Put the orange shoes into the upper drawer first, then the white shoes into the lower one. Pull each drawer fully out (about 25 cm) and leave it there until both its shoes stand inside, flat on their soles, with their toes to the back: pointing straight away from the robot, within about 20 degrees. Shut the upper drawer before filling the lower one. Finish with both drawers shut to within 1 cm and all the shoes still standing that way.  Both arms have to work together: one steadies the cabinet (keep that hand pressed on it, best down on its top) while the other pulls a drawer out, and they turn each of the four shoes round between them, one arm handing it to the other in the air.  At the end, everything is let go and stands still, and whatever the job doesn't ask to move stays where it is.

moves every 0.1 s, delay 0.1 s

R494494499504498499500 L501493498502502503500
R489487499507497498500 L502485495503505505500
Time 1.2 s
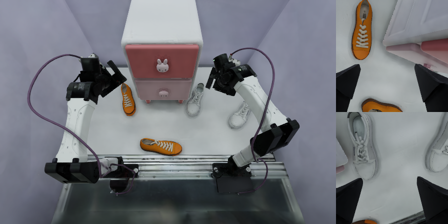C561 R565653369523579556591503460090 L433635366500559581581453535090

R477476495513493498500 L505468494508508508500
R466463492519490498500 L508450493512511511500
R456453490524487498500 L512430496519513513500
R453447492527486498500 L513420498522514514500
R455451497526488498500 L512428499520513514500
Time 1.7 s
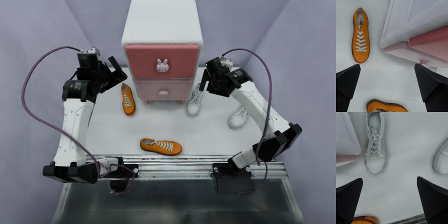C561 R551645364513571570597506475090 L437622366505550587588457520090

R459458502523490498500 L509437501518511513500
R462463504521492498500 L509448504515509512500
R463463505520493498500 L509455507513508511500
R461462504520492499500 L510454508514508511500
R459462505520492499500 L509451508515508511500
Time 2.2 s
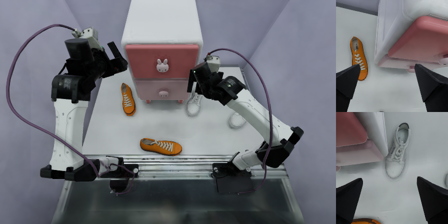C561 R534637362502556583600506493090 L442602368511534593594466501090

R457460506519492500500 L510449510517508511500
R456459506519493501500 L512448512518507511500
R456458505519493502500 L513450514518507510500
R456458504519493502500 L516449519519507510500
R456457504519493502500 L516447522521507510500
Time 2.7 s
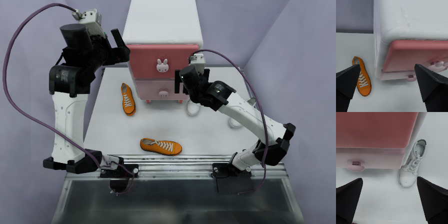C561 R518630361492543590600503508090 L448588373518522596596477488090

R457458505518493503500 L517448523521507510500
R460460506516494503500 L521455526520507509500
R463463507515495504500 L524461528518506508500
R467464507514496504500 L525467528517506507500
R476469505511498504500 L518472520514504505500
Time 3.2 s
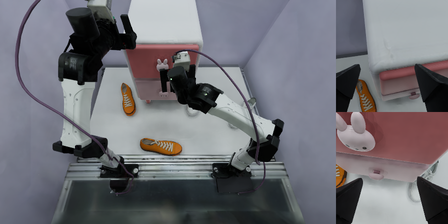C561 R503624363482531593598500519090 L457579384525509596596489476090

R481472504510498504500 L513478516512503504500
R484473503509499505500 L510479511511502502500
R485475503508499505500 L511479510510502502500
R485476502508499505500 L511481510509502501500
R487478502507499505500 L509483510508502501500
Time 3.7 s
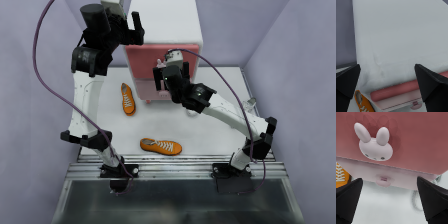C561 R498622364480527594598498522090 L462579390529507596596493472090

R490478501506500505500 L505484506508501501500
R491479500506500505500 L503483503508501500500
R491480500505500505500 L504482501508501500500
R491482500505500505500 L505485502507501500500
R491482500505500505500 L506490504505501501500
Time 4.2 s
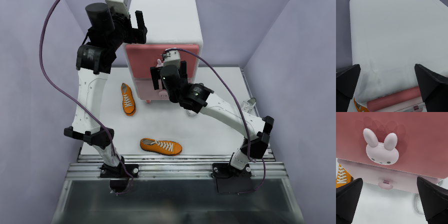C561 R496622365479525594597498523090 L464580392529506595596494471090

R491482500505500505500 L505492505504501501500
R493481500505500505500 L504492505504501501500
R494481499505500505500 L502489503505501500500
R494480499504500505500 L501484499506500500500
R495480499504500505500 L500482496507500500500
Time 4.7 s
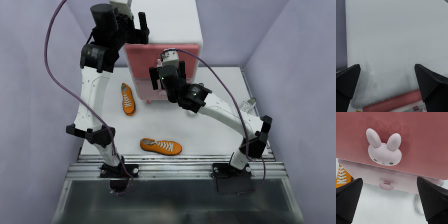C561 R495622365479525594597497523090 L465582394530508595595494471090

R495481499504500505500 L500482496507500500500
R496484498504501505500 L500482497507500500500
R496484498504500504500 L499482497506500500500
R496484498504500504500 L499483496506500500500
R496484498504500504500 L499483496506500500500
R496484498504501504500 L499483497506500500500
R496484498504500504500 L499484497506500500500
R496485498503501504500 L499483497506500500500
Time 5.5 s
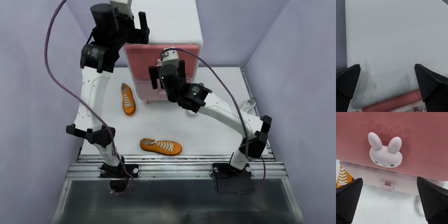C561 R495621365478524595597498523090 L466582394530508595595494470090

R497486499503501504500 L499484497506500500500
R498486499503501504500 L499483497506500500500
R498489499502501504500 L499483497506500500500
R498489499502500504500 L499483496506500500500
R498489499502501504500 L499483497506500500500
R498489499502500503500 L499483497506500500500
R498489499502500503500 L499484497506500500500
R498489499502500503500 L499484497506500500500
R498489499502500504500 L499483497506500500500
R498489499502501504500 L499483497506500500500
R498490499502501503500 L499483497506500500500
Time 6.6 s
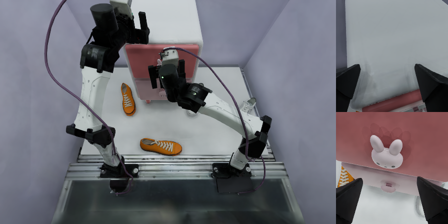C561 R494620365478523595597499523090 L466582394530508595595494470090

R498491499502500503500 L499483497506500500500
R498492499502500503500 L499483496506500500500
R498493499502500503500 L499484497506500500500
R498493499502500503500 L499486497505500499500
R498494499 L499488498504500499500
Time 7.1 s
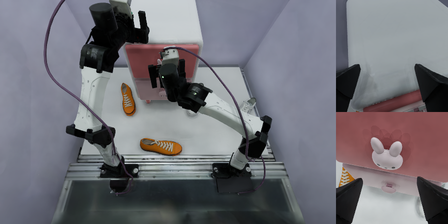C561 R494619365478522595597499523090 L466580394530506595595495470090

R499494499 L499489497504500499500
R499495499 L499490497503500499500
R499495499 L499490497503500499500
R499495499 L499490497503500499500
R499495499 L500491497503500499500
R499496499 L500491497503500499500
R496496504 L499502494498500501500
R492496509501499501500 L498513491493500502500
R490497517 L498523490489500504500
R489497525 L497531489486500505500
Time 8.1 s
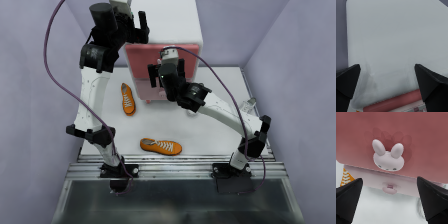C561 R492618366477521595597500523090 L466582394530509595595495470090

R493498524 L498533489485500505500
R498497522501500501500 L498532491486500504500
R500496515 L498529492488500504500
R500493508 L498534494486500504500
R500493505 L498538494484500504500
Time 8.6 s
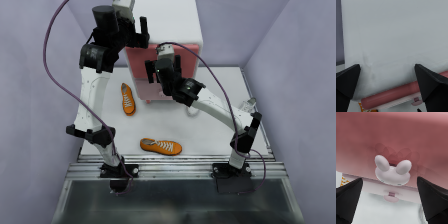C561 R490620373478522595597499523090 L466586392530516594595496470090

R500493504 L498541494483500505500
R501494505 L498544494482500505500
R501494505 L498547495481500505500
R501494504 L499547496482500505500
R501494504 L499549497481500505500
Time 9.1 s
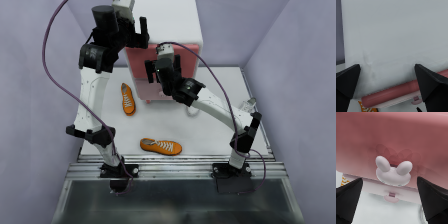C561 R490620373477522595597499523090 L465586392530516594595496470090

R501494504 L499552498480500506500
R501494504 L499552498480500506500
R501494504 L499552498480500506500
R501494504 L499552498480500506500
R500494503 L499552498480500506500
R499495502 L499552498480500506500
R499497500 L499552498480500506500
L499552498480499506500
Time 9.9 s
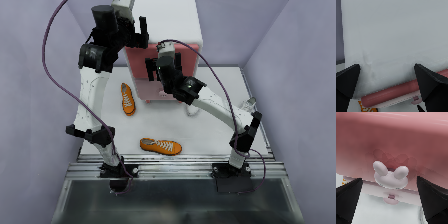C561 R491618374477521595597501523090 L465586392530516594595496470090

L499552498480500506500
L499552498480500506500
L499552498480500506500
L499552497480500506500
R499501500500501500460 L499552497480500506500
R499501500500501500460 L499552498480500506500
R499501500500501500460 L499552498480500506500
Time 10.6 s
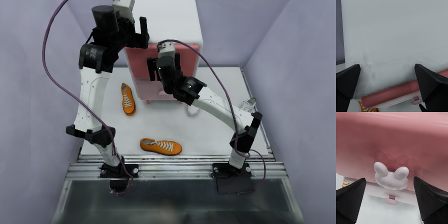C561 R492618374478521595598500522054 L465586392530516594595496470090

R498501500500499501460 L499552498480500506500
R498501500500499501460 L499552498480500506500
R497501500500499501460 L499552498480500506500
R497501499 L499552498480500506500
R497501499 L499552498480500506500
R497501500 L499552498480500506500
R497501500 L499552498480500506500
R500500489500501502490 L499552498480500506500
R502500478500503502490 L499552498480500506500
R504501465500504501490 L499552498480500506500
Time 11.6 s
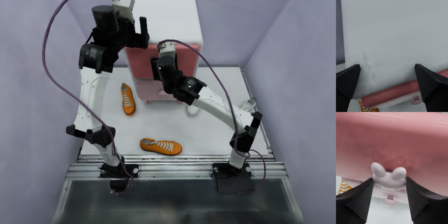C561 R491618374478520595598500522054 L465586392530516594595496470090

R506502451500504501490 L499552498480500506500
R506502451499504501490 L499552498480500506500
R507502449499505501490 L499552498480500506500
R507503449499505501490 L499552498480500506500
R508503453500504501490 L500551497481500506500
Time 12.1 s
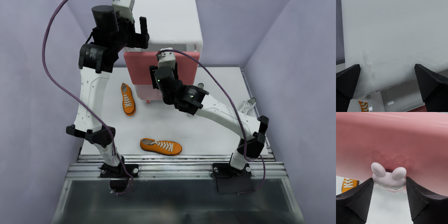C561 R491618360479520596598500521054 L465586392530516594595496470090

R510503450500504500490 L500551497481500506500
R510503450500504500490 L500551497481500506500
R510503455499504500490 L499551498481500506500
R512504453500504500490 L499551498481500505500
R512505451500504499490 L499551497481500505500
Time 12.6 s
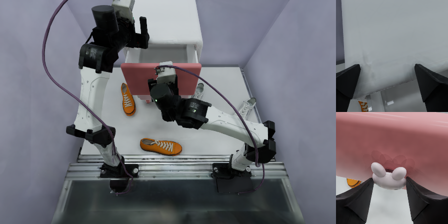C561 R491618344479521596598500521054 L465586392530516594595496470090

R513505456500504499490 L499551497481500506500
R515506454500504498490 L500551497481500506500
R516507454500504498490 L499551497481500506500
R517507459500504498490 L499551497481500506500
R518506459501504497490 L499551497481500506500
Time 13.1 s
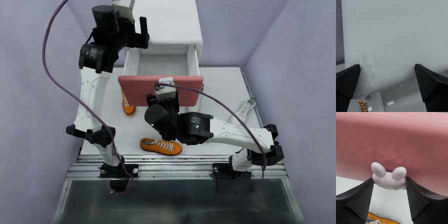C561 R491618327478520596598500522054 L465586392530516594595496470090

R518506464501504497490 L499551497481500506500
R518506468502504496490 L499551497481500506500
R518505474502504496490 L499551497481500506500
R515504481502504497490 L499551497481500506500
R512502486502503497490 L499551497481500506500
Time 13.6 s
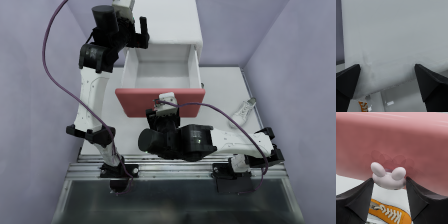C561 R491618315477521595597501523054 L465586392530516594595496470090

R510502489503502498490 L499551497481500506500
R508501491503502498490 L500551497481500506500
R506500491503502498490 L499551497481500506500
R504499490503501499490 L499551497481500506500
R503499490503501499490 L499551497481500506500
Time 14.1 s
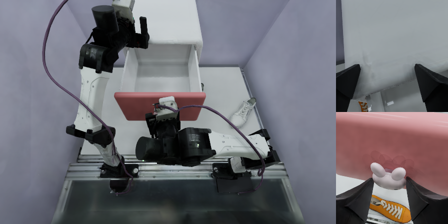C561 R491618312477522595597501523054 L465586392530516594595496470090

R502498490503500499490 L499551497481500506500
R502498491503501499490 L499551497481500506500
R502498493504501499490 L499551497481500506500
R502498494504501499490 L500551497481500506500
R503498495504500499490 L499551497481500506500
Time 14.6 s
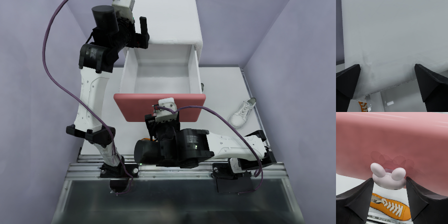C561 R491618311478523595597501523054 L465586392530516594595496470090

R503498495504500499490 L499551497481500506500
R503498495504500499490 L499551497481500506500
R503498495504500500490 L499551497481500506500
R503498495504500500490 L499551497481500506500
R502498495503500500490 L499551497480500506500
R502498496 L500551497481500506500
R503498496 L500551497481500505500
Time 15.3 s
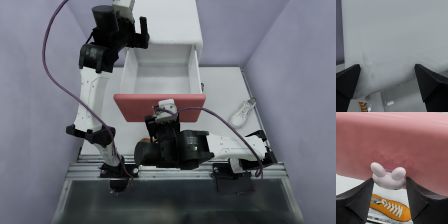C561 R491618311478521595597501523054 L465586392530516594595496470090

R503498496 L499551497481500506500
R503498496 L499551497481500506500
R503498496 L499551497480500506500
R503498496 L499551496480500506500
R503498496 L499551496480500506500
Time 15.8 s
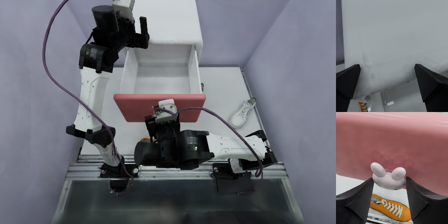C561 R491618311477521595597501523054 L465586392530516594595496470090

R503498497 L499551496481500506500
R502498499 L499551496481500506500
R503498499 L499551497481500506500
R503498499502501499537 L500544498483500505500
R502498499502501499537 L500538499486500504500
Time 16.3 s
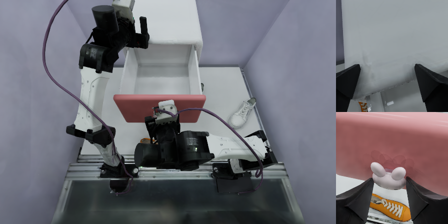C561 R491618310477521595597501523054 L465586392530516594595496470090

R503498499502501499535 L500526499490500503500
R504499503 L500515500494500501500
R503498504501501499500 L500504499499500500500
R501496501501499500500 L500493499503500499500
R502495495501495500500 L500483498506500498500
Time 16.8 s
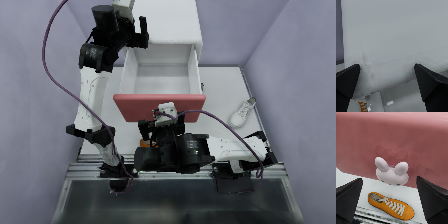C561 R489618308475520595597504525090 L466586392530516594595496470090

R505495489501492500500 L500472497510501496500
R515495484500489499500 L490465488511500495500
R521495480498487499500 L479458480513500495500
R524503480496485497500 L468458472512499494500
R522512480495484494500 L457458464512497494500
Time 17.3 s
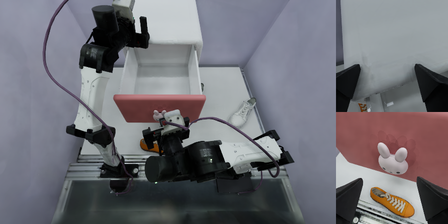C561 R493617301464519592593504535090 L465586392531515594595496469090

R519519482495485492500 L453458459512497494500
R516523483495485491500 L456464459513497495500
R515526484495484490500 L459472464512497496500
R515528485494484490500 L461480469511496496500
R515526486494484491500 L462487476510495497500
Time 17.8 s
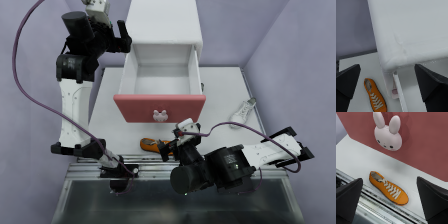C561 R502624293449526582585500553090 L445585382524514596597494477090

R514525487494484491500 L463492480510495498500
R513527487495484491500 L464495481510494498500
R513529488495484491500 L468498484511494499500
R512529488495484491500 L471500486512494500500
R512528489495483491500 L474501489512494500500
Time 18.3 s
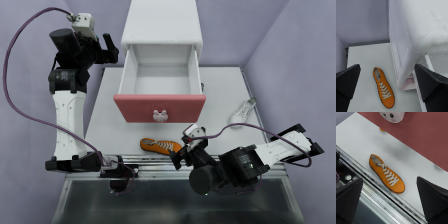C561 R509633289439535571575498566090 L431598378514518597599492487090

R507520491496487493500 L482489491513495501500
R508521491496487493500 L484491493513495501500
R508522490496487494500 L486495494512495501500
R511529490496485492500 L482506493511493501500
R509521492497488494500 L485496493511493501500
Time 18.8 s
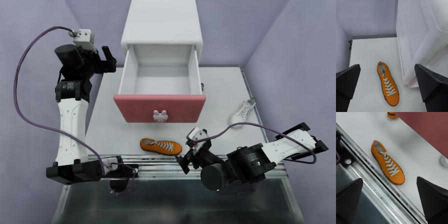C561 R514640286432541560565497576090 L426610378510520597599491492090

R508520491497487494500 L487497495512493501500
R508521491497487494500 L487497496512492502500
R511528489497485493500 L485507495512491502500
R508521491497488494500 L487497496511492502500
R508520491497488495500 L488497497512492501500
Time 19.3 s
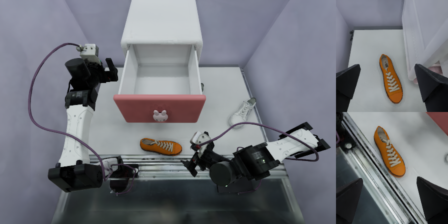C561 R519647284427546550555497583090 L423625378504524597600492498090

R507521490497487495500 L489497498513492501500
R510528490497486494500 L489509498512491501500
R512528489497485494500 L490514498511491501500
R511526489497485494500 L491512500511491501500
R511526489497485494500 L491509500512491501500
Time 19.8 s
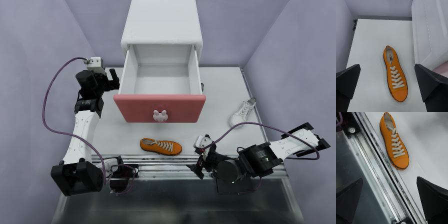C561 R524654282423551539544498590090 L420641377497527596600493505090

R511527490497486494500 L493507500513491501500
R511526490497486495500 L494508500514491501500
R510527490497487495500 L494508500514491501500
R509524491497488495500 L494508500514491500500
R508522492497489496500 L494508501514490500500
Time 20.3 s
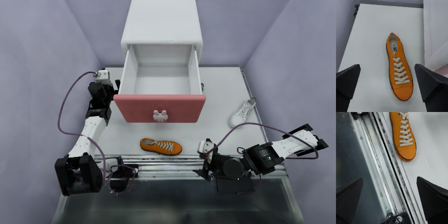C561 R530663279421555526530499595090 L419659376490528595599494512090

R507520492497490496500 L494510502513490500500
R507519493497490497500 L495514503512489500500
R506517493497491497500 L496517502511489499500
R506516494498492497500 L497516501512488499500
R504513495498493498500 L500514502511489499500
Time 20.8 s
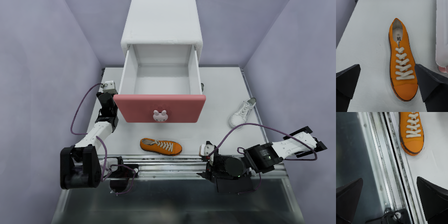C561 R533668277420558518522501597090 L420676374482530594598495520090

R503512496498494498500 L503513503510489499500
R502510497498495498500 L506512504510489499500
R501508497499496498500 L504504504510490499500
R500507497499496499500 L505501505509491499500
R501507497499496499500 L505495507509493498500
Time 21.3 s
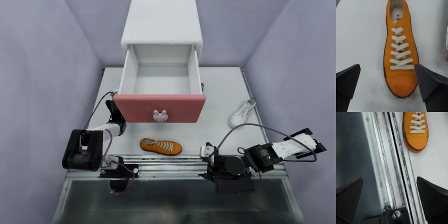C561 R534671277421559515519501598090 L425691373476534591597498526090

R501506498499497499500 L507495508509494498500
R500505497499497499500 L508496507507495498500
R500505498499497499500 L506494507507495499500
R500506498499497499500 L504491506508496499500
R500505498 L503487508508496498500
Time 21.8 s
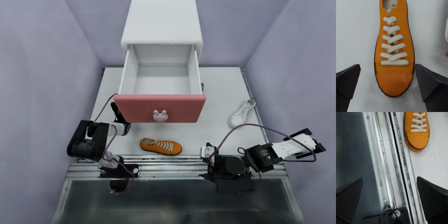C561 R535672277420559514518501598090 L429697373475536590596499527090

R499505498 L503486508508497498500
R499504498 L503486508508498498500
R499505498 L504486508507498498500
R499504499 L505486509507498498500
R499504499 L504483509508498498500
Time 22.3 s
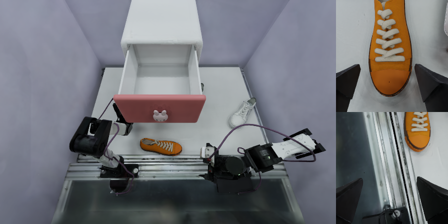C561 R535673277421559513517501599090 L431699373476538589596500526090

R499503499 L501482509508497498500
R499503499 L499480510509497498500
R499503499 L498479510509497498500
R498503499 L498479510509497498500
R498503499 L498479510509497498500
R498503499 L499479510509497498500
R498503499 L499479510509497498500
R498503498 L499480510509497498500
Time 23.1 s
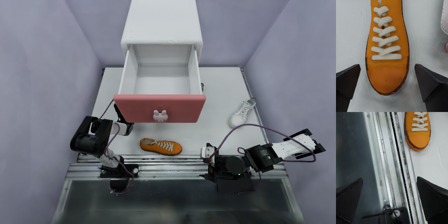C561 R535673277420559513517501599090 L432700373476538589597500526090

R499503498 L499480509508497498500
R499502498 L499481509508497498500
R499501498 L499482509508498498500
L499482509508498499500
L499482509507498499500
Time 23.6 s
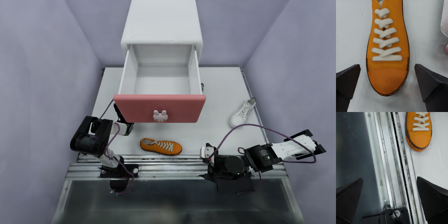C561 R535673276421560512516502599090 L432699373476537590596499527090

L499483508507498499500
L499484507507498499500
L499483508507498499500
L499484507507498499500
L499484507506498499500
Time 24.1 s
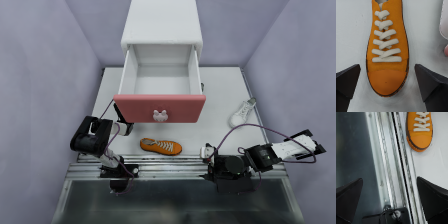C561 R535673276420559511515502599090 L432699373476536590596499527090

L499484507506498499500
L499484507506498499500
L499484507506498499500
L499484507506498499500
L499484507506498499500
L500485507506498499500
L500487505505499499500
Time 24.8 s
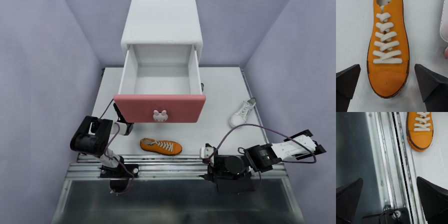C561 R535673276421560511515502599090 L431698374474535590596499528090

L501489504504499499500
L501490503504500499500
L501491503504500499500
L501492507506500498500
L502493510509501498500
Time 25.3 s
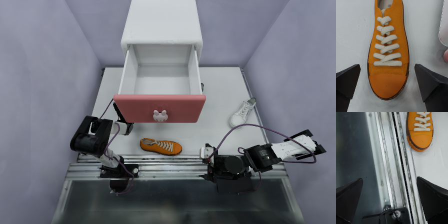C561 R535673276421560511515502599090 L431697375474533591596498528090

L501502511508501498500
L500513509505501499500
L500517505
L500511503
L499507501501501499500
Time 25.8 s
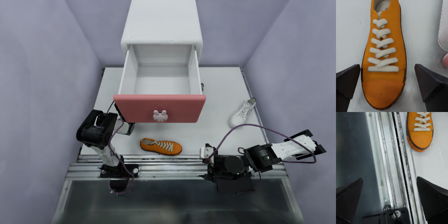C561 R535673276421560511515502599090 L432700378474529592596496528090

L498507500
L498511498498501500500
L497515497497501500500
L497515496496501500500
L497516496496501500500
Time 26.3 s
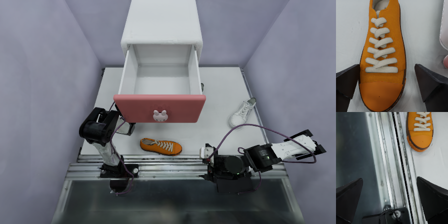C561 R535673276421560511515502599090 L432701378474528593596495528090

L497516495495501500500
L497516495495501500500
L497516494494501500500
L497516494494501500500
L497516494494501500500
L497516494494501500500
L497516494494501500500
L497515494494501500500
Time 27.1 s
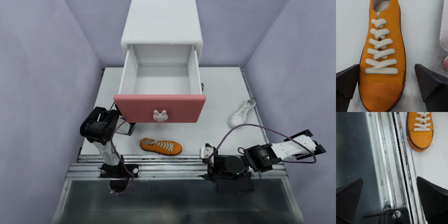C561 R535673276421560511515502599090 L432701378474527593596495529090

L497515494494501501500
L497515494494501501500
L494514493495501501500
L491512492495502500500
L491512492495502500500
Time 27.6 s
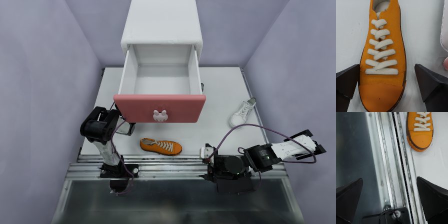C561 R535673276421560511515502599090 L431701379475526593596494528090

L493515490495501501500
L496517489495501501500
L499517490496501501500
L500511492
L500503495
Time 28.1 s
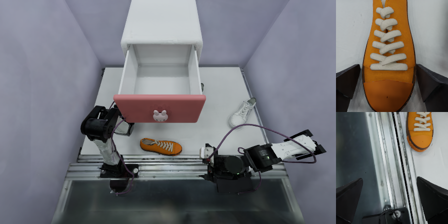C561 R535673276421560511515502599090 L429707377474532591596496528089

L500500495
L500499496
L500499496
L500499496
L499499496
L500499496
L500499496
L500499496
L499499496
L500499496
L500499496
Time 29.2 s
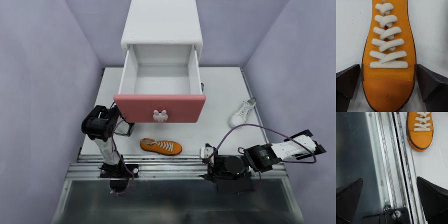C561 R535673276421560511515502599090 L429707377474532591596496528090

L499499497
L499499497
L500499497
L500499497
L499499497
L499499497
L499499497
L499499498
L499499497
L500499498
L499499498
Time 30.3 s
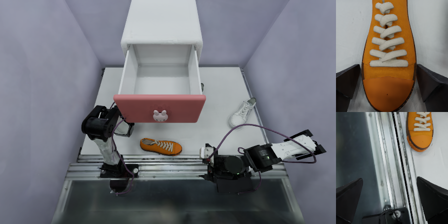C561 R535673276421560511515502599090 L429707376475531592596496528090

L499499498
L499499498
L499499498500500501460
L499499499500500501460
L498499498500500501460
L498499499500500501460
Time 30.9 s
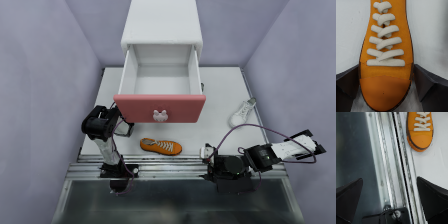C561 R535673276421560511515502599090 L430707376476531592596495527081

L498499499500500501460
L498499499
L498499499
L495487499502497502490
L492476500504495503490
L490462490507489506490
L488448481510483508490
L492451471510480511490
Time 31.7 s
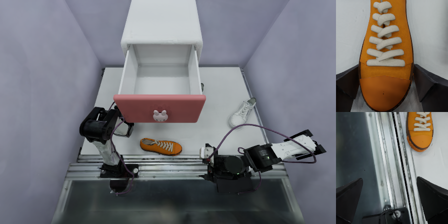C561 R535673276421560511515502599090 L427705372469533589595500533081

L498458467509480512490
L499471463505481512490
L497482457500481513490
L497484454498482515490
L499483455499484515490
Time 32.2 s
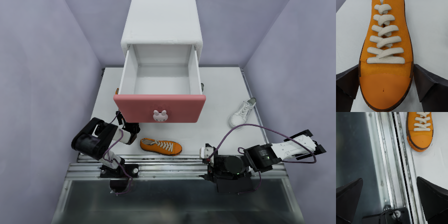C561 R535673276421560511515502599090 L431698358454527584589517543081

L500480455498487516490
L497479453497490517490
L492474453497492519490
L487471454498494520490
L483468456499496522490
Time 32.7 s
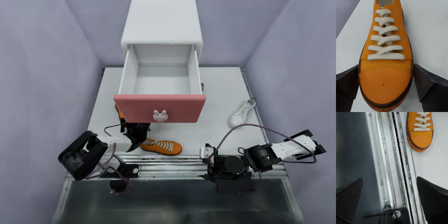C561 R535673276421560511515502599090 L437693344451525583585533540081

L481465458499498524490
L483464461502503524490
L486462464504506524490
L493463470507510521490
L497466473509512521490
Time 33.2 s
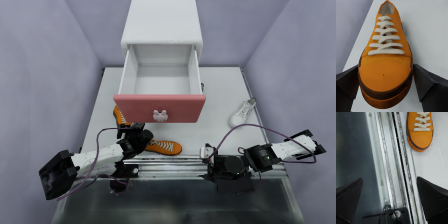C561 R535673276421560511515502599090 L439685331461520590584547526081

L503467479510514518490
L507465483511515515490
L511462485512516511490
L515458487513516507490
L521454488512517502490
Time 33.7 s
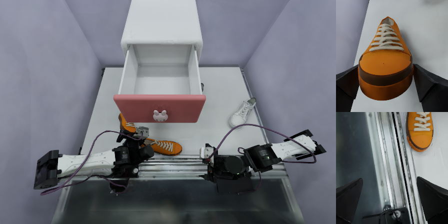C561 R535673276421560511515502599090 L447682324488517598584555501081

L525451489511517497490
L527454487509516494490
L529459486506517492490
L531465484502517491490
L533471483499518491490
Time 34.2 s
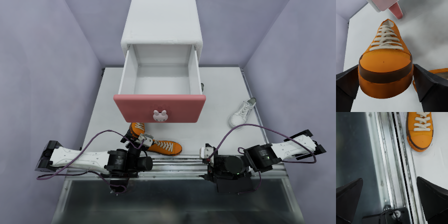C561 R535673276421560511515502599090 L460673318517517597585547477081

L535474480495519490490
L538475478493520490490
L540475476491521490490
L541476475490521490490
L542477473489522491490
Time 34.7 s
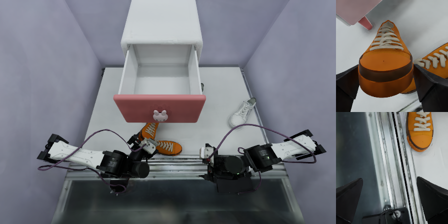C561 R535673276421560511515502599090 L473671311544527586579535449081

L543477472489524491490
L543478470489525491490
L544479468488527490490
L543481467488528491490
L545483465487529490490
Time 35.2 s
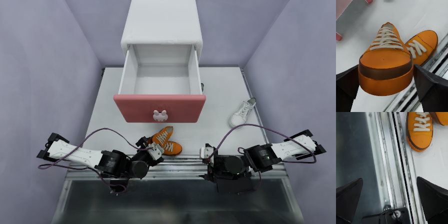C561 R535673276421560511515502599090 L484671304563536569563530428081

L547491458483533491490
L550498449480538491490
L548507443478541493490
L544515440479543495490
L532515448483535497490
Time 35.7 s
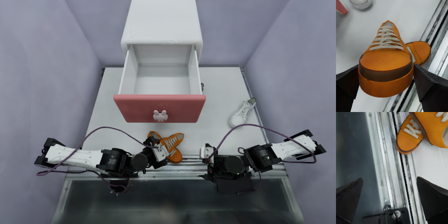C561 R535673276421560511515502599090 L494672299578540549544521413081

L527521447483536498490
L524530440481539501490
L521535438479540503490
L516538437478537505490
L510541437478533508490
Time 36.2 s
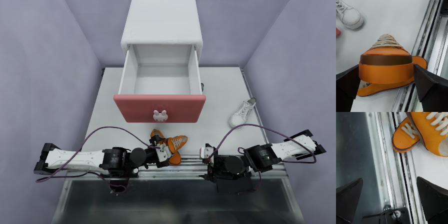C561 R535673276421560511515502599090 L500668300586531541535522409081

L506543437477531510490
L504543438476529511490
L503544438475528511490
L503544439474527511490
L502544440474526512490
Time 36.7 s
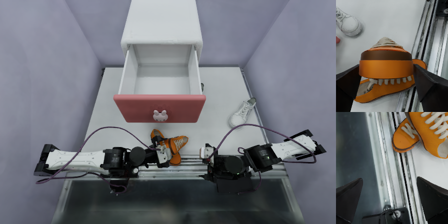C561 R535673276421560511515502599090 L501668299588529538531524408081

L502544440474526512490
L501544440474526512490
L501544440474526512490
L501544441474525512490
L501544441474525512490
L501544441474525512490
L500500500500500500490
hold
L500501498
L501502496
L501501497
L500500499500501500490
L500500500
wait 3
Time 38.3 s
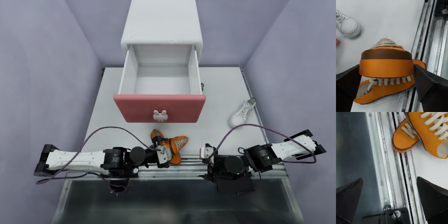C561 R535673276421560511515502599090 L501668299588529537530525408081

hold
hold
R506494503502502500500
R512488505504504501500
R512475499505502502500 L499498498498500500490
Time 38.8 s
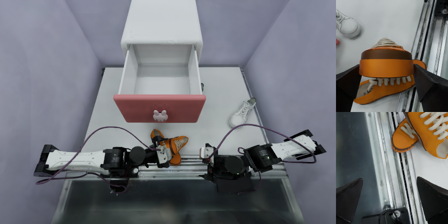C561 R535674277421560512516501599090 L501668299588529536530525408081

R509460490504497504500 L499496496497501501490
R505454489503497506500 L498494495497501501490
R500449487501494502500 L498482493495502500490
R497445485500490498500 L498469491493503499490
R494438491497488497500 L499453489491503496490
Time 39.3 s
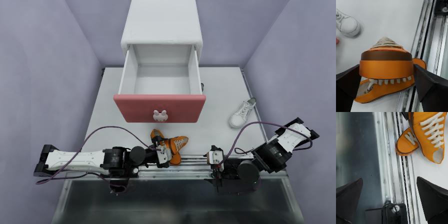C561 R537657271418556508508497600090 L500668299587533535528525407081

R493438496495484497500 L502438488490503491490
R496448505494484498500 L503427488491503487490
R498455504493482500500 L504421489492502485490
R499460497493479504500 L502420488493501484490
R497462493492478507500 L501420487494501484490
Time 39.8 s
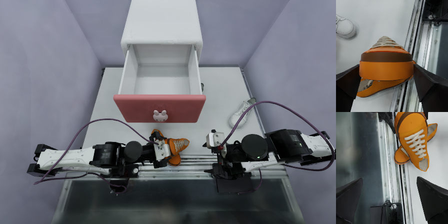C561 R532636278417556502506505600090 L499652296589534530526514405081

R496460489492477512500 L500421486494501485490
R495458487492476516500 L498421486495500485490
R496454485493476521500 L496421488495498485490
R496450485494477525500 L494421489495497485490
R495444487496480530500 L492423490495496485490
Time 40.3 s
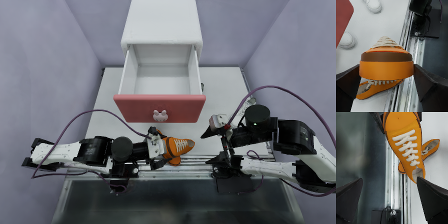C561 R530626283411544488494515599090 L499632289593529523522507403081

R494440489499482533500 L491422491495495485490
R496443489502484534500 L490424491495495485490
R498451488503486532500 L490427492495496486490
R500464486502488524500 L490439497495495487490
R500469487502490521500 L491444497495496487490
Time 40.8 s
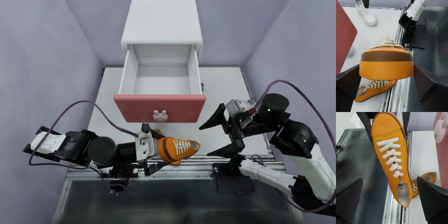C561 R528612285402512481483511598090 L497612283595523520520502402081

R502471489503492521500 L491446494495497488490
R502478492503495521500 L492447493495498487490
R503479493503497522500 L493447493494499486490
R502483492504499523500 L494459500494497487490
R503488493504501523500 L494467503495497489490
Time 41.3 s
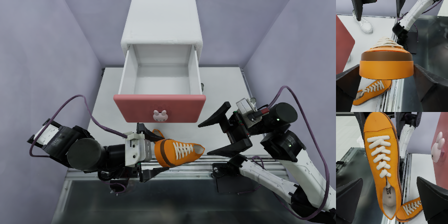C561 R527609285403490479478505597090 L497603278597519516517501401081

R501498494503502520500 L494471505495496490490
R500503494502502517500 L495471505495497490490
R500505494501502513500 L495471505495497489490
R500503496500502510500 L495470504495497489490
R501501496500502507500 L495470503495498489490
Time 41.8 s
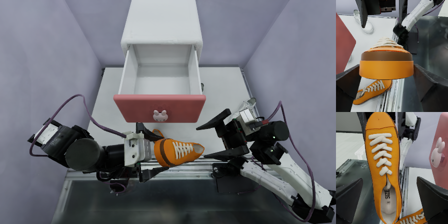C561 R527614284405475481480500598090 L497603278596520518518501402081

R500502496499500504500 L495470504495497489490
R500505496 L495470505495497489490
R500507496498499501500 L495470504495497489490
R500508495 L495471504495497489490
R500507493498498500500 L495470504495497489490
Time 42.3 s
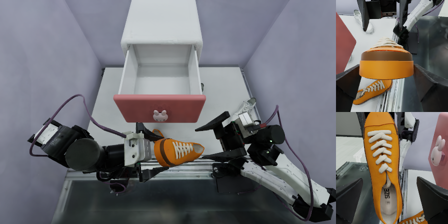C561 R526617284406473481481500598090 L497603278596520518518501402081

R500507494 L495470504495497489490
R500504495 L496471504495497489490
R501503496 L495471504494498489490
R501501496 L495471504494498489490
R501500497 L495471504494498489490
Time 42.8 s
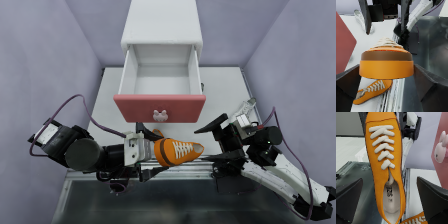C561 R526618283406473481480501598090 L496603278596520518518501402081

R501501497 L495471502495498489490
R501501497 L495471502495498489490
R501501497 L495471502495498489490
R501501497 L496471504494498489490
R501501497 L496471504494498489490
R501501497 L495471504494498489490
R501501497 L496471502495498489490
R501501497 L496471502495498489490
R500500498 L496471502495498489490
L495471504494498489490
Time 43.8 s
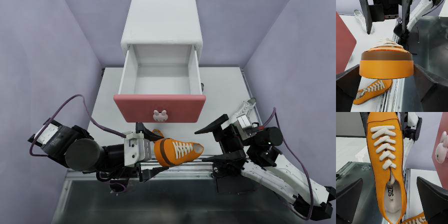C561 R526618282406472480479501598090 L496603278596520518518501402081

L495471504494498489490
L496472504495498490490
L496474502495498490490
L497475502495498491490
L497477502495498491490
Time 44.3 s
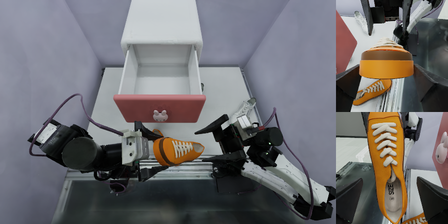C561 R526618282406472480479501598090 L496602279597518518519500402081

L497477503496498491490
L497478502496498491490
L497478502496498492490
L497478502496499492490
L498478503496499492490
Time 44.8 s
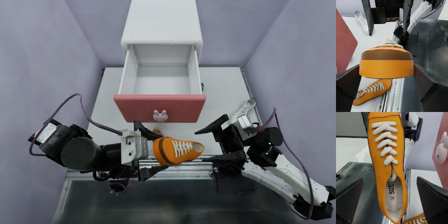C561 R526618282406472480479501598090 L496601279597518519519500402081

L498479503496499492490
L498479501496499492490
L498479501496499492490
R494502502504500500500 L499485501497499494490
R488503503508502501500 L499491500498500497490
R480505502509501501500 L499491500498500496490
R475506501509502502500 L499491500498500496490
R481504503507503502500 L499490500498500496490
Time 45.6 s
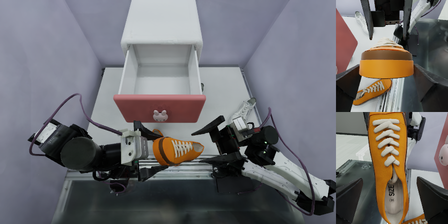C561 R521621281406475476476498597090 L496601279597518519519500402081

R483503503506503503500 L499490500498500496490
R487502503505503504500 L499490500498500496490
R487501500504502504500 L499490500498500496490
R488501500503501504500 L499490500498500496490
R491499500503501504500 L499490500498500496490
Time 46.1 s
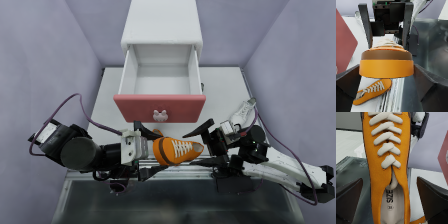C561 R515624280406476476476496597090 L496601279597518519519500402081

R494499500503500503500 L500490500498500496490
R496498498503499503500 L500490500498500496490
R496499496502499502500 L499491500498500496490
R496500495502498502500 L499490500498500496490
R497499496502499502500 L500490500498500496490
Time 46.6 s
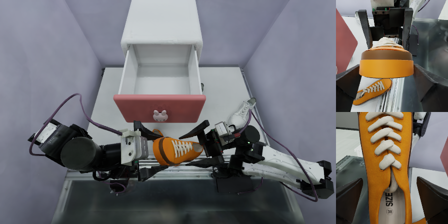C561 R513626279406477475475497597090 L496601279597518519519500402081

R499498499502499503500 L500491500498500496490
R500497500502500503500 L499490500498500496490
R501496500502500503500 L499491500498500496490
R501495500502500503500 L499491500498500496490
R501495500502500503500 L500491500498500496490
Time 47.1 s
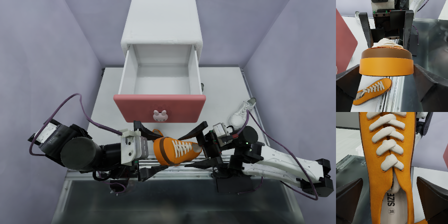C561 R512627279406478475475497597090 L496601279597518519519500402081

R501495500502500503500 L500491500498500496490
R501495500502500503500 L499491500498500496490
R501495500502500503500 L499491500498500496490
R501496500502500503500 L499491500498500496490
R501497500502500502500 L499491500498500496490
L499491500498500496490
L499492501498499497490
L499493501
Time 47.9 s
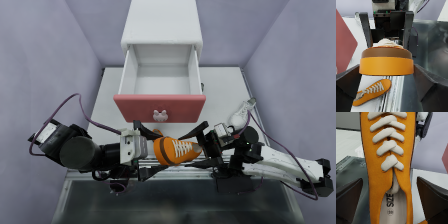C561 R512626279406476475475496597090 L496600279597517518519499402081

L500494501
L500496502
L500498501
hold
hold
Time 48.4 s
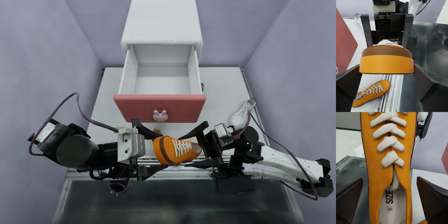C561 R512626279406476475475495597090 L495599279597515519519497402081

L501499502
L501499502
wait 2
R500499499500499501460
R500499499500499501460
R500499499500500500460
R500500499500499500460
R500500499500499500460
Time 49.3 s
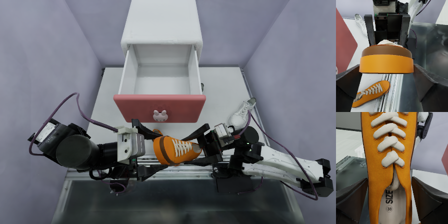C561 R512626279406476474475495597073 L495599279597515519519497402081

R500500500500500500460
hold
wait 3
L500500500500500500514
L500500500501500500510
L500500500501500500509
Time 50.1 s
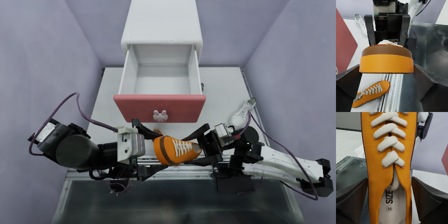C561 R512626279406477474474495597073 L496597279597513519520495402088

R500497501 L499507499502501503500
R502489501501501504490 L499518499503502507500
R503486500502501505490 L499521498504502508500
R503486499502500505490 L499522497504502509500
R503486500502500506490 L491526501505499511500
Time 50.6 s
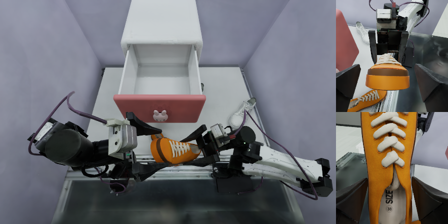C561 R512629279406480474474498597073 L495593280598507521521491403089

R503485500502501506490 L482530506505495512500
R503485499502500506490 L473530505505494512500
R503485500502501506490 L468532503505495512500
R504483503502502504490 L472543498506497514500
R504480504502503501490 L480556495508498516500
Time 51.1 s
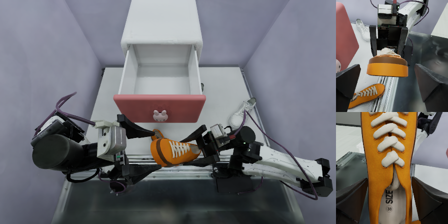C561 R512629279406480474473498596073 L489593278597507521522487403089

R505480504502504501490 L489556498510497516500
R507470505503505500490 L495566495514499518500
R510462506504506500490 L497570493515502518500
R510460507504506499490 L496568492515504518500
R512461509503508496490 L496570493514505517500
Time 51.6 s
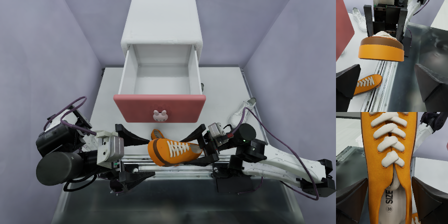C561 R512628279404488475475500597073 L486604275597513521523487404089

R513467510502509492490 L496571493514506517500
R511475510501508491490 L495568495514506516500
R511474511501509489490 L495567493512508516500
R511474512500510488490 L495567491511509516500
R511474511501509490490 L495564491511509515500
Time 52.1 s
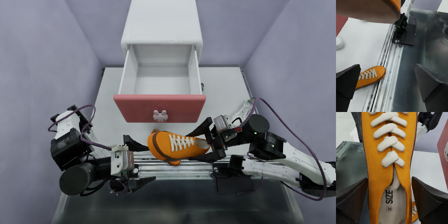C561 R516619282402503482482503598073 L486621274596520519520494402089

R512466511501510491490 L494567490511510516500
R514462510501510491490 L494568490510510517500
R512462508501509493490 L494563492510509516500
R511456509502509496490 L493565493509510517500
R511455508502509497490 L493567496509510518500
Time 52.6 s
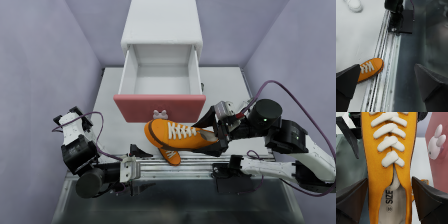C561 R518609286402518493494505600073 L486635270596526512513498401089

R510458505501507498490 L493563499509508518500
R508451506502507502490 L493564500510509519500
R507451508501507504490 L492563498510511519500
R507453507501507505490 L491563499510511519500
R506445508502507509490 L490561502509510519500
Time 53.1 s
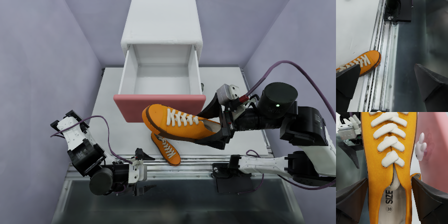C561 R519597290403525502503506600073 L487648271594534509510499400089

R506442510501508511490 L491558502508510520500
R505439512501508513490 L490558505508510520500
R503438516501509516490 L489555505507510520500
R503440518501509517490 L488552504506510519500
R503440519501509518490 L487550503505510519500
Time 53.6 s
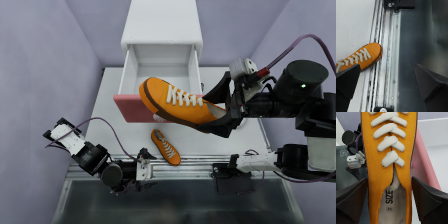C561 R518581295402517510511504599073 L487656274591542507507500400089

R503447513501507517490 L487547501505509518500
R503447515502506519490 L486545502505509518500
R503447517503506520490 L486544502504509517500
R502438524504508523490 L486544505504507518500
R501438518506506522490 L485543503503507517500
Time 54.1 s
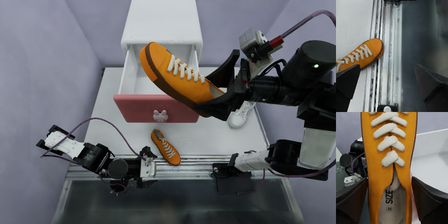C561 R516571305403508522523507597073 L488660277588546506506501400089

R500442519507505522490 L485541502503508517500
R500448523507505520490 L484542502502508517500
R500451531507506519490 L484541504501507517500
R499455523506504517490 L484540501501507516500
R496466523505504514490 L484539499500508516500
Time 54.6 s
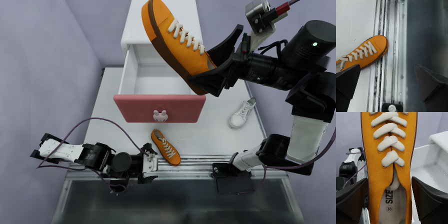C561 R514563317405497531531508595073 L488662280587549507507502400089

R496477521503503510490 L483539498500508516500
R497481525503504509490 L483538500500507517500
R497481524503504508490 L483538499499507516500
R493491524500504506490 L482538498499508517500
R492498521498504503490 L481538498498508517500
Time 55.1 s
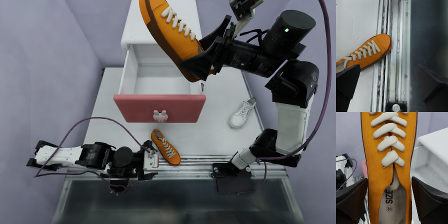C561 R509566330407499537537511592073 L488663283586550507507502400089

R494503520497505502490 L481537498498508517500
R497499516498505502490 L481537495497508517500
R496506516496505500490 L480537494497508517500
R493513516493506499490 L480536493496508517500
R492518516491506497490 L479536495496507517500
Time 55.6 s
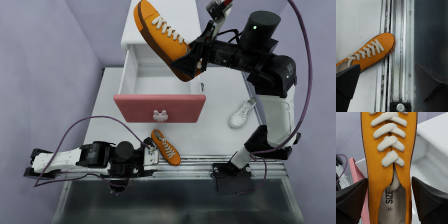C561 R504575338409510540541516590073 L487663286586551507506503400089

R495510511494506499490 L480535494495506517500
R493513510493506498490 L480534493495507516500
R491514507492506498490 L481532493494507516500
R488516504491506498490 L481531494494506516500
R486520502489506497490 L481529493494506515500
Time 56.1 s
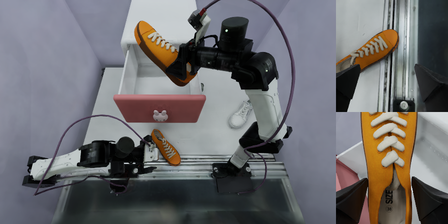C561 R501590344415528544550524583073 L486665289584554508508503400089

R486522501488506497490 L481527491494507514500
R488519500489507498490 L481524490493507513500
R491518499490508497490 L482523490493506513500
R492520499490509497490 L482523489493507513500
R492516499491508497490 L483524487493507513500
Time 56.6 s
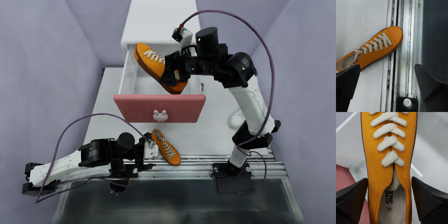C561 R496605345423546543560530574073 L485665292583555509508503400089

R493518503492510497490 L482524489492506512500
R494518506492512497490 L483523489492506512500
R496514511495516498490 L483523489492505512500
R497511516496520499490 L484522488492506512500
R498506522500524501490 L484523486491506512500
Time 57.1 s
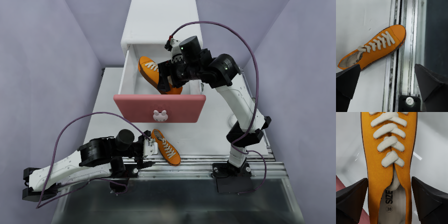C561 R494617348435560546572531562073 L484664294582556510509504401089

R501501525502527502490 L484523486491506511500
R507492523506528502490 L485524485491506511500
R512487521508528502490 L485523484491507511500
R516486516509527501490 L485523484491506511500
R519486512509525499490 L485523484491506511500
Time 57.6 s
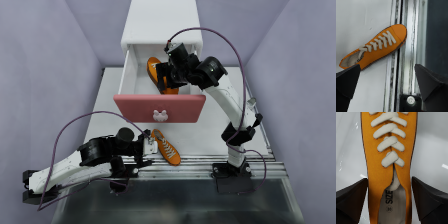C561 R495624354453565559587525542073 L484664295582556510510503401089

R521487509509523498490 L485523484491506511500
R522490507508522497490 L485523484491506511500
R523493506507521497490 L485523484491506511500
R523495505506520496490 L486523484491506511500
R519500502503517497490 L486523483491506511500
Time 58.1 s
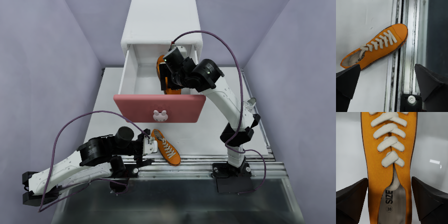C561 R501626356472565570596515524073 L483664295582557510510504401089

R516504499501513497490 L486523483491506511500
R512504497499511499490 L486523483491506511500
R509500496500509500490 L486524483491506511500
R507497496501507501490 L486524483490505510500
R505496497501506501490 L485524483490505510500
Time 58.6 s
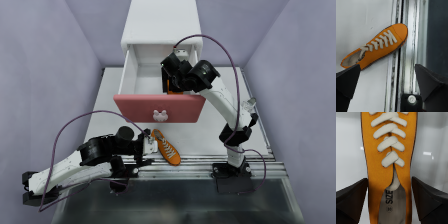C561 R504631355483571569598511514073 L484664295582557510509504401089

R504496497501505501490 L485524483490505510500
R504498496500504501490 L485524483491505510500
R503496497501503502490 L486524482491506511500
R503495497502503502490 L486524482491506511500
R503495498502503502490 L486524482491506511500
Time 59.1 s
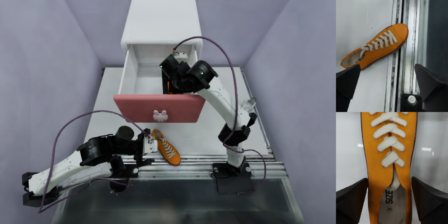C561 R505635355486574566599508512073 L483664295582557510510503401089

R503489498503503504490 L486524483491506511500
R503488498503503504490 L486524483491506511500
R503488498503503504490 L486522483491505510500
R503488498503503504490 L487520485492504509500
R503488498503503504490 L487519486492504508500
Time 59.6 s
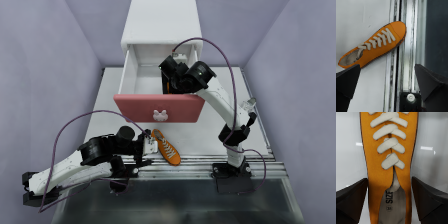C561 R505635355486574566599508512073 L483665295581559508508502400089

R503487498503503504490 L487519486492504508500
R503488498503503504490 L488519486493504508500
R503488498503503503490 L488519486493504508500
R504488498503502503490 L488519486493504508500
R504489498503502502490 L488519486493504508500
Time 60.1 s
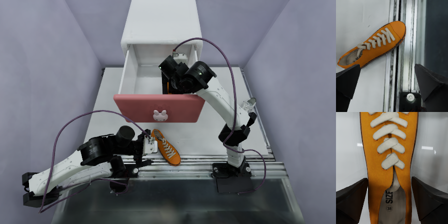C561 R505635355486573566599509511073 L483665295581559508508502400089

R504488497503502502490 L488519486493504508500
R504489498503502502490 L488519486493504508500
R504489497503501502490 L488519486493504508500
R504489498503501502490 L488518487493503508500
R504489498503501502490 L490517490494502507500
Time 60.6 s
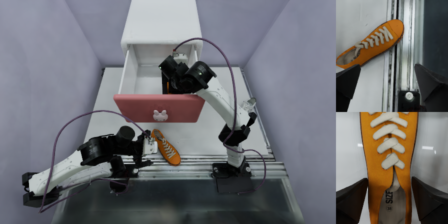C561 R505635355486573567599510511073 L482666293580560505506500400089

R504489497503501501490 L492514493496501506500
R504489497503501501490 L494512495497501505500
R504489498503501501490 L494511496497501504500
R504489498503501501490 L494511496497501504500
R504489497503501502490 L495511496497501504500
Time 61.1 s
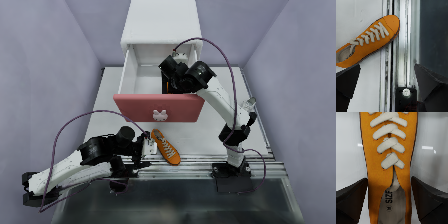C561 R505635355486573567599510511073 L481667292579562503505498400089

R504489497503501501490 L495511497498500504500
R504489497503501501490 L495510497498500504500
R504489498503501501490 L495510498498500504500
R504489498503501501490 L495510498498500504500
R504489498503501501490 L495511498498500504500
R504489497503501501518 L495510498498500504500
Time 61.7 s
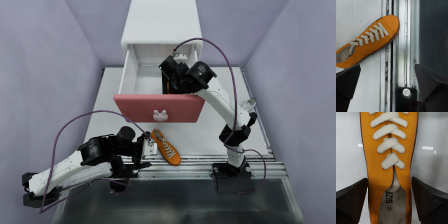C561 R505635355486573567599510511073 L481667292579562502504498400089

R504489497503501501518 L495510497498500504500
R504489497503501501518 L495510497498499504500
R504491498 L495510498497499504500
R504493498 L495510498497499504500
R504495498 L495510498498499504500
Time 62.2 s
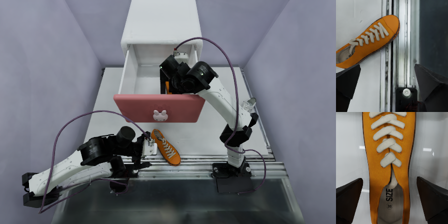C561 R505633355485571568599511510090 L481667292579562502504498400089

R503497498 L495510497498499504500
R503500497 L495510498497499504500
R503500497 L495510498497499504500
R503496501502500499500 L495510498498499504500
R503490504505500498500 L495510498498499504500
R500481508509499499500 L495510498497499504500
R498473511513498500500 L495510498497499504500
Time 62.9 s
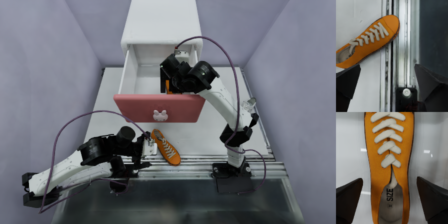C561 R505629356484568572599513510090 L481667292579562502504498400089

R490472512514495502500 L495510497497499504500
R484475511513492502500 L495510497498499504500
R480472508512490505500 L495510498498499504500
R478470506512488506500 L495510498498499504500
R477466503512487508500 L495510498498499504500
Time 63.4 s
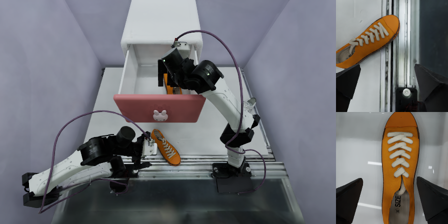C561 R500620360476555580597517517090 L481667292579562502504498400089

R476462501512485509500 L495510498497499504500
R476458497513484509500 L495510498497499504500
R476455494514483509500 L495510497498499504500
R482448484516483509500 L495510497498499504500
R488440475517484509500 L495510498498499504500
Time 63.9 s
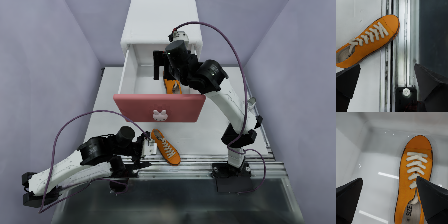C561 R494607360460539583591524533090 L481667292579562502504498400089

R499438461517486507500 L495510499498499504500
R506442453516489504500 L495510499498499504500
R510456453513492501500 L495510498497499504500
R512468458511495499500 L495510498498499504500
R513478464509498497500 L495510497498499504500
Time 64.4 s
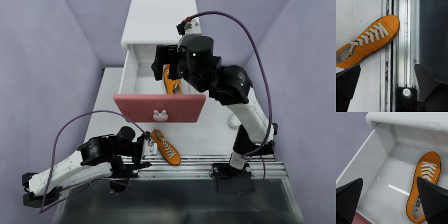C561 R496584342445518582583527550090 L481667292579562502504498400089

R507492479506500495500 L495510498498499504500
R504497478505500494500 L495510498497499504500
R503502475504500494500 L495510499498499504500
R504501466504499494500 L495510497498499504500
R505499473504499495500 L495510497498499504500
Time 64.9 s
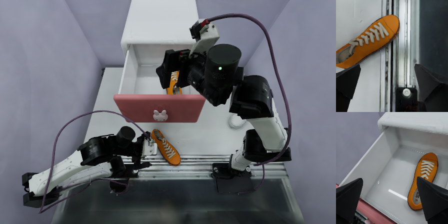C561 R500579329443513581582523553090 L481667292579562502504498400089

R508498474504500496500 L495510498497499504500
R507503472504500495500 L495510499498499504500
R504508463503498494500 L495510498498499504500
R500509472503499494500 L495510498497499504500
R501513474502499495500 L495510498498499504500
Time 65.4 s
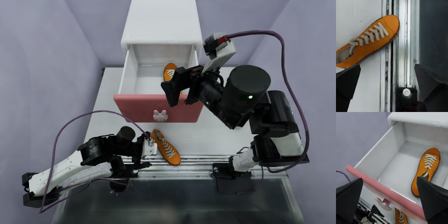C561 R504575314440509579579523557090 L481667292579562502504498400089

R500519473502499495500 L495510498498499504500
R498525462501496494500 L495510497498499504500
R497519470501497496500 L495510498498499504500
R497524476500498496500 L495510498497499504500
R495535480499499495500 L495510499498499504500
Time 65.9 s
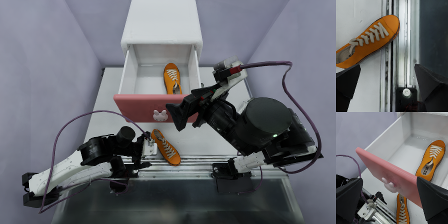C561 R507579303437509577576521561090 L481667292579562502504498400089

R493546475498496494500 L495510498498499504500
R492537479498496495500 L495510498498499504500
R493538484498497495500 L495510498498499504500
R494541488498498495500 L495510498497499504500
R495553486499497493500 L495510498497499504500
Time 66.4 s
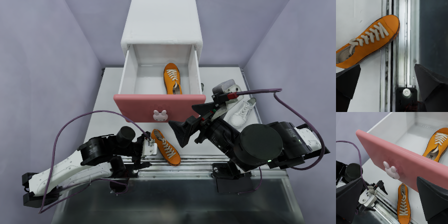C561 R508592296434513574575520563090 L481667292578562502504498400089

R494544488499497494500 L495510498498499504500
R494543490499498495500 L496509498498499504500
R495543492499498495500 L496509498498499503500
R496553492499498493500 L496509498498499503500
R496543493499498493500 L496509499498499503500
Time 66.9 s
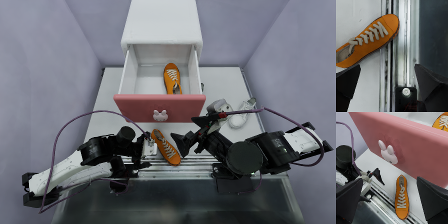C561 R510607293433517572574518565090 L481668292578562502504498400089

R495543493499498494500 L496509498498500503500
R495546493499498494500 L496508498498500503500
R496557493499497493500 L496508498498499503500
R495545494499497494500 L497508498498499503500
R493544494499497495500 L497508498498499503500
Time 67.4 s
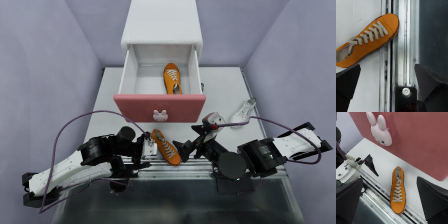C561 R512622293433521572575515565090 L481668292578562502504498400089

R491545494498497495500 L497508499498499503500
R491556494498497493500 L496508499498499503500
R491545495498497493500 L496508499498499503500
R490545496498497494500 L497508499498499503500
R490546498497497495500 L497508498498499503500
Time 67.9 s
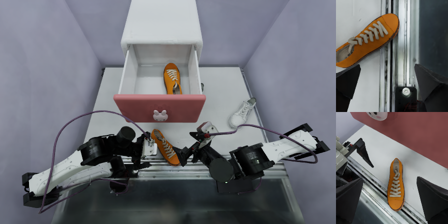C561 R511634292433523571574515565090 L481668292578563502504498400089

R490556499497497494500 L497508498498499503500
R491546500498498493500 L497508499498499503500
R488545500498498494500 L497508499498499503500
R486545501497498495500 L497508499498499503500
R485557503497499493500 L497508499498500503500
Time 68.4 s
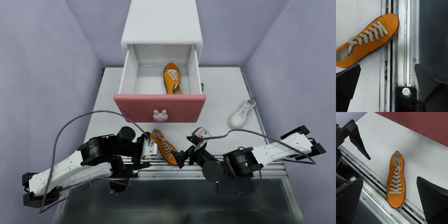C561 R510648293433526569574516566090 L481668292578563502504498400089

R488549502498498492500 L497508499498500503500
R486547501497498493500 L497508498498499503500
R484547503497498494500 L497508498498499503500
R483555506497499493500 L497508499498499503500
R487549504497498492500 L497508499498499503500
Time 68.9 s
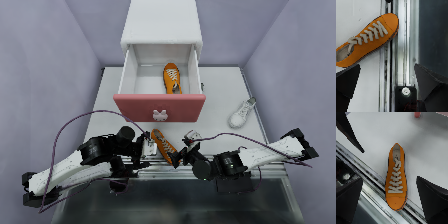C561 R506663295435531570575514564090 L481668292578563502504498400089

R487547504497498492500 L497508499498499503500
R485546506497498493500 L497508499498500503500
R484554509497499492500 L497508499498500503500
R489551508498499490500 L497508498498499503500
R491545506498498491500 L497508498498499503500
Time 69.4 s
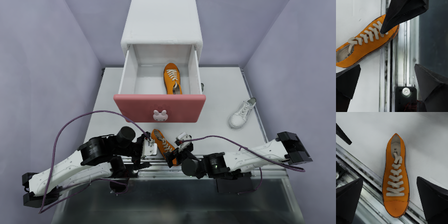C561 R501678298438537570577511563090 L481668292578563502504498400089

R492537506498498492500 L497508498498499503500
R495538507498499491500 L497508499498499503500
R498539507499499490500 L497508499498499503500
R500535505499498490500 L497507499498499503500
R502532504499498490500 L497507499499500503500
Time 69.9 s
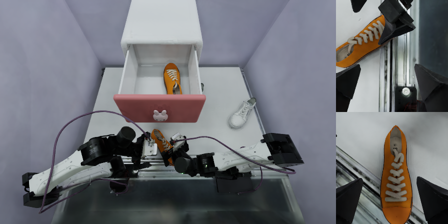C561 R498684300440539570578511562090 L481668292578563502504498400089

R504529504500498490500 L497507499
R506529504500499489500 L497507499
R507529505500499489500 L497506499
R508530506500499488500 L497506499
R508529506500499489500 L498506499
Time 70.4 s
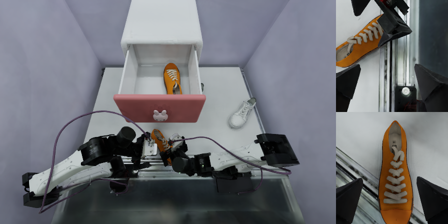C561 R497688300441541570579509561090 L481668291577563502504497400089

R508526504500499490500 L498505499
R507523502500498490500 L498505500
R508521502500498491500 L498504500
R507521502500498491500 L498504500
R507521502500498491500 L499504500
R508521502500498491500 L499504500
R508521502500498491500 L499504500
R508521502500498491500 L499504500
R508521502500498491500 L499504500
R508521502500498491500 L499504500
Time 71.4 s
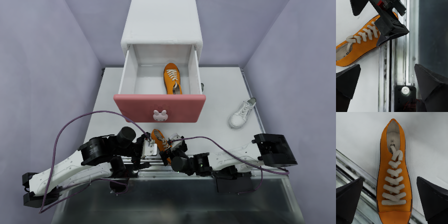C561 R497690301442542570579507561090 L480669291577564501504497400089

R507519502500498491500 L499504500
R505512501500499494500 L499504500
R502505500500499497500 L499504500
R502503500 L499503500
R502503500 L499501501
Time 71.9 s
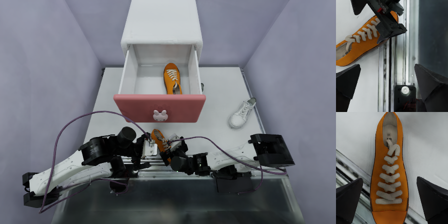C561 R499694302444546569578503562090 L480670291577564501504497400089

R502503500 L499501501
R502502500 L499501501
R502502500
R502502500
R502502500
R502502500
R502502500
R502502500
R502502500
R502502500
hold
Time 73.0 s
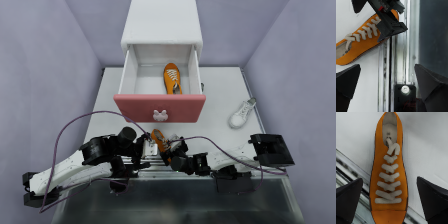C561 R499695302444546569578502562090 L480670291576565502505497400089

hold
hold
hold
R494502500500501502500
R489504500500502504500
R486512501500502505500
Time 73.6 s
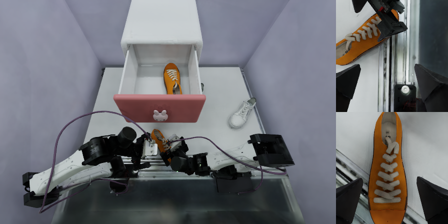C561 R499697302445547569578500562090 L480670291576565502505497400089

R484514502500502507500
R486513503500502508500
R489511502500502508500
R491507503500502508500
R491502503500502508500
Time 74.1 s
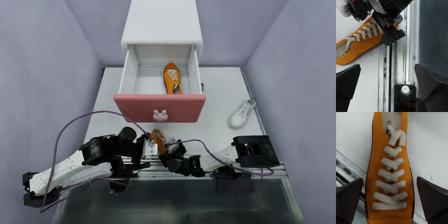C561 R498706302446548569578499562090 L480670291576565502505497400089

R493500503500502506500
R495500503500502505500
R496501503500502503500
R498503503
R499503503500502502500
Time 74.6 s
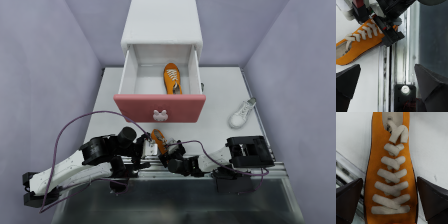C561 R497709302446548569579500562090 L480670291576565502505497400089

R499501503
R497498502500501503500
R496496502500501504500
R496496502500501504500
R496496502500501504500
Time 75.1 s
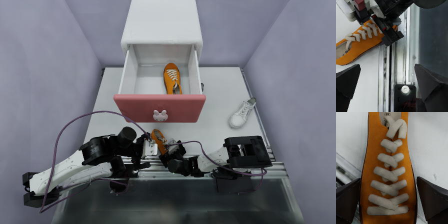C561 R498710302446548569579499561090 L480670291576565502505497400089

R496496502500501503500
R496496502500501503500
R495496501500501503500
R495496501500501503500
R495495501500501503500
R495495501500501503500
R495495501500501503500
R495495501500501503500
R495495501500501503500
R495495501500501503500
R495495501500501503500
R495495501500501503500
R495495501500501503500
R496495501500501503500
R496496501
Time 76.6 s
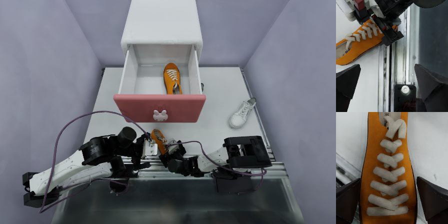C561 R498710302446548569579500561090 L480670291576565502505497400089

R497496501
R497497501
R498497501
R498497501
R498497501
R498497501
R498497501500501501460
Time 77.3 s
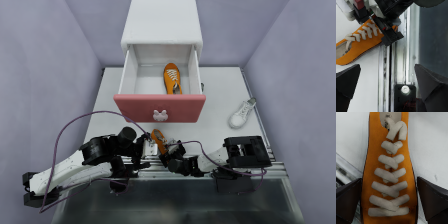C561 R498710302446547570579500561090 L480670291576565502505497400089

R498497501500501501460
R499498501500501501460
R498498501500501501460
R498497501500501501460
R498497501
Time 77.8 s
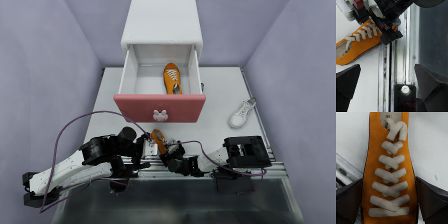C561 R498710302446547569579501561083 L480670291576565502505497400089

R498497501
R498489502501501501490
R497481503502501502490
R495461500503497505490
R494442498504492509490
R494437492504484511490
R496444487503477511490
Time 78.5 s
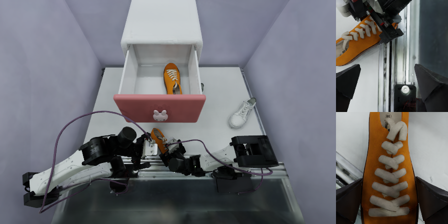C561 R496699302441544568576503565083 L480670291576565502505497400089

R503468485502472505490
R506486485502469500490
R503491485503467499490
R499489483503465501490
R497490477503464501490
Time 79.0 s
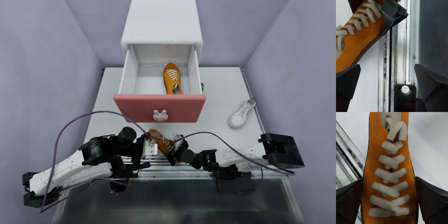C561 R501694301426545551558503581083 L480670291576565502505497400089

R497492473502463501490
R496495465502463501490
R496497461502463501490
R497496459502464502490
R497494460501465503490
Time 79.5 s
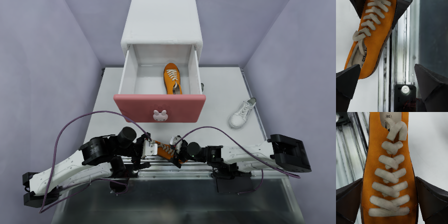C561 R502696293416551518523502597083 L480670291576565502505497400089

R497490470501473505490
R496482479501477507490
R494475485501480508490
R491468494502485510490
R487462500503490512490
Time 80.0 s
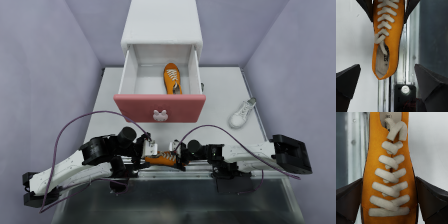C561 R505697289416554500503504600083 L480670291576565502505497400089

R484462499503492513490
R484464497503493513490
R486469494502493512490
R487471494502493511490
R487472494502493511490
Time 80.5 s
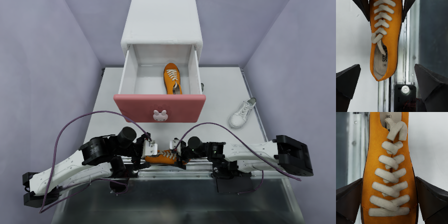C561 R504695290415553499502504600083 L480670291576565502505497400089

R486471495502494511490
R486470495502494512490
R485470495502494512490
R486470495502494512490
R486470495502494512490
R486470495502494512490
R486470495502494512490
R486470495502494512490
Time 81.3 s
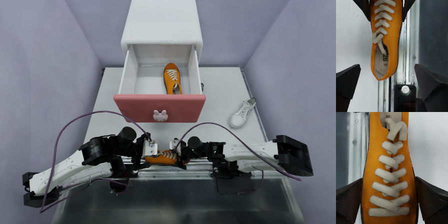C561 R504695290415553498501504600083 L480670291576565502505497400089

R486472496503495511490
R488478497502496509490
R492487499502498506490
R496494499501499503490
R497497499
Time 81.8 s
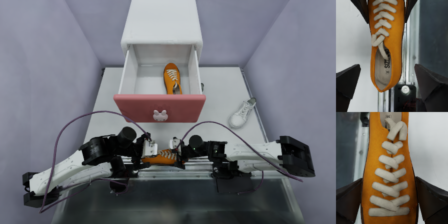C561 R501689289412546496497503600083 L480670291576565502505497400089

R497497499
R497497499
R497497500
R497497500
R497497500
R497496499
R497497500
R498498500 L509502503499499498500
R499498500500500501490 L519503506498499497500
L526512508497499498500
R499498499 L529522508496500500500
R499498499 L521522504497500500500
R499499499 L514525502497500501500
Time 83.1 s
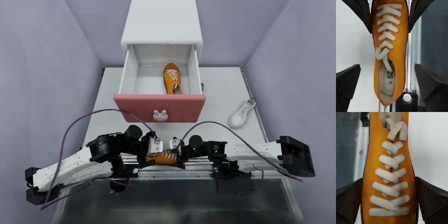C561 R501689289411546496497503600083 L487673294576565500505494400089

L509523500
L507525500
L505525499498500501500
L502522498
L500520498498499502500
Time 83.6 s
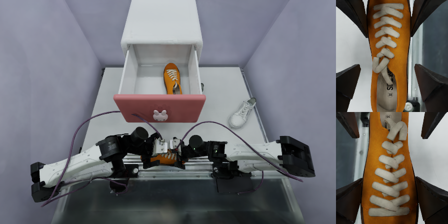C561 R501689289411546496497503600083 L490679294576565499505493400089

L498520497498500503500
L496520497498500504500
L496520497498500504500
L495521497498500504500
L495518497498500503500
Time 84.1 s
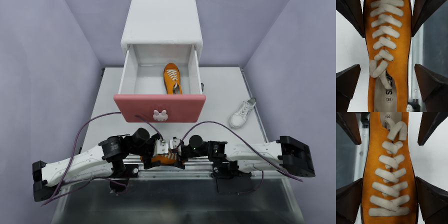C561 R501688289411545496497503600083 L490682293575566498505492400089

L496515498
L497513498
L497512498
L497512497
L497512497
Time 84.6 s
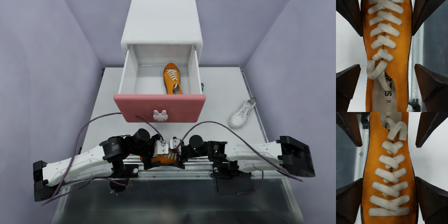C561 R501688289411545496496503600083 L489683293575566498505491400089

L497512497
L497512498
L497512498
L497512498
L497512497
L497512497
L497512497
L497512498
L497513498
L497511498
L498507499
L498507499
L498507498
L498507498
L498507498
L498507499
L498507498
L498507498
L498507498
L498507499499500502460
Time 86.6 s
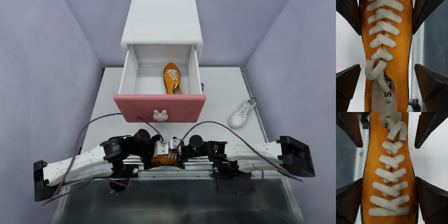C561 R501688289411545496496503600083 L489684293574567498505491401089

L498507499499500502460
L498507499499500502460
L498507499500500501460
L498506499500500501460
L498507499500500501460
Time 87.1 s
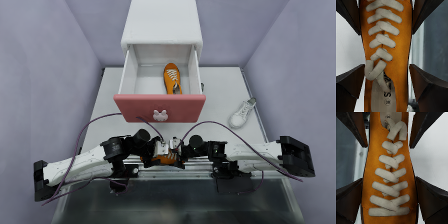C561 R501688289411545496497503600083 L489684293574567497505491401072

L498507499
L498507499
L498507499
L498507499
L498507499
L498507499
L497506499
L497505499
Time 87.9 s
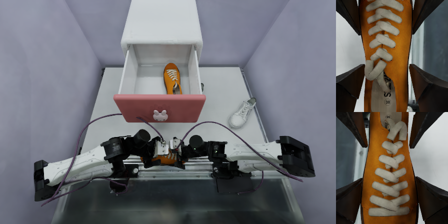C561 R501689289411546496497503600083 L490685293575567497505491401072

L496504499
R499498500 L496505499
R499498500 L496505499
R499498501 L496505499
R499498501 L496505499
R499498501 L496505499
R499498500 L496505499
R499498500 L496505499
R499498500 L496505499
R499498500 L496505499
R499498500 L496504500
R499498500 L496504500
R498498500 L496504499
R498498500 L496503499
R498497500 L496503500
R499497500 L496503499
R498497500 L496504499
R498498500500500501514 L496503499
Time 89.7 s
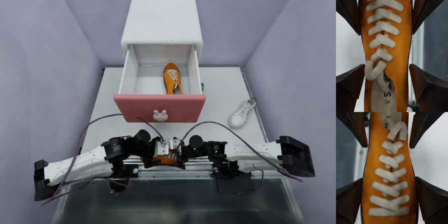C561 R501689289411546496496503600083 L490685293575566497505491401072

R499498500500500501508 L496503499
R499497500501500501508 L496503499
L501498501
R503504501500501497500 L509487504502500495490
R504506501500501496500 L513483505503501492490
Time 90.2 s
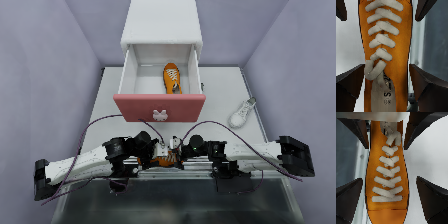C561 R500687289410542495496502600090 L485690292568573496507488401072

R504506501500501496500 L513483505503501492490
R516510499499500492500 L513483505503501492490
R528513496497499488500 L513483505503501492490
R542509496497499487500 L513483505503501492490
R552508498496500485500 L513483505503501492490
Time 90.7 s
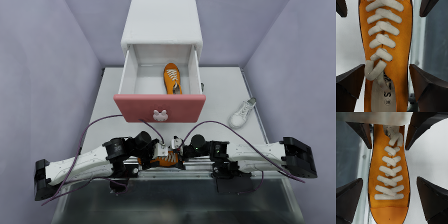C561 R503684288409542494494503600090 L485690292568573496507488401072

R547513498496500485500 L513483505503501492490
R548515496496502484500 L513483505503501492490
R550515495495504483500 L513484504503501493490
R545514495495505485500 L511485503502501493490
R548507499495508488500 L509476499501501493490
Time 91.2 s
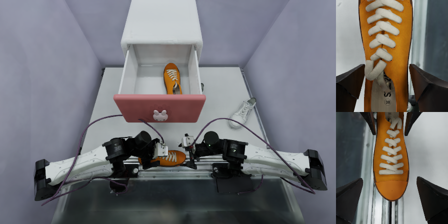C561 R516677288410543496497504600090 L487689293570571497506490401072

R549507500494509488500 L506469496499500493490
R542514501494508486500 L505470494499500494490
R538516502493509487500 L502463491499500493490
R533518502493508487500 L498462488497500495490
R534516504493510489500 L495456487497500495490
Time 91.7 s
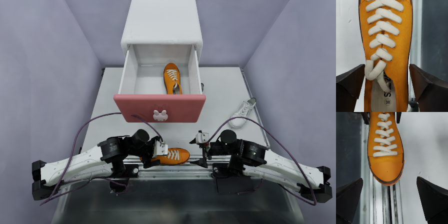C561 R527672290409542504507504600090 L489678291576565497504492400072

R527513503494508490500 L496465491497499496490
R522513506494508491500 L495465490497499496490
R519515509493508490500 L493466490497499497490
R519514515493510491500 L492459488497499497490
R517513511494508491500 L494463491498498497490
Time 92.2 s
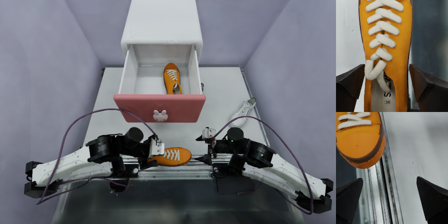C561 R533670296411543515520506598090 L489663288580560496501491400072

R516515508494507491500 L496462494498498496490
R517517507493507490500 L496464496498497497490
R518518510492509490500 L496458496498497496490
R517518509492509490500 L498463497498497496490
R517518507492508490500 L500463497498497496490
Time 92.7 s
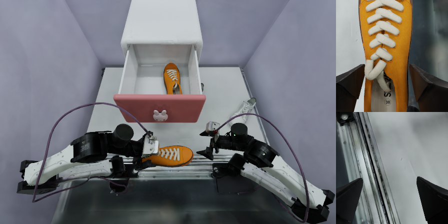C561 R536669302414544525531507595090 L488646285586551495499492400072

R517519506491508490500 L500465499498497497490
R519518509491510490500 L501459499498497496490
R517518506491508490500 L501463500499497496490
R517519504491508490500 L502462501499497495490
R517518503491508490500 L502462501498497495490
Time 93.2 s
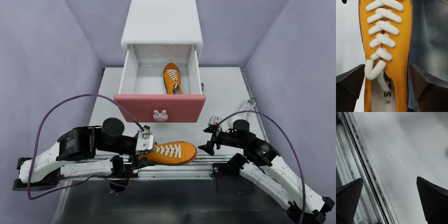C561 R540669307418547533541508591090 L488631285589546495499492400072

R519519504491509490500 L504457502498496495490
R518518503491508491500 L504464502498496495490
R519519503491509490500 L504463503499496494490
R519519502491509490500 L503463505499496494490
R519518503491510490500 L504455506499496493490
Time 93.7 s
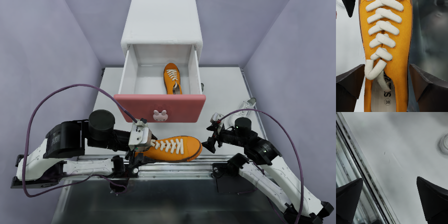C561 R543669310422549539549509587090 L489618285592540496499492400072

R518519502491509490500 L505461506499496494490
R518519502491510490500 L505462507499496493490
R518519502490510490500 L504463508498495493490
R520518502490511490500 L504457510498495492490
R519518502490510491500 L504462508499496492490
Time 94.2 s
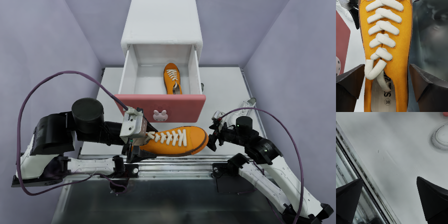C561 R546669313427552545556509582090 L491601286595531499501493400072

R518518500490510491500 L504462510499496491490
R518519500490510491500 L503463510499496491490
R518518500489511491500 L503455513499495490490
R517518499489510491500 L502459510500496490490
R517518499489511491500 L501459511500496489490
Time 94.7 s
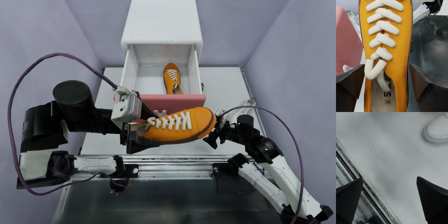C561 R549669315432554549562508578090 L493588291597523504505494400072

R517518499489511492500 L501462513500495489490
R518517499490511492500 L501456518500494487490
R517517498490510492500 L501462515500495488490
R517517498490510492500 L500461516500495488490
R516517498489510492500 L500459517501495487490
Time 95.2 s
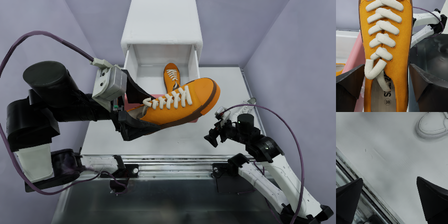C561 R551669317437556554568508573090 L492574296599510511512495401072

R517517499489511492500 L500452521503493484490
R516517498489510492500 L500461519502494487490
R516517499490510492500 L500462522503494487490
R516517499490510492500 L500461527504493486490
R516517499490510492500 L500458534505491485490
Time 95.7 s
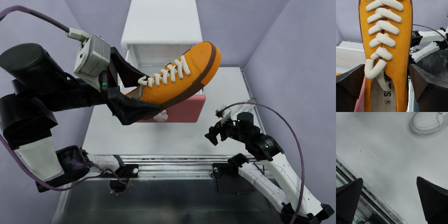C561 R552669319442559556573507568090 L491561304598496520520496402072

R515516498490509492500 L500467526504494488490
R515516498490509492500 L500472529504494490490
R516516498490510492500 L500479534503493493490
R516516498490510492500 L499481542503491494490
R516516497490510492500 L500492547501491497490
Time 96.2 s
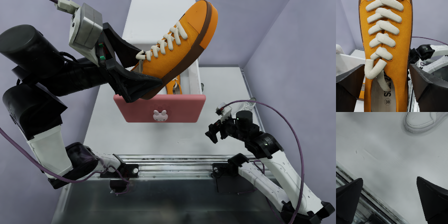C561 R554669320446561558577507564090 L491555315595488527527497404072

R515516497490509492500 L500505547497491500490
R515516497490509492500 L499515546495491503490
R514516496490508493500 L500513536495493502490
R513516495491507493500 L500522535492493505490
R513516495491507493500 L500530535489493507490
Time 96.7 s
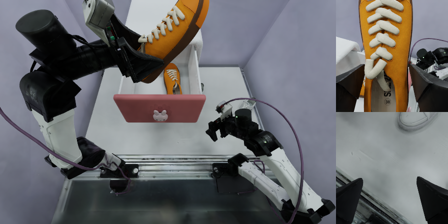C561 R555669322451563560580507559090 L490557330592491538537495407072

R513515495491507493500 L497539537487492509490
R513515495491507493500 L497533530489493508490
R512515495491507493500 L494537526488492510490
R513515495491507493500 L493541524487492511490
R513516495491507492500 L491541524486491511490
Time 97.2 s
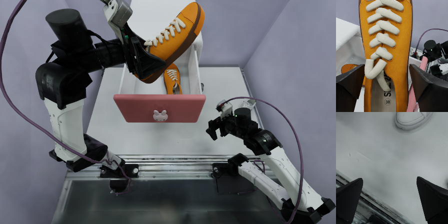C561 R556669323454564561583507556090 L491569339591506541542487410072

R512516495491506492500 L488545524484488513490
R512516495491506492500 L488550523483487514490
R511515494491506493500 L488543519485488513490
R511514493491505493500 L487545515484486513490
R511514493492505493500 L488547513482485514490
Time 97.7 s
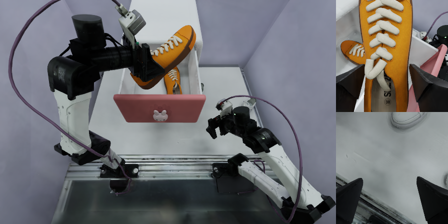C561 R556669325457566562585506553090 L489584345584527548554479418072

R510514493492505493500 L490548512481482515490
R510515492491505493500 L492551512479480515490
R510515492491505493500 L495545511481479513490
R510515492492504493500 L493535510485478510490
R510515492492504493500 L491524510489477508490
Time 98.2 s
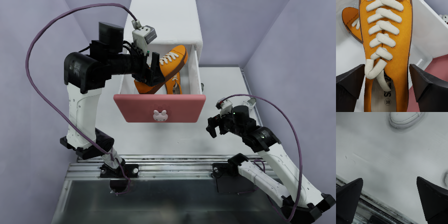C561 R556669326458566562586506551090 L487599348568550554571475434072

R510515491492504493500 L490520512492476506490
R510515492492504493500 L489517514494476506490
R510515492492504493500 L487513515496475505490
R510514492492504493500 L486510516497475504490
R510514492492504494500 L485510518498474504490
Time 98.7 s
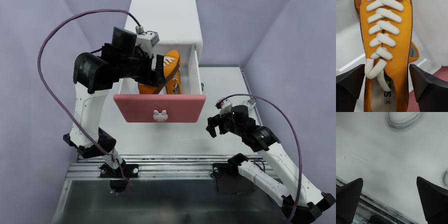C561 R556669326459567562586505550090 L485604350552558563585476452072

R510514491492504494500 L484509518499474504490
R510514491492503494500 L483506517501473504490
R510514491492503493500 L482504517503472504490
R510514491492503493500 L481504519504472504490
R510514492492504493500 L480504519504471505490
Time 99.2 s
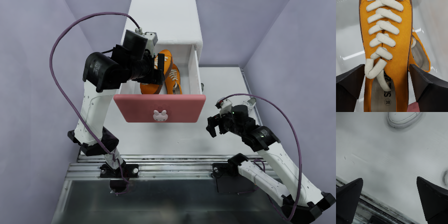C561 R556669326460567562586506550090 L483607354533560573594480474072

R510515491492504493500 L480506519505470506490
R510515491492504493500 L482511517503471508490
R510515491492503494500 L482515512502472508490
R510514491492503494500 L479522509498476508490
R510514491492503494500 L476527507495479508490
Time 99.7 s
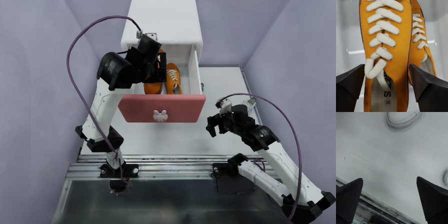C561 R556669326460567563587505549090 L482611358512560579599485496072

R510514491492503494500 L477532505493483508490
R510514491492503494500 L479531502494487507490
R510514491492503494500 L479522502497489505490
R510514491493503494500 L478511501500490503490
R509511493495503495500 L478499500504491500490
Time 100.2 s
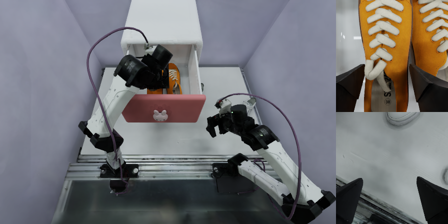C561 R557671325463570560587505548090 L481624358502570571600493504072

R506507494497502497500 L478501499503492501490
R504505496498501498500 L479503499502492502490
R503504496 L480500498503493502490
R502504496 L481498496503493502490
R502504496 L480498494502493502490
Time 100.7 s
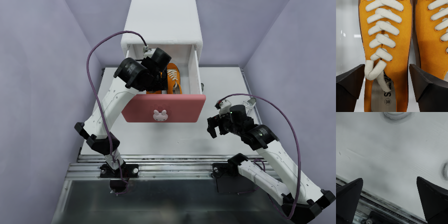C561 R558671325465572560588504547090 L480628358500572570600495506072

R502504497 L480497492502493502490
R502503497 L481496493503494502490
R502503497 L481496494503494503490
R502504496 L483494496503494502490
R502504497 L484493497504494502490
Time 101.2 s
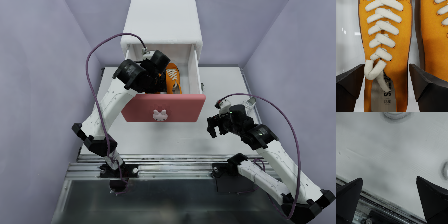C561 R558671325465572560588504547090 L479629356499573569600495507072

R502504497 L484493498504494502490
R502503497 L484494498504494502490
R502504496 L484494498504494502490
R502503497 L484494497504494502490
R502504497 L484493497504494502490
R502503497 L484493497504494502490
R502503497 L483493497504494502490
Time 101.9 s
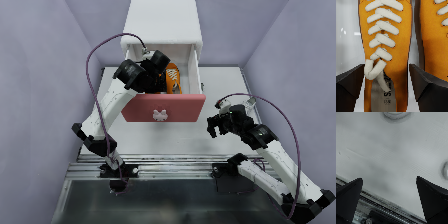C561 R558671325465572560588504547090 L479629357499572569600494507072

R502503497 L484493497504495502490
R502503497 L484493497504495502490
R502503497 L484493497503495503490
R502503497 L484493497503495503490
R501503498 L484493497503495503490
R501502498 L484493497503494503490
R500501499 L484493497503495503490
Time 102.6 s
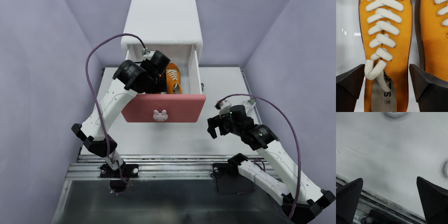C561 R559672324465573559588504547090 L479629356499572569600494507072

L484493497503495503490
L484493497503495503490
L484493497503495503490
L484493497503494503490
L484493497503495503490
L485494497503495503490
L486494498503496503490
L487495498502496503490
L488497499502496503490
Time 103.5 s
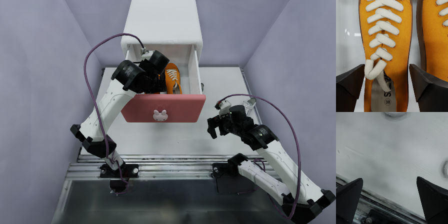C561 R559672324466573559588504547090 L478628356499571570599494508072

L488497499502496503490
L488497499502496503490
L488500499502496503490
L487503499502496503490
L486506499502496503490
L488504501503496502490
L490500503503496502490
L492497505504496501490
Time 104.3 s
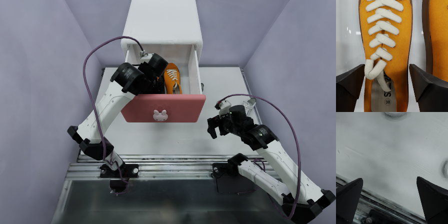C561 R559672324466573559588504547090 L476630354498573569600495508072

L492497505503496502490
L492498505503496502490
L491498505503496502490
L491498505503496502490
L491498504503496502490
L491498504503496502490
L491498504503496502490
L491498504503496502490
L491498504503496502490
L491498504503496502490
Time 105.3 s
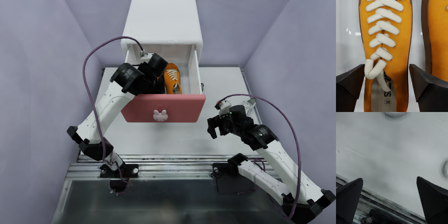C561 R559672324466573559588504547090 L476630355497572570600495509072

L492498503502497501490
L495499502
L497500501
hold
hold
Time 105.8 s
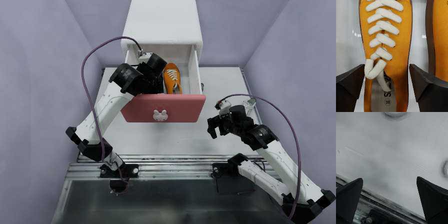C561 R559672324466573559588504547090 L475629355496570571599496510072

hold
hold
R503496494501504500500 L499500500500499501514
R505491489503508499500 L499500500500499501511
R502481484507509501500 L499500500500499500510
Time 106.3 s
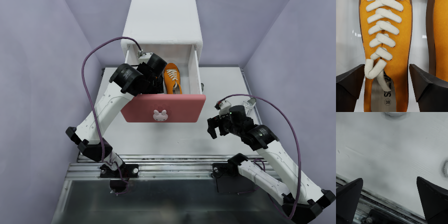C561 R558672323466573559589503546090 L474629356495569572599496512083

R499471483510509503500 L500502498
R493462486513508506500 L499503495496501502500
R488456491514507508500 L498502494495502504500
R486456494514506508500 L498495494495502505500
R486456495515506509500 L498490494496502506500
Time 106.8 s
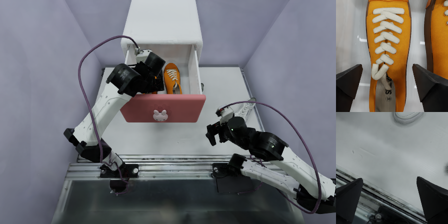C561 R552661314460562567587502550090 L473624356495565576599492513083

R486454496515506510500 L500490496495502506500
R485453495515505510500 L504496497494503508500
R483451496516505510500 L514497501496506507500
R480449495516505511500 L523495503499508506500
R477448494516505510500 L533488504505512504500
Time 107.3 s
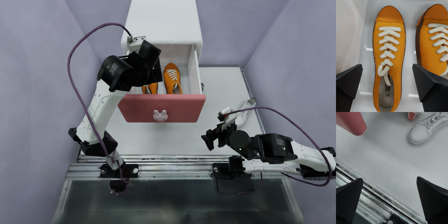C561 R542646307447544572582504557090 L473611358496557582598487514083

R474448494515506510500 L542482505509516503500
R472450493514506509500 L542475505513519503500
R471453491513506509500 L540465507516519502500
R469455491512505509500 L530456508519520502500
R467456491511505509500 L521447506521521502500
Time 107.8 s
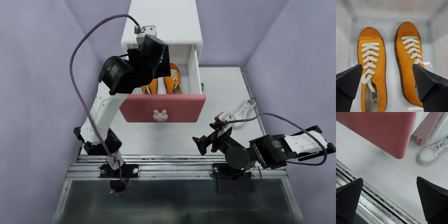C561 R529631300442529576580502560090 L484598360510539591599484496083

R472462495509506507500 L510449509520520503500
R477466498507505506500 L504454510518521504500
R481470500506505504500 L500461514516520505500
R485474502505504503500 L497468519514519505500
R488475503505504503500 L499473521513519506500
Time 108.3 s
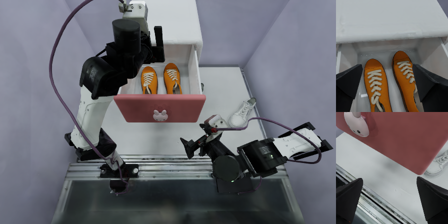C561 R518623297443521579581502559090 L477577365519514597597486483083

R489478504504504502500 L499476524513520506500
R493483505504504501500 L508485516509518505500
R495485506503504501500 L509490520508517505500
R497487507503504501500 L509496525507516505500
R497486508503505501500 L501500535506514505500
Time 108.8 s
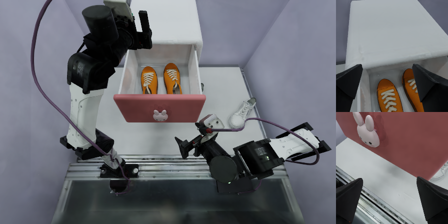C561 R514619296442519579581501559090 L470569372525501597596491475083

R497487507503504501500 L504506532504512505500
R498488508503505501500 L512514530501513505500
R500490509502505500500 L520525531497513506500
R500490509502505500500 L518530532495511506500
R500490509502504500500 L516529531494509506500
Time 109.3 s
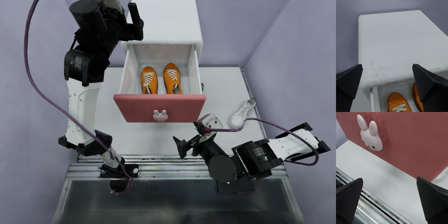C561 R512617296443518580582502558090 L463567380525494597596493474083

R502492508502504500500 L518531530494509505500
R502492508502504500500 L519533528492509505500
R502492508502504500500 L518531524493509505500
R501492508502504500500 L517529521493509505500
R501492508502504500500 L517529520493509505500
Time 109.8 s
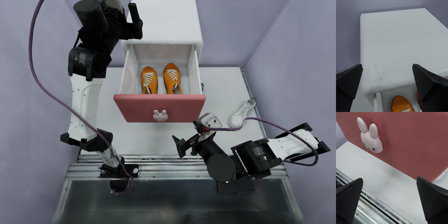C561 R512617297443518580582501557090 L462569385524496597597493476083

R501492508502504500500 L517531521492508505500
R501492507502504501500 L518534522492508505500
R501491507502504501500 L519533521492508505500
R501492507501504501500 L519531519492508505500
R502492507502504500500 L518526516493509504500
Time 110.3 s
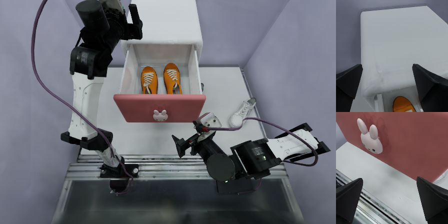C561 R511617297443517581582501557090 L461571387524498597597494476083

R502493507502504500500 L518525515494509504500
R503493507502504500500 L518524515494509504500
R503493507502504500500 L518524514494509504500
R503493507502504500500 L519524513494509504500
R502493507501504500500 L519524514494509504500
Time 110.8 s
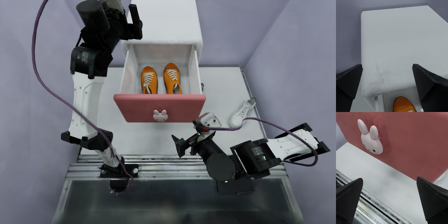C561 R511617297444517581582501557090 L461572387523498597597494476083

R502493507501503500500 L519524514494509504500
R502495506501503500500 L519525513493509504500
R503497505502502499500 L519525513493509504500
R503497505 L519525513493509504500
R503497505 L519525513493509504500
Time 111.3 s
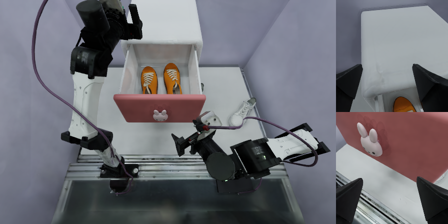C561 R511616298444517581583502556090 L461572387523498597597494476083

R503498505 L519524513493509504500
R503498505 L517523512494508504500
R503498505 L513517506495507503500
R503499505 L509508499498506502500
R503499505 L508505498498505502500
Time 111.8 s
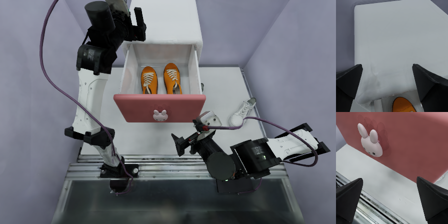C561 R511615298444516581583501556090 L464576392527502596596495473083

R503499505 L508505498498505502500
R503499505 L507505498498505502500
R503499505 L507505498498505502500
R503499504 L508504498499505501500
R503500503 L507504498499505501500
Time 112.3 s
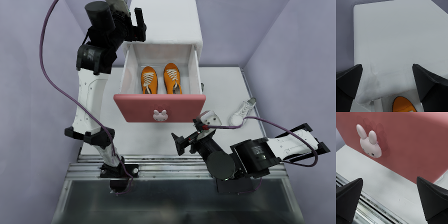C561 R511615298445516582583501556090 L464577391527503596596495473083

R502500501 L507504498499505501500
L507504498499505501500
L507504498499505501500
L507504498499504501500
L506503498499504501500
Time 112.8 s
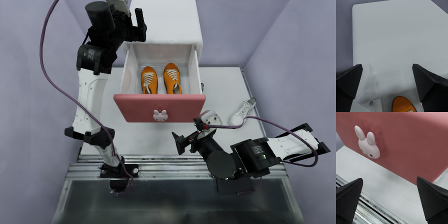C561 R512615299446516582584501555090 L465577391528503596596495472083

L505502498499503501500
L505502498499503501500
R494498508500496500500 L504508498497503502507
R488496516500492501500 L504515497494503502507
R486496529500491501500 L504521497492503503506
R485495534500489501500 L504527497489503503500
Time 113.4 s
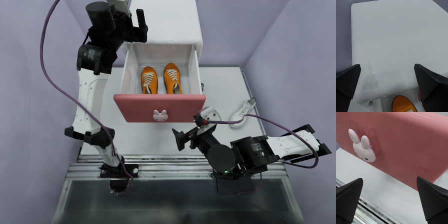C561 R512615303447516583584500554090 L465578391529504596596495472089

R484496525500489501500 L504526497490503503500
R485498527500489501500 L504527498490503503500
R485499528500490501500 L504528498489503503500
R487499527500491501500 L504526498490503503500
R488499531500493501500 L504525498490503503500
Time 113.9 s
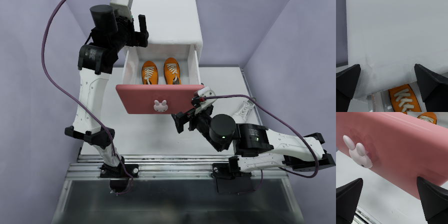C561 R512615320445517582583502556090 L465585391529514595596496472089

R488499533501493501500 L504526499490502503500
R487500530501493501500 L504526499490502503500
R487500534501494500500 L504529500489502503500
R486500536501494500500 L504534500487502504500
R486499532501493501500 L504537500486502504500
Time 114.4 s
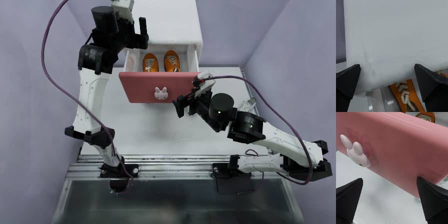C561 R513616334445518582583501555090 L465586391529516594596496472089

R487496536501494502500 L504542500484502504500
R487490536502494503500 L504547500482502505500
R487486533503494504500 L504550500481502505500
R487485537503494504500 L504551500481502505500
R488485539503494504500 L504552501480502505500
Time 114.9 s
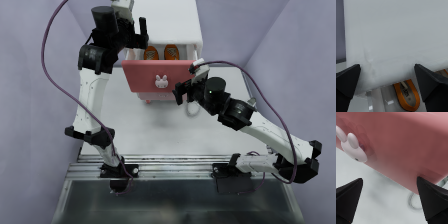C561 R513620349447521582584500554090 L465586391529516594596496472089

R489483535503494505500 L504553501480502505500
R489484535504495505500 L504553501480502505500
R490484531504495504500 L504552502481502505500
R490482528504495504500 L505552502481502505500
R490482525504496504500 L504552502481502505500
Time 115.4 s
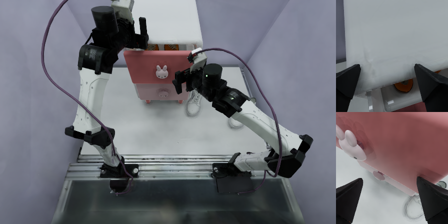C561 R513620363447523582584502554090 L465586391529517594596496472089

R490483519505496504500 L504553501480502505500
R492483515505496504500 L504553501480502506500
R493483514505497504500 L504553501480502505500
R493483514505497504500 L504552502481502505500
R494483514505498504500 L505552502481502505500
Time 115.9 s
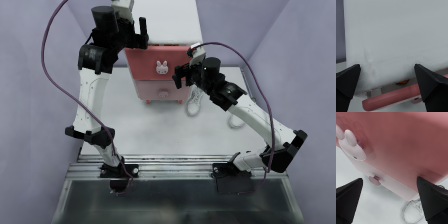C561 R513620368447523582584502554090 L465586391529517594596496472089

R495483514505498504500 L505552501481502505500
R495483514504499504500 L504553501480502505500
R495483513504499504500 L504553501480502506500
R495483511504499504500 L504553501480502505500
R495483510505499504500 L505552501481502505500
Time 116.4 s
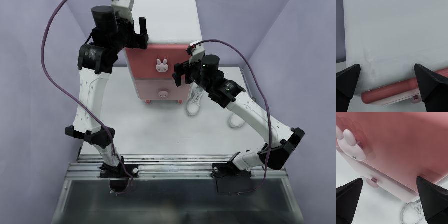C561 R513620370448524582585502553090 L465586391529517594596496472089

R495483510505499504500 L504552501481502505500
R495483510505499504500 L504552501481502505500
R495483510505499504500 L504553501480502505500
R495483510505499504500 L504553501480502505500
R495483510505499504500 L504553501480502505500
R495483510505499505500 L504552501481502505500
R497483506505500504500 L504552502481502505500
R498484501505501504500 L504552502481502505500
R501482491506503505500 L504553501480502505500
R504480481506506506500 L504553501480502505500
R510493476506512507500 L504553501480502505500
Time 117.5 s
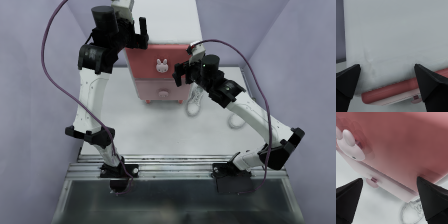C561 R514621370451523584586500550090 L465586391529517594596496472089

R511504472504515509500 L504552501481502505500
R509507480503514509500 L504552502481502505500
R509516491502516509500 L504552502481502505500
R507521497502516509500 L504553501481502505500
R506528497501515509500 L504553501480502505500
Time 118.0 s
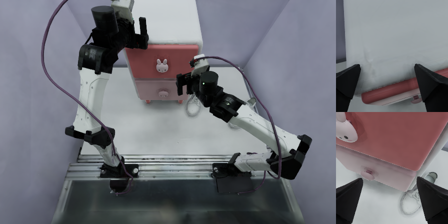C561 R519629362466522592594500535090 L465586391529517594596496472089

R506529497501515509500 L504553501480502505500
R506526499502515510500 L504553501480502506500
R506526500502515510500 L504552501481502505500
R506529501502515510500 L504552501481502505500
R505531502502514510500 L504552501481502505500
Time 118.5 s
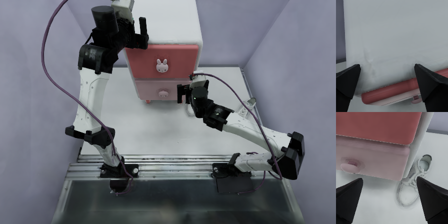C561 R523644361482523596598501518090 L465586391529517594596496472089

R504536503501514509500 L504553501480502505500
R499526503501510508500 L504553501480502505500
R499527502501510507500 L504553501480502505500
R500529501502510507500 L504552501481502505500
R503538501501512506500 L504552501481502505500
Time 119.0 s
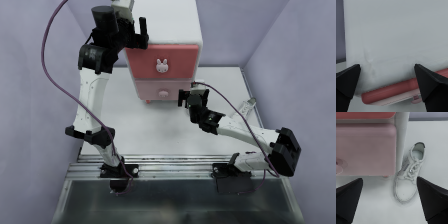C561 R527658362499523597600504500090 L465586391529517594596496472089

R501531500500509505500 L504552501481502505500
R501530501501509506500 L504553501480502505500
R502530501502509507500 L504553501480502505500
R504539501502511506500 L504553501480502505500
R502533500501508504500 L504552501481502505500
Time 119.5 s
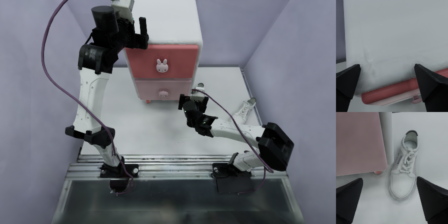C561 R531672363511524596599504487090 L465586391529517594596496472089

R503532502501508504500 L504552501481502505500
R504530504501509505500 L504552501481502505500
R506536506501510504500 L504553501480502505500
R507534505500508503500 L504553501480502505500
R507530505500507502500 L504553501480502505500
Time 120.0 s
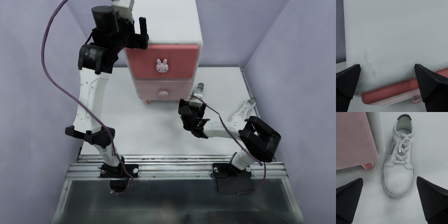C561 R533686363521526594597502478090 L465586391529517594596496472089

R506522507500506503500 L504552501481502505500
R505520508500505503500 L504552501481502505500
R504519508500504502500 L504552501481502505500
R502516507500504502500 L504553501480502505500
R501512505500503502500 L504553501480502505500
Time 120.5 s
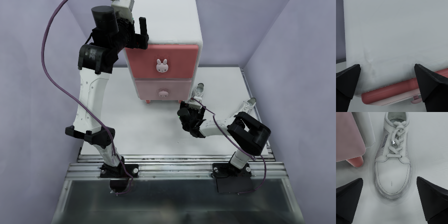C561 R536693365526527593596501473090 L465586391529517594596496472089

R500510504500502502500 L504553501480502505500
R500508505500502502500 L504552501481502505500
R501509505 L504552501481502505500
R501511505499502501500 L504552501481502505500
R500509504 L504553501480502505500
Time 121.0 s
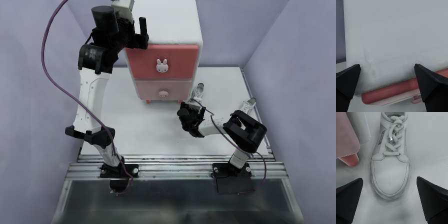C561 R537697366528528592596500471090 L465586391529517594596496472089

R499507503 L504553501480502505500
R497504503 L504553501480502505500
R497503503 L504552501481502505500
R497503503 L504552501481502505500
R497503503 L504552501481502505500
R497503503 L504553501480502505500
R497503503 L504553501480502505500
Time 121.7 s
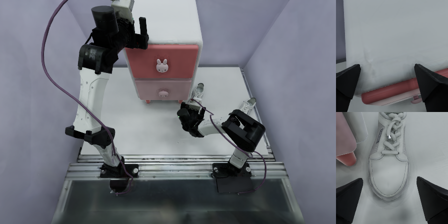C561 R538698366529528591595499470090 L465586391529517594596496472089

R497502503 L504553501480502505500
R497499503 L504552501481502505500
R496497503 L504552501481502505500
R496497503 L504552501481502505500
R497497502 L504553501480502505500
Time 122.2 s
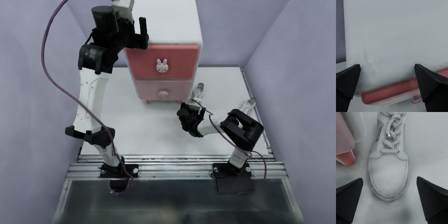C561 R538699367529529591595500469090 L465586391529517594596496472089

R497498502 L504553501480502505500
R497498501 L504553501480502505500
R498498501 L504552501481502505500
R498498501 L504552501481502505500
R498498501 L504552501481502505500
R498498501 L504553501480502505500
R498498501 L504553501480502505500
R498498501 L504553501480502505500
R498498501 L504552501481502505500
R498498501 L504552501481502505500
R498499501 L504552501481502505500
L504553501480502505500
L504553501480502505500
L504553501480502505500
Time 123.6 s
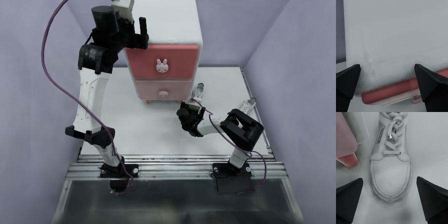C561 R537698367529528591595501469090 L465586391529517594596496472089

L504552501481502505500
R497504504501499501500 L504552501481502505500
R495508508503499502500 L504552501481502505500
R496516508502499502500 L504553501480502505500
R498519506 L504553501480502505500
R499518504 L504553501480502505500
R500514502 L504552501481502505500
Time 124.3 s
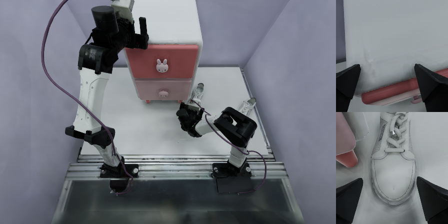C561 R536703369529527592595504469090 L465586391529517594596496472089

R502514500 L504552501481502505500
R503513498498499498500 L504552501481502505500
R505516497497499497500 L504553501480502505500
R505519495496499496500 L504553501480502505500
R506522495495498496500 L504553501480502505500
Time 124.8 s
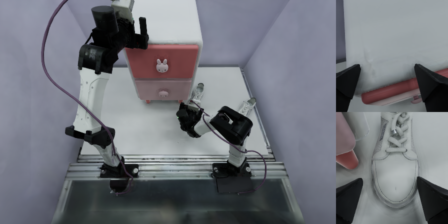C561 R536704371530524592595506468090 L465586391529517594596496472089

R506523494494498495500 L504552501481502505500
R506523493493497495500 L504552501481502505500
R506523493493497495500 L504552501481502505500
R506523493492497495500 L504553501480502505500
R506523493492497495500 L504553501480502505500
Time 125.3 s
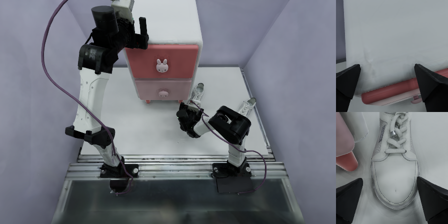C561 R536704371531523592594506467090 L465586391529517594596496472089

R506523493492497495500 L504553501480502505500
R505523493492497495500 L504552501481502505500
R506523493492497495500 L504552501481502505500
R506523493492497495500 L504552501481502505500
R505523493492497495500 L504553501480502505500
R508521489492497495500 L504553501480502505500
R510520486492497496500 L504553501480502505500
R511519485492497496500 L504552501481502505500
R510521486492497495500 L504552501481502505500
R508521488492497495500 L504552501481502505500
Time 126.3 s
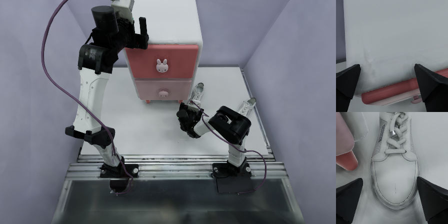C561 R536704371530524593595507468090 L465586391529517594596496472089

R508521492493497495500 L504553501480502505500
R508521495493498495500 L504553501480502505500
R507522497493498495500 L504553501480502505500
R507522497493498495500 L504552501481502505500
R507522496493498495500 L504552501481502505500
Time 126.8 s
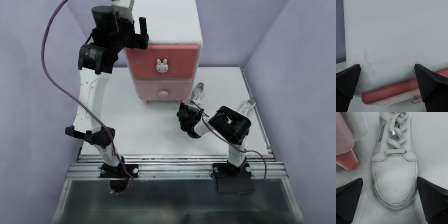C561 R536704371530523593594507468090 L465586391529517594596496472089

R507522496492498495500 L504552501481502505500
R507522495492497495500 L504553501480502505500
R507522495492497495500 L504553501480502505500
R507522495492497495500 L504553501480502505500
R507522495492497495500 L504552501481502505500
R507522495492497495500 L504552501481502505500
R509511488491498494500 L504552501481502505500
R512500481490499493500 L504553501480502505500
R507499477492499495500 L504553501480502505500
R501497476495499498500 L504553501480502505500
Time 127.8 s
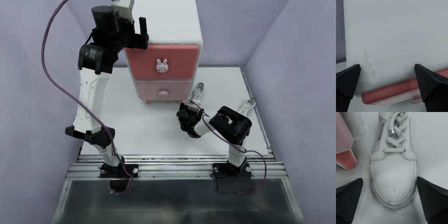C561 R537704369531526592594503467090 L465586391529517594596496472089

R497508482498498499500 L504552501481502505500
R496517486498497499500 L504552501481502505500
R500517490 L504552501481502505500
R504519495498499497500 L504553501480502505500
R504517497498499497500 L504553501480502505500
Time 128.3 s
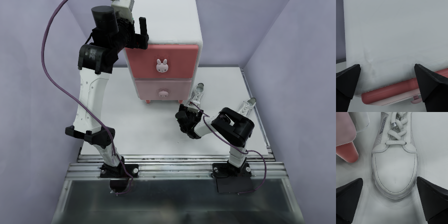C561 R535705367528527592595504469090 L465586391529517594596496472089

R504515499498498497500 L504553501480502505500
R505513501498498497500 L504552501481502505500
R505511502497498498500 L504552501481502505500
R506509503497499498500 L504552501481502505500
R507508504497499498500 L504553501480502505500
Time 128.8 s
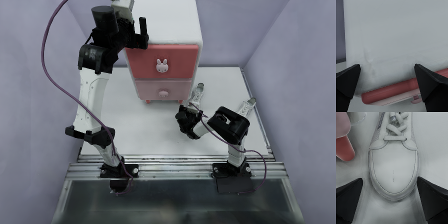C561 R536708369529527592595503469090 L465586391529517594596496472089

R506508503498499497500 L504553501480502505500
R504506501498498497500 L504553501480502505500
R502505500498498498500 L504552501481502505500
R501503498498498498500 L504552501481502505500
R501504498498499498500 L504552501481502505500
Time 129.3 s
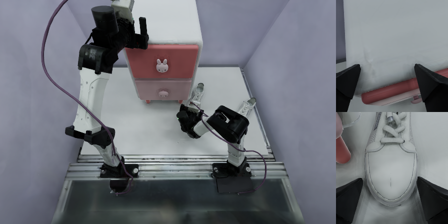C561 R537709370529527592595503469090 L465586391529517594596496472089

R502503498 L504553501480502505500
R502503498498499498500 L504553501480502505500
R502503498498499498500 L504553501480502505500
R502503498498499498500 L504552501481502505500
R502503498498499498500 L504552501481502505500
R502503498498499498500 L504552501481502505500
R502503498 L504553501480502505500
R502503498 L504553501480502505500
R502503497 L504553501480502505500
R502502497 L504552501481502505500
R502502498 L504552501481502505500
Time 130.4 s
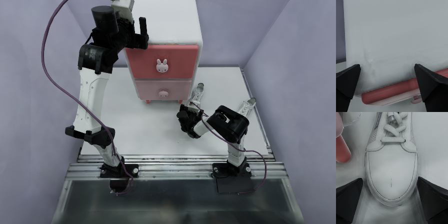C561 R537710370529528591595501469090 L465586391529517594596496472089

R502502498 L504552501481502505500
R502502498 L504553501480502505500
R502502498 L504553501480502505500
R502502498 L504553501480502505500
R502502498 L504552501481502505500
R502502498 L504552501481502505500
R502502498 L504552501481502505500
R502502498 L504553501480502505500
R502502498 L504553501480502505500
R502501498 L504553501480502505500
R502501498500500499460 L504552501481502505500
R501501499500500499460 L504552501481502505500
R500500499500500500460 L504552501481502505500
R500500499500500500460 L504553501480502505500
R500500499500500500460 L504553501480502505500
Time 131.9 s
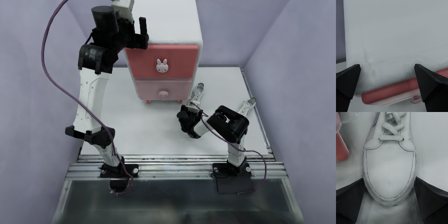C561 R538710369529528591595500469080 L465586391529517594596496472089

L504553501480502505500
L504552501481502505500
R503497498501498502490 L504552501481502505500
R506494497502495503490 L504552501481502505500
R515493492503494503490 L504553501480502505500
R524492488503494502490 L504553501480502505500
R531492486503495501490 L504553501480502505500
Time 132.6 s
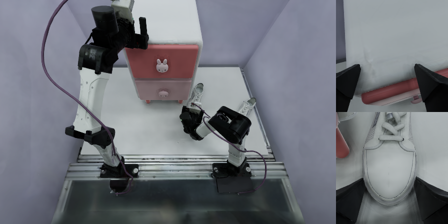C561 R540710367522529593597503476080 L465586391529517594596496472089

R535492486502496501490 L504552501481502505500
R527491492 L504552501481502505500
R524491494503500500490 L504552501481502505500
R520491495503500500490 L504553501480502505500
R521491494504500501490 L504553501480502505500
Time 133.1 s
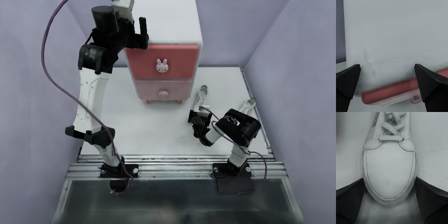C561 R549710361516530594599502483080 L465586391529517594596496472089

R521491495503501501490 L504553501480502505500
R518492497503503501490 L504552501481502505500
R515492499503504501490 L504552501481502505500
R515493499503504501490 L504552501481502505500
R515494498503505501490 L504553501480502505500
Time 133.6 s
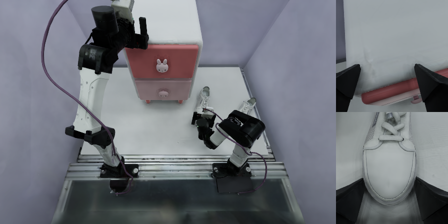C561 R553710359514530594599501485080 L465586391529517594596496472089

R517494498502505500490 L504553501480502505500
R517495498502505500490 L504553501480502505500
R515495498502505500490 L504552501481502505500
R512495500502505500490 L504552501481502505500
R510495500502505500490 L504552501481502505500
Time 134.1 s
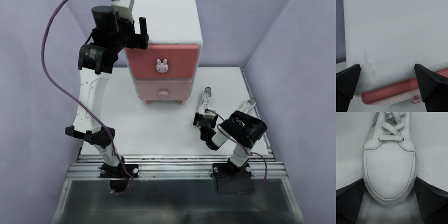C561 R556710358514530594599501485080 L465586391529517594596496472089

R510495501502505500490 L504553501480502505500
R510495501502505500490 L504553501480502505500
R510495501502505500490 L504553501480502505500
R510495501502505500490 L504552501481502505500
R510495501502505500490 L504552501481502505500
R509495501502505500490 L504552501481502505500
R508495501502504501490 L504553501480502505500
R505495501502503501490 L504553501480502505500
R503495501502503501490 L504553501480502505500
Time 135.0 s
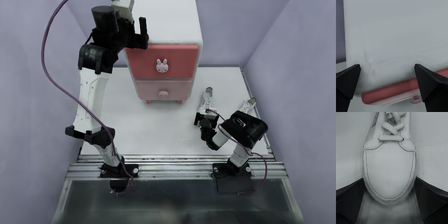C561 R558710358516531594598501483080 L465586391529517594596496472089

R502495501502502501490 L504552501481502505500
R501495501502502501490 L504552501481502505500
R501495501502502501490 L504552501481502505500
R500495502502502501490 L504553501480502505500
R500495502503502501490 L504553501480502505500
R500495502503502501490 L504553501480502505500
R500495502503502501490 L504552501481502505500
R500495502503502501490 L504552501481502505500
R500495502503502501490 L504552501481502505500
R500495502502502501490 L504553501480502505500
R498495502 L504553501480502505500
R497496502 L504553501480502505500
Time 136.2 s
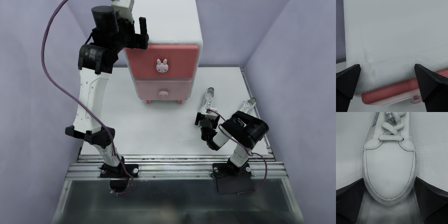C561 R559710358519530594598500480080 L465586391529517594596496472089

R496496502 L504552501481502505500
R496496502 L504552501481502505500
R496496502502500501514 L504552501481502505500
R497496502502500501511 L504553501480502505500
R497496502502500502511 L504553501480502505500
R494498502 L504553501480502505500
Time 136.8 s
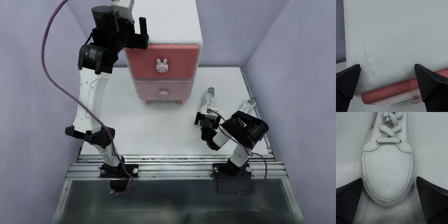C561 R560709358522528593597500477090 L465586391529517594596496472089

R491500502500496502500 L504552501481502505500
R491500502500496502500 L504552501481502505500
R491500502500496502500 L504552501481502505500
R491500501500496502500 L504553501480502505500
R491501501499496502500 L504553501480502505500
R493501499497496500500 L504553501480502505500
R495502497495496498500 L504552501481502505500
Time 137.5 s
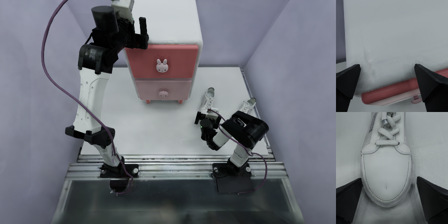C561 R560708358522528594597500477090 L465586391529517594596496472089

R496496495494496497500 L504552501481502505500
R496491494494496497500 L504552501481502505500
R496485494494497497500 L504553501480502505500
R497483494494497497500 L504553501480502505500
R492478495495496497500 L504553501480502505500
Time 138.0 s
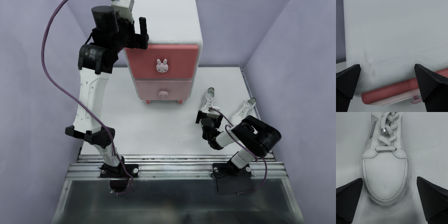C561 R562702356523529593597499477090 L465586391529517594596496472089

R487472498497495498500 L504552501481502505500
R466466501499491498500 L504552501481502505500
R448463503501487499500 L504552501481502505500
R440471502500485498500 L504553501480502505500
R443478500499486497500 L504553501480502505500
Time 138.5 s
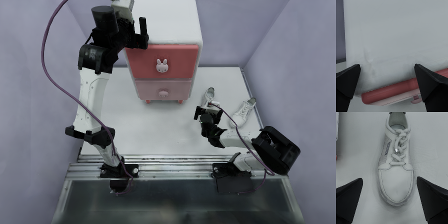C561 R551687358515524596599502484090 L465586391529517594596496472089

R449484498498487497500 L504553501480502505500
R463493498497490496500 L504552501481502505500
R461494498497490496500 L504552501481502505500
R458493497497489496500 L504552501481502505500
R449489497498487497500 L504553501480502505500
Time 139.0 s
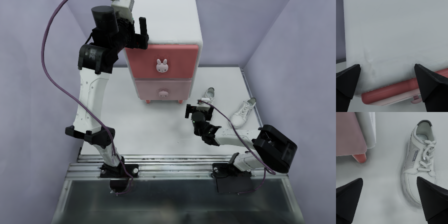C561 R538682358507523597600500493090 L465586391529517594596496472089

R444486497499486498500 L504553501480502505500
R445487496499486497500 L504553501480502505500
R445487496498486497500 L504552501481502505500
R444487496498486497500 L504552501481502505500
R444486497498485497500 L504552501481502505500
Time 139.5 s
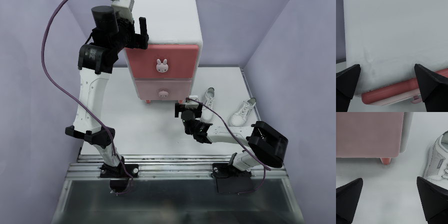C561 R521675358496521598600501504090 L465586391529517594596496472089

R443487497498485497500 L504553501480502505500
R456494496498487496500 L504553501480502505500
R454493499498486497500 L504553501480502505500
R452493501498485497500 L504552501481502505500
R443488505499484499500 L504552501481502505500
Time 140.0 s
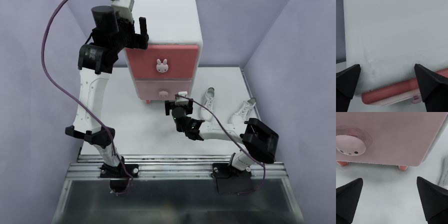C561 R508670360489520597599500511090 L465586391529517594596496472089

R451491501499485499500 L504552501481502505500
R458496507498487499500 L504553501480502505500
R466500511498489499500 L504553501480502505500
R467501516498490499500 L504553501480502505500
R472502514498490499500 L504552501481502505500
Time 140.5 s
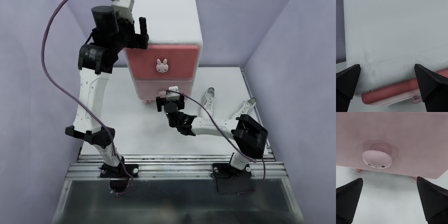C561 R498667364483519597598501517090 L465586391529517594596496472089

R479503514498492499500 L504552501481502505500
R481502512498492500500 L504552501481502505500
R482501511499493500500 L504553501480502505500
R483502510499493500500 L504553501480502505500
R483502509499493500500 L504553501480502505500
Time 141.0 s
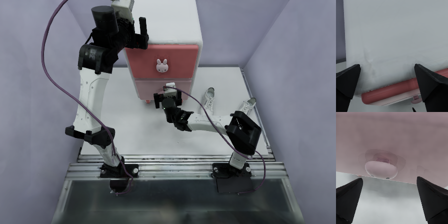C561 R495668370482520596598500518090 L465586391529517594596496472089

R483500509499494501500 L504552501481502505500
R483498509499494501500 L504552501481502505500
R484498508499494501500 L504552501481502505500
R485498505499494501500 L504553501480502505500
R485500502499493500500 L504553501480502505500
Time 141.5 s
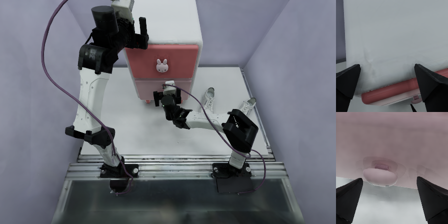C561 R495669373483520597599500517090 L465586391529517594596496472089

R485500500499493500500 L504553501480502505500
R484500499499493500500 L504552501481502505500
R484500499499493501500 L504552501481502505500
R484500499499493501500 L504552501481502505500
R484500500499493501500 L504553501480502505500
R484500499499493501500 L504553501480502505500
R485499499499493501500 L504553501480502505500
R484499499499493501500 L504552501481502505500
R485499500499493501500 L504552501481502505500
R484499499499493501500 L504552501481502505500
R485499499499493501500 L504553501480502505500
R485499499499493501500 L504553501480502505500
R485499500499493501500 L504553501480502505500
R484499499499493501500 L504552501481502505500
R484499499499493501500 L504552501481502505500
R485499500499493501500 L504552501481502505500
R485499499499493501500 L504553501480502505500
R485499499499493501500 L504553501480502505500
R485499500499493501500 L504553501480502505500
R485499499499493501500 L504552501481502505500
R485499499499493501500 L504552501481502505500
R485499499499493501500 L504552501481502505500
R485499500499493501500 L504553501480502505500
R485499499499493501460 L504553501480502505500
R486499500499494501460 L504553501480502505500
R488500500499495500460 L504552501481502505500
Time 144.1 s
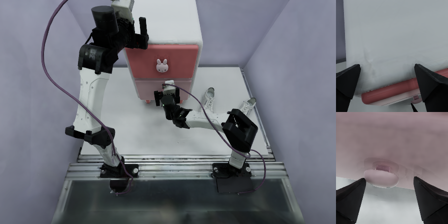C561 R492669373478520595597502523054 L465586391529517594596496471089

R498500503500499499460 L504552501481502505500
R498500503500499499460 L504552501481502505500
R498500503500499499460 L504553501480502505500
R498500503 L504553501480502505500
R498500503 L504551501481502505500
R498500503 L504551501481502505500
R498500502 L504552501481502505500
R501499492500501499490 L504551501481502505500
R504499481500503499490 L504552501481502505500
R505500467500504499490 L504552501481502505500
R508500454500505499490 L504551501481502505500
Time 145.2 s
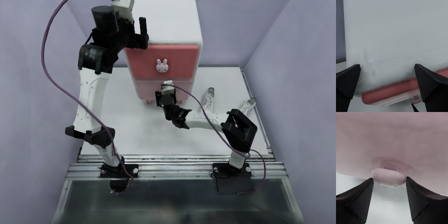C561 R492669372478520595597502522054 L465586391529517594596496471089

R509501451500505499490 L504552501481502505500
R509501447499505499490 L504551501481502505500
R509501448499505499490 L504552501481502505500
R510501452499505499490 L504552501481502505500
R511502449499504499490 L504552501481502505500
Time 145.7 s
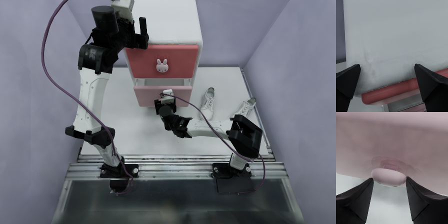C561 R492669356479520596598501521054 L465586391529517594596496471089

R511502448500504498490 L504551501481502505500
R511502453500504498490 L504551501481502505500
R512502451500504498490 L504552501481502505500
R513503450500504498490 L504552501481502505500
R514503454500504498490 L504551501481502505500
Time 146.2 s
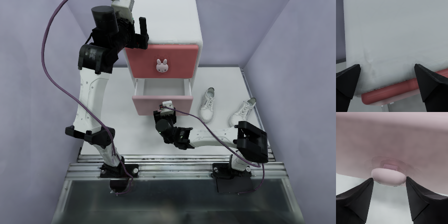C561 R491669343480520596598501521054 L465586391529517594596496471089

R516504451500504498490 L504551500481502505500
R517505451501504497490 L504551500481502505500
R518505456501504497490 L504551500481502505500
R518504458501503497490 L504551500481502505500
R518503463501503497490 L504552501481502505500
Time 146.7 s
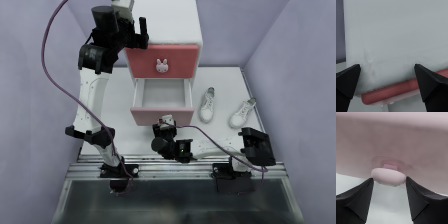C561 R491669325479520596598501521054 L465586391529517594596496471089

R518503466501503497490 L504551500481502505500
R518503470502503497490 L504552501481502505500
R515501477502502497490 L504551500481502505500
R512500483503502497490 L504552501481502505500
R510500488504502497490 L504552501481502505500
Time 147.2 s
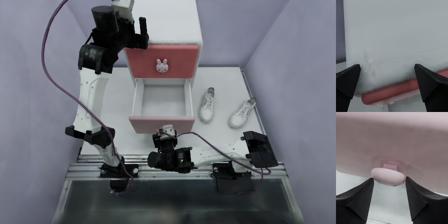C561 R491669314477523595597502523053 L465586391529517594596496471089

R508499490504502498490 L504552500481502505500
R506498490504502498490 L504552500481502505500
R505497489504501498490 L504552500481502505500
R503497488504501499490 L504552499481502505500
R502496489504501499490 L504551499481502505500
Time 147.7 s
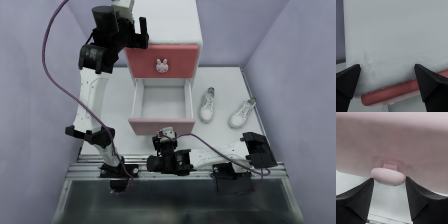C561 R491669312477523595597502523053 L465586391529516594596496471089

R503496491504501499490 L503552499480502505500
R503496492504500499490 L503552498480502506500
R504496493504500499490 L503551498480502506500
R504496493504500499490 L504552498480502506500
R503497493503500499490 L504552498480502505500
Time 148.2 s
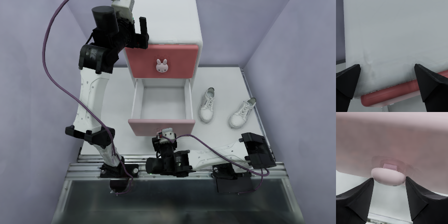C561 R491669311478522595597502522053 L465586392529516594596496471089

R503496493504500499490 L503552498480502505500
R504496493504500499490 L503552498480502505500
R503496493504500499490 L503552498480502505500
R504496493504500499490 L503552498480502505500
R503496493503500499490 L504552498480502505500
R503496493504500499490 L503551498480502505500
R503496493504500499490 L503552498480502505500
R504496494504500499490 L504551498480502505500
R504496493504500499490 L503552498480502505500
R503496493503500499490 L503552498480502505500
R504496493504500499490 L503552498480502505500
R503496493504500499490 L504552498480502505500
R504496494504500499490 L504551498480502505500
R503497493504500499490 L503551498480502505500
R503497493503500499490 L503552498480502506500
R503496493504500499490 L504552498480502505500
R503496493504500499490 L503551498480502505500
R504496493504500499490 L503552498480502505500
R504496493504500499490 L503552498480502505500
R504496493504500499490 L503551498480502505500
R503496490503500499490 L504552498480502505500
R503496487503500499490 L503551498480502505500
R504496485504500499490 L503552498480502505500
R504496484504500499490 L504552498480502505500
R504496486504500499490 L503551498480502505500
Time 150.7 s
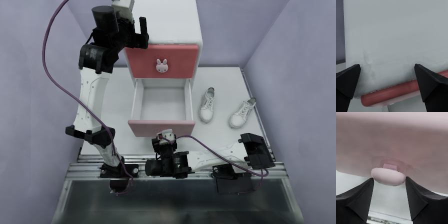C561 R491669309478523595597502522053 L465586392529516594596496471089

R504496488504500499490 L503552498480502505500
R504496491504500499490 L504552498480502505500
R504496492504500499490 L504551498480502505500
R504496492504500499490 L504552498480502505500
R504496492504499499490 L503552498480502505500
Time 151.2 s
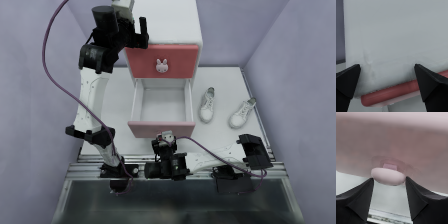C561 R491669308479523595598501522053 L465586392529516594596496471089

R504496492504499499490 L504552498480502506500
R504496492504499499490 L504552498480502505500
R504496492504499500490 L504552498480502505500
R504496492504499500490 L503551498480502505500
R504496492504499499490 L503551498480502506500
R504496492504499499490 L504552498480502505500
R504496492504499499490 L503551498480502505500
R504496492504499499490 L504551498481502505500
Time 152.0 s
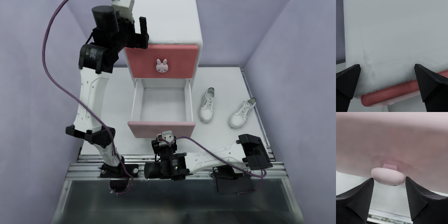C561 R491669308479523595598501522053 L465586392529516594596496471089

R504496492504499499490 L503552498481502505500
R504496493504499499538 L504545499483502505500
R504496493504499499538 L504537500486502504500
R504497493504499500536 L504526500490502503500
R505498496 L504515501494502501500
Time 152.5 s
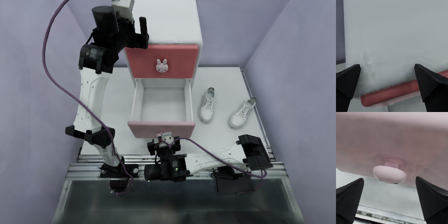C561 R491668307477521595597501523090 L465586392529516594596496471089

R503498496502499500500 L504504501498502500500
R500497494502497501500 L504493500502502499500
R501495489501494501500 L505485499505503499500
R503494485502491501500 L506476497508504498500
R513487483503489500500 L509470483509508500500
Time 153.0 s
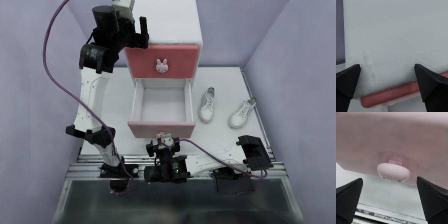C561 R490668305474520594596501526090 L465586392529516594596496471089

R520480482503489499500 L511465469510512503500
R526470487504492499500 L514467458509516505500
R528464492505495498500 L515469448507518506500
R530467497506498496500 L514470443507519506500
R532467501507499495500 L513473443506519506500
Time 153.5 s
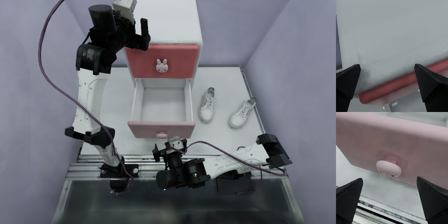C561 R496657300464516592593504536090 L468583386540516590591502460089

R532466502507499494500 L515479445505519506500
R531462503506499495500 L516485448503519507500
R524473502505500495500 L514488459503515505500
R524473505504500496500 L513491462503515505500
R524471508503501497500 L513495462502515505500
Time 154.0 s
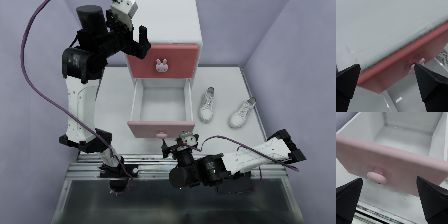C561 R504645301464512593593502536090 L471581375552519583584508446089

R528465511502501498500 L514497460501516506500
R533463518501503501500 L515501459500517506500
R536467525500505501500 L515504460500518507500
R536476529500507500500 L513503461500518506500
R536485532499508499500 L513504461501518506500
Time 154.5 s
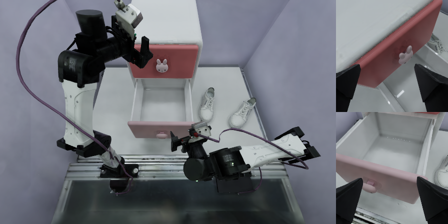C561 R515632307468510594595506531090 L475584367562526574574513434089

R535491531498507499500 L514506463500518506500
R534495531497506499500 L514507465500517506500
R534502530496506499500 L514507467500517506500
R532509529496505498500 L513509468499517506500
R530516529495505497500 L512510467499517506500
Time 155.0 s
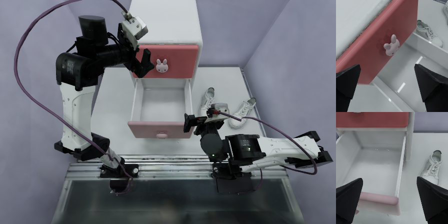C561 R529626321483510598598513516090 L478589360570534563562516423089

R530522528495505496500 L512509467499517505500
R528522526495505498500 L512510468499517505500
R528524525495505499500 L512509468499517505500
R516519516496501499500 L509504472500514503500
R515521516496501500500 L509504472500514502500
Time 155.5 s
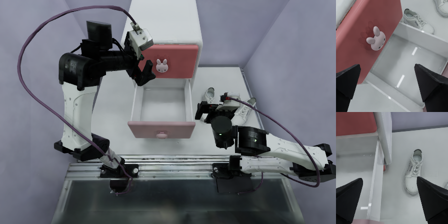C561 R544630333500514599599512499090 L481595355575542551549517415089

R516524516496502500500 L509506473499514502500
R522530521496505500500 L510508471499515503500
R516524516497503500500 L509503473500513502500
R514525514497502501500 L510503473500513502500
R515526515497502501500 L509504473499514502500
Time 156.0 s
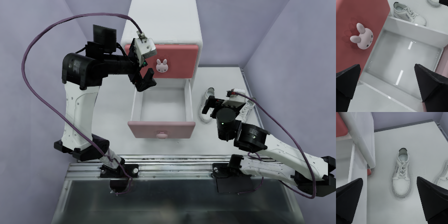C561 R554637339510517598599512488090 L483600352577547543540517410089

R521532519497505501500 L510507472499515503500
R516526515497503501500 L508505474499513502500
R513526514498502502500 L509506475498513502500
R514526514498502502500 L509507475498513502500
R521532517498505502500 L510509474497514502500
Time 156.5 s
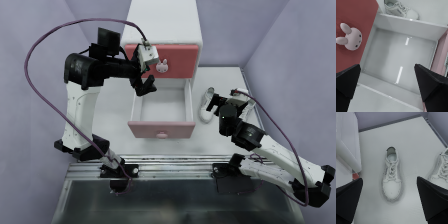C561 R564646345522519596596512476090 L485603348578552534530517406089

R516526513498503501500 L509507477498512501500
R514525513498502502500 L509507478497512501500
R515526514498502502500 L509506477497512501500
R522532517498505502500 L509506475498514501500
R517527513498503501500 L509505478498512500500
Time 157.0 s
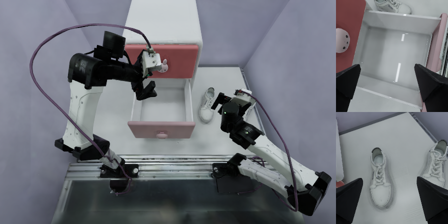C561 R575654350535522591592511462090 L487607344579556526521516403089

R515527514498502501500 L508506480497511500500
R517526514498502502500 L508505480497510500500
R524531516498504502500 L509503479497511500500
R519526512498502502500 L508502480497510499500
R517526512499501502500 L508503481497510499500
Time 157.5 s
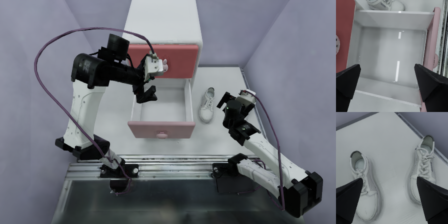C561 R587664355546526585586509450090 L488610342578559520514515402089

R518525512500502502500 L508504483497509499500
R525528513500504502500 L509505482496509500500
R519524510 L508503482496509499500
R519523509500502502500 L508501483497508499500
R520523508500502502500 L507501485497507499500
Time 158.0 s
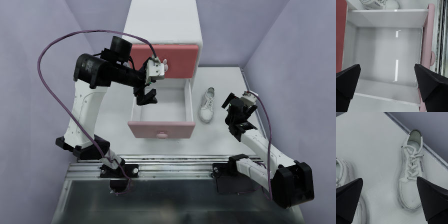C561 R596673358554529579581506442090 L488612340578560516509514401089

R527527509499504502500 L508501486497507499500
R523526507498502501500 L507501487497506498500
R518524505499501502500 L507501487497506498500
R513519504500500502500 L507501487496506498500
R513519503500500502500 L507498487497506498500
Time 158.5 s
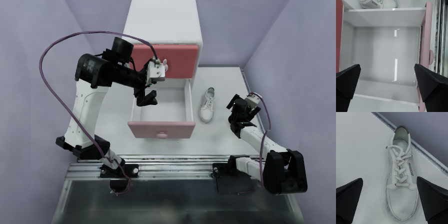C561 R607681359561532572575504434090 L489614340578561514508513401089

R512519502499500501500 L507498487498506498500
R508516501499499501500 L507498487498506498500
R505513501499498501500 L507497487498506497500
R503511500499498502500 L507497487498506497500
R503512498499498502500 L507497487497506498500
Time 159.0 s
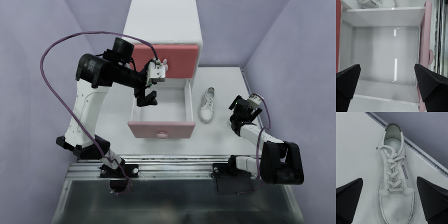C561 R612686360565534568572502431090 L489614340578562513507513401089

R502513498498498502500 L507498487497506498500
R502513497498498502500 L507497487497506498500
R502514497498499502500 L507496487498505497500
R500512498 L507494487499505497500
R498510498499498502500 L507494487499505496500
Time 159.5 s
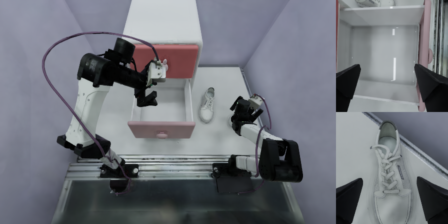C561 R614688359566536566570501429090 L489615340577563512506511401089

R497508499500497502500 L507494487499505496500
R497506499500497501500 L507494488499505496500
R497506499500497501500 L507493488499505496500
R497506499500497502500 L507492488499505496500
R497506499500497502500 L507492488499505496500
R497506499500497502500 L507492488499505496500
R497507499500497502500 L507492488499505496500
R497506499500497502500 L507492488499505496500
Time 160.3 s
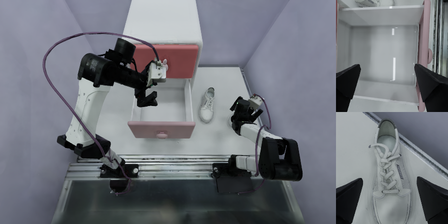C561 R615689359566537566570500429090 L489615339577563511506511401089

R497506499500497502500 L506493489500504497500
R497506499501497502500 L504495491500503498500
R497506499500497502500 L501498495
R496506499500497502500 L499498497
R496506499500497502500 L499499497
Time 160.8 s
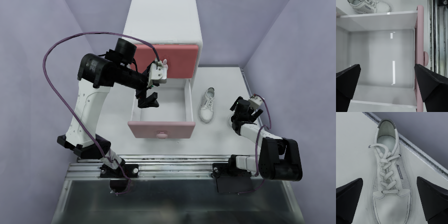C561 R615689359566536566570500429090 L491614337579561508502510401089

R496506499500497502500 L499498497
R496506499500497502500 L499499498
R496507499500497502500 L499499498
R497506499501497501500 L499498498
R498504499 L499498498
L499498498
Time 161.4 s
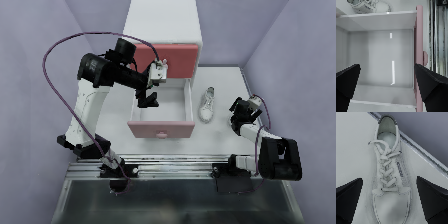C561 R614690358565538566572500430090 L491614337579561508502510401089

L499499498
L499499498
L499499498
L499499498
L499499498
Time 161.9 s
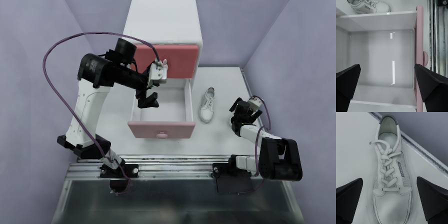C561 R614691358564537567572501431090 L491614337579561508502510401089

L499499498
L499499498
L499499498
L499499498
R502500503502500500500 L499499498
R504500506504500500500 L499499498
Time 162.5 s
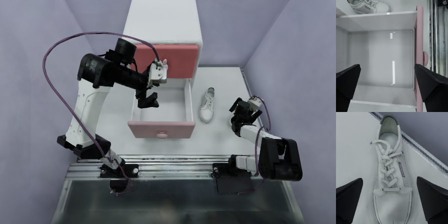C561 R614690359564537568572502431090 L491614337579560508502510401089

R506507507504501500500
R506514507504501500500
R504519506
R504518506
R503515507503500500500
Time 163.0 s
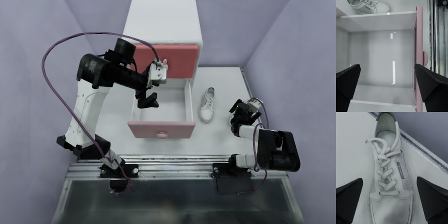C561 R616697359565536567571503430090 L491614337579560508502511401089

R502512507503500500500
R501511505
R500507504
R500506502501500500500
R500505502
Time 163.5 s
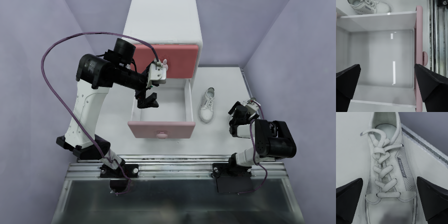C561 R617702360565535568571503430090 L491613336579560508502511401089

R500507500499500500500
R500510498497500500500
R500511497496500500500
R500509498
R500507499
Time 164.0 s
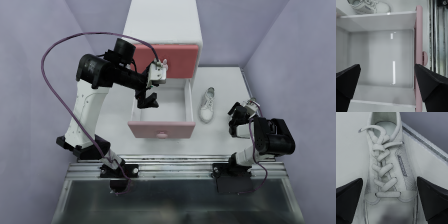C561 R617704360565536567571502430090 L491613336579560508502511401089

R500505499
R500503500
R500503500
R500503500
R500503500
R500503500
R500503500
R500503500
R500503500
hold
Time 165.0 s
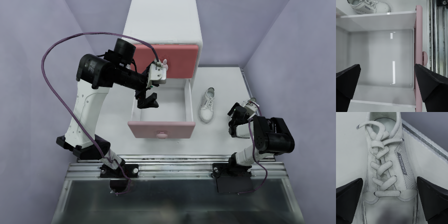C561 R617705359565537567571501430090 L491613336579560508502511401089

hold
hold
hold
R501499501501500500460
R501499501501500500460
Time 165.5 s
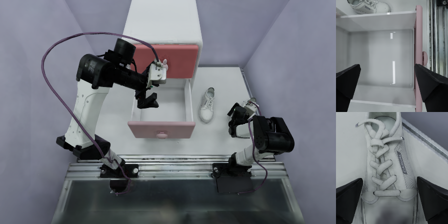C561 R617705359565538566571501430085 L491613336579560508502511401089

R500499501501500500460
R500499501501500500460
R500499501501500500460
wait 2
R500493502
R500487502
R496473505501496499490
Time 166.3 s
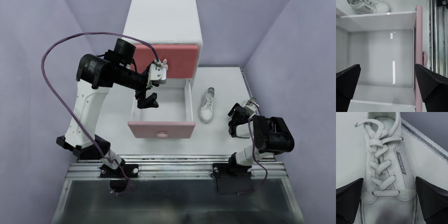C561 R617705359565538566571501430085 L491613336579560508502511401089

R492458508502492497490
R482444511502485496490
R474433515503479495490
R465430515503474495490
R458431513503470495490
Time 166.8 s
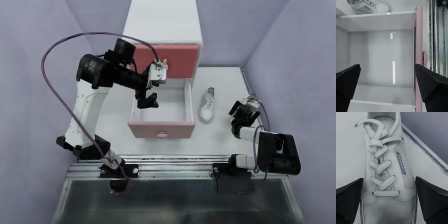C561 R612691359555536575581498441085 L491613336579560508502511401089

R454436508501469495490
R454439503500469495490
R453440500501469495490
R453439497502469495490
R453438493503469495490
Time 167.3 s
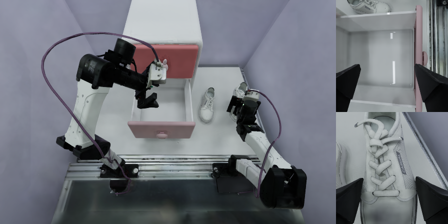C561 R598673358528536589596493472085 L491613336579560508502511401089

R452436491503469496490
R452434488504468496490
R451434485505468496490
R452435481505468496490
R451436477505468496490
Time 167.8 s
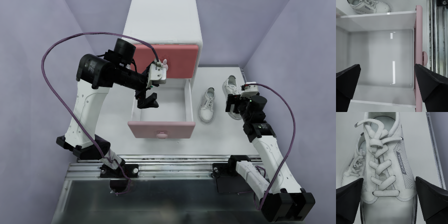C561 R584656354499537593599489506085 L491613336579560508502511401089

R452437475506468496490
R453437473506468496490
R454439471507468496490
R455439469507468496490
R455442470507468497490
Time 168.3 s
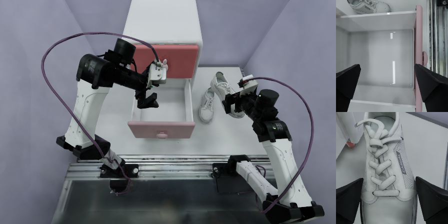C561 R571639346469537588591485538085 L491613336579560508502511401089

R455445469506467497490
R455448471506468497490
R455452472505468498490
R454457474505468498490
R455459475505468498490
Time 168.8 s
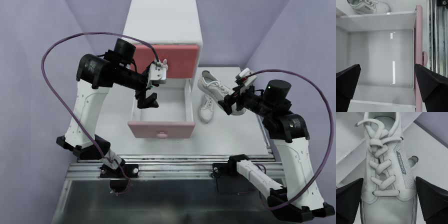C561 R559625339446538575575481564085 L491613336579560508502511401089

R456465476504468498490
R456470477504468498490
R457480477502469497490
R457487477501469496490
R457492477500469497490
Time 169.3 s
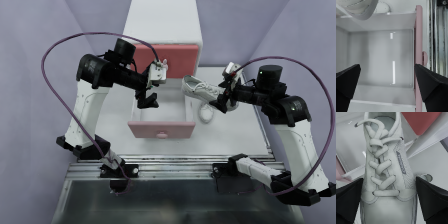C561 R543621336425546548545481587085 L491613336579560508502511401089

R458494479500469497490
R455497483500471498490
R455496485500473500490
R460493486501477502490
R466488489502482504490
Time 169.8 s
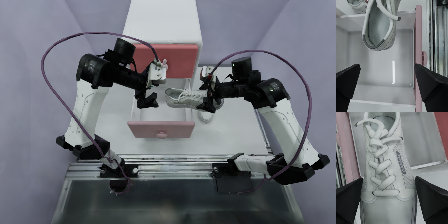C561 R528627335419555521516486598085 L491613336579560508502511401089

R471483491503486506490
R473480491503487507490
R476479492503489507490
R478477493503490508490
R481476492504491508490
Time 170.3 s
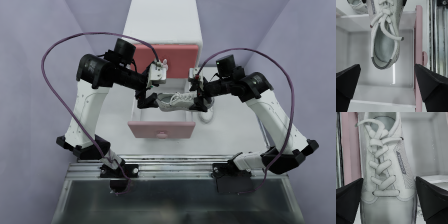C561 R521630337419557513508489599085 L491613336579560508502511401089

R483476491504491508490
R483476491504491508490
R482477492503491508490
R482478492503492507490
R484478491503492507490
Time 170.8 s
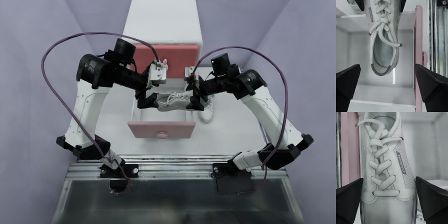C561 R518631339419558510505490599085 L491613336579560508502511401089

R488476489503493508490
R491475488504494508490
R492475488504494508490
R492475488504494508490
R492475488504494508490
R492475488504494508490
R492475488504494508490
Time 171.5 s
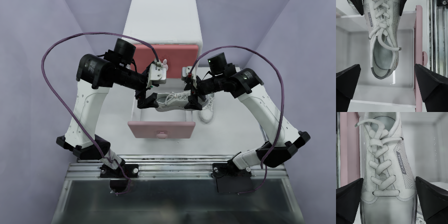C561 R517631339419558509504490599085 L491613336579560508502511401089

R493476489504494508490
R495481491503495506490
R498487494502497504490
R500492495502499502490
R501494496
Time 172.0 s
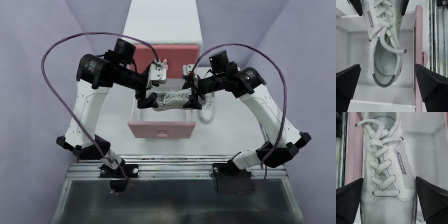C561 R515626337416553506500488599085 L491613336579560508502511401089

R501495496
R501495497
R502495497
R502495497
R502495497
R502495497
R502495497
R502495497
R502495497
R502495497
R501497498
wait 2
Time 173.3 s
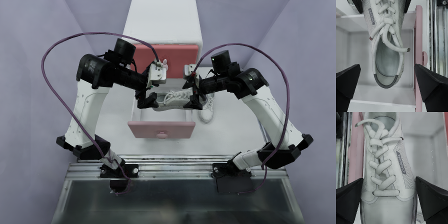C561 R515624336415552507500487599085 L491613336579560508502511401089

R499502501
R499502501
R500501501 L504500503500499500500
L509501507501497501500
L516503509501497501500
L521505512502496501500
L522509516502495502500
L522512518502495502500
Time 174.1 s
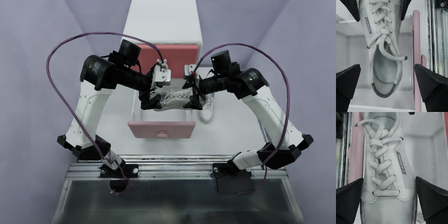C561 R515624336415552507500486599085 L496614335579561507500511401089

L520514519502495501500
L518515518503495500500
L512511516503495500500
L509505513504496499500
L506499511506496498500
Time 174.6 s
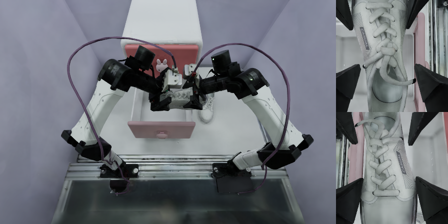C561 R515624336415552507500486599085 L502622338577563506501508400089

R500502501 L505501509505497498500
R500502501 L503501507504497499500
R500502501 L502500505504497499500
R500502501 L501501503503497499500
R500503501 L500504502502497500500
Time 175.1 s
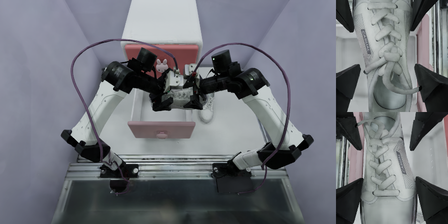C561 R515624336415552507500486599085 L503625339577563506501509400089

R500503501 L500503502502498501500
R499503501 L501500503502498500500
R499502501 L501498504503497500500
R499502501 L500498505503497500500
R499502501 L499497505503497500500
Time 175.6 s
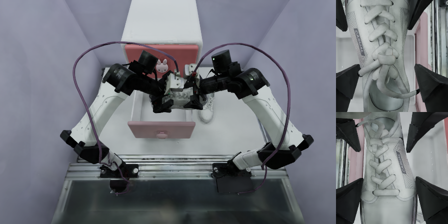C561 R515624336415552507500486599085 L504627338577564505500508400089

R499502501 L499496505503497499500
R499502501 L499495505503497499500
R499502501 L499495505503497499500
R499502501 L499495505503497499500
R499502501 L499495505503497499500
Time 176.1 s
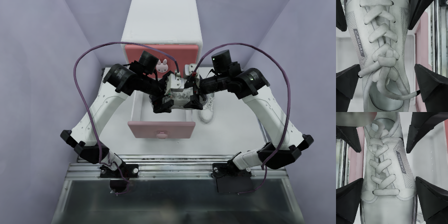C561 R515624336415552507500487599085 L504627338576564505500508400089

R500502501 L499495505503497499500
L499495504503497499500
L499495504503497499500
L499495504503497499500
L499494503503498499500
L498494503503498499500
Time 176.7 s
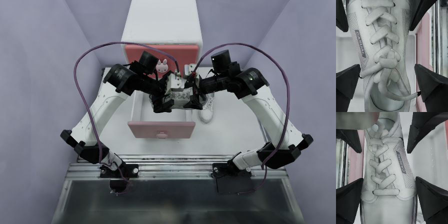C561 R515624336415552507500487599085 L504627339576564506501508400089

L498494502502498499500
L498494502502498499500
L498494502502498499500
L498494502503498499500
L498494502502498499500
L499494502503498499500
L499495503502498499500
L499495502503498499500
L499495502
L499495502503499499500
L499495502502499499460
L499496502502499500460
L499496501502499500460
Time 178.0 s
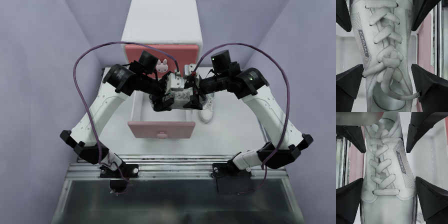C561 R515624335415552506499487599085 L504627339576564508502509400075

L499496500501499499460
L499496500501499499460
L499496500501500499460
L499496500
L499496500
L500496499
L500496499
L500496499
L499496499
L499496499
L499496499
L500496499
L500496499
L500496499
L499496499
L499496499
L500496499
L500496499
L500496499
L499496500
L500496499
L500496499
L500496499
L500496499
L500496499
L500496498
L500496499
L500496499
R500500500500500500514 L500496499
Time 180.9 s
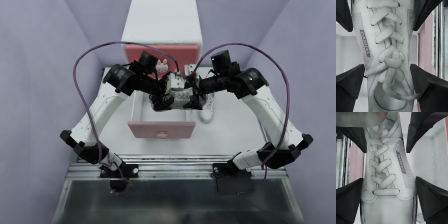C561 R515624335415552506499487599085 L504627339576564508503510400075

R500500500500500500506 L500496498
R500500500500500500506 L500496498
R500501498 L501496498
R500502497 L501495498
R501502497 L501495498
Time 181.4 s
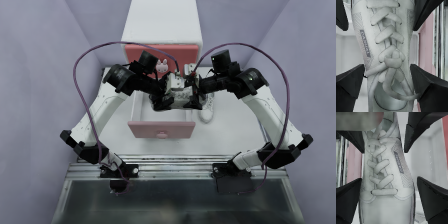C561 R515624336415552508500485599090 L503627340576565509503510401075

R501502497 L501495498
R510499489496497498500 L501495498
R519497481493495496500 L501495497
R528486480493496497500 L501495497
R534475481492498499500 L502495498
R530477482492498499500 L502494499
R523479491491502502500 L497491501502498499490
R515481497491506504500 L492488504503495499490
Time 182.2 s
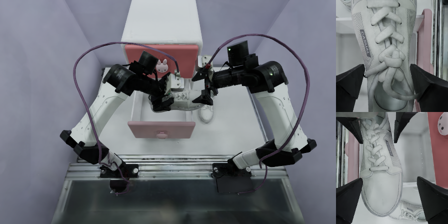C561 R525613337415550514505480598090 L503628339575566508503508400075

R511484501490508505500 L490487505504494499490
R510482510492511507500 L482482508505490501490
R511481518493514509500 L474477511506485502490
R509484520494513508500 L472475512507484502490
R512487527495515508500 L471477513506481503490
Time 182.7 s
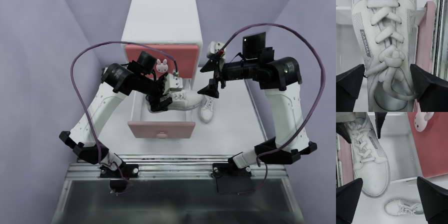C561 R530605342414544526520481596090 L498627339571570513510508401075

R513489531496516508500 L470482512504480505490
R514493531496516507500 L473484511503480505490
R516500534495516507500 L474487512503479506490
R517508536494517506500 L477491514502478507490
R517512533493515505500 L480494514502479506490
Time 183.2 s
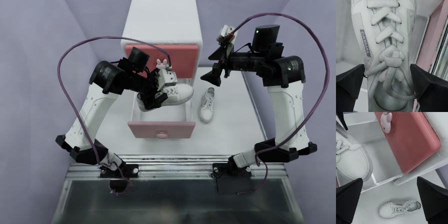C561 R536601357419535546543482589090 L488623341560575528530511405075

R520514531495516505500 L485500515501479507490
R521515530496516505500 L491508516499479508490
R521517528496516505500 L494510517499480508490
R522518526496517505500 L503517518499480507490
R522520524497517505500 L508523520499480507490
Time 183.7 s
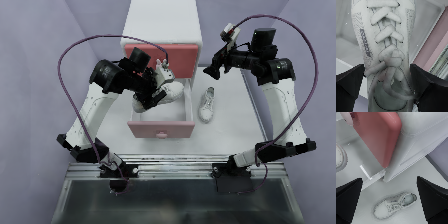C561 R544609370429534562561486578090 L483627343544582536548511413075

R521520519498516505500 L511524520499481506490
R520522516498516505500 L515532524500481504490
R518522514498516505500 L519537529502481502490
R518524513498516505500 L521541531504481501490
R514516509498513504500 L518527528506485499490
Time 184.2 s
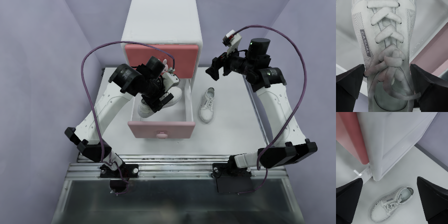C561 R551619377442534574576490564090 L486641345530589535562510422075

R515521508498514504500 L517524531510483497490
R515527506498516504500 L515527534512480495490
R514530504498515504500 L512528533512480496490
R514534503498517505500 L509524529513479495490
R514533504499518506500 L508514528516478493490
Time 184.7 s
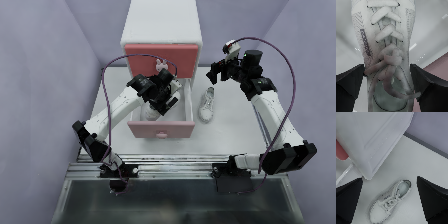C561 R557631380456535583587492549090 L489656349522589540574511434075

R511529502499516505500 L507509525516480492490
R508530501500516505500 L504506521516479492490
R506530501501516506500 L502503520516478491490
R505528499501515506500 L502498519516479492490
R506531498500516506500 L500497518515478492490
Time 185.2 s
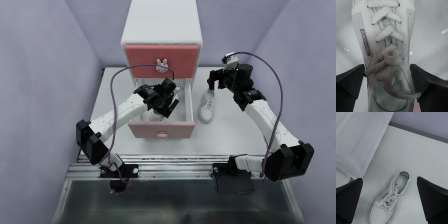C561 R561647381473535590595496530090 L489666351517586549586512450075

R507531499501517506500 L498496518515477491490
R506527497501515505500 L497495517514479492490
R506531496501515505500 L494493516513478492490
R506531496502517506500 L494491517513477491490
R504528496502514505500 L494490516513479492490
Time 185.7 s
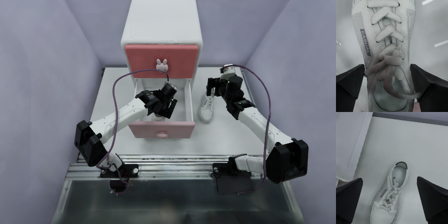C561 R564660380489533594599499512090 L488670352512582555595508469075

R504533494501515505500 L490491516512479493490
R504534494501517505500 L486491516511478493490
R502533495500514505500 L487490516511480494490
R500540492498514504500 L481486523512480493490
R501541491498515503500 L475482532513479492490
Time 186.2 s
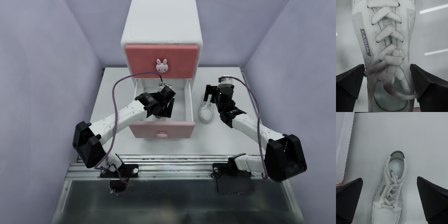C561 R565672377504532595600502495090 L486672351507581558599502485075

R499533491498512503500 L475481532512481494490
R497535490496511502500 L477494530513484495490
R498531490497510501500 L484506524512488497490
R497527490497508501500 L489508520512491498490
R497527490495505500500 L489507518511492499490
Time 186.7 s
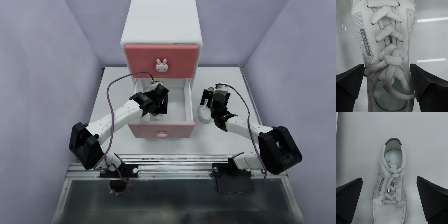C561 R564682375515532593598504483090 L479676355503580560600498497075

R498521492496504500500 L492502518511493499490
R498519493496503500500 L492501517511493500490
R497521492495502499500 L491499515510493500490
R497519492494501498500 L491494516510493500490
R497517492495500498500 L491492514510493501490
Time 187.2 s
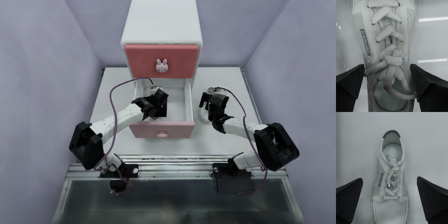C561 R564685374518532593598504479090 L478682354503580560600498498075

R497517492494500498500 L491491513510493501490
R496519492494500498500 L490492511509493501490
R496520492493500498500 L490494508509494502490
R496521492493499498500 L489495506508494503490
R497519492494499498500 L489495507508494503490
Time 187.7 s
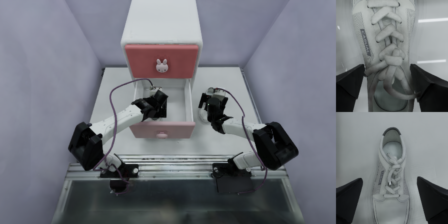C561 R563686373519533593598504479090 L478682354504579561600496499075

R498518492494499498500 L489495508507494504490
R497516493494499498500 L489494509507494504490
R497515494494500498500 L489494509507494504490
R497515494494500498500 L489494509507494504490
R497514494494500498500 L489494509507494504490
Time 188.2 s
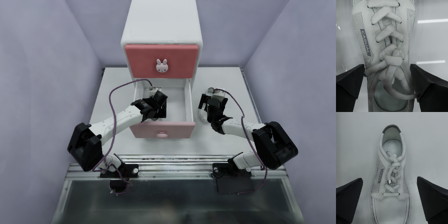C561 R563687373519533592598503479090 L478682354504579562600496499075

R498514494495499498500 L489494509507494504490
R498513494495499498500 L489494509507494504490
R498513494495499498500 L489494508507495504490
R498514494494499498500 L491494508506496503490
R498514494494499498500 L494494507505497502490
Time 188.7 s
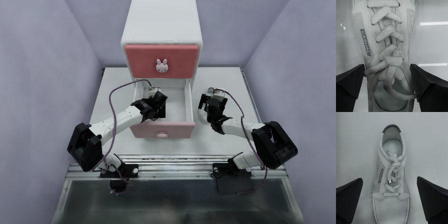C561 R563687373519533592598504479090 L476682354500577563600499502075

R498514494494499498500 L497494507504498501490
R498514494494499498500 L499494506504498500490
R498514494494499498500 L500494506504499500490
R498513494494499498500 L500494505504499500490
R498512495495499498500 L499494506504499500490
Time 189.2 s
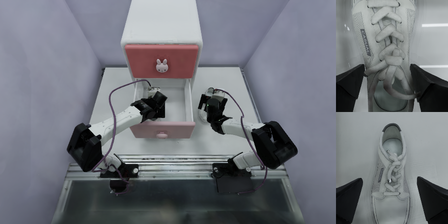C561 R563688372519534592598503479090 L475682354499577564600499502075

R499508497497500499500 L499494506504499500490
R500504498 L499494506504498500490
R500503498 L500494506504499500490
R500502498 L500494506504499500490
R500502498 L499494506503499500490
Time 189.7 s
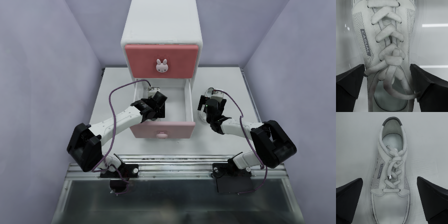C561 R562690371519537591598502479090 L475682354499577564600500503075

R500502498 L500494506503499500490
R501502499 L500494506504499500490
R501502499 L501494505504499500490
R501502499 L500494505503499500490
R501502499 L500494506503499500490
R499503502501499500500 L500497506504499500516
R498504506502498501500 L501499507504499499516
R498509508503498502500 L501500506504499500515
R498513509503498502500 L499503503
R499515509504498502500 L498506499
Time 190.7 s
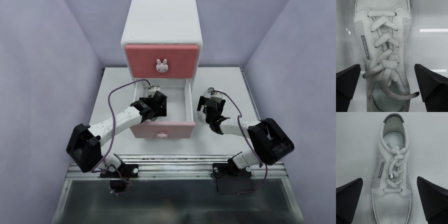C561 R562694372518537591598502480090 L476680356500573568600497504089

R499516509504498502500 L497508497498500502500
R500513508504498502500 L497507497497500502500
R501510508504498501500 L497507496497500502500
R502506508504499501500 L497507496497500502500
R502502507503499501500 L497507496497500502500
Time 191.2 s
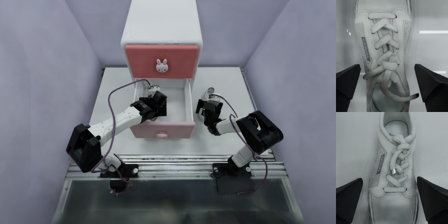C561 R561702373517537591598502481090 L476680356499573568600497504089

R502502505 L497507496497500502500
R502503503501498500500 L497507496497501502500
R502505502500498499500 L498507496497501502500
R502508501 L498507496497501502500
R502507501499498499500 L498507496497501502500
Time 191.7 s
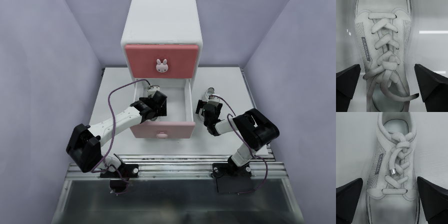C561 R562704373518536591598502480090 L476680356499573568600497504089

R502505501 L498507496497501502500
R501503501 L498507496497501502500
R501501502 L498507496497501502500
R501501502 L498507496497501502500
R501501502 L498507496497501502500
R501501502 L498507496497501502500
R501501502 L499506496497501502500
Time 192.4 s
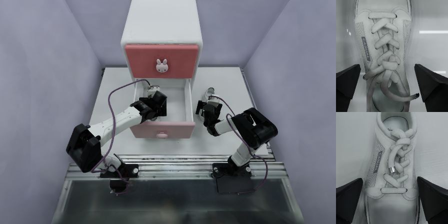C561 R562705373517537591598502481090 L476681356499573568600497504089

L499506496498501502500
L499505497
L499505498
L499503499
L500502499
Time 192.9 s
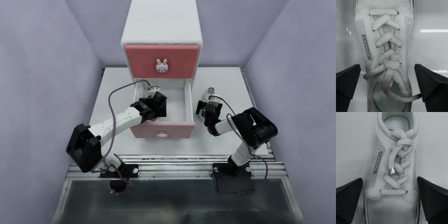C561 R562705373516537591598502482090 L475681356499574567600498504089

L500502499
L500502499
L500503499
L500503499
L500502499
L499502499
L499502500
L499503500
L499502499
L500502499
L500502499
L500502499
L499502499
R501500499500501500460 L497499497497500502500
R501500499500501500460 L495495496496500503500
R499500500500500500460 L495484496496500504500
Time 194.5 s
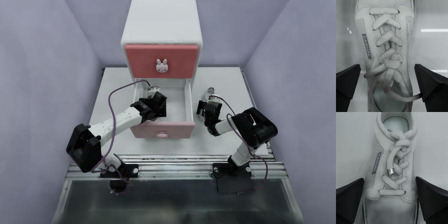C561 R562705374516537591598501482085 L474682355497575566600500504089

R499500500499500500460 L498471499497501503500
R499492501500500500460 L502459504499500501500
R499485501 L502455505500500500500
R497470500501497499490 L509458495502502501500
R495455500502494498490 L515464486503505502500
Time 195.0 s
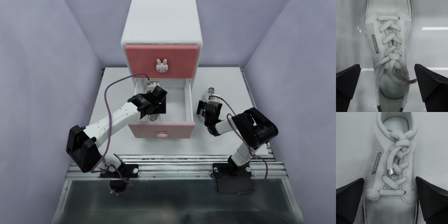C561 R563705373517539591598500482085 L475669356497575566600500504089

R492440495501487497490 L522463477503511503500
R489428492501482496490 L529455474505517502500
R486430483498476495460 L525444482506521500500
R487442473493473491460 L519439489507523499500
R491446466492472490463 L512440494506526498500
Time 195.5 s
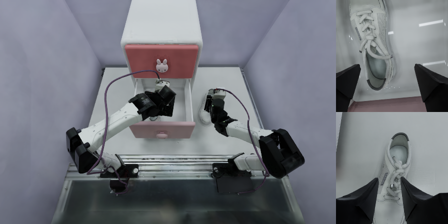C561 R562679369503532595600498497014 L486656348510573568598503483089

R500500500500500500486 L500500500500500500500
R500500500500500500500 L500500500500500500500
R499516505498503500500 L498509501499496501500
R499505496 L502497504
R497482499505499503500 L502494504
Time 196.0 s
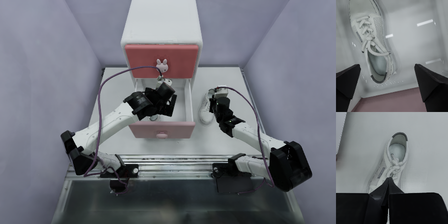C561 R564677367501536593600494502000 L487653347514572568597503476089

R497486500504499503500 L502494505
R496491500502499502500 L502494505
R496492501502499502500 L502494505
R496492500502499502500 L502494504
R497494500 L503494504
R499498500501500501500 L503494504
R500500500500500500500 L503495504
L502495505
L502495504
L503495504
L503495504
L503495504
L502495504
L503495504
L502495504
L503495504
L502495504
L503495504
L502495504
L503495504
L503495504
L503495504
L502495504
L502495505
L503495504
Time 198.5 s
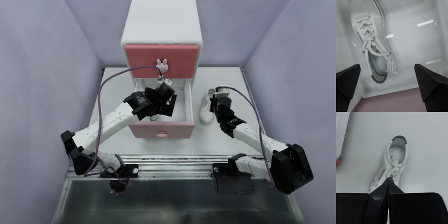C561 R564676367500534594600494502000 L486652347513572568597504477089

L503495504
L503495504
L503495504
L503495504
L503495504
L503496503
L502497502
L502499501
L501499501
hold
hold
L501500500
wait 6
R500500500500500500540 L501494498499506501500
R500500500500500500540 L501489497498513502500
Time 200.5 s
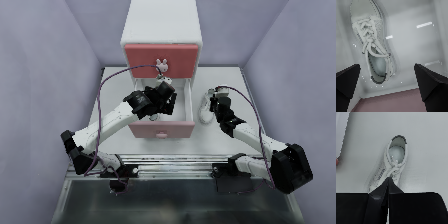C561 R564676367500534594600494502007 L487651348514571569597503478089

R501500502501504502540 L502477495499520502500
R503501504502508504540 L502469492498526502500
R502505505503512506540 L500467489498529501500
R499509506503514507535 L499466486498532501500
R495512506502513507513 L498471483498533501500
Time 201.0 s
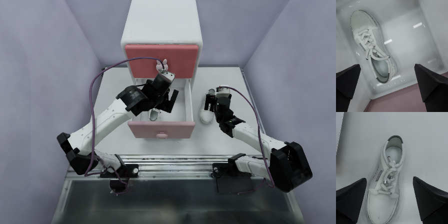C561 R565678368507534594600496493084 L489640349529570566590504457089

R495514506502512507506 L497472480499534500500
R496515505502510506500 L498473479499534499500
R496515505502508505500 L498473478500534499500
R496516503501506504500 L499473478500534499500
R496518501500505503500 L500476477501535498500
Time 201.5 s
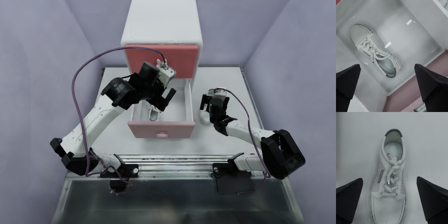C561 R564684370516535592598500483090 L489630347548569555572505431089

R496515500500503503500 L501479477500535498500
R496511499500502502500 L502483478500535499500
R497508500 L503484478500535498500
R497506500 L504487478500535498500
R497507499499500501500 L504490477499535498500
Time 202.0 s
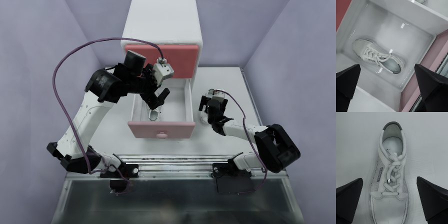C561 R563689370518536591598501480090 L489621344564566540546508412089

R497507499 L504490476499534497500
R497505499 L504494478498527497500
R497505499 L504495478498526496500
R497505499 L503495479498524496500
R497505499 L503493481499522495500
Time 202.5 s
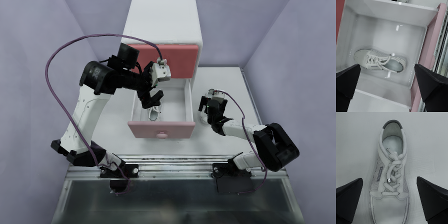C561 R563689370518536591598501480090 L489617341572565525524511403089

R497505499 L503493483499521495500
R497505499 L503493483499520494500
R497505499 L503493487498516494500
R497505498 L503495490497512495500
R497505498 L503497490496509496500
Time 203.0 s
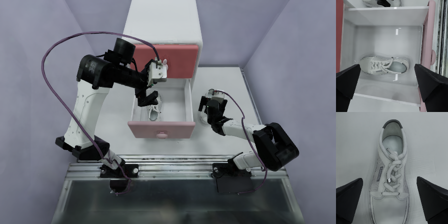C561 R563690370518537591598501480090 L489614341577562515508515401089

R497505498 L503498489496507496500
R497504499 L502499488495506496500
R497504499 L502499488495506496500
R497504499 L502499488495505496500
R497504499 L503499489496505496500
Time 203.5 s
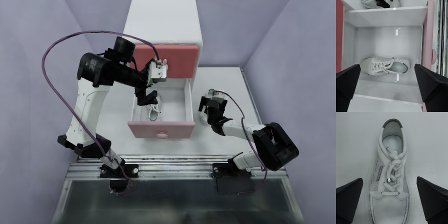C561 R563690370518537591598501480090 L489614341577562514506515401089

R497504499 L503499489496505495500
R497504499 L503499489496505495500
R497503499 L503499489496505496500
R497502499 L503498489496505495500
R498500499 L503498489496505495500
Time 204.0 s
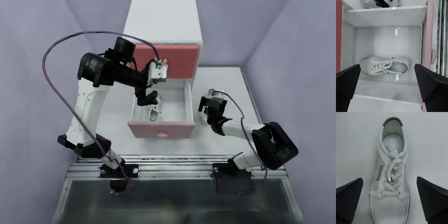C561 R563691370518537591598501480090 L489614341577562514506514401089

L503498489496505495500
L503498489496505495500
L503498489496505495500
L503498489496505495500
L502498490497505496500
L502498490497504497500
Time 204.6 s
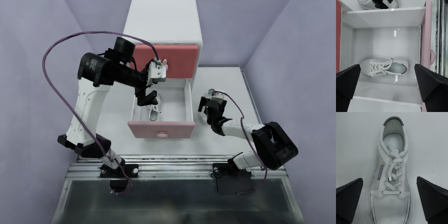C561 R563691370518537591598501480090 L490614340578561511504513401089

L501497491498503498500
L501498492498502498500
L501498493
L500498493
L500498494
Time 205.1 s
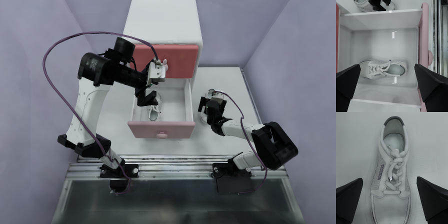C561 R563691370518537591598501480090 L490614340579561510503512401089

L500497494
L500497494
L500497494
R499501502502500501500 L500497494
R497502505503500502500 L500497494
R497508506504500502500 L500497494
R497514507503500502500 L500497494
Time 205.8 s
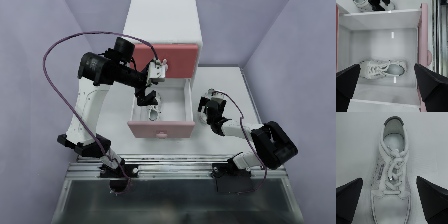C561 R562692370518536592598503480090 L490614339579560509503511401089

R498520506 L499498495
R499519506 L499499497
R499517506503500501500 L499500498
R500513506503500501500
R500510506503500501500
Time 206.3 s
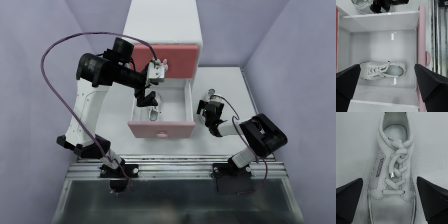C561 R562701370518537591598502480090 L490613338580559509502511401089

R500506505
R501505504501500501500
R502506503500500500500
R503507502
R503510501498500499500
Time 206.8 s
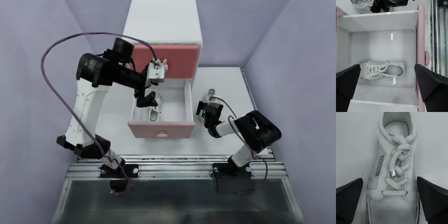C561 R562703371518536592598503480090 L490614338580559508502511401089

R503511500
R503509500
R503507500
R502505501
R502503502
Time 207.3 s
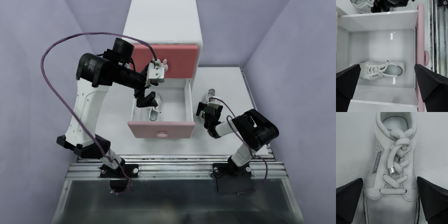C561 R563705370518537591598502480090 L490614338580560508502510401089

R502502502
R501502502
R501502502
R502502502
R502502502
R501503502
R501503502
R501502502
R502503502
R502503502
R502503502
R501503502
R501503502
R501503502
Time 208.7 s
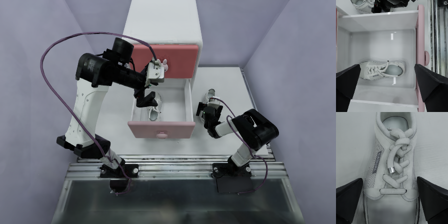C561 R563706370518537591598501480090 L490613338580559508502511401089

R500501502
R500501502
R500501502
R500501502
R500501502
R500501502
R500501502
R501503502
R501505502
R501505501
R501505501
R501503501
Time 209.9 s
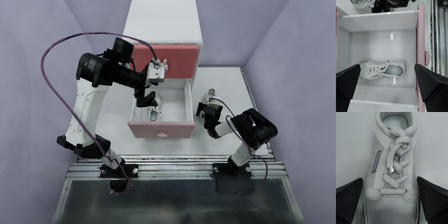C561 R563706370518537591598502480090 L490614338580559508502511401089

R501502502
R501502502
R501502502
R501502502
R500502501
hold
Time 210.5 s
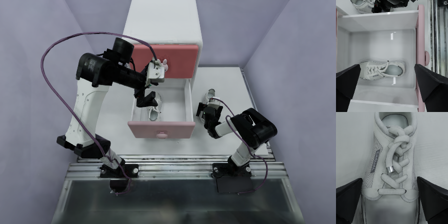C561 R563707371518537591598502480090 L490614338580559508502511401089

hold
hold
hold
R500500501500499499460
R500500501500499499460
R500500501500499499460
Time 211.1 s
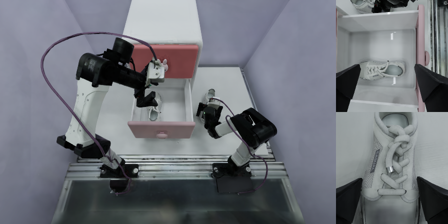C561 R563707371518537591598502480089 L490614338580559508502511401089

R500500500500499499460
R500500500500499499460
hold
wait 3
R500493501
R499486502
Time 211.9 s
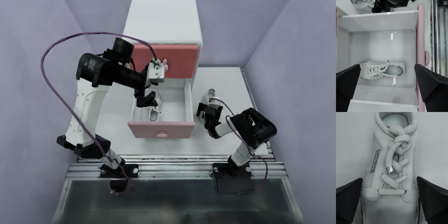C561 R563707371517537591598502481089 L490614338580559508502511401089

R498471502501497498490
R496457501501494497490
R494441497501488496490
R492430494501484496490
R492421489502480496490
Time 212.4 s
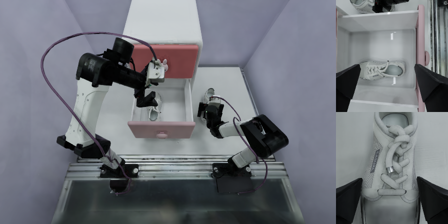C561 R563698367510540591600497491089 L490614338580559508502511401089

R491418485502477496490
R492418478502476495490
R493420474501475495490
R493421469502475495490
R494421465502475495490
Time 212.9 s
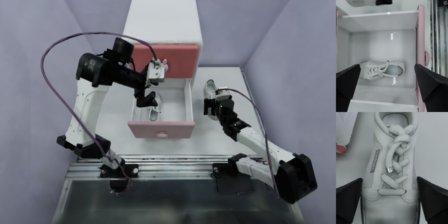C561 R562671359487539591598493517089 L490614338580559508502511401089

R493422461504475495490
R491421458505474496490
R488421456506473496490
R486420455507473497490
R480422458508472497490
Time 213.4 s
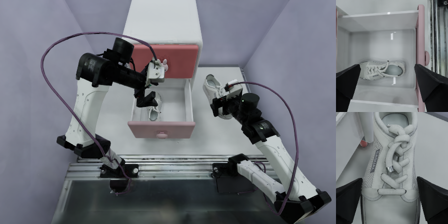C561 R561646346464539585589488543089 L490614338580559508502511401089

R476424461509472498490
R471432468509471498490
R467438473508471499490
R463451481506471498490
R460459483505471497490
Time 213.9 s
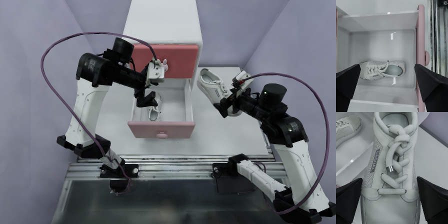C561 R553624337441536572572483567089 L490614338580559508502511401089

R458467483504470497490
R458470483505470497490
R461478484503471497490
R462484483503471497490
R461490483502471497490
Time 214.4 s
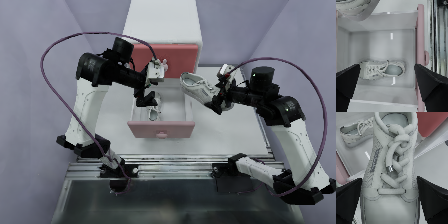C561 R541623336426545550548483586089 L490614338580559508502511401089

R461495484501470496490
R458497487501471497490
R459496489502473499490
R466492489503478502490
R470486490503482504490
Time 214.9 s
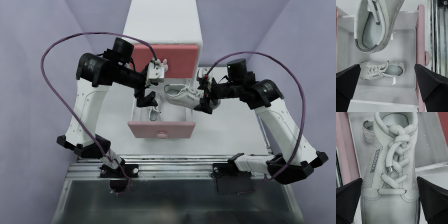C561 R526631336420556521517488598089 L490614338580559508502511401089

R474479491504486506490
R474476492504487507490
R476477491504489507490
R479478492504490507490
R483477491504491507490
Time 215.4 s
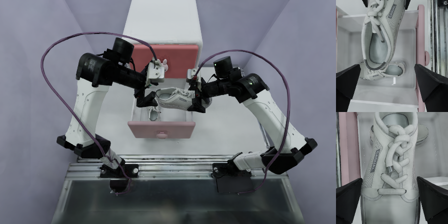C561 R520633337419557512508490599089 L490614338580559508502511401089

R484475492504492507490
R484474492504492507490
R483475492504492507490
R483477491503492507490
R487478490503493507490
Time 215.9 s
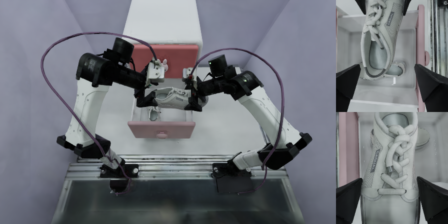C561 R517633339419557509505490599089 L490614338580559508502511401089

R489476489503494507490
R491474489504494507490
R492474488504494507490
R492475489504494507490
R492476488503495507490
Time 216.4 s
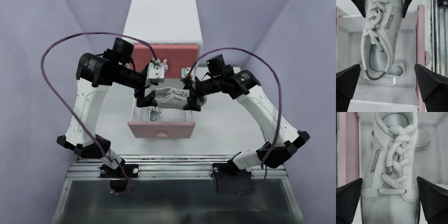C561 R516633339418557509504490599089 L490614338580559508502511401089

R492476488503495507490
R492476488503495507490
R493476488503495507490
R493476488503495507490
R493476488503495507490
R493476488503495507490
R493477488503495507490
R493478489503495506490
R496482492503496505490
R498486494502498504490
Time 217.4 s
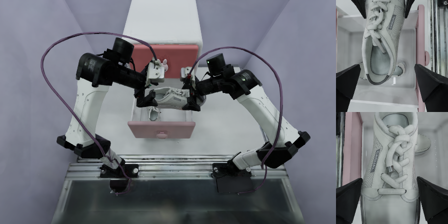C561 R514630338416555507501489599089 L490614338580559508502511401089

R499488495502499503490
R499489496502499503490
R499489496502499503490
R499489496502499503490
R499490496502499503490
R499490496502499503490
R499490496502499503490
R499489496502499503490
R499489496502499503490
R500493497501499502490 L506501504501500499500
R500496498501499501490 L511501508501501498500
R500496498 L516504511501501497500
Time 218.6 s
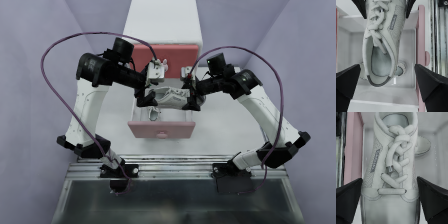C561 R514630337416554506500489599089 L490613339581558509502513401089

R500496498 L521510511499502497500
R500496498 L523516510497502498500
R500496498 L524518508497502498500
R500496498 L523519506498502498500
R500496498 L521520506498502498500
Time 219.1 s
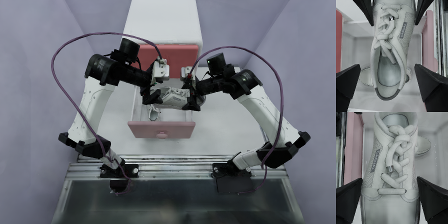C561 R514630337416554506500489599089 L495617343582557509502512401089

R500496498 L515512503
R500496499 L511507500
R500496499 L509506497
R500496499 L508509494
R500497499 L507507493500501499500
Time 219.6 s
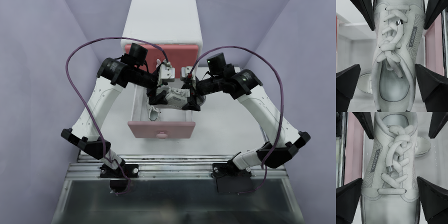C561 R514629337416554506500489599089 L500624346582557506501510400089

R500498499 L505504492500501499500
R500498499 L503503491
R500498499 L502505490499501500500
R500498499 L502505489
R500498499 L502503489
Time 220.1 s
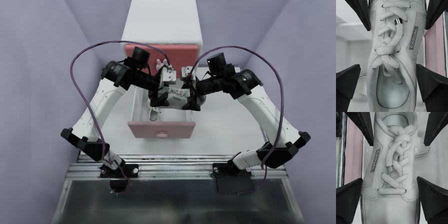C561 R514629337416554506500489599089 L501627346582557506501509400089

R500498499 L501501489
R500498500 L501498490
R500498500 L501499490
L501499491
L501499491
L501499491
L501499491
L501499491
L500500491
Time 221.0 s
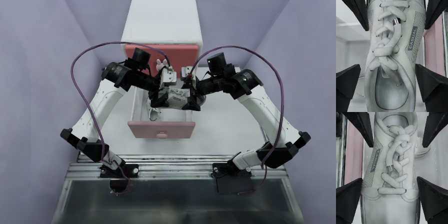C561 R514629337416554506500489599089 L501627345582557505500509400089

L500500494
L499500498
hold
hold
L500501501499500501460
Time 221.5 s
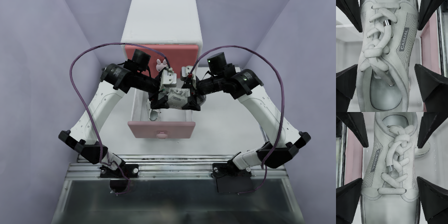C561 R514628337416553506500489599089 L501627343582557504499509400089

L500501501499500501460
L500501501499500501460
L500501501499500501460
L500501501499500501460
L500501501499500501460
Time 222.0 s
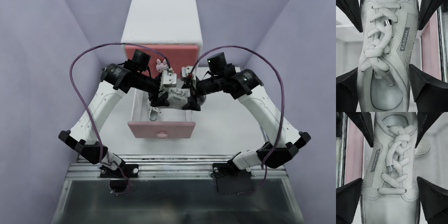C561 R514628337416553506500489599089 L501627343582557505499509400067

hold
hold
hold
L500501501
L500501501
L500501501
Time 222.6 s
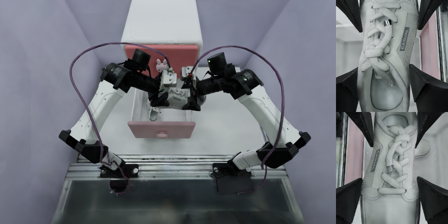C561 R514628337416553505499489599089 L501627343582557504499508400067

L500501502
L500501501
L500501501
hold
L500501502
L500501501
L500502501
hold
L500502501
L500502501
L500501501
L500501501
L500502501
L500502501
L500502501
L500502501
L500501501
L501501501
hold
L501501501500499500516
L500501501500499500516
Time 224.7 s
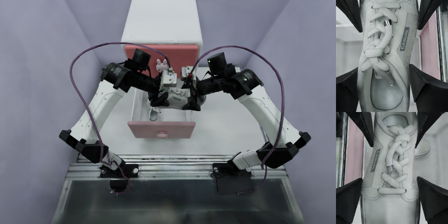C561 R514628337415553506499489599089 L501627343582557504499508400067

L500502501500499500515
R500501499 L500501501
R501502497 L500501501
R501503497 L500502502
R501503497 L500502502
R501503496 L501504502
R500502496 L502507502
R500502497 L502510502
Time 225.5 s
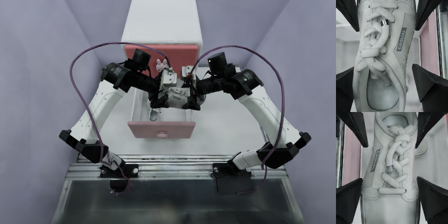C561 R514628338416553507500487599089 L501627343582557504500507400081

R500501497 L501508501
R500501497 L501503500
R499499496
R499499496 L499499498
R498499496 L499499497
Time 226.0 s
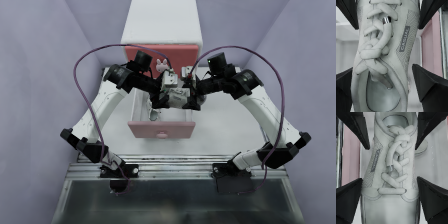C561 R514629338416554508501487599089 L502630344582558503500506400081

R498499495 L499498497
R498498496 L499498497
R498499495498498501490 L499498497
R498498495498498501490 L499498497
R498499495498498501490 L499498497
R498498495498498501490 L498498498
R498498495498498501490 L498498498
R498498496 L498498499
R498499496498498501490 L498499499
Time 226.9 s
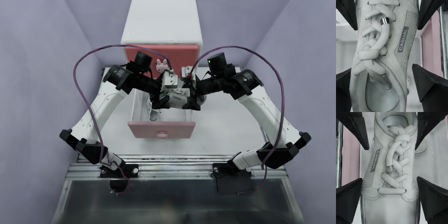C561 R514629338416554508501487599089 L502630344582557504500508400081

R498498496 L499499499
R498498495 L498499499
R498498496 L498499499
R498498496 L499499499
R498499496 L499499499
R498498495 L498499499
R498498496 L498499499
R498498496498498501490 L499499499
R498499496 L499499499
R498498496 L498499499
R498498496 L498499499
R498498495 L499499499
R498498496 L498499499500500500460
R498498495498498501490 L499499499500500500460
R499498496 L498499497499500500460
R499498496 L499499497499501500460
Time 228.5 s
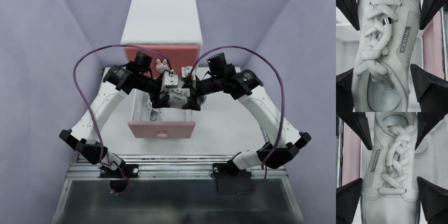C561 R514629338416554508501487599089 L502630344582557505500508400075

R499498496 L498499497499500500460
R499498496 L498499497
R498498496 L499499497
R499498496 L498499497
R499498497 L498499497
R499498497 L498499497
R499498496 L498499497
R499498496 L498499497
R499498497 L499499497
R499498496 L499499497
R499499497 L499499497
R499498497 L499499497
R499498497 L499499498
R499498496 L499499498
R499499497 L499499498
R499499497 L499499498
R499499497 L499499498
R499499497 L499499498
R499498497 L499499498
R499499497 L499499498
R499499497
R499499498
R499499498
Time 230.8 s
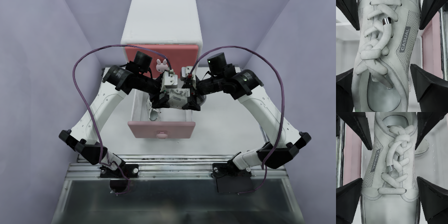C561 R514629337416554507501488599089 L502630344582557505500508400075

R499499498
R499499498499499501514
R499499498
R499499498
L501498501
R502504502 L503496504503501498490
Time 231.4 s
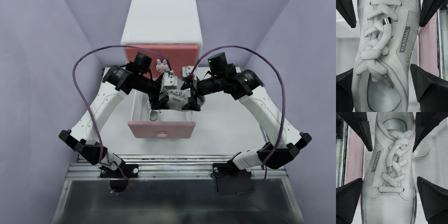C561 R513627336414551505499487599090 L501631342580560503501504400075

R502506503499502497500 L505494506505501497490
R503503502499502497500 L505494506505501497490
R503499502499502497500 L505494506505501497490
R503499502499502497500 L504494507505501497490
R503504501497502496500 L504494507505501497490
R503513501495502494500 L504494506505501497490
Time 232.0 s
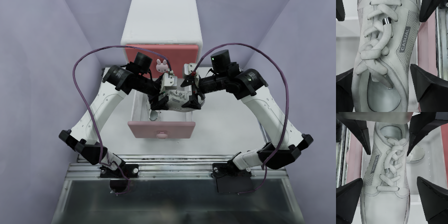C561 R513623336413548507499484599090 L501631342580560503501503400075

R503516501494502494500 L505494506505501497490
R503516501494502494500 L505494506505501497490
R503517501494502494500 L505494507505501497490
R503516501494502494500 L505494507505501497490
R503517501494502494500 L505494507505501497490
R503517501494502494500 L505494507505501497490
R503517501494502494500 L505494507505501497490
R503517501494502494500 L505494507505501497490
R503517501494502494500 L505494506505501497490
R503516501495502494500 L504495505504501497490
R502513501496502495500 L503496503502501498490
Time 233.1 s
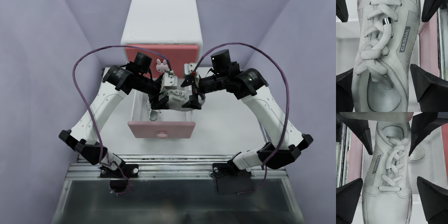C561 R513624336414550507499485599090 L501631343581559504500506400075

R502508501497501497500 L502497502
R501504500 L502498501
R501503500 L502498500
R500502500 L502498500
L502498500
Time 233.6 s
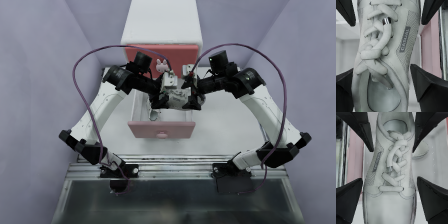C561 R514626337415553506500488599090 L501630343581558504500507400075

L502498500
L502498500
L502498500
L502498500
L502498500
L502498500
L502498500
L502498500
L501500501
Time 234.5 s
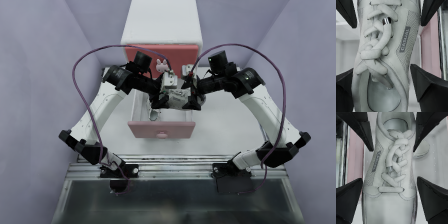C561 R514626337415553506500489599090 L502629343582558504499508400075

hold
hold
hold
R509497493498499498500
R519495485495497496500
R528484487496499497500
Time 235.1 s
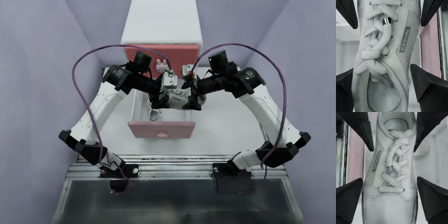C561 R515625335416554505500490599090 L502629343582557504499508400075

R533477491497501498500
R530479494497501499500 L500502501
R522475490500507501500
R516474486503512503500
R511472477506518506500 L494495502500495502490
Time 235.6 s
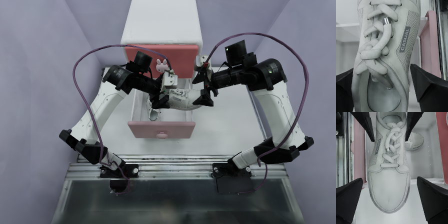C561 R524615335417554512508490599090 L502629343582557503499507400075

R509466469509523509500 L488490504500490503490
R503472463510524511500 L479482506500484506490
R500480467509526512500 L470479507500478509490
R495496480505525512500 L462484506498473514490
R493505491503524511500 L457494505496470517490
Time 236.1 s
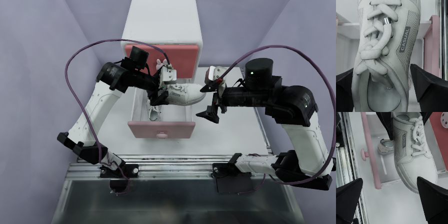C561 R525608314416545531525481595090 L499620344581557515510512401075

R492510499502524511500 L456505505493468520490
R490510499502523512500 L456513504492468522490
R490510498502522514500 L460520505491468523490
R491510498502521515500 L463525504491469524490
R491511499502522516500 L470532505491469524490
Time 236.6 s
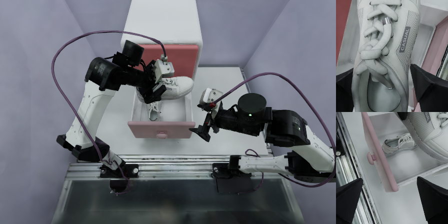C561 R521617306419540544541483590090 L488620346561572533537511408075

R490513499502521516500 L475537507491469524490
R490515498501521516500 L484542509492470522490
R491516499501520516500 L491547511493471521490
R494510501500518514500 L492544510495474518490
R494513500500518515500 L498543514498472515490
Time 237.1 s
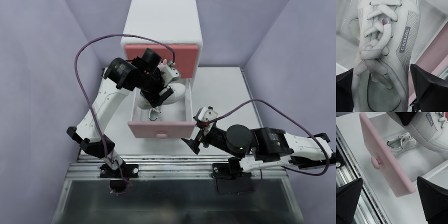C561 R516627300423531556554486583090 L488634347536587534556509418075

R493516497500518515500 L502540518503470512490
R492529493499517514500 L504535519507467509490
R492535492499518514500 L505531518509466508490
R496523499499515512500 L499520516509472507490
R497523501499515512500 L498514516511472505490
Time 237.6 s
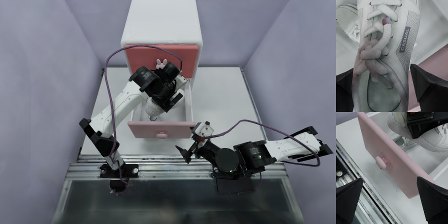C561 R513638295428523565566492575090 L494647349521589540575512435075

R497525502499515512500 L497512516511470504490
R498537501499515510500 L499513516512468502490
R499541502499514508500 L503514517513467501490
R501536506499514508500 L504513519515467498490
R502533508500513507500 L503511521517467495490
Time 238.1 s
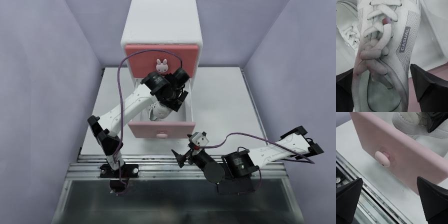C561 R510651294436520574575497566090 L500650350514585550590510457075

R504528509500511507500 L502512521518468492490
R505525510500510506500 L501512520519469489490
R506522510501509504500 L498516519518470488490
R507521511501509503500 L494515518518471486490
R508518511501508502500 L493511527518473487490
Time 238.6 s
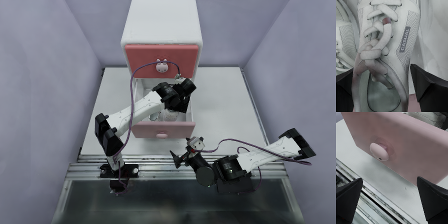C561 R510659295440518578579501561090 L505664352510581558598500483075

R509515511501508501500 L494508537517475488490
R509510511502507501500 L493500538516479492490
R509510511502507500500 L489510531514483497490
R509511510502506500500 L482523524511486502490
R509510510502506499500 L481530518510488505490
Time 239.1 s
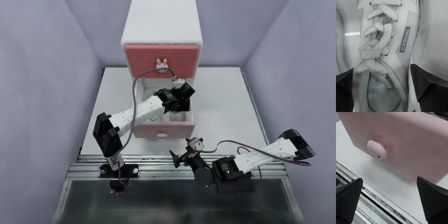C561 R510662296441517579581503559090 L508669357513575565599487496075

R509510510502506499500 L479528513508489507490
R509510510502506499500 L479520512508489507490
R509510510502506499500 L478515512508490507490
R509510509502506499500 L476514510508490508490
R509509509502505499500 L476511510508490509490
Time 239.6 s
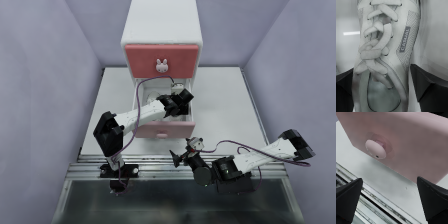C561 R510663297442517580581503558090 L508678356512576564599487497075

R509509509502505498500 L475508508508490509490
R509509509503505498500 L475506507508491509490
R509509509503505498500 L475508505507491510490
R509509508503505498500 L474507503507491510490
R510509508503505497500 L474506503507491510490
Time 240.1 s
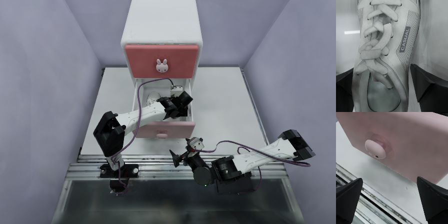C561 R510663297442517580581504558090 L507681356511576564599488497075

R510508509503505497500 L474505505507491510490
R510508508503505497500 L474504505507491510490
R510508508503505497500 L474503505507491510490
R510508508503505497500 L474503505507491510490
R509508508503505497500 L473503505506492510490
R509509508503504497500 L473503505506492510490
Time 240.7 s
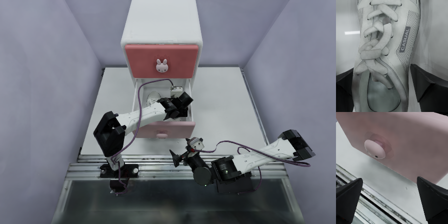C561 R510663297443517580582504557090 L507682355510576565599488498075

R508508507502504497500 L473503505506492510490
R507506507502503498500 L474503504506492510490
R507504506502503499500 L474503504506492510490
R506504506502503498500 L474502504506492510490
R506504505502503499500 L475502503505492509490
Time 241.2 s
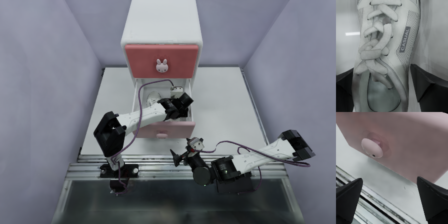C561 R511664298444517581582502556090 L507682355510575566599489498075

R506503505502503499500 L475502503505493509490
R506504505502503499500 L475502503505493509490
R506504505502503498500 L475501503505493509490
R506504505502503498500 L475501503505493509490
R506504505502503498500 L475500503505493509490
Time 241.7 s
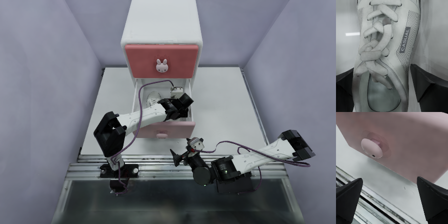C561 R511664298444516581583503556090 L507682355510574566599489498075

R506504505502503498500 L475500503505493509490
R506504505502503498500 L475500504504493509490
R505504505501502498500 L475500503504493509490
R505505504501502498500 L475500503504493509490
R505505504 L475500504504493509490
R505505503 L475500504504493509490
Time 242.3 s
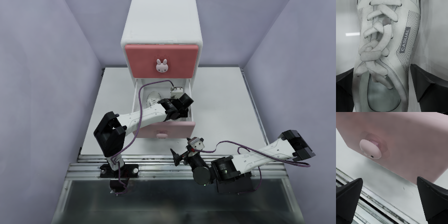C561 R511664298445516582583503555090 L507682355510574566599489498075

R505505503 L475500504504493509490
R505505503 L475500503504493509490
R505505503 L475500503504493509490
R505505503 L480501503504492509515
R504504503 L485502503504492509515
R503503503 L486502504504493509515
R502501502 L487502503504494508500
L485498502502495510500
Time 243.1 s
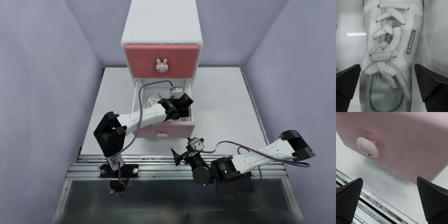C561 R512665299446516583584501555090 L506682356507574567599490501089

L483495500501496511500
L482484500500497512500
L481476501500497512500
L481467502501497511500
L480462504501496510500
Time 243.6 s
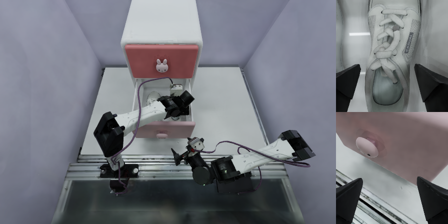C561 R512665299446516583584500554090 L506674356506574567600491502089

L472465494503497510500
L464467486504498510500
L450466476504500511500
L441456471506502511500
L438448474506505511500
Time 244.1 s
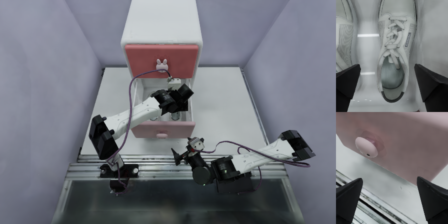C561 R512665299446516583584500554090 L500660352507572569599490500089

L440445478506507511500
L441449485505509511500
L443451490503511510500
L442458495502510508500
L443467495502510507500
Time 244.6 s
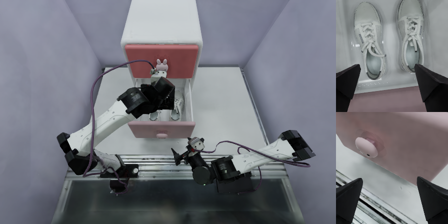C561 R512665299446516583584501554090 L483637347515565574599490489089

L449478492501510507500
L451487491500511507500
L452494491499510506500
L452499491498510506500
L452505489498508506500
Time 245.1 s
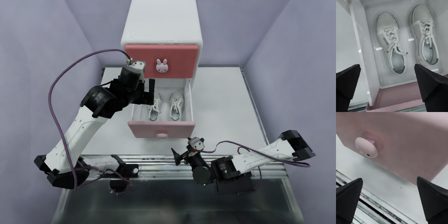C561 R512665299446516583584501554090 L464627347521561577598490481089

L454509488498508507500
L457512488497507507500
L469512490497507506500
L474513491497505505500
L478514492496504505500
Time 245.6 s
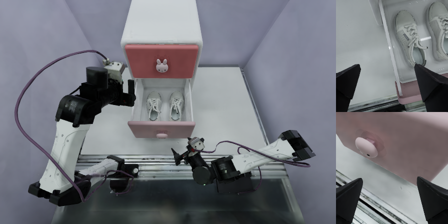C561 R512665299446516583584501554090 L449625345522559578597493478089

L477514493496501504500
L478513494496500504500
L484513493496500503500
L486513494495500503500
L488513494495498503500
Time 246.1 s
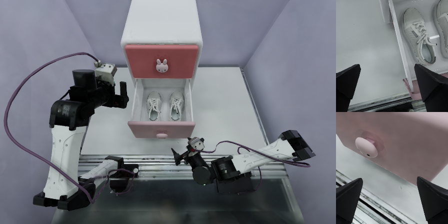C561 R512665299446516583584501554090 L441626343521558579597495478089

L487514495495497503500
L487514495495496502500
L486513495495496502500
L487512496495496502500
L491513496495497502500
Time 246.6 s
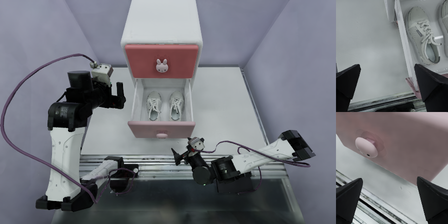C561 R512665299446516583584501554090 L438626343517558579598495482089

L494513496495498502500
L495513496495499502500
L495512497495499502500
L495512497495499502500
L495512497495499502500
L495512497495499502500
L495512497495499502500
L495512497495499502500
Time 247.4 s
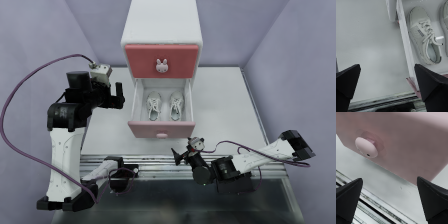C561 R512665299446516583584501554090 L437626342517558579598495482089

L495511497495499502500
L497508498496499501500
L498505499
L499503500
L499503501
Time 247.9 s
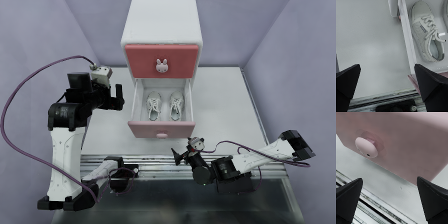C561 R512665299446516583584501554090 L437629342516561577598495483089

L499503501
L499502501
L499503501
L499502501
L499502501
L499502501
L499502501
L499502501
L499502501
L499502502
L499502502
R494497508500496500500 L499502502
R488495515500491501500 L499502502
R486494528501490501500 L499502501
R484492533501489502500 L499502501
R483491525501488503500
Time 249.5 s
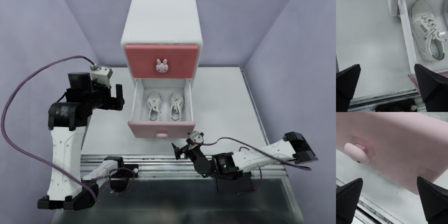C561 R513666308447517583584501554090 L437629342516562577598495483089

R485492528502489502500
R486492529502490503500
R487492527502491503500
R488492531502492503500
R487493533502493502500
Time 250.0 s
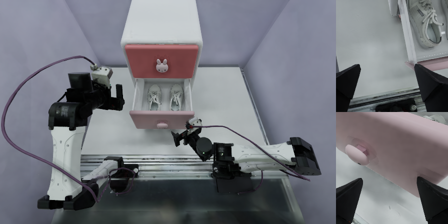C561 R512666322445518581583502556090 L437629342516562577598495483089

R487493531503493502500
R488491534503493502500
R486485535504493504500
R485481533504493505500
R484478537505494505500
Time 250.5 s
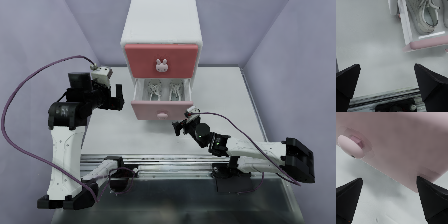C561 R514671335446522581584501555090 L437629342516562577598495483089

R484475539506494506500
R484474536506494506500
R485474540507494506500
R485473541507494505500
R485473539507494505500
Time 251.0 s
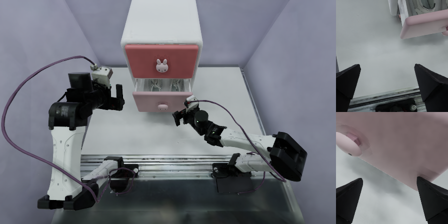C561 R514672351447525581584502554090 L437629342516562577598495483089

R485473538508495505500
R486474534508495505500
R487474532508496505500
R488474530508496505500
R488473524508496505500
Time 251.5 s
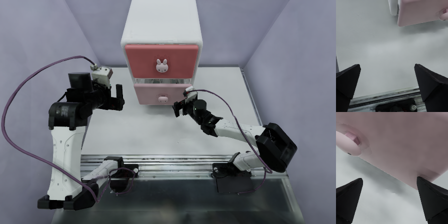C561 R514673363448526581585503553090 L437629342516562577598495483089

R489473521508496505500
R490473518509497504500
R490474518509497504500
R491474518509498504500
R491474519508498504500
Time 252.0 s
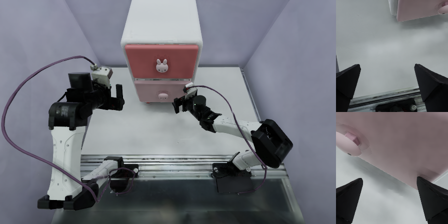C561 R514673367448526581585503553090 L437629342516562577598495483089

R492474519508499504500
R492474517508499504500
R492474514508498504500
R492474512508498504500
R492475511508498504500
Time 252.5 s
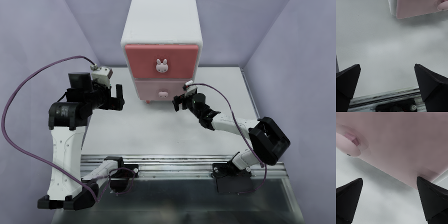C561 R514673370449526582585503552090 L437629342516562577598495483089

R492475510508498504500
R492475510508498504500
R492475510508498504500
R492475510508498504500
R492475510508498504500
R492475509508498504500
R493477507508498504500
R494478507508498504500
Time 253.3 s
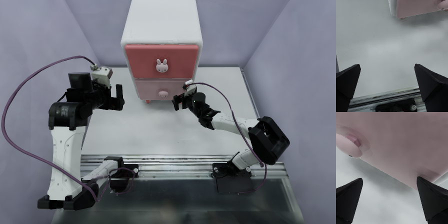C561 R514672370448525582585503553090 L437629342516562577598495483089

R495478507507499504500
R495478508507499504500
R496479508507500504500
R496479508507500504500
R496479508507500504500
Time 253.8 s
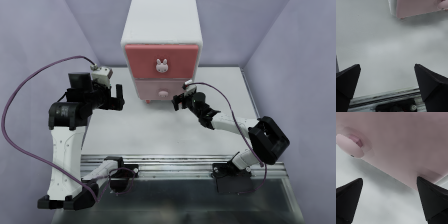C561 R513672370447525581584503554090 L437629342516562577598495483089

R496479508507500504500
R498480502507501504500
R499480496507502503500
R500480486506503503500
R501480476506503502500
R503480467505503502500
R503490460
R504498460498501498500
R505504461496501496500
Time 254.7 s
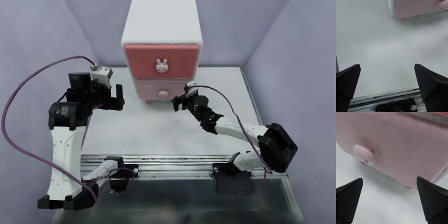C561 R513661362448515584585502552090 L437629342516562577598495483089

R506510470494501495500
R506508471494500495500
R505506472494500494500
R501500472495498496500
R498492475497497499500
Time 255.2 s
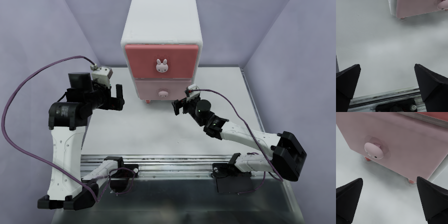C561 R513657355448516584585501552090 L437629342516562577598495483089

R499494484
R499498489
R498503490
R498506490497499499500
R498504490
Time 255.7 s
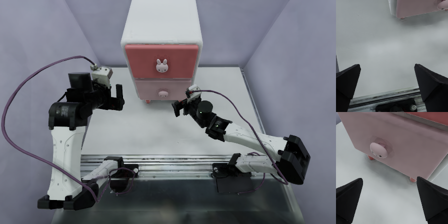C561 R513654352447516584585501553090 L437629342516562577598495483089

R498504491
R498504491
R498504491
R498504491
R498504491
R499504492
R500502495
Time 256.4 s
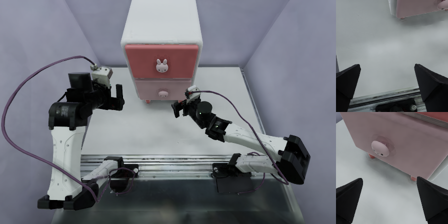C561 R512654351447517583584501554090 L437629342516562577598495483089

R501502497
R501504498
R501503499
R500503499
R500502499
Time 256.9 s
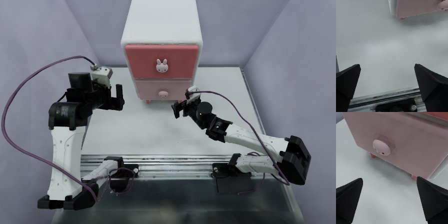C561 R513654350447517583584501554090 L437629342516562577598495483089

R500502499
R500502499
R500502499
R500502499
R500502499
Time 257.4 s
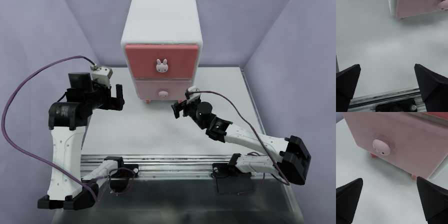C561 R513654350447517583584501554090 L437629342516562577598495483089

R500502499
R500502499
hold
R501502500
R501502500
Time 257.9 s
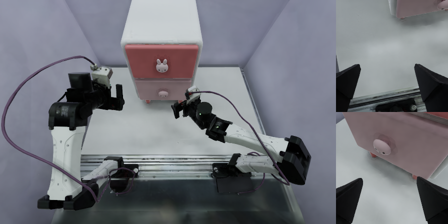C561 R512654350447517583584502554090 L437629342516562577598495483089

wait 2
R501502500
R501502500
hold
R501502500
R501502500
R501502500
done
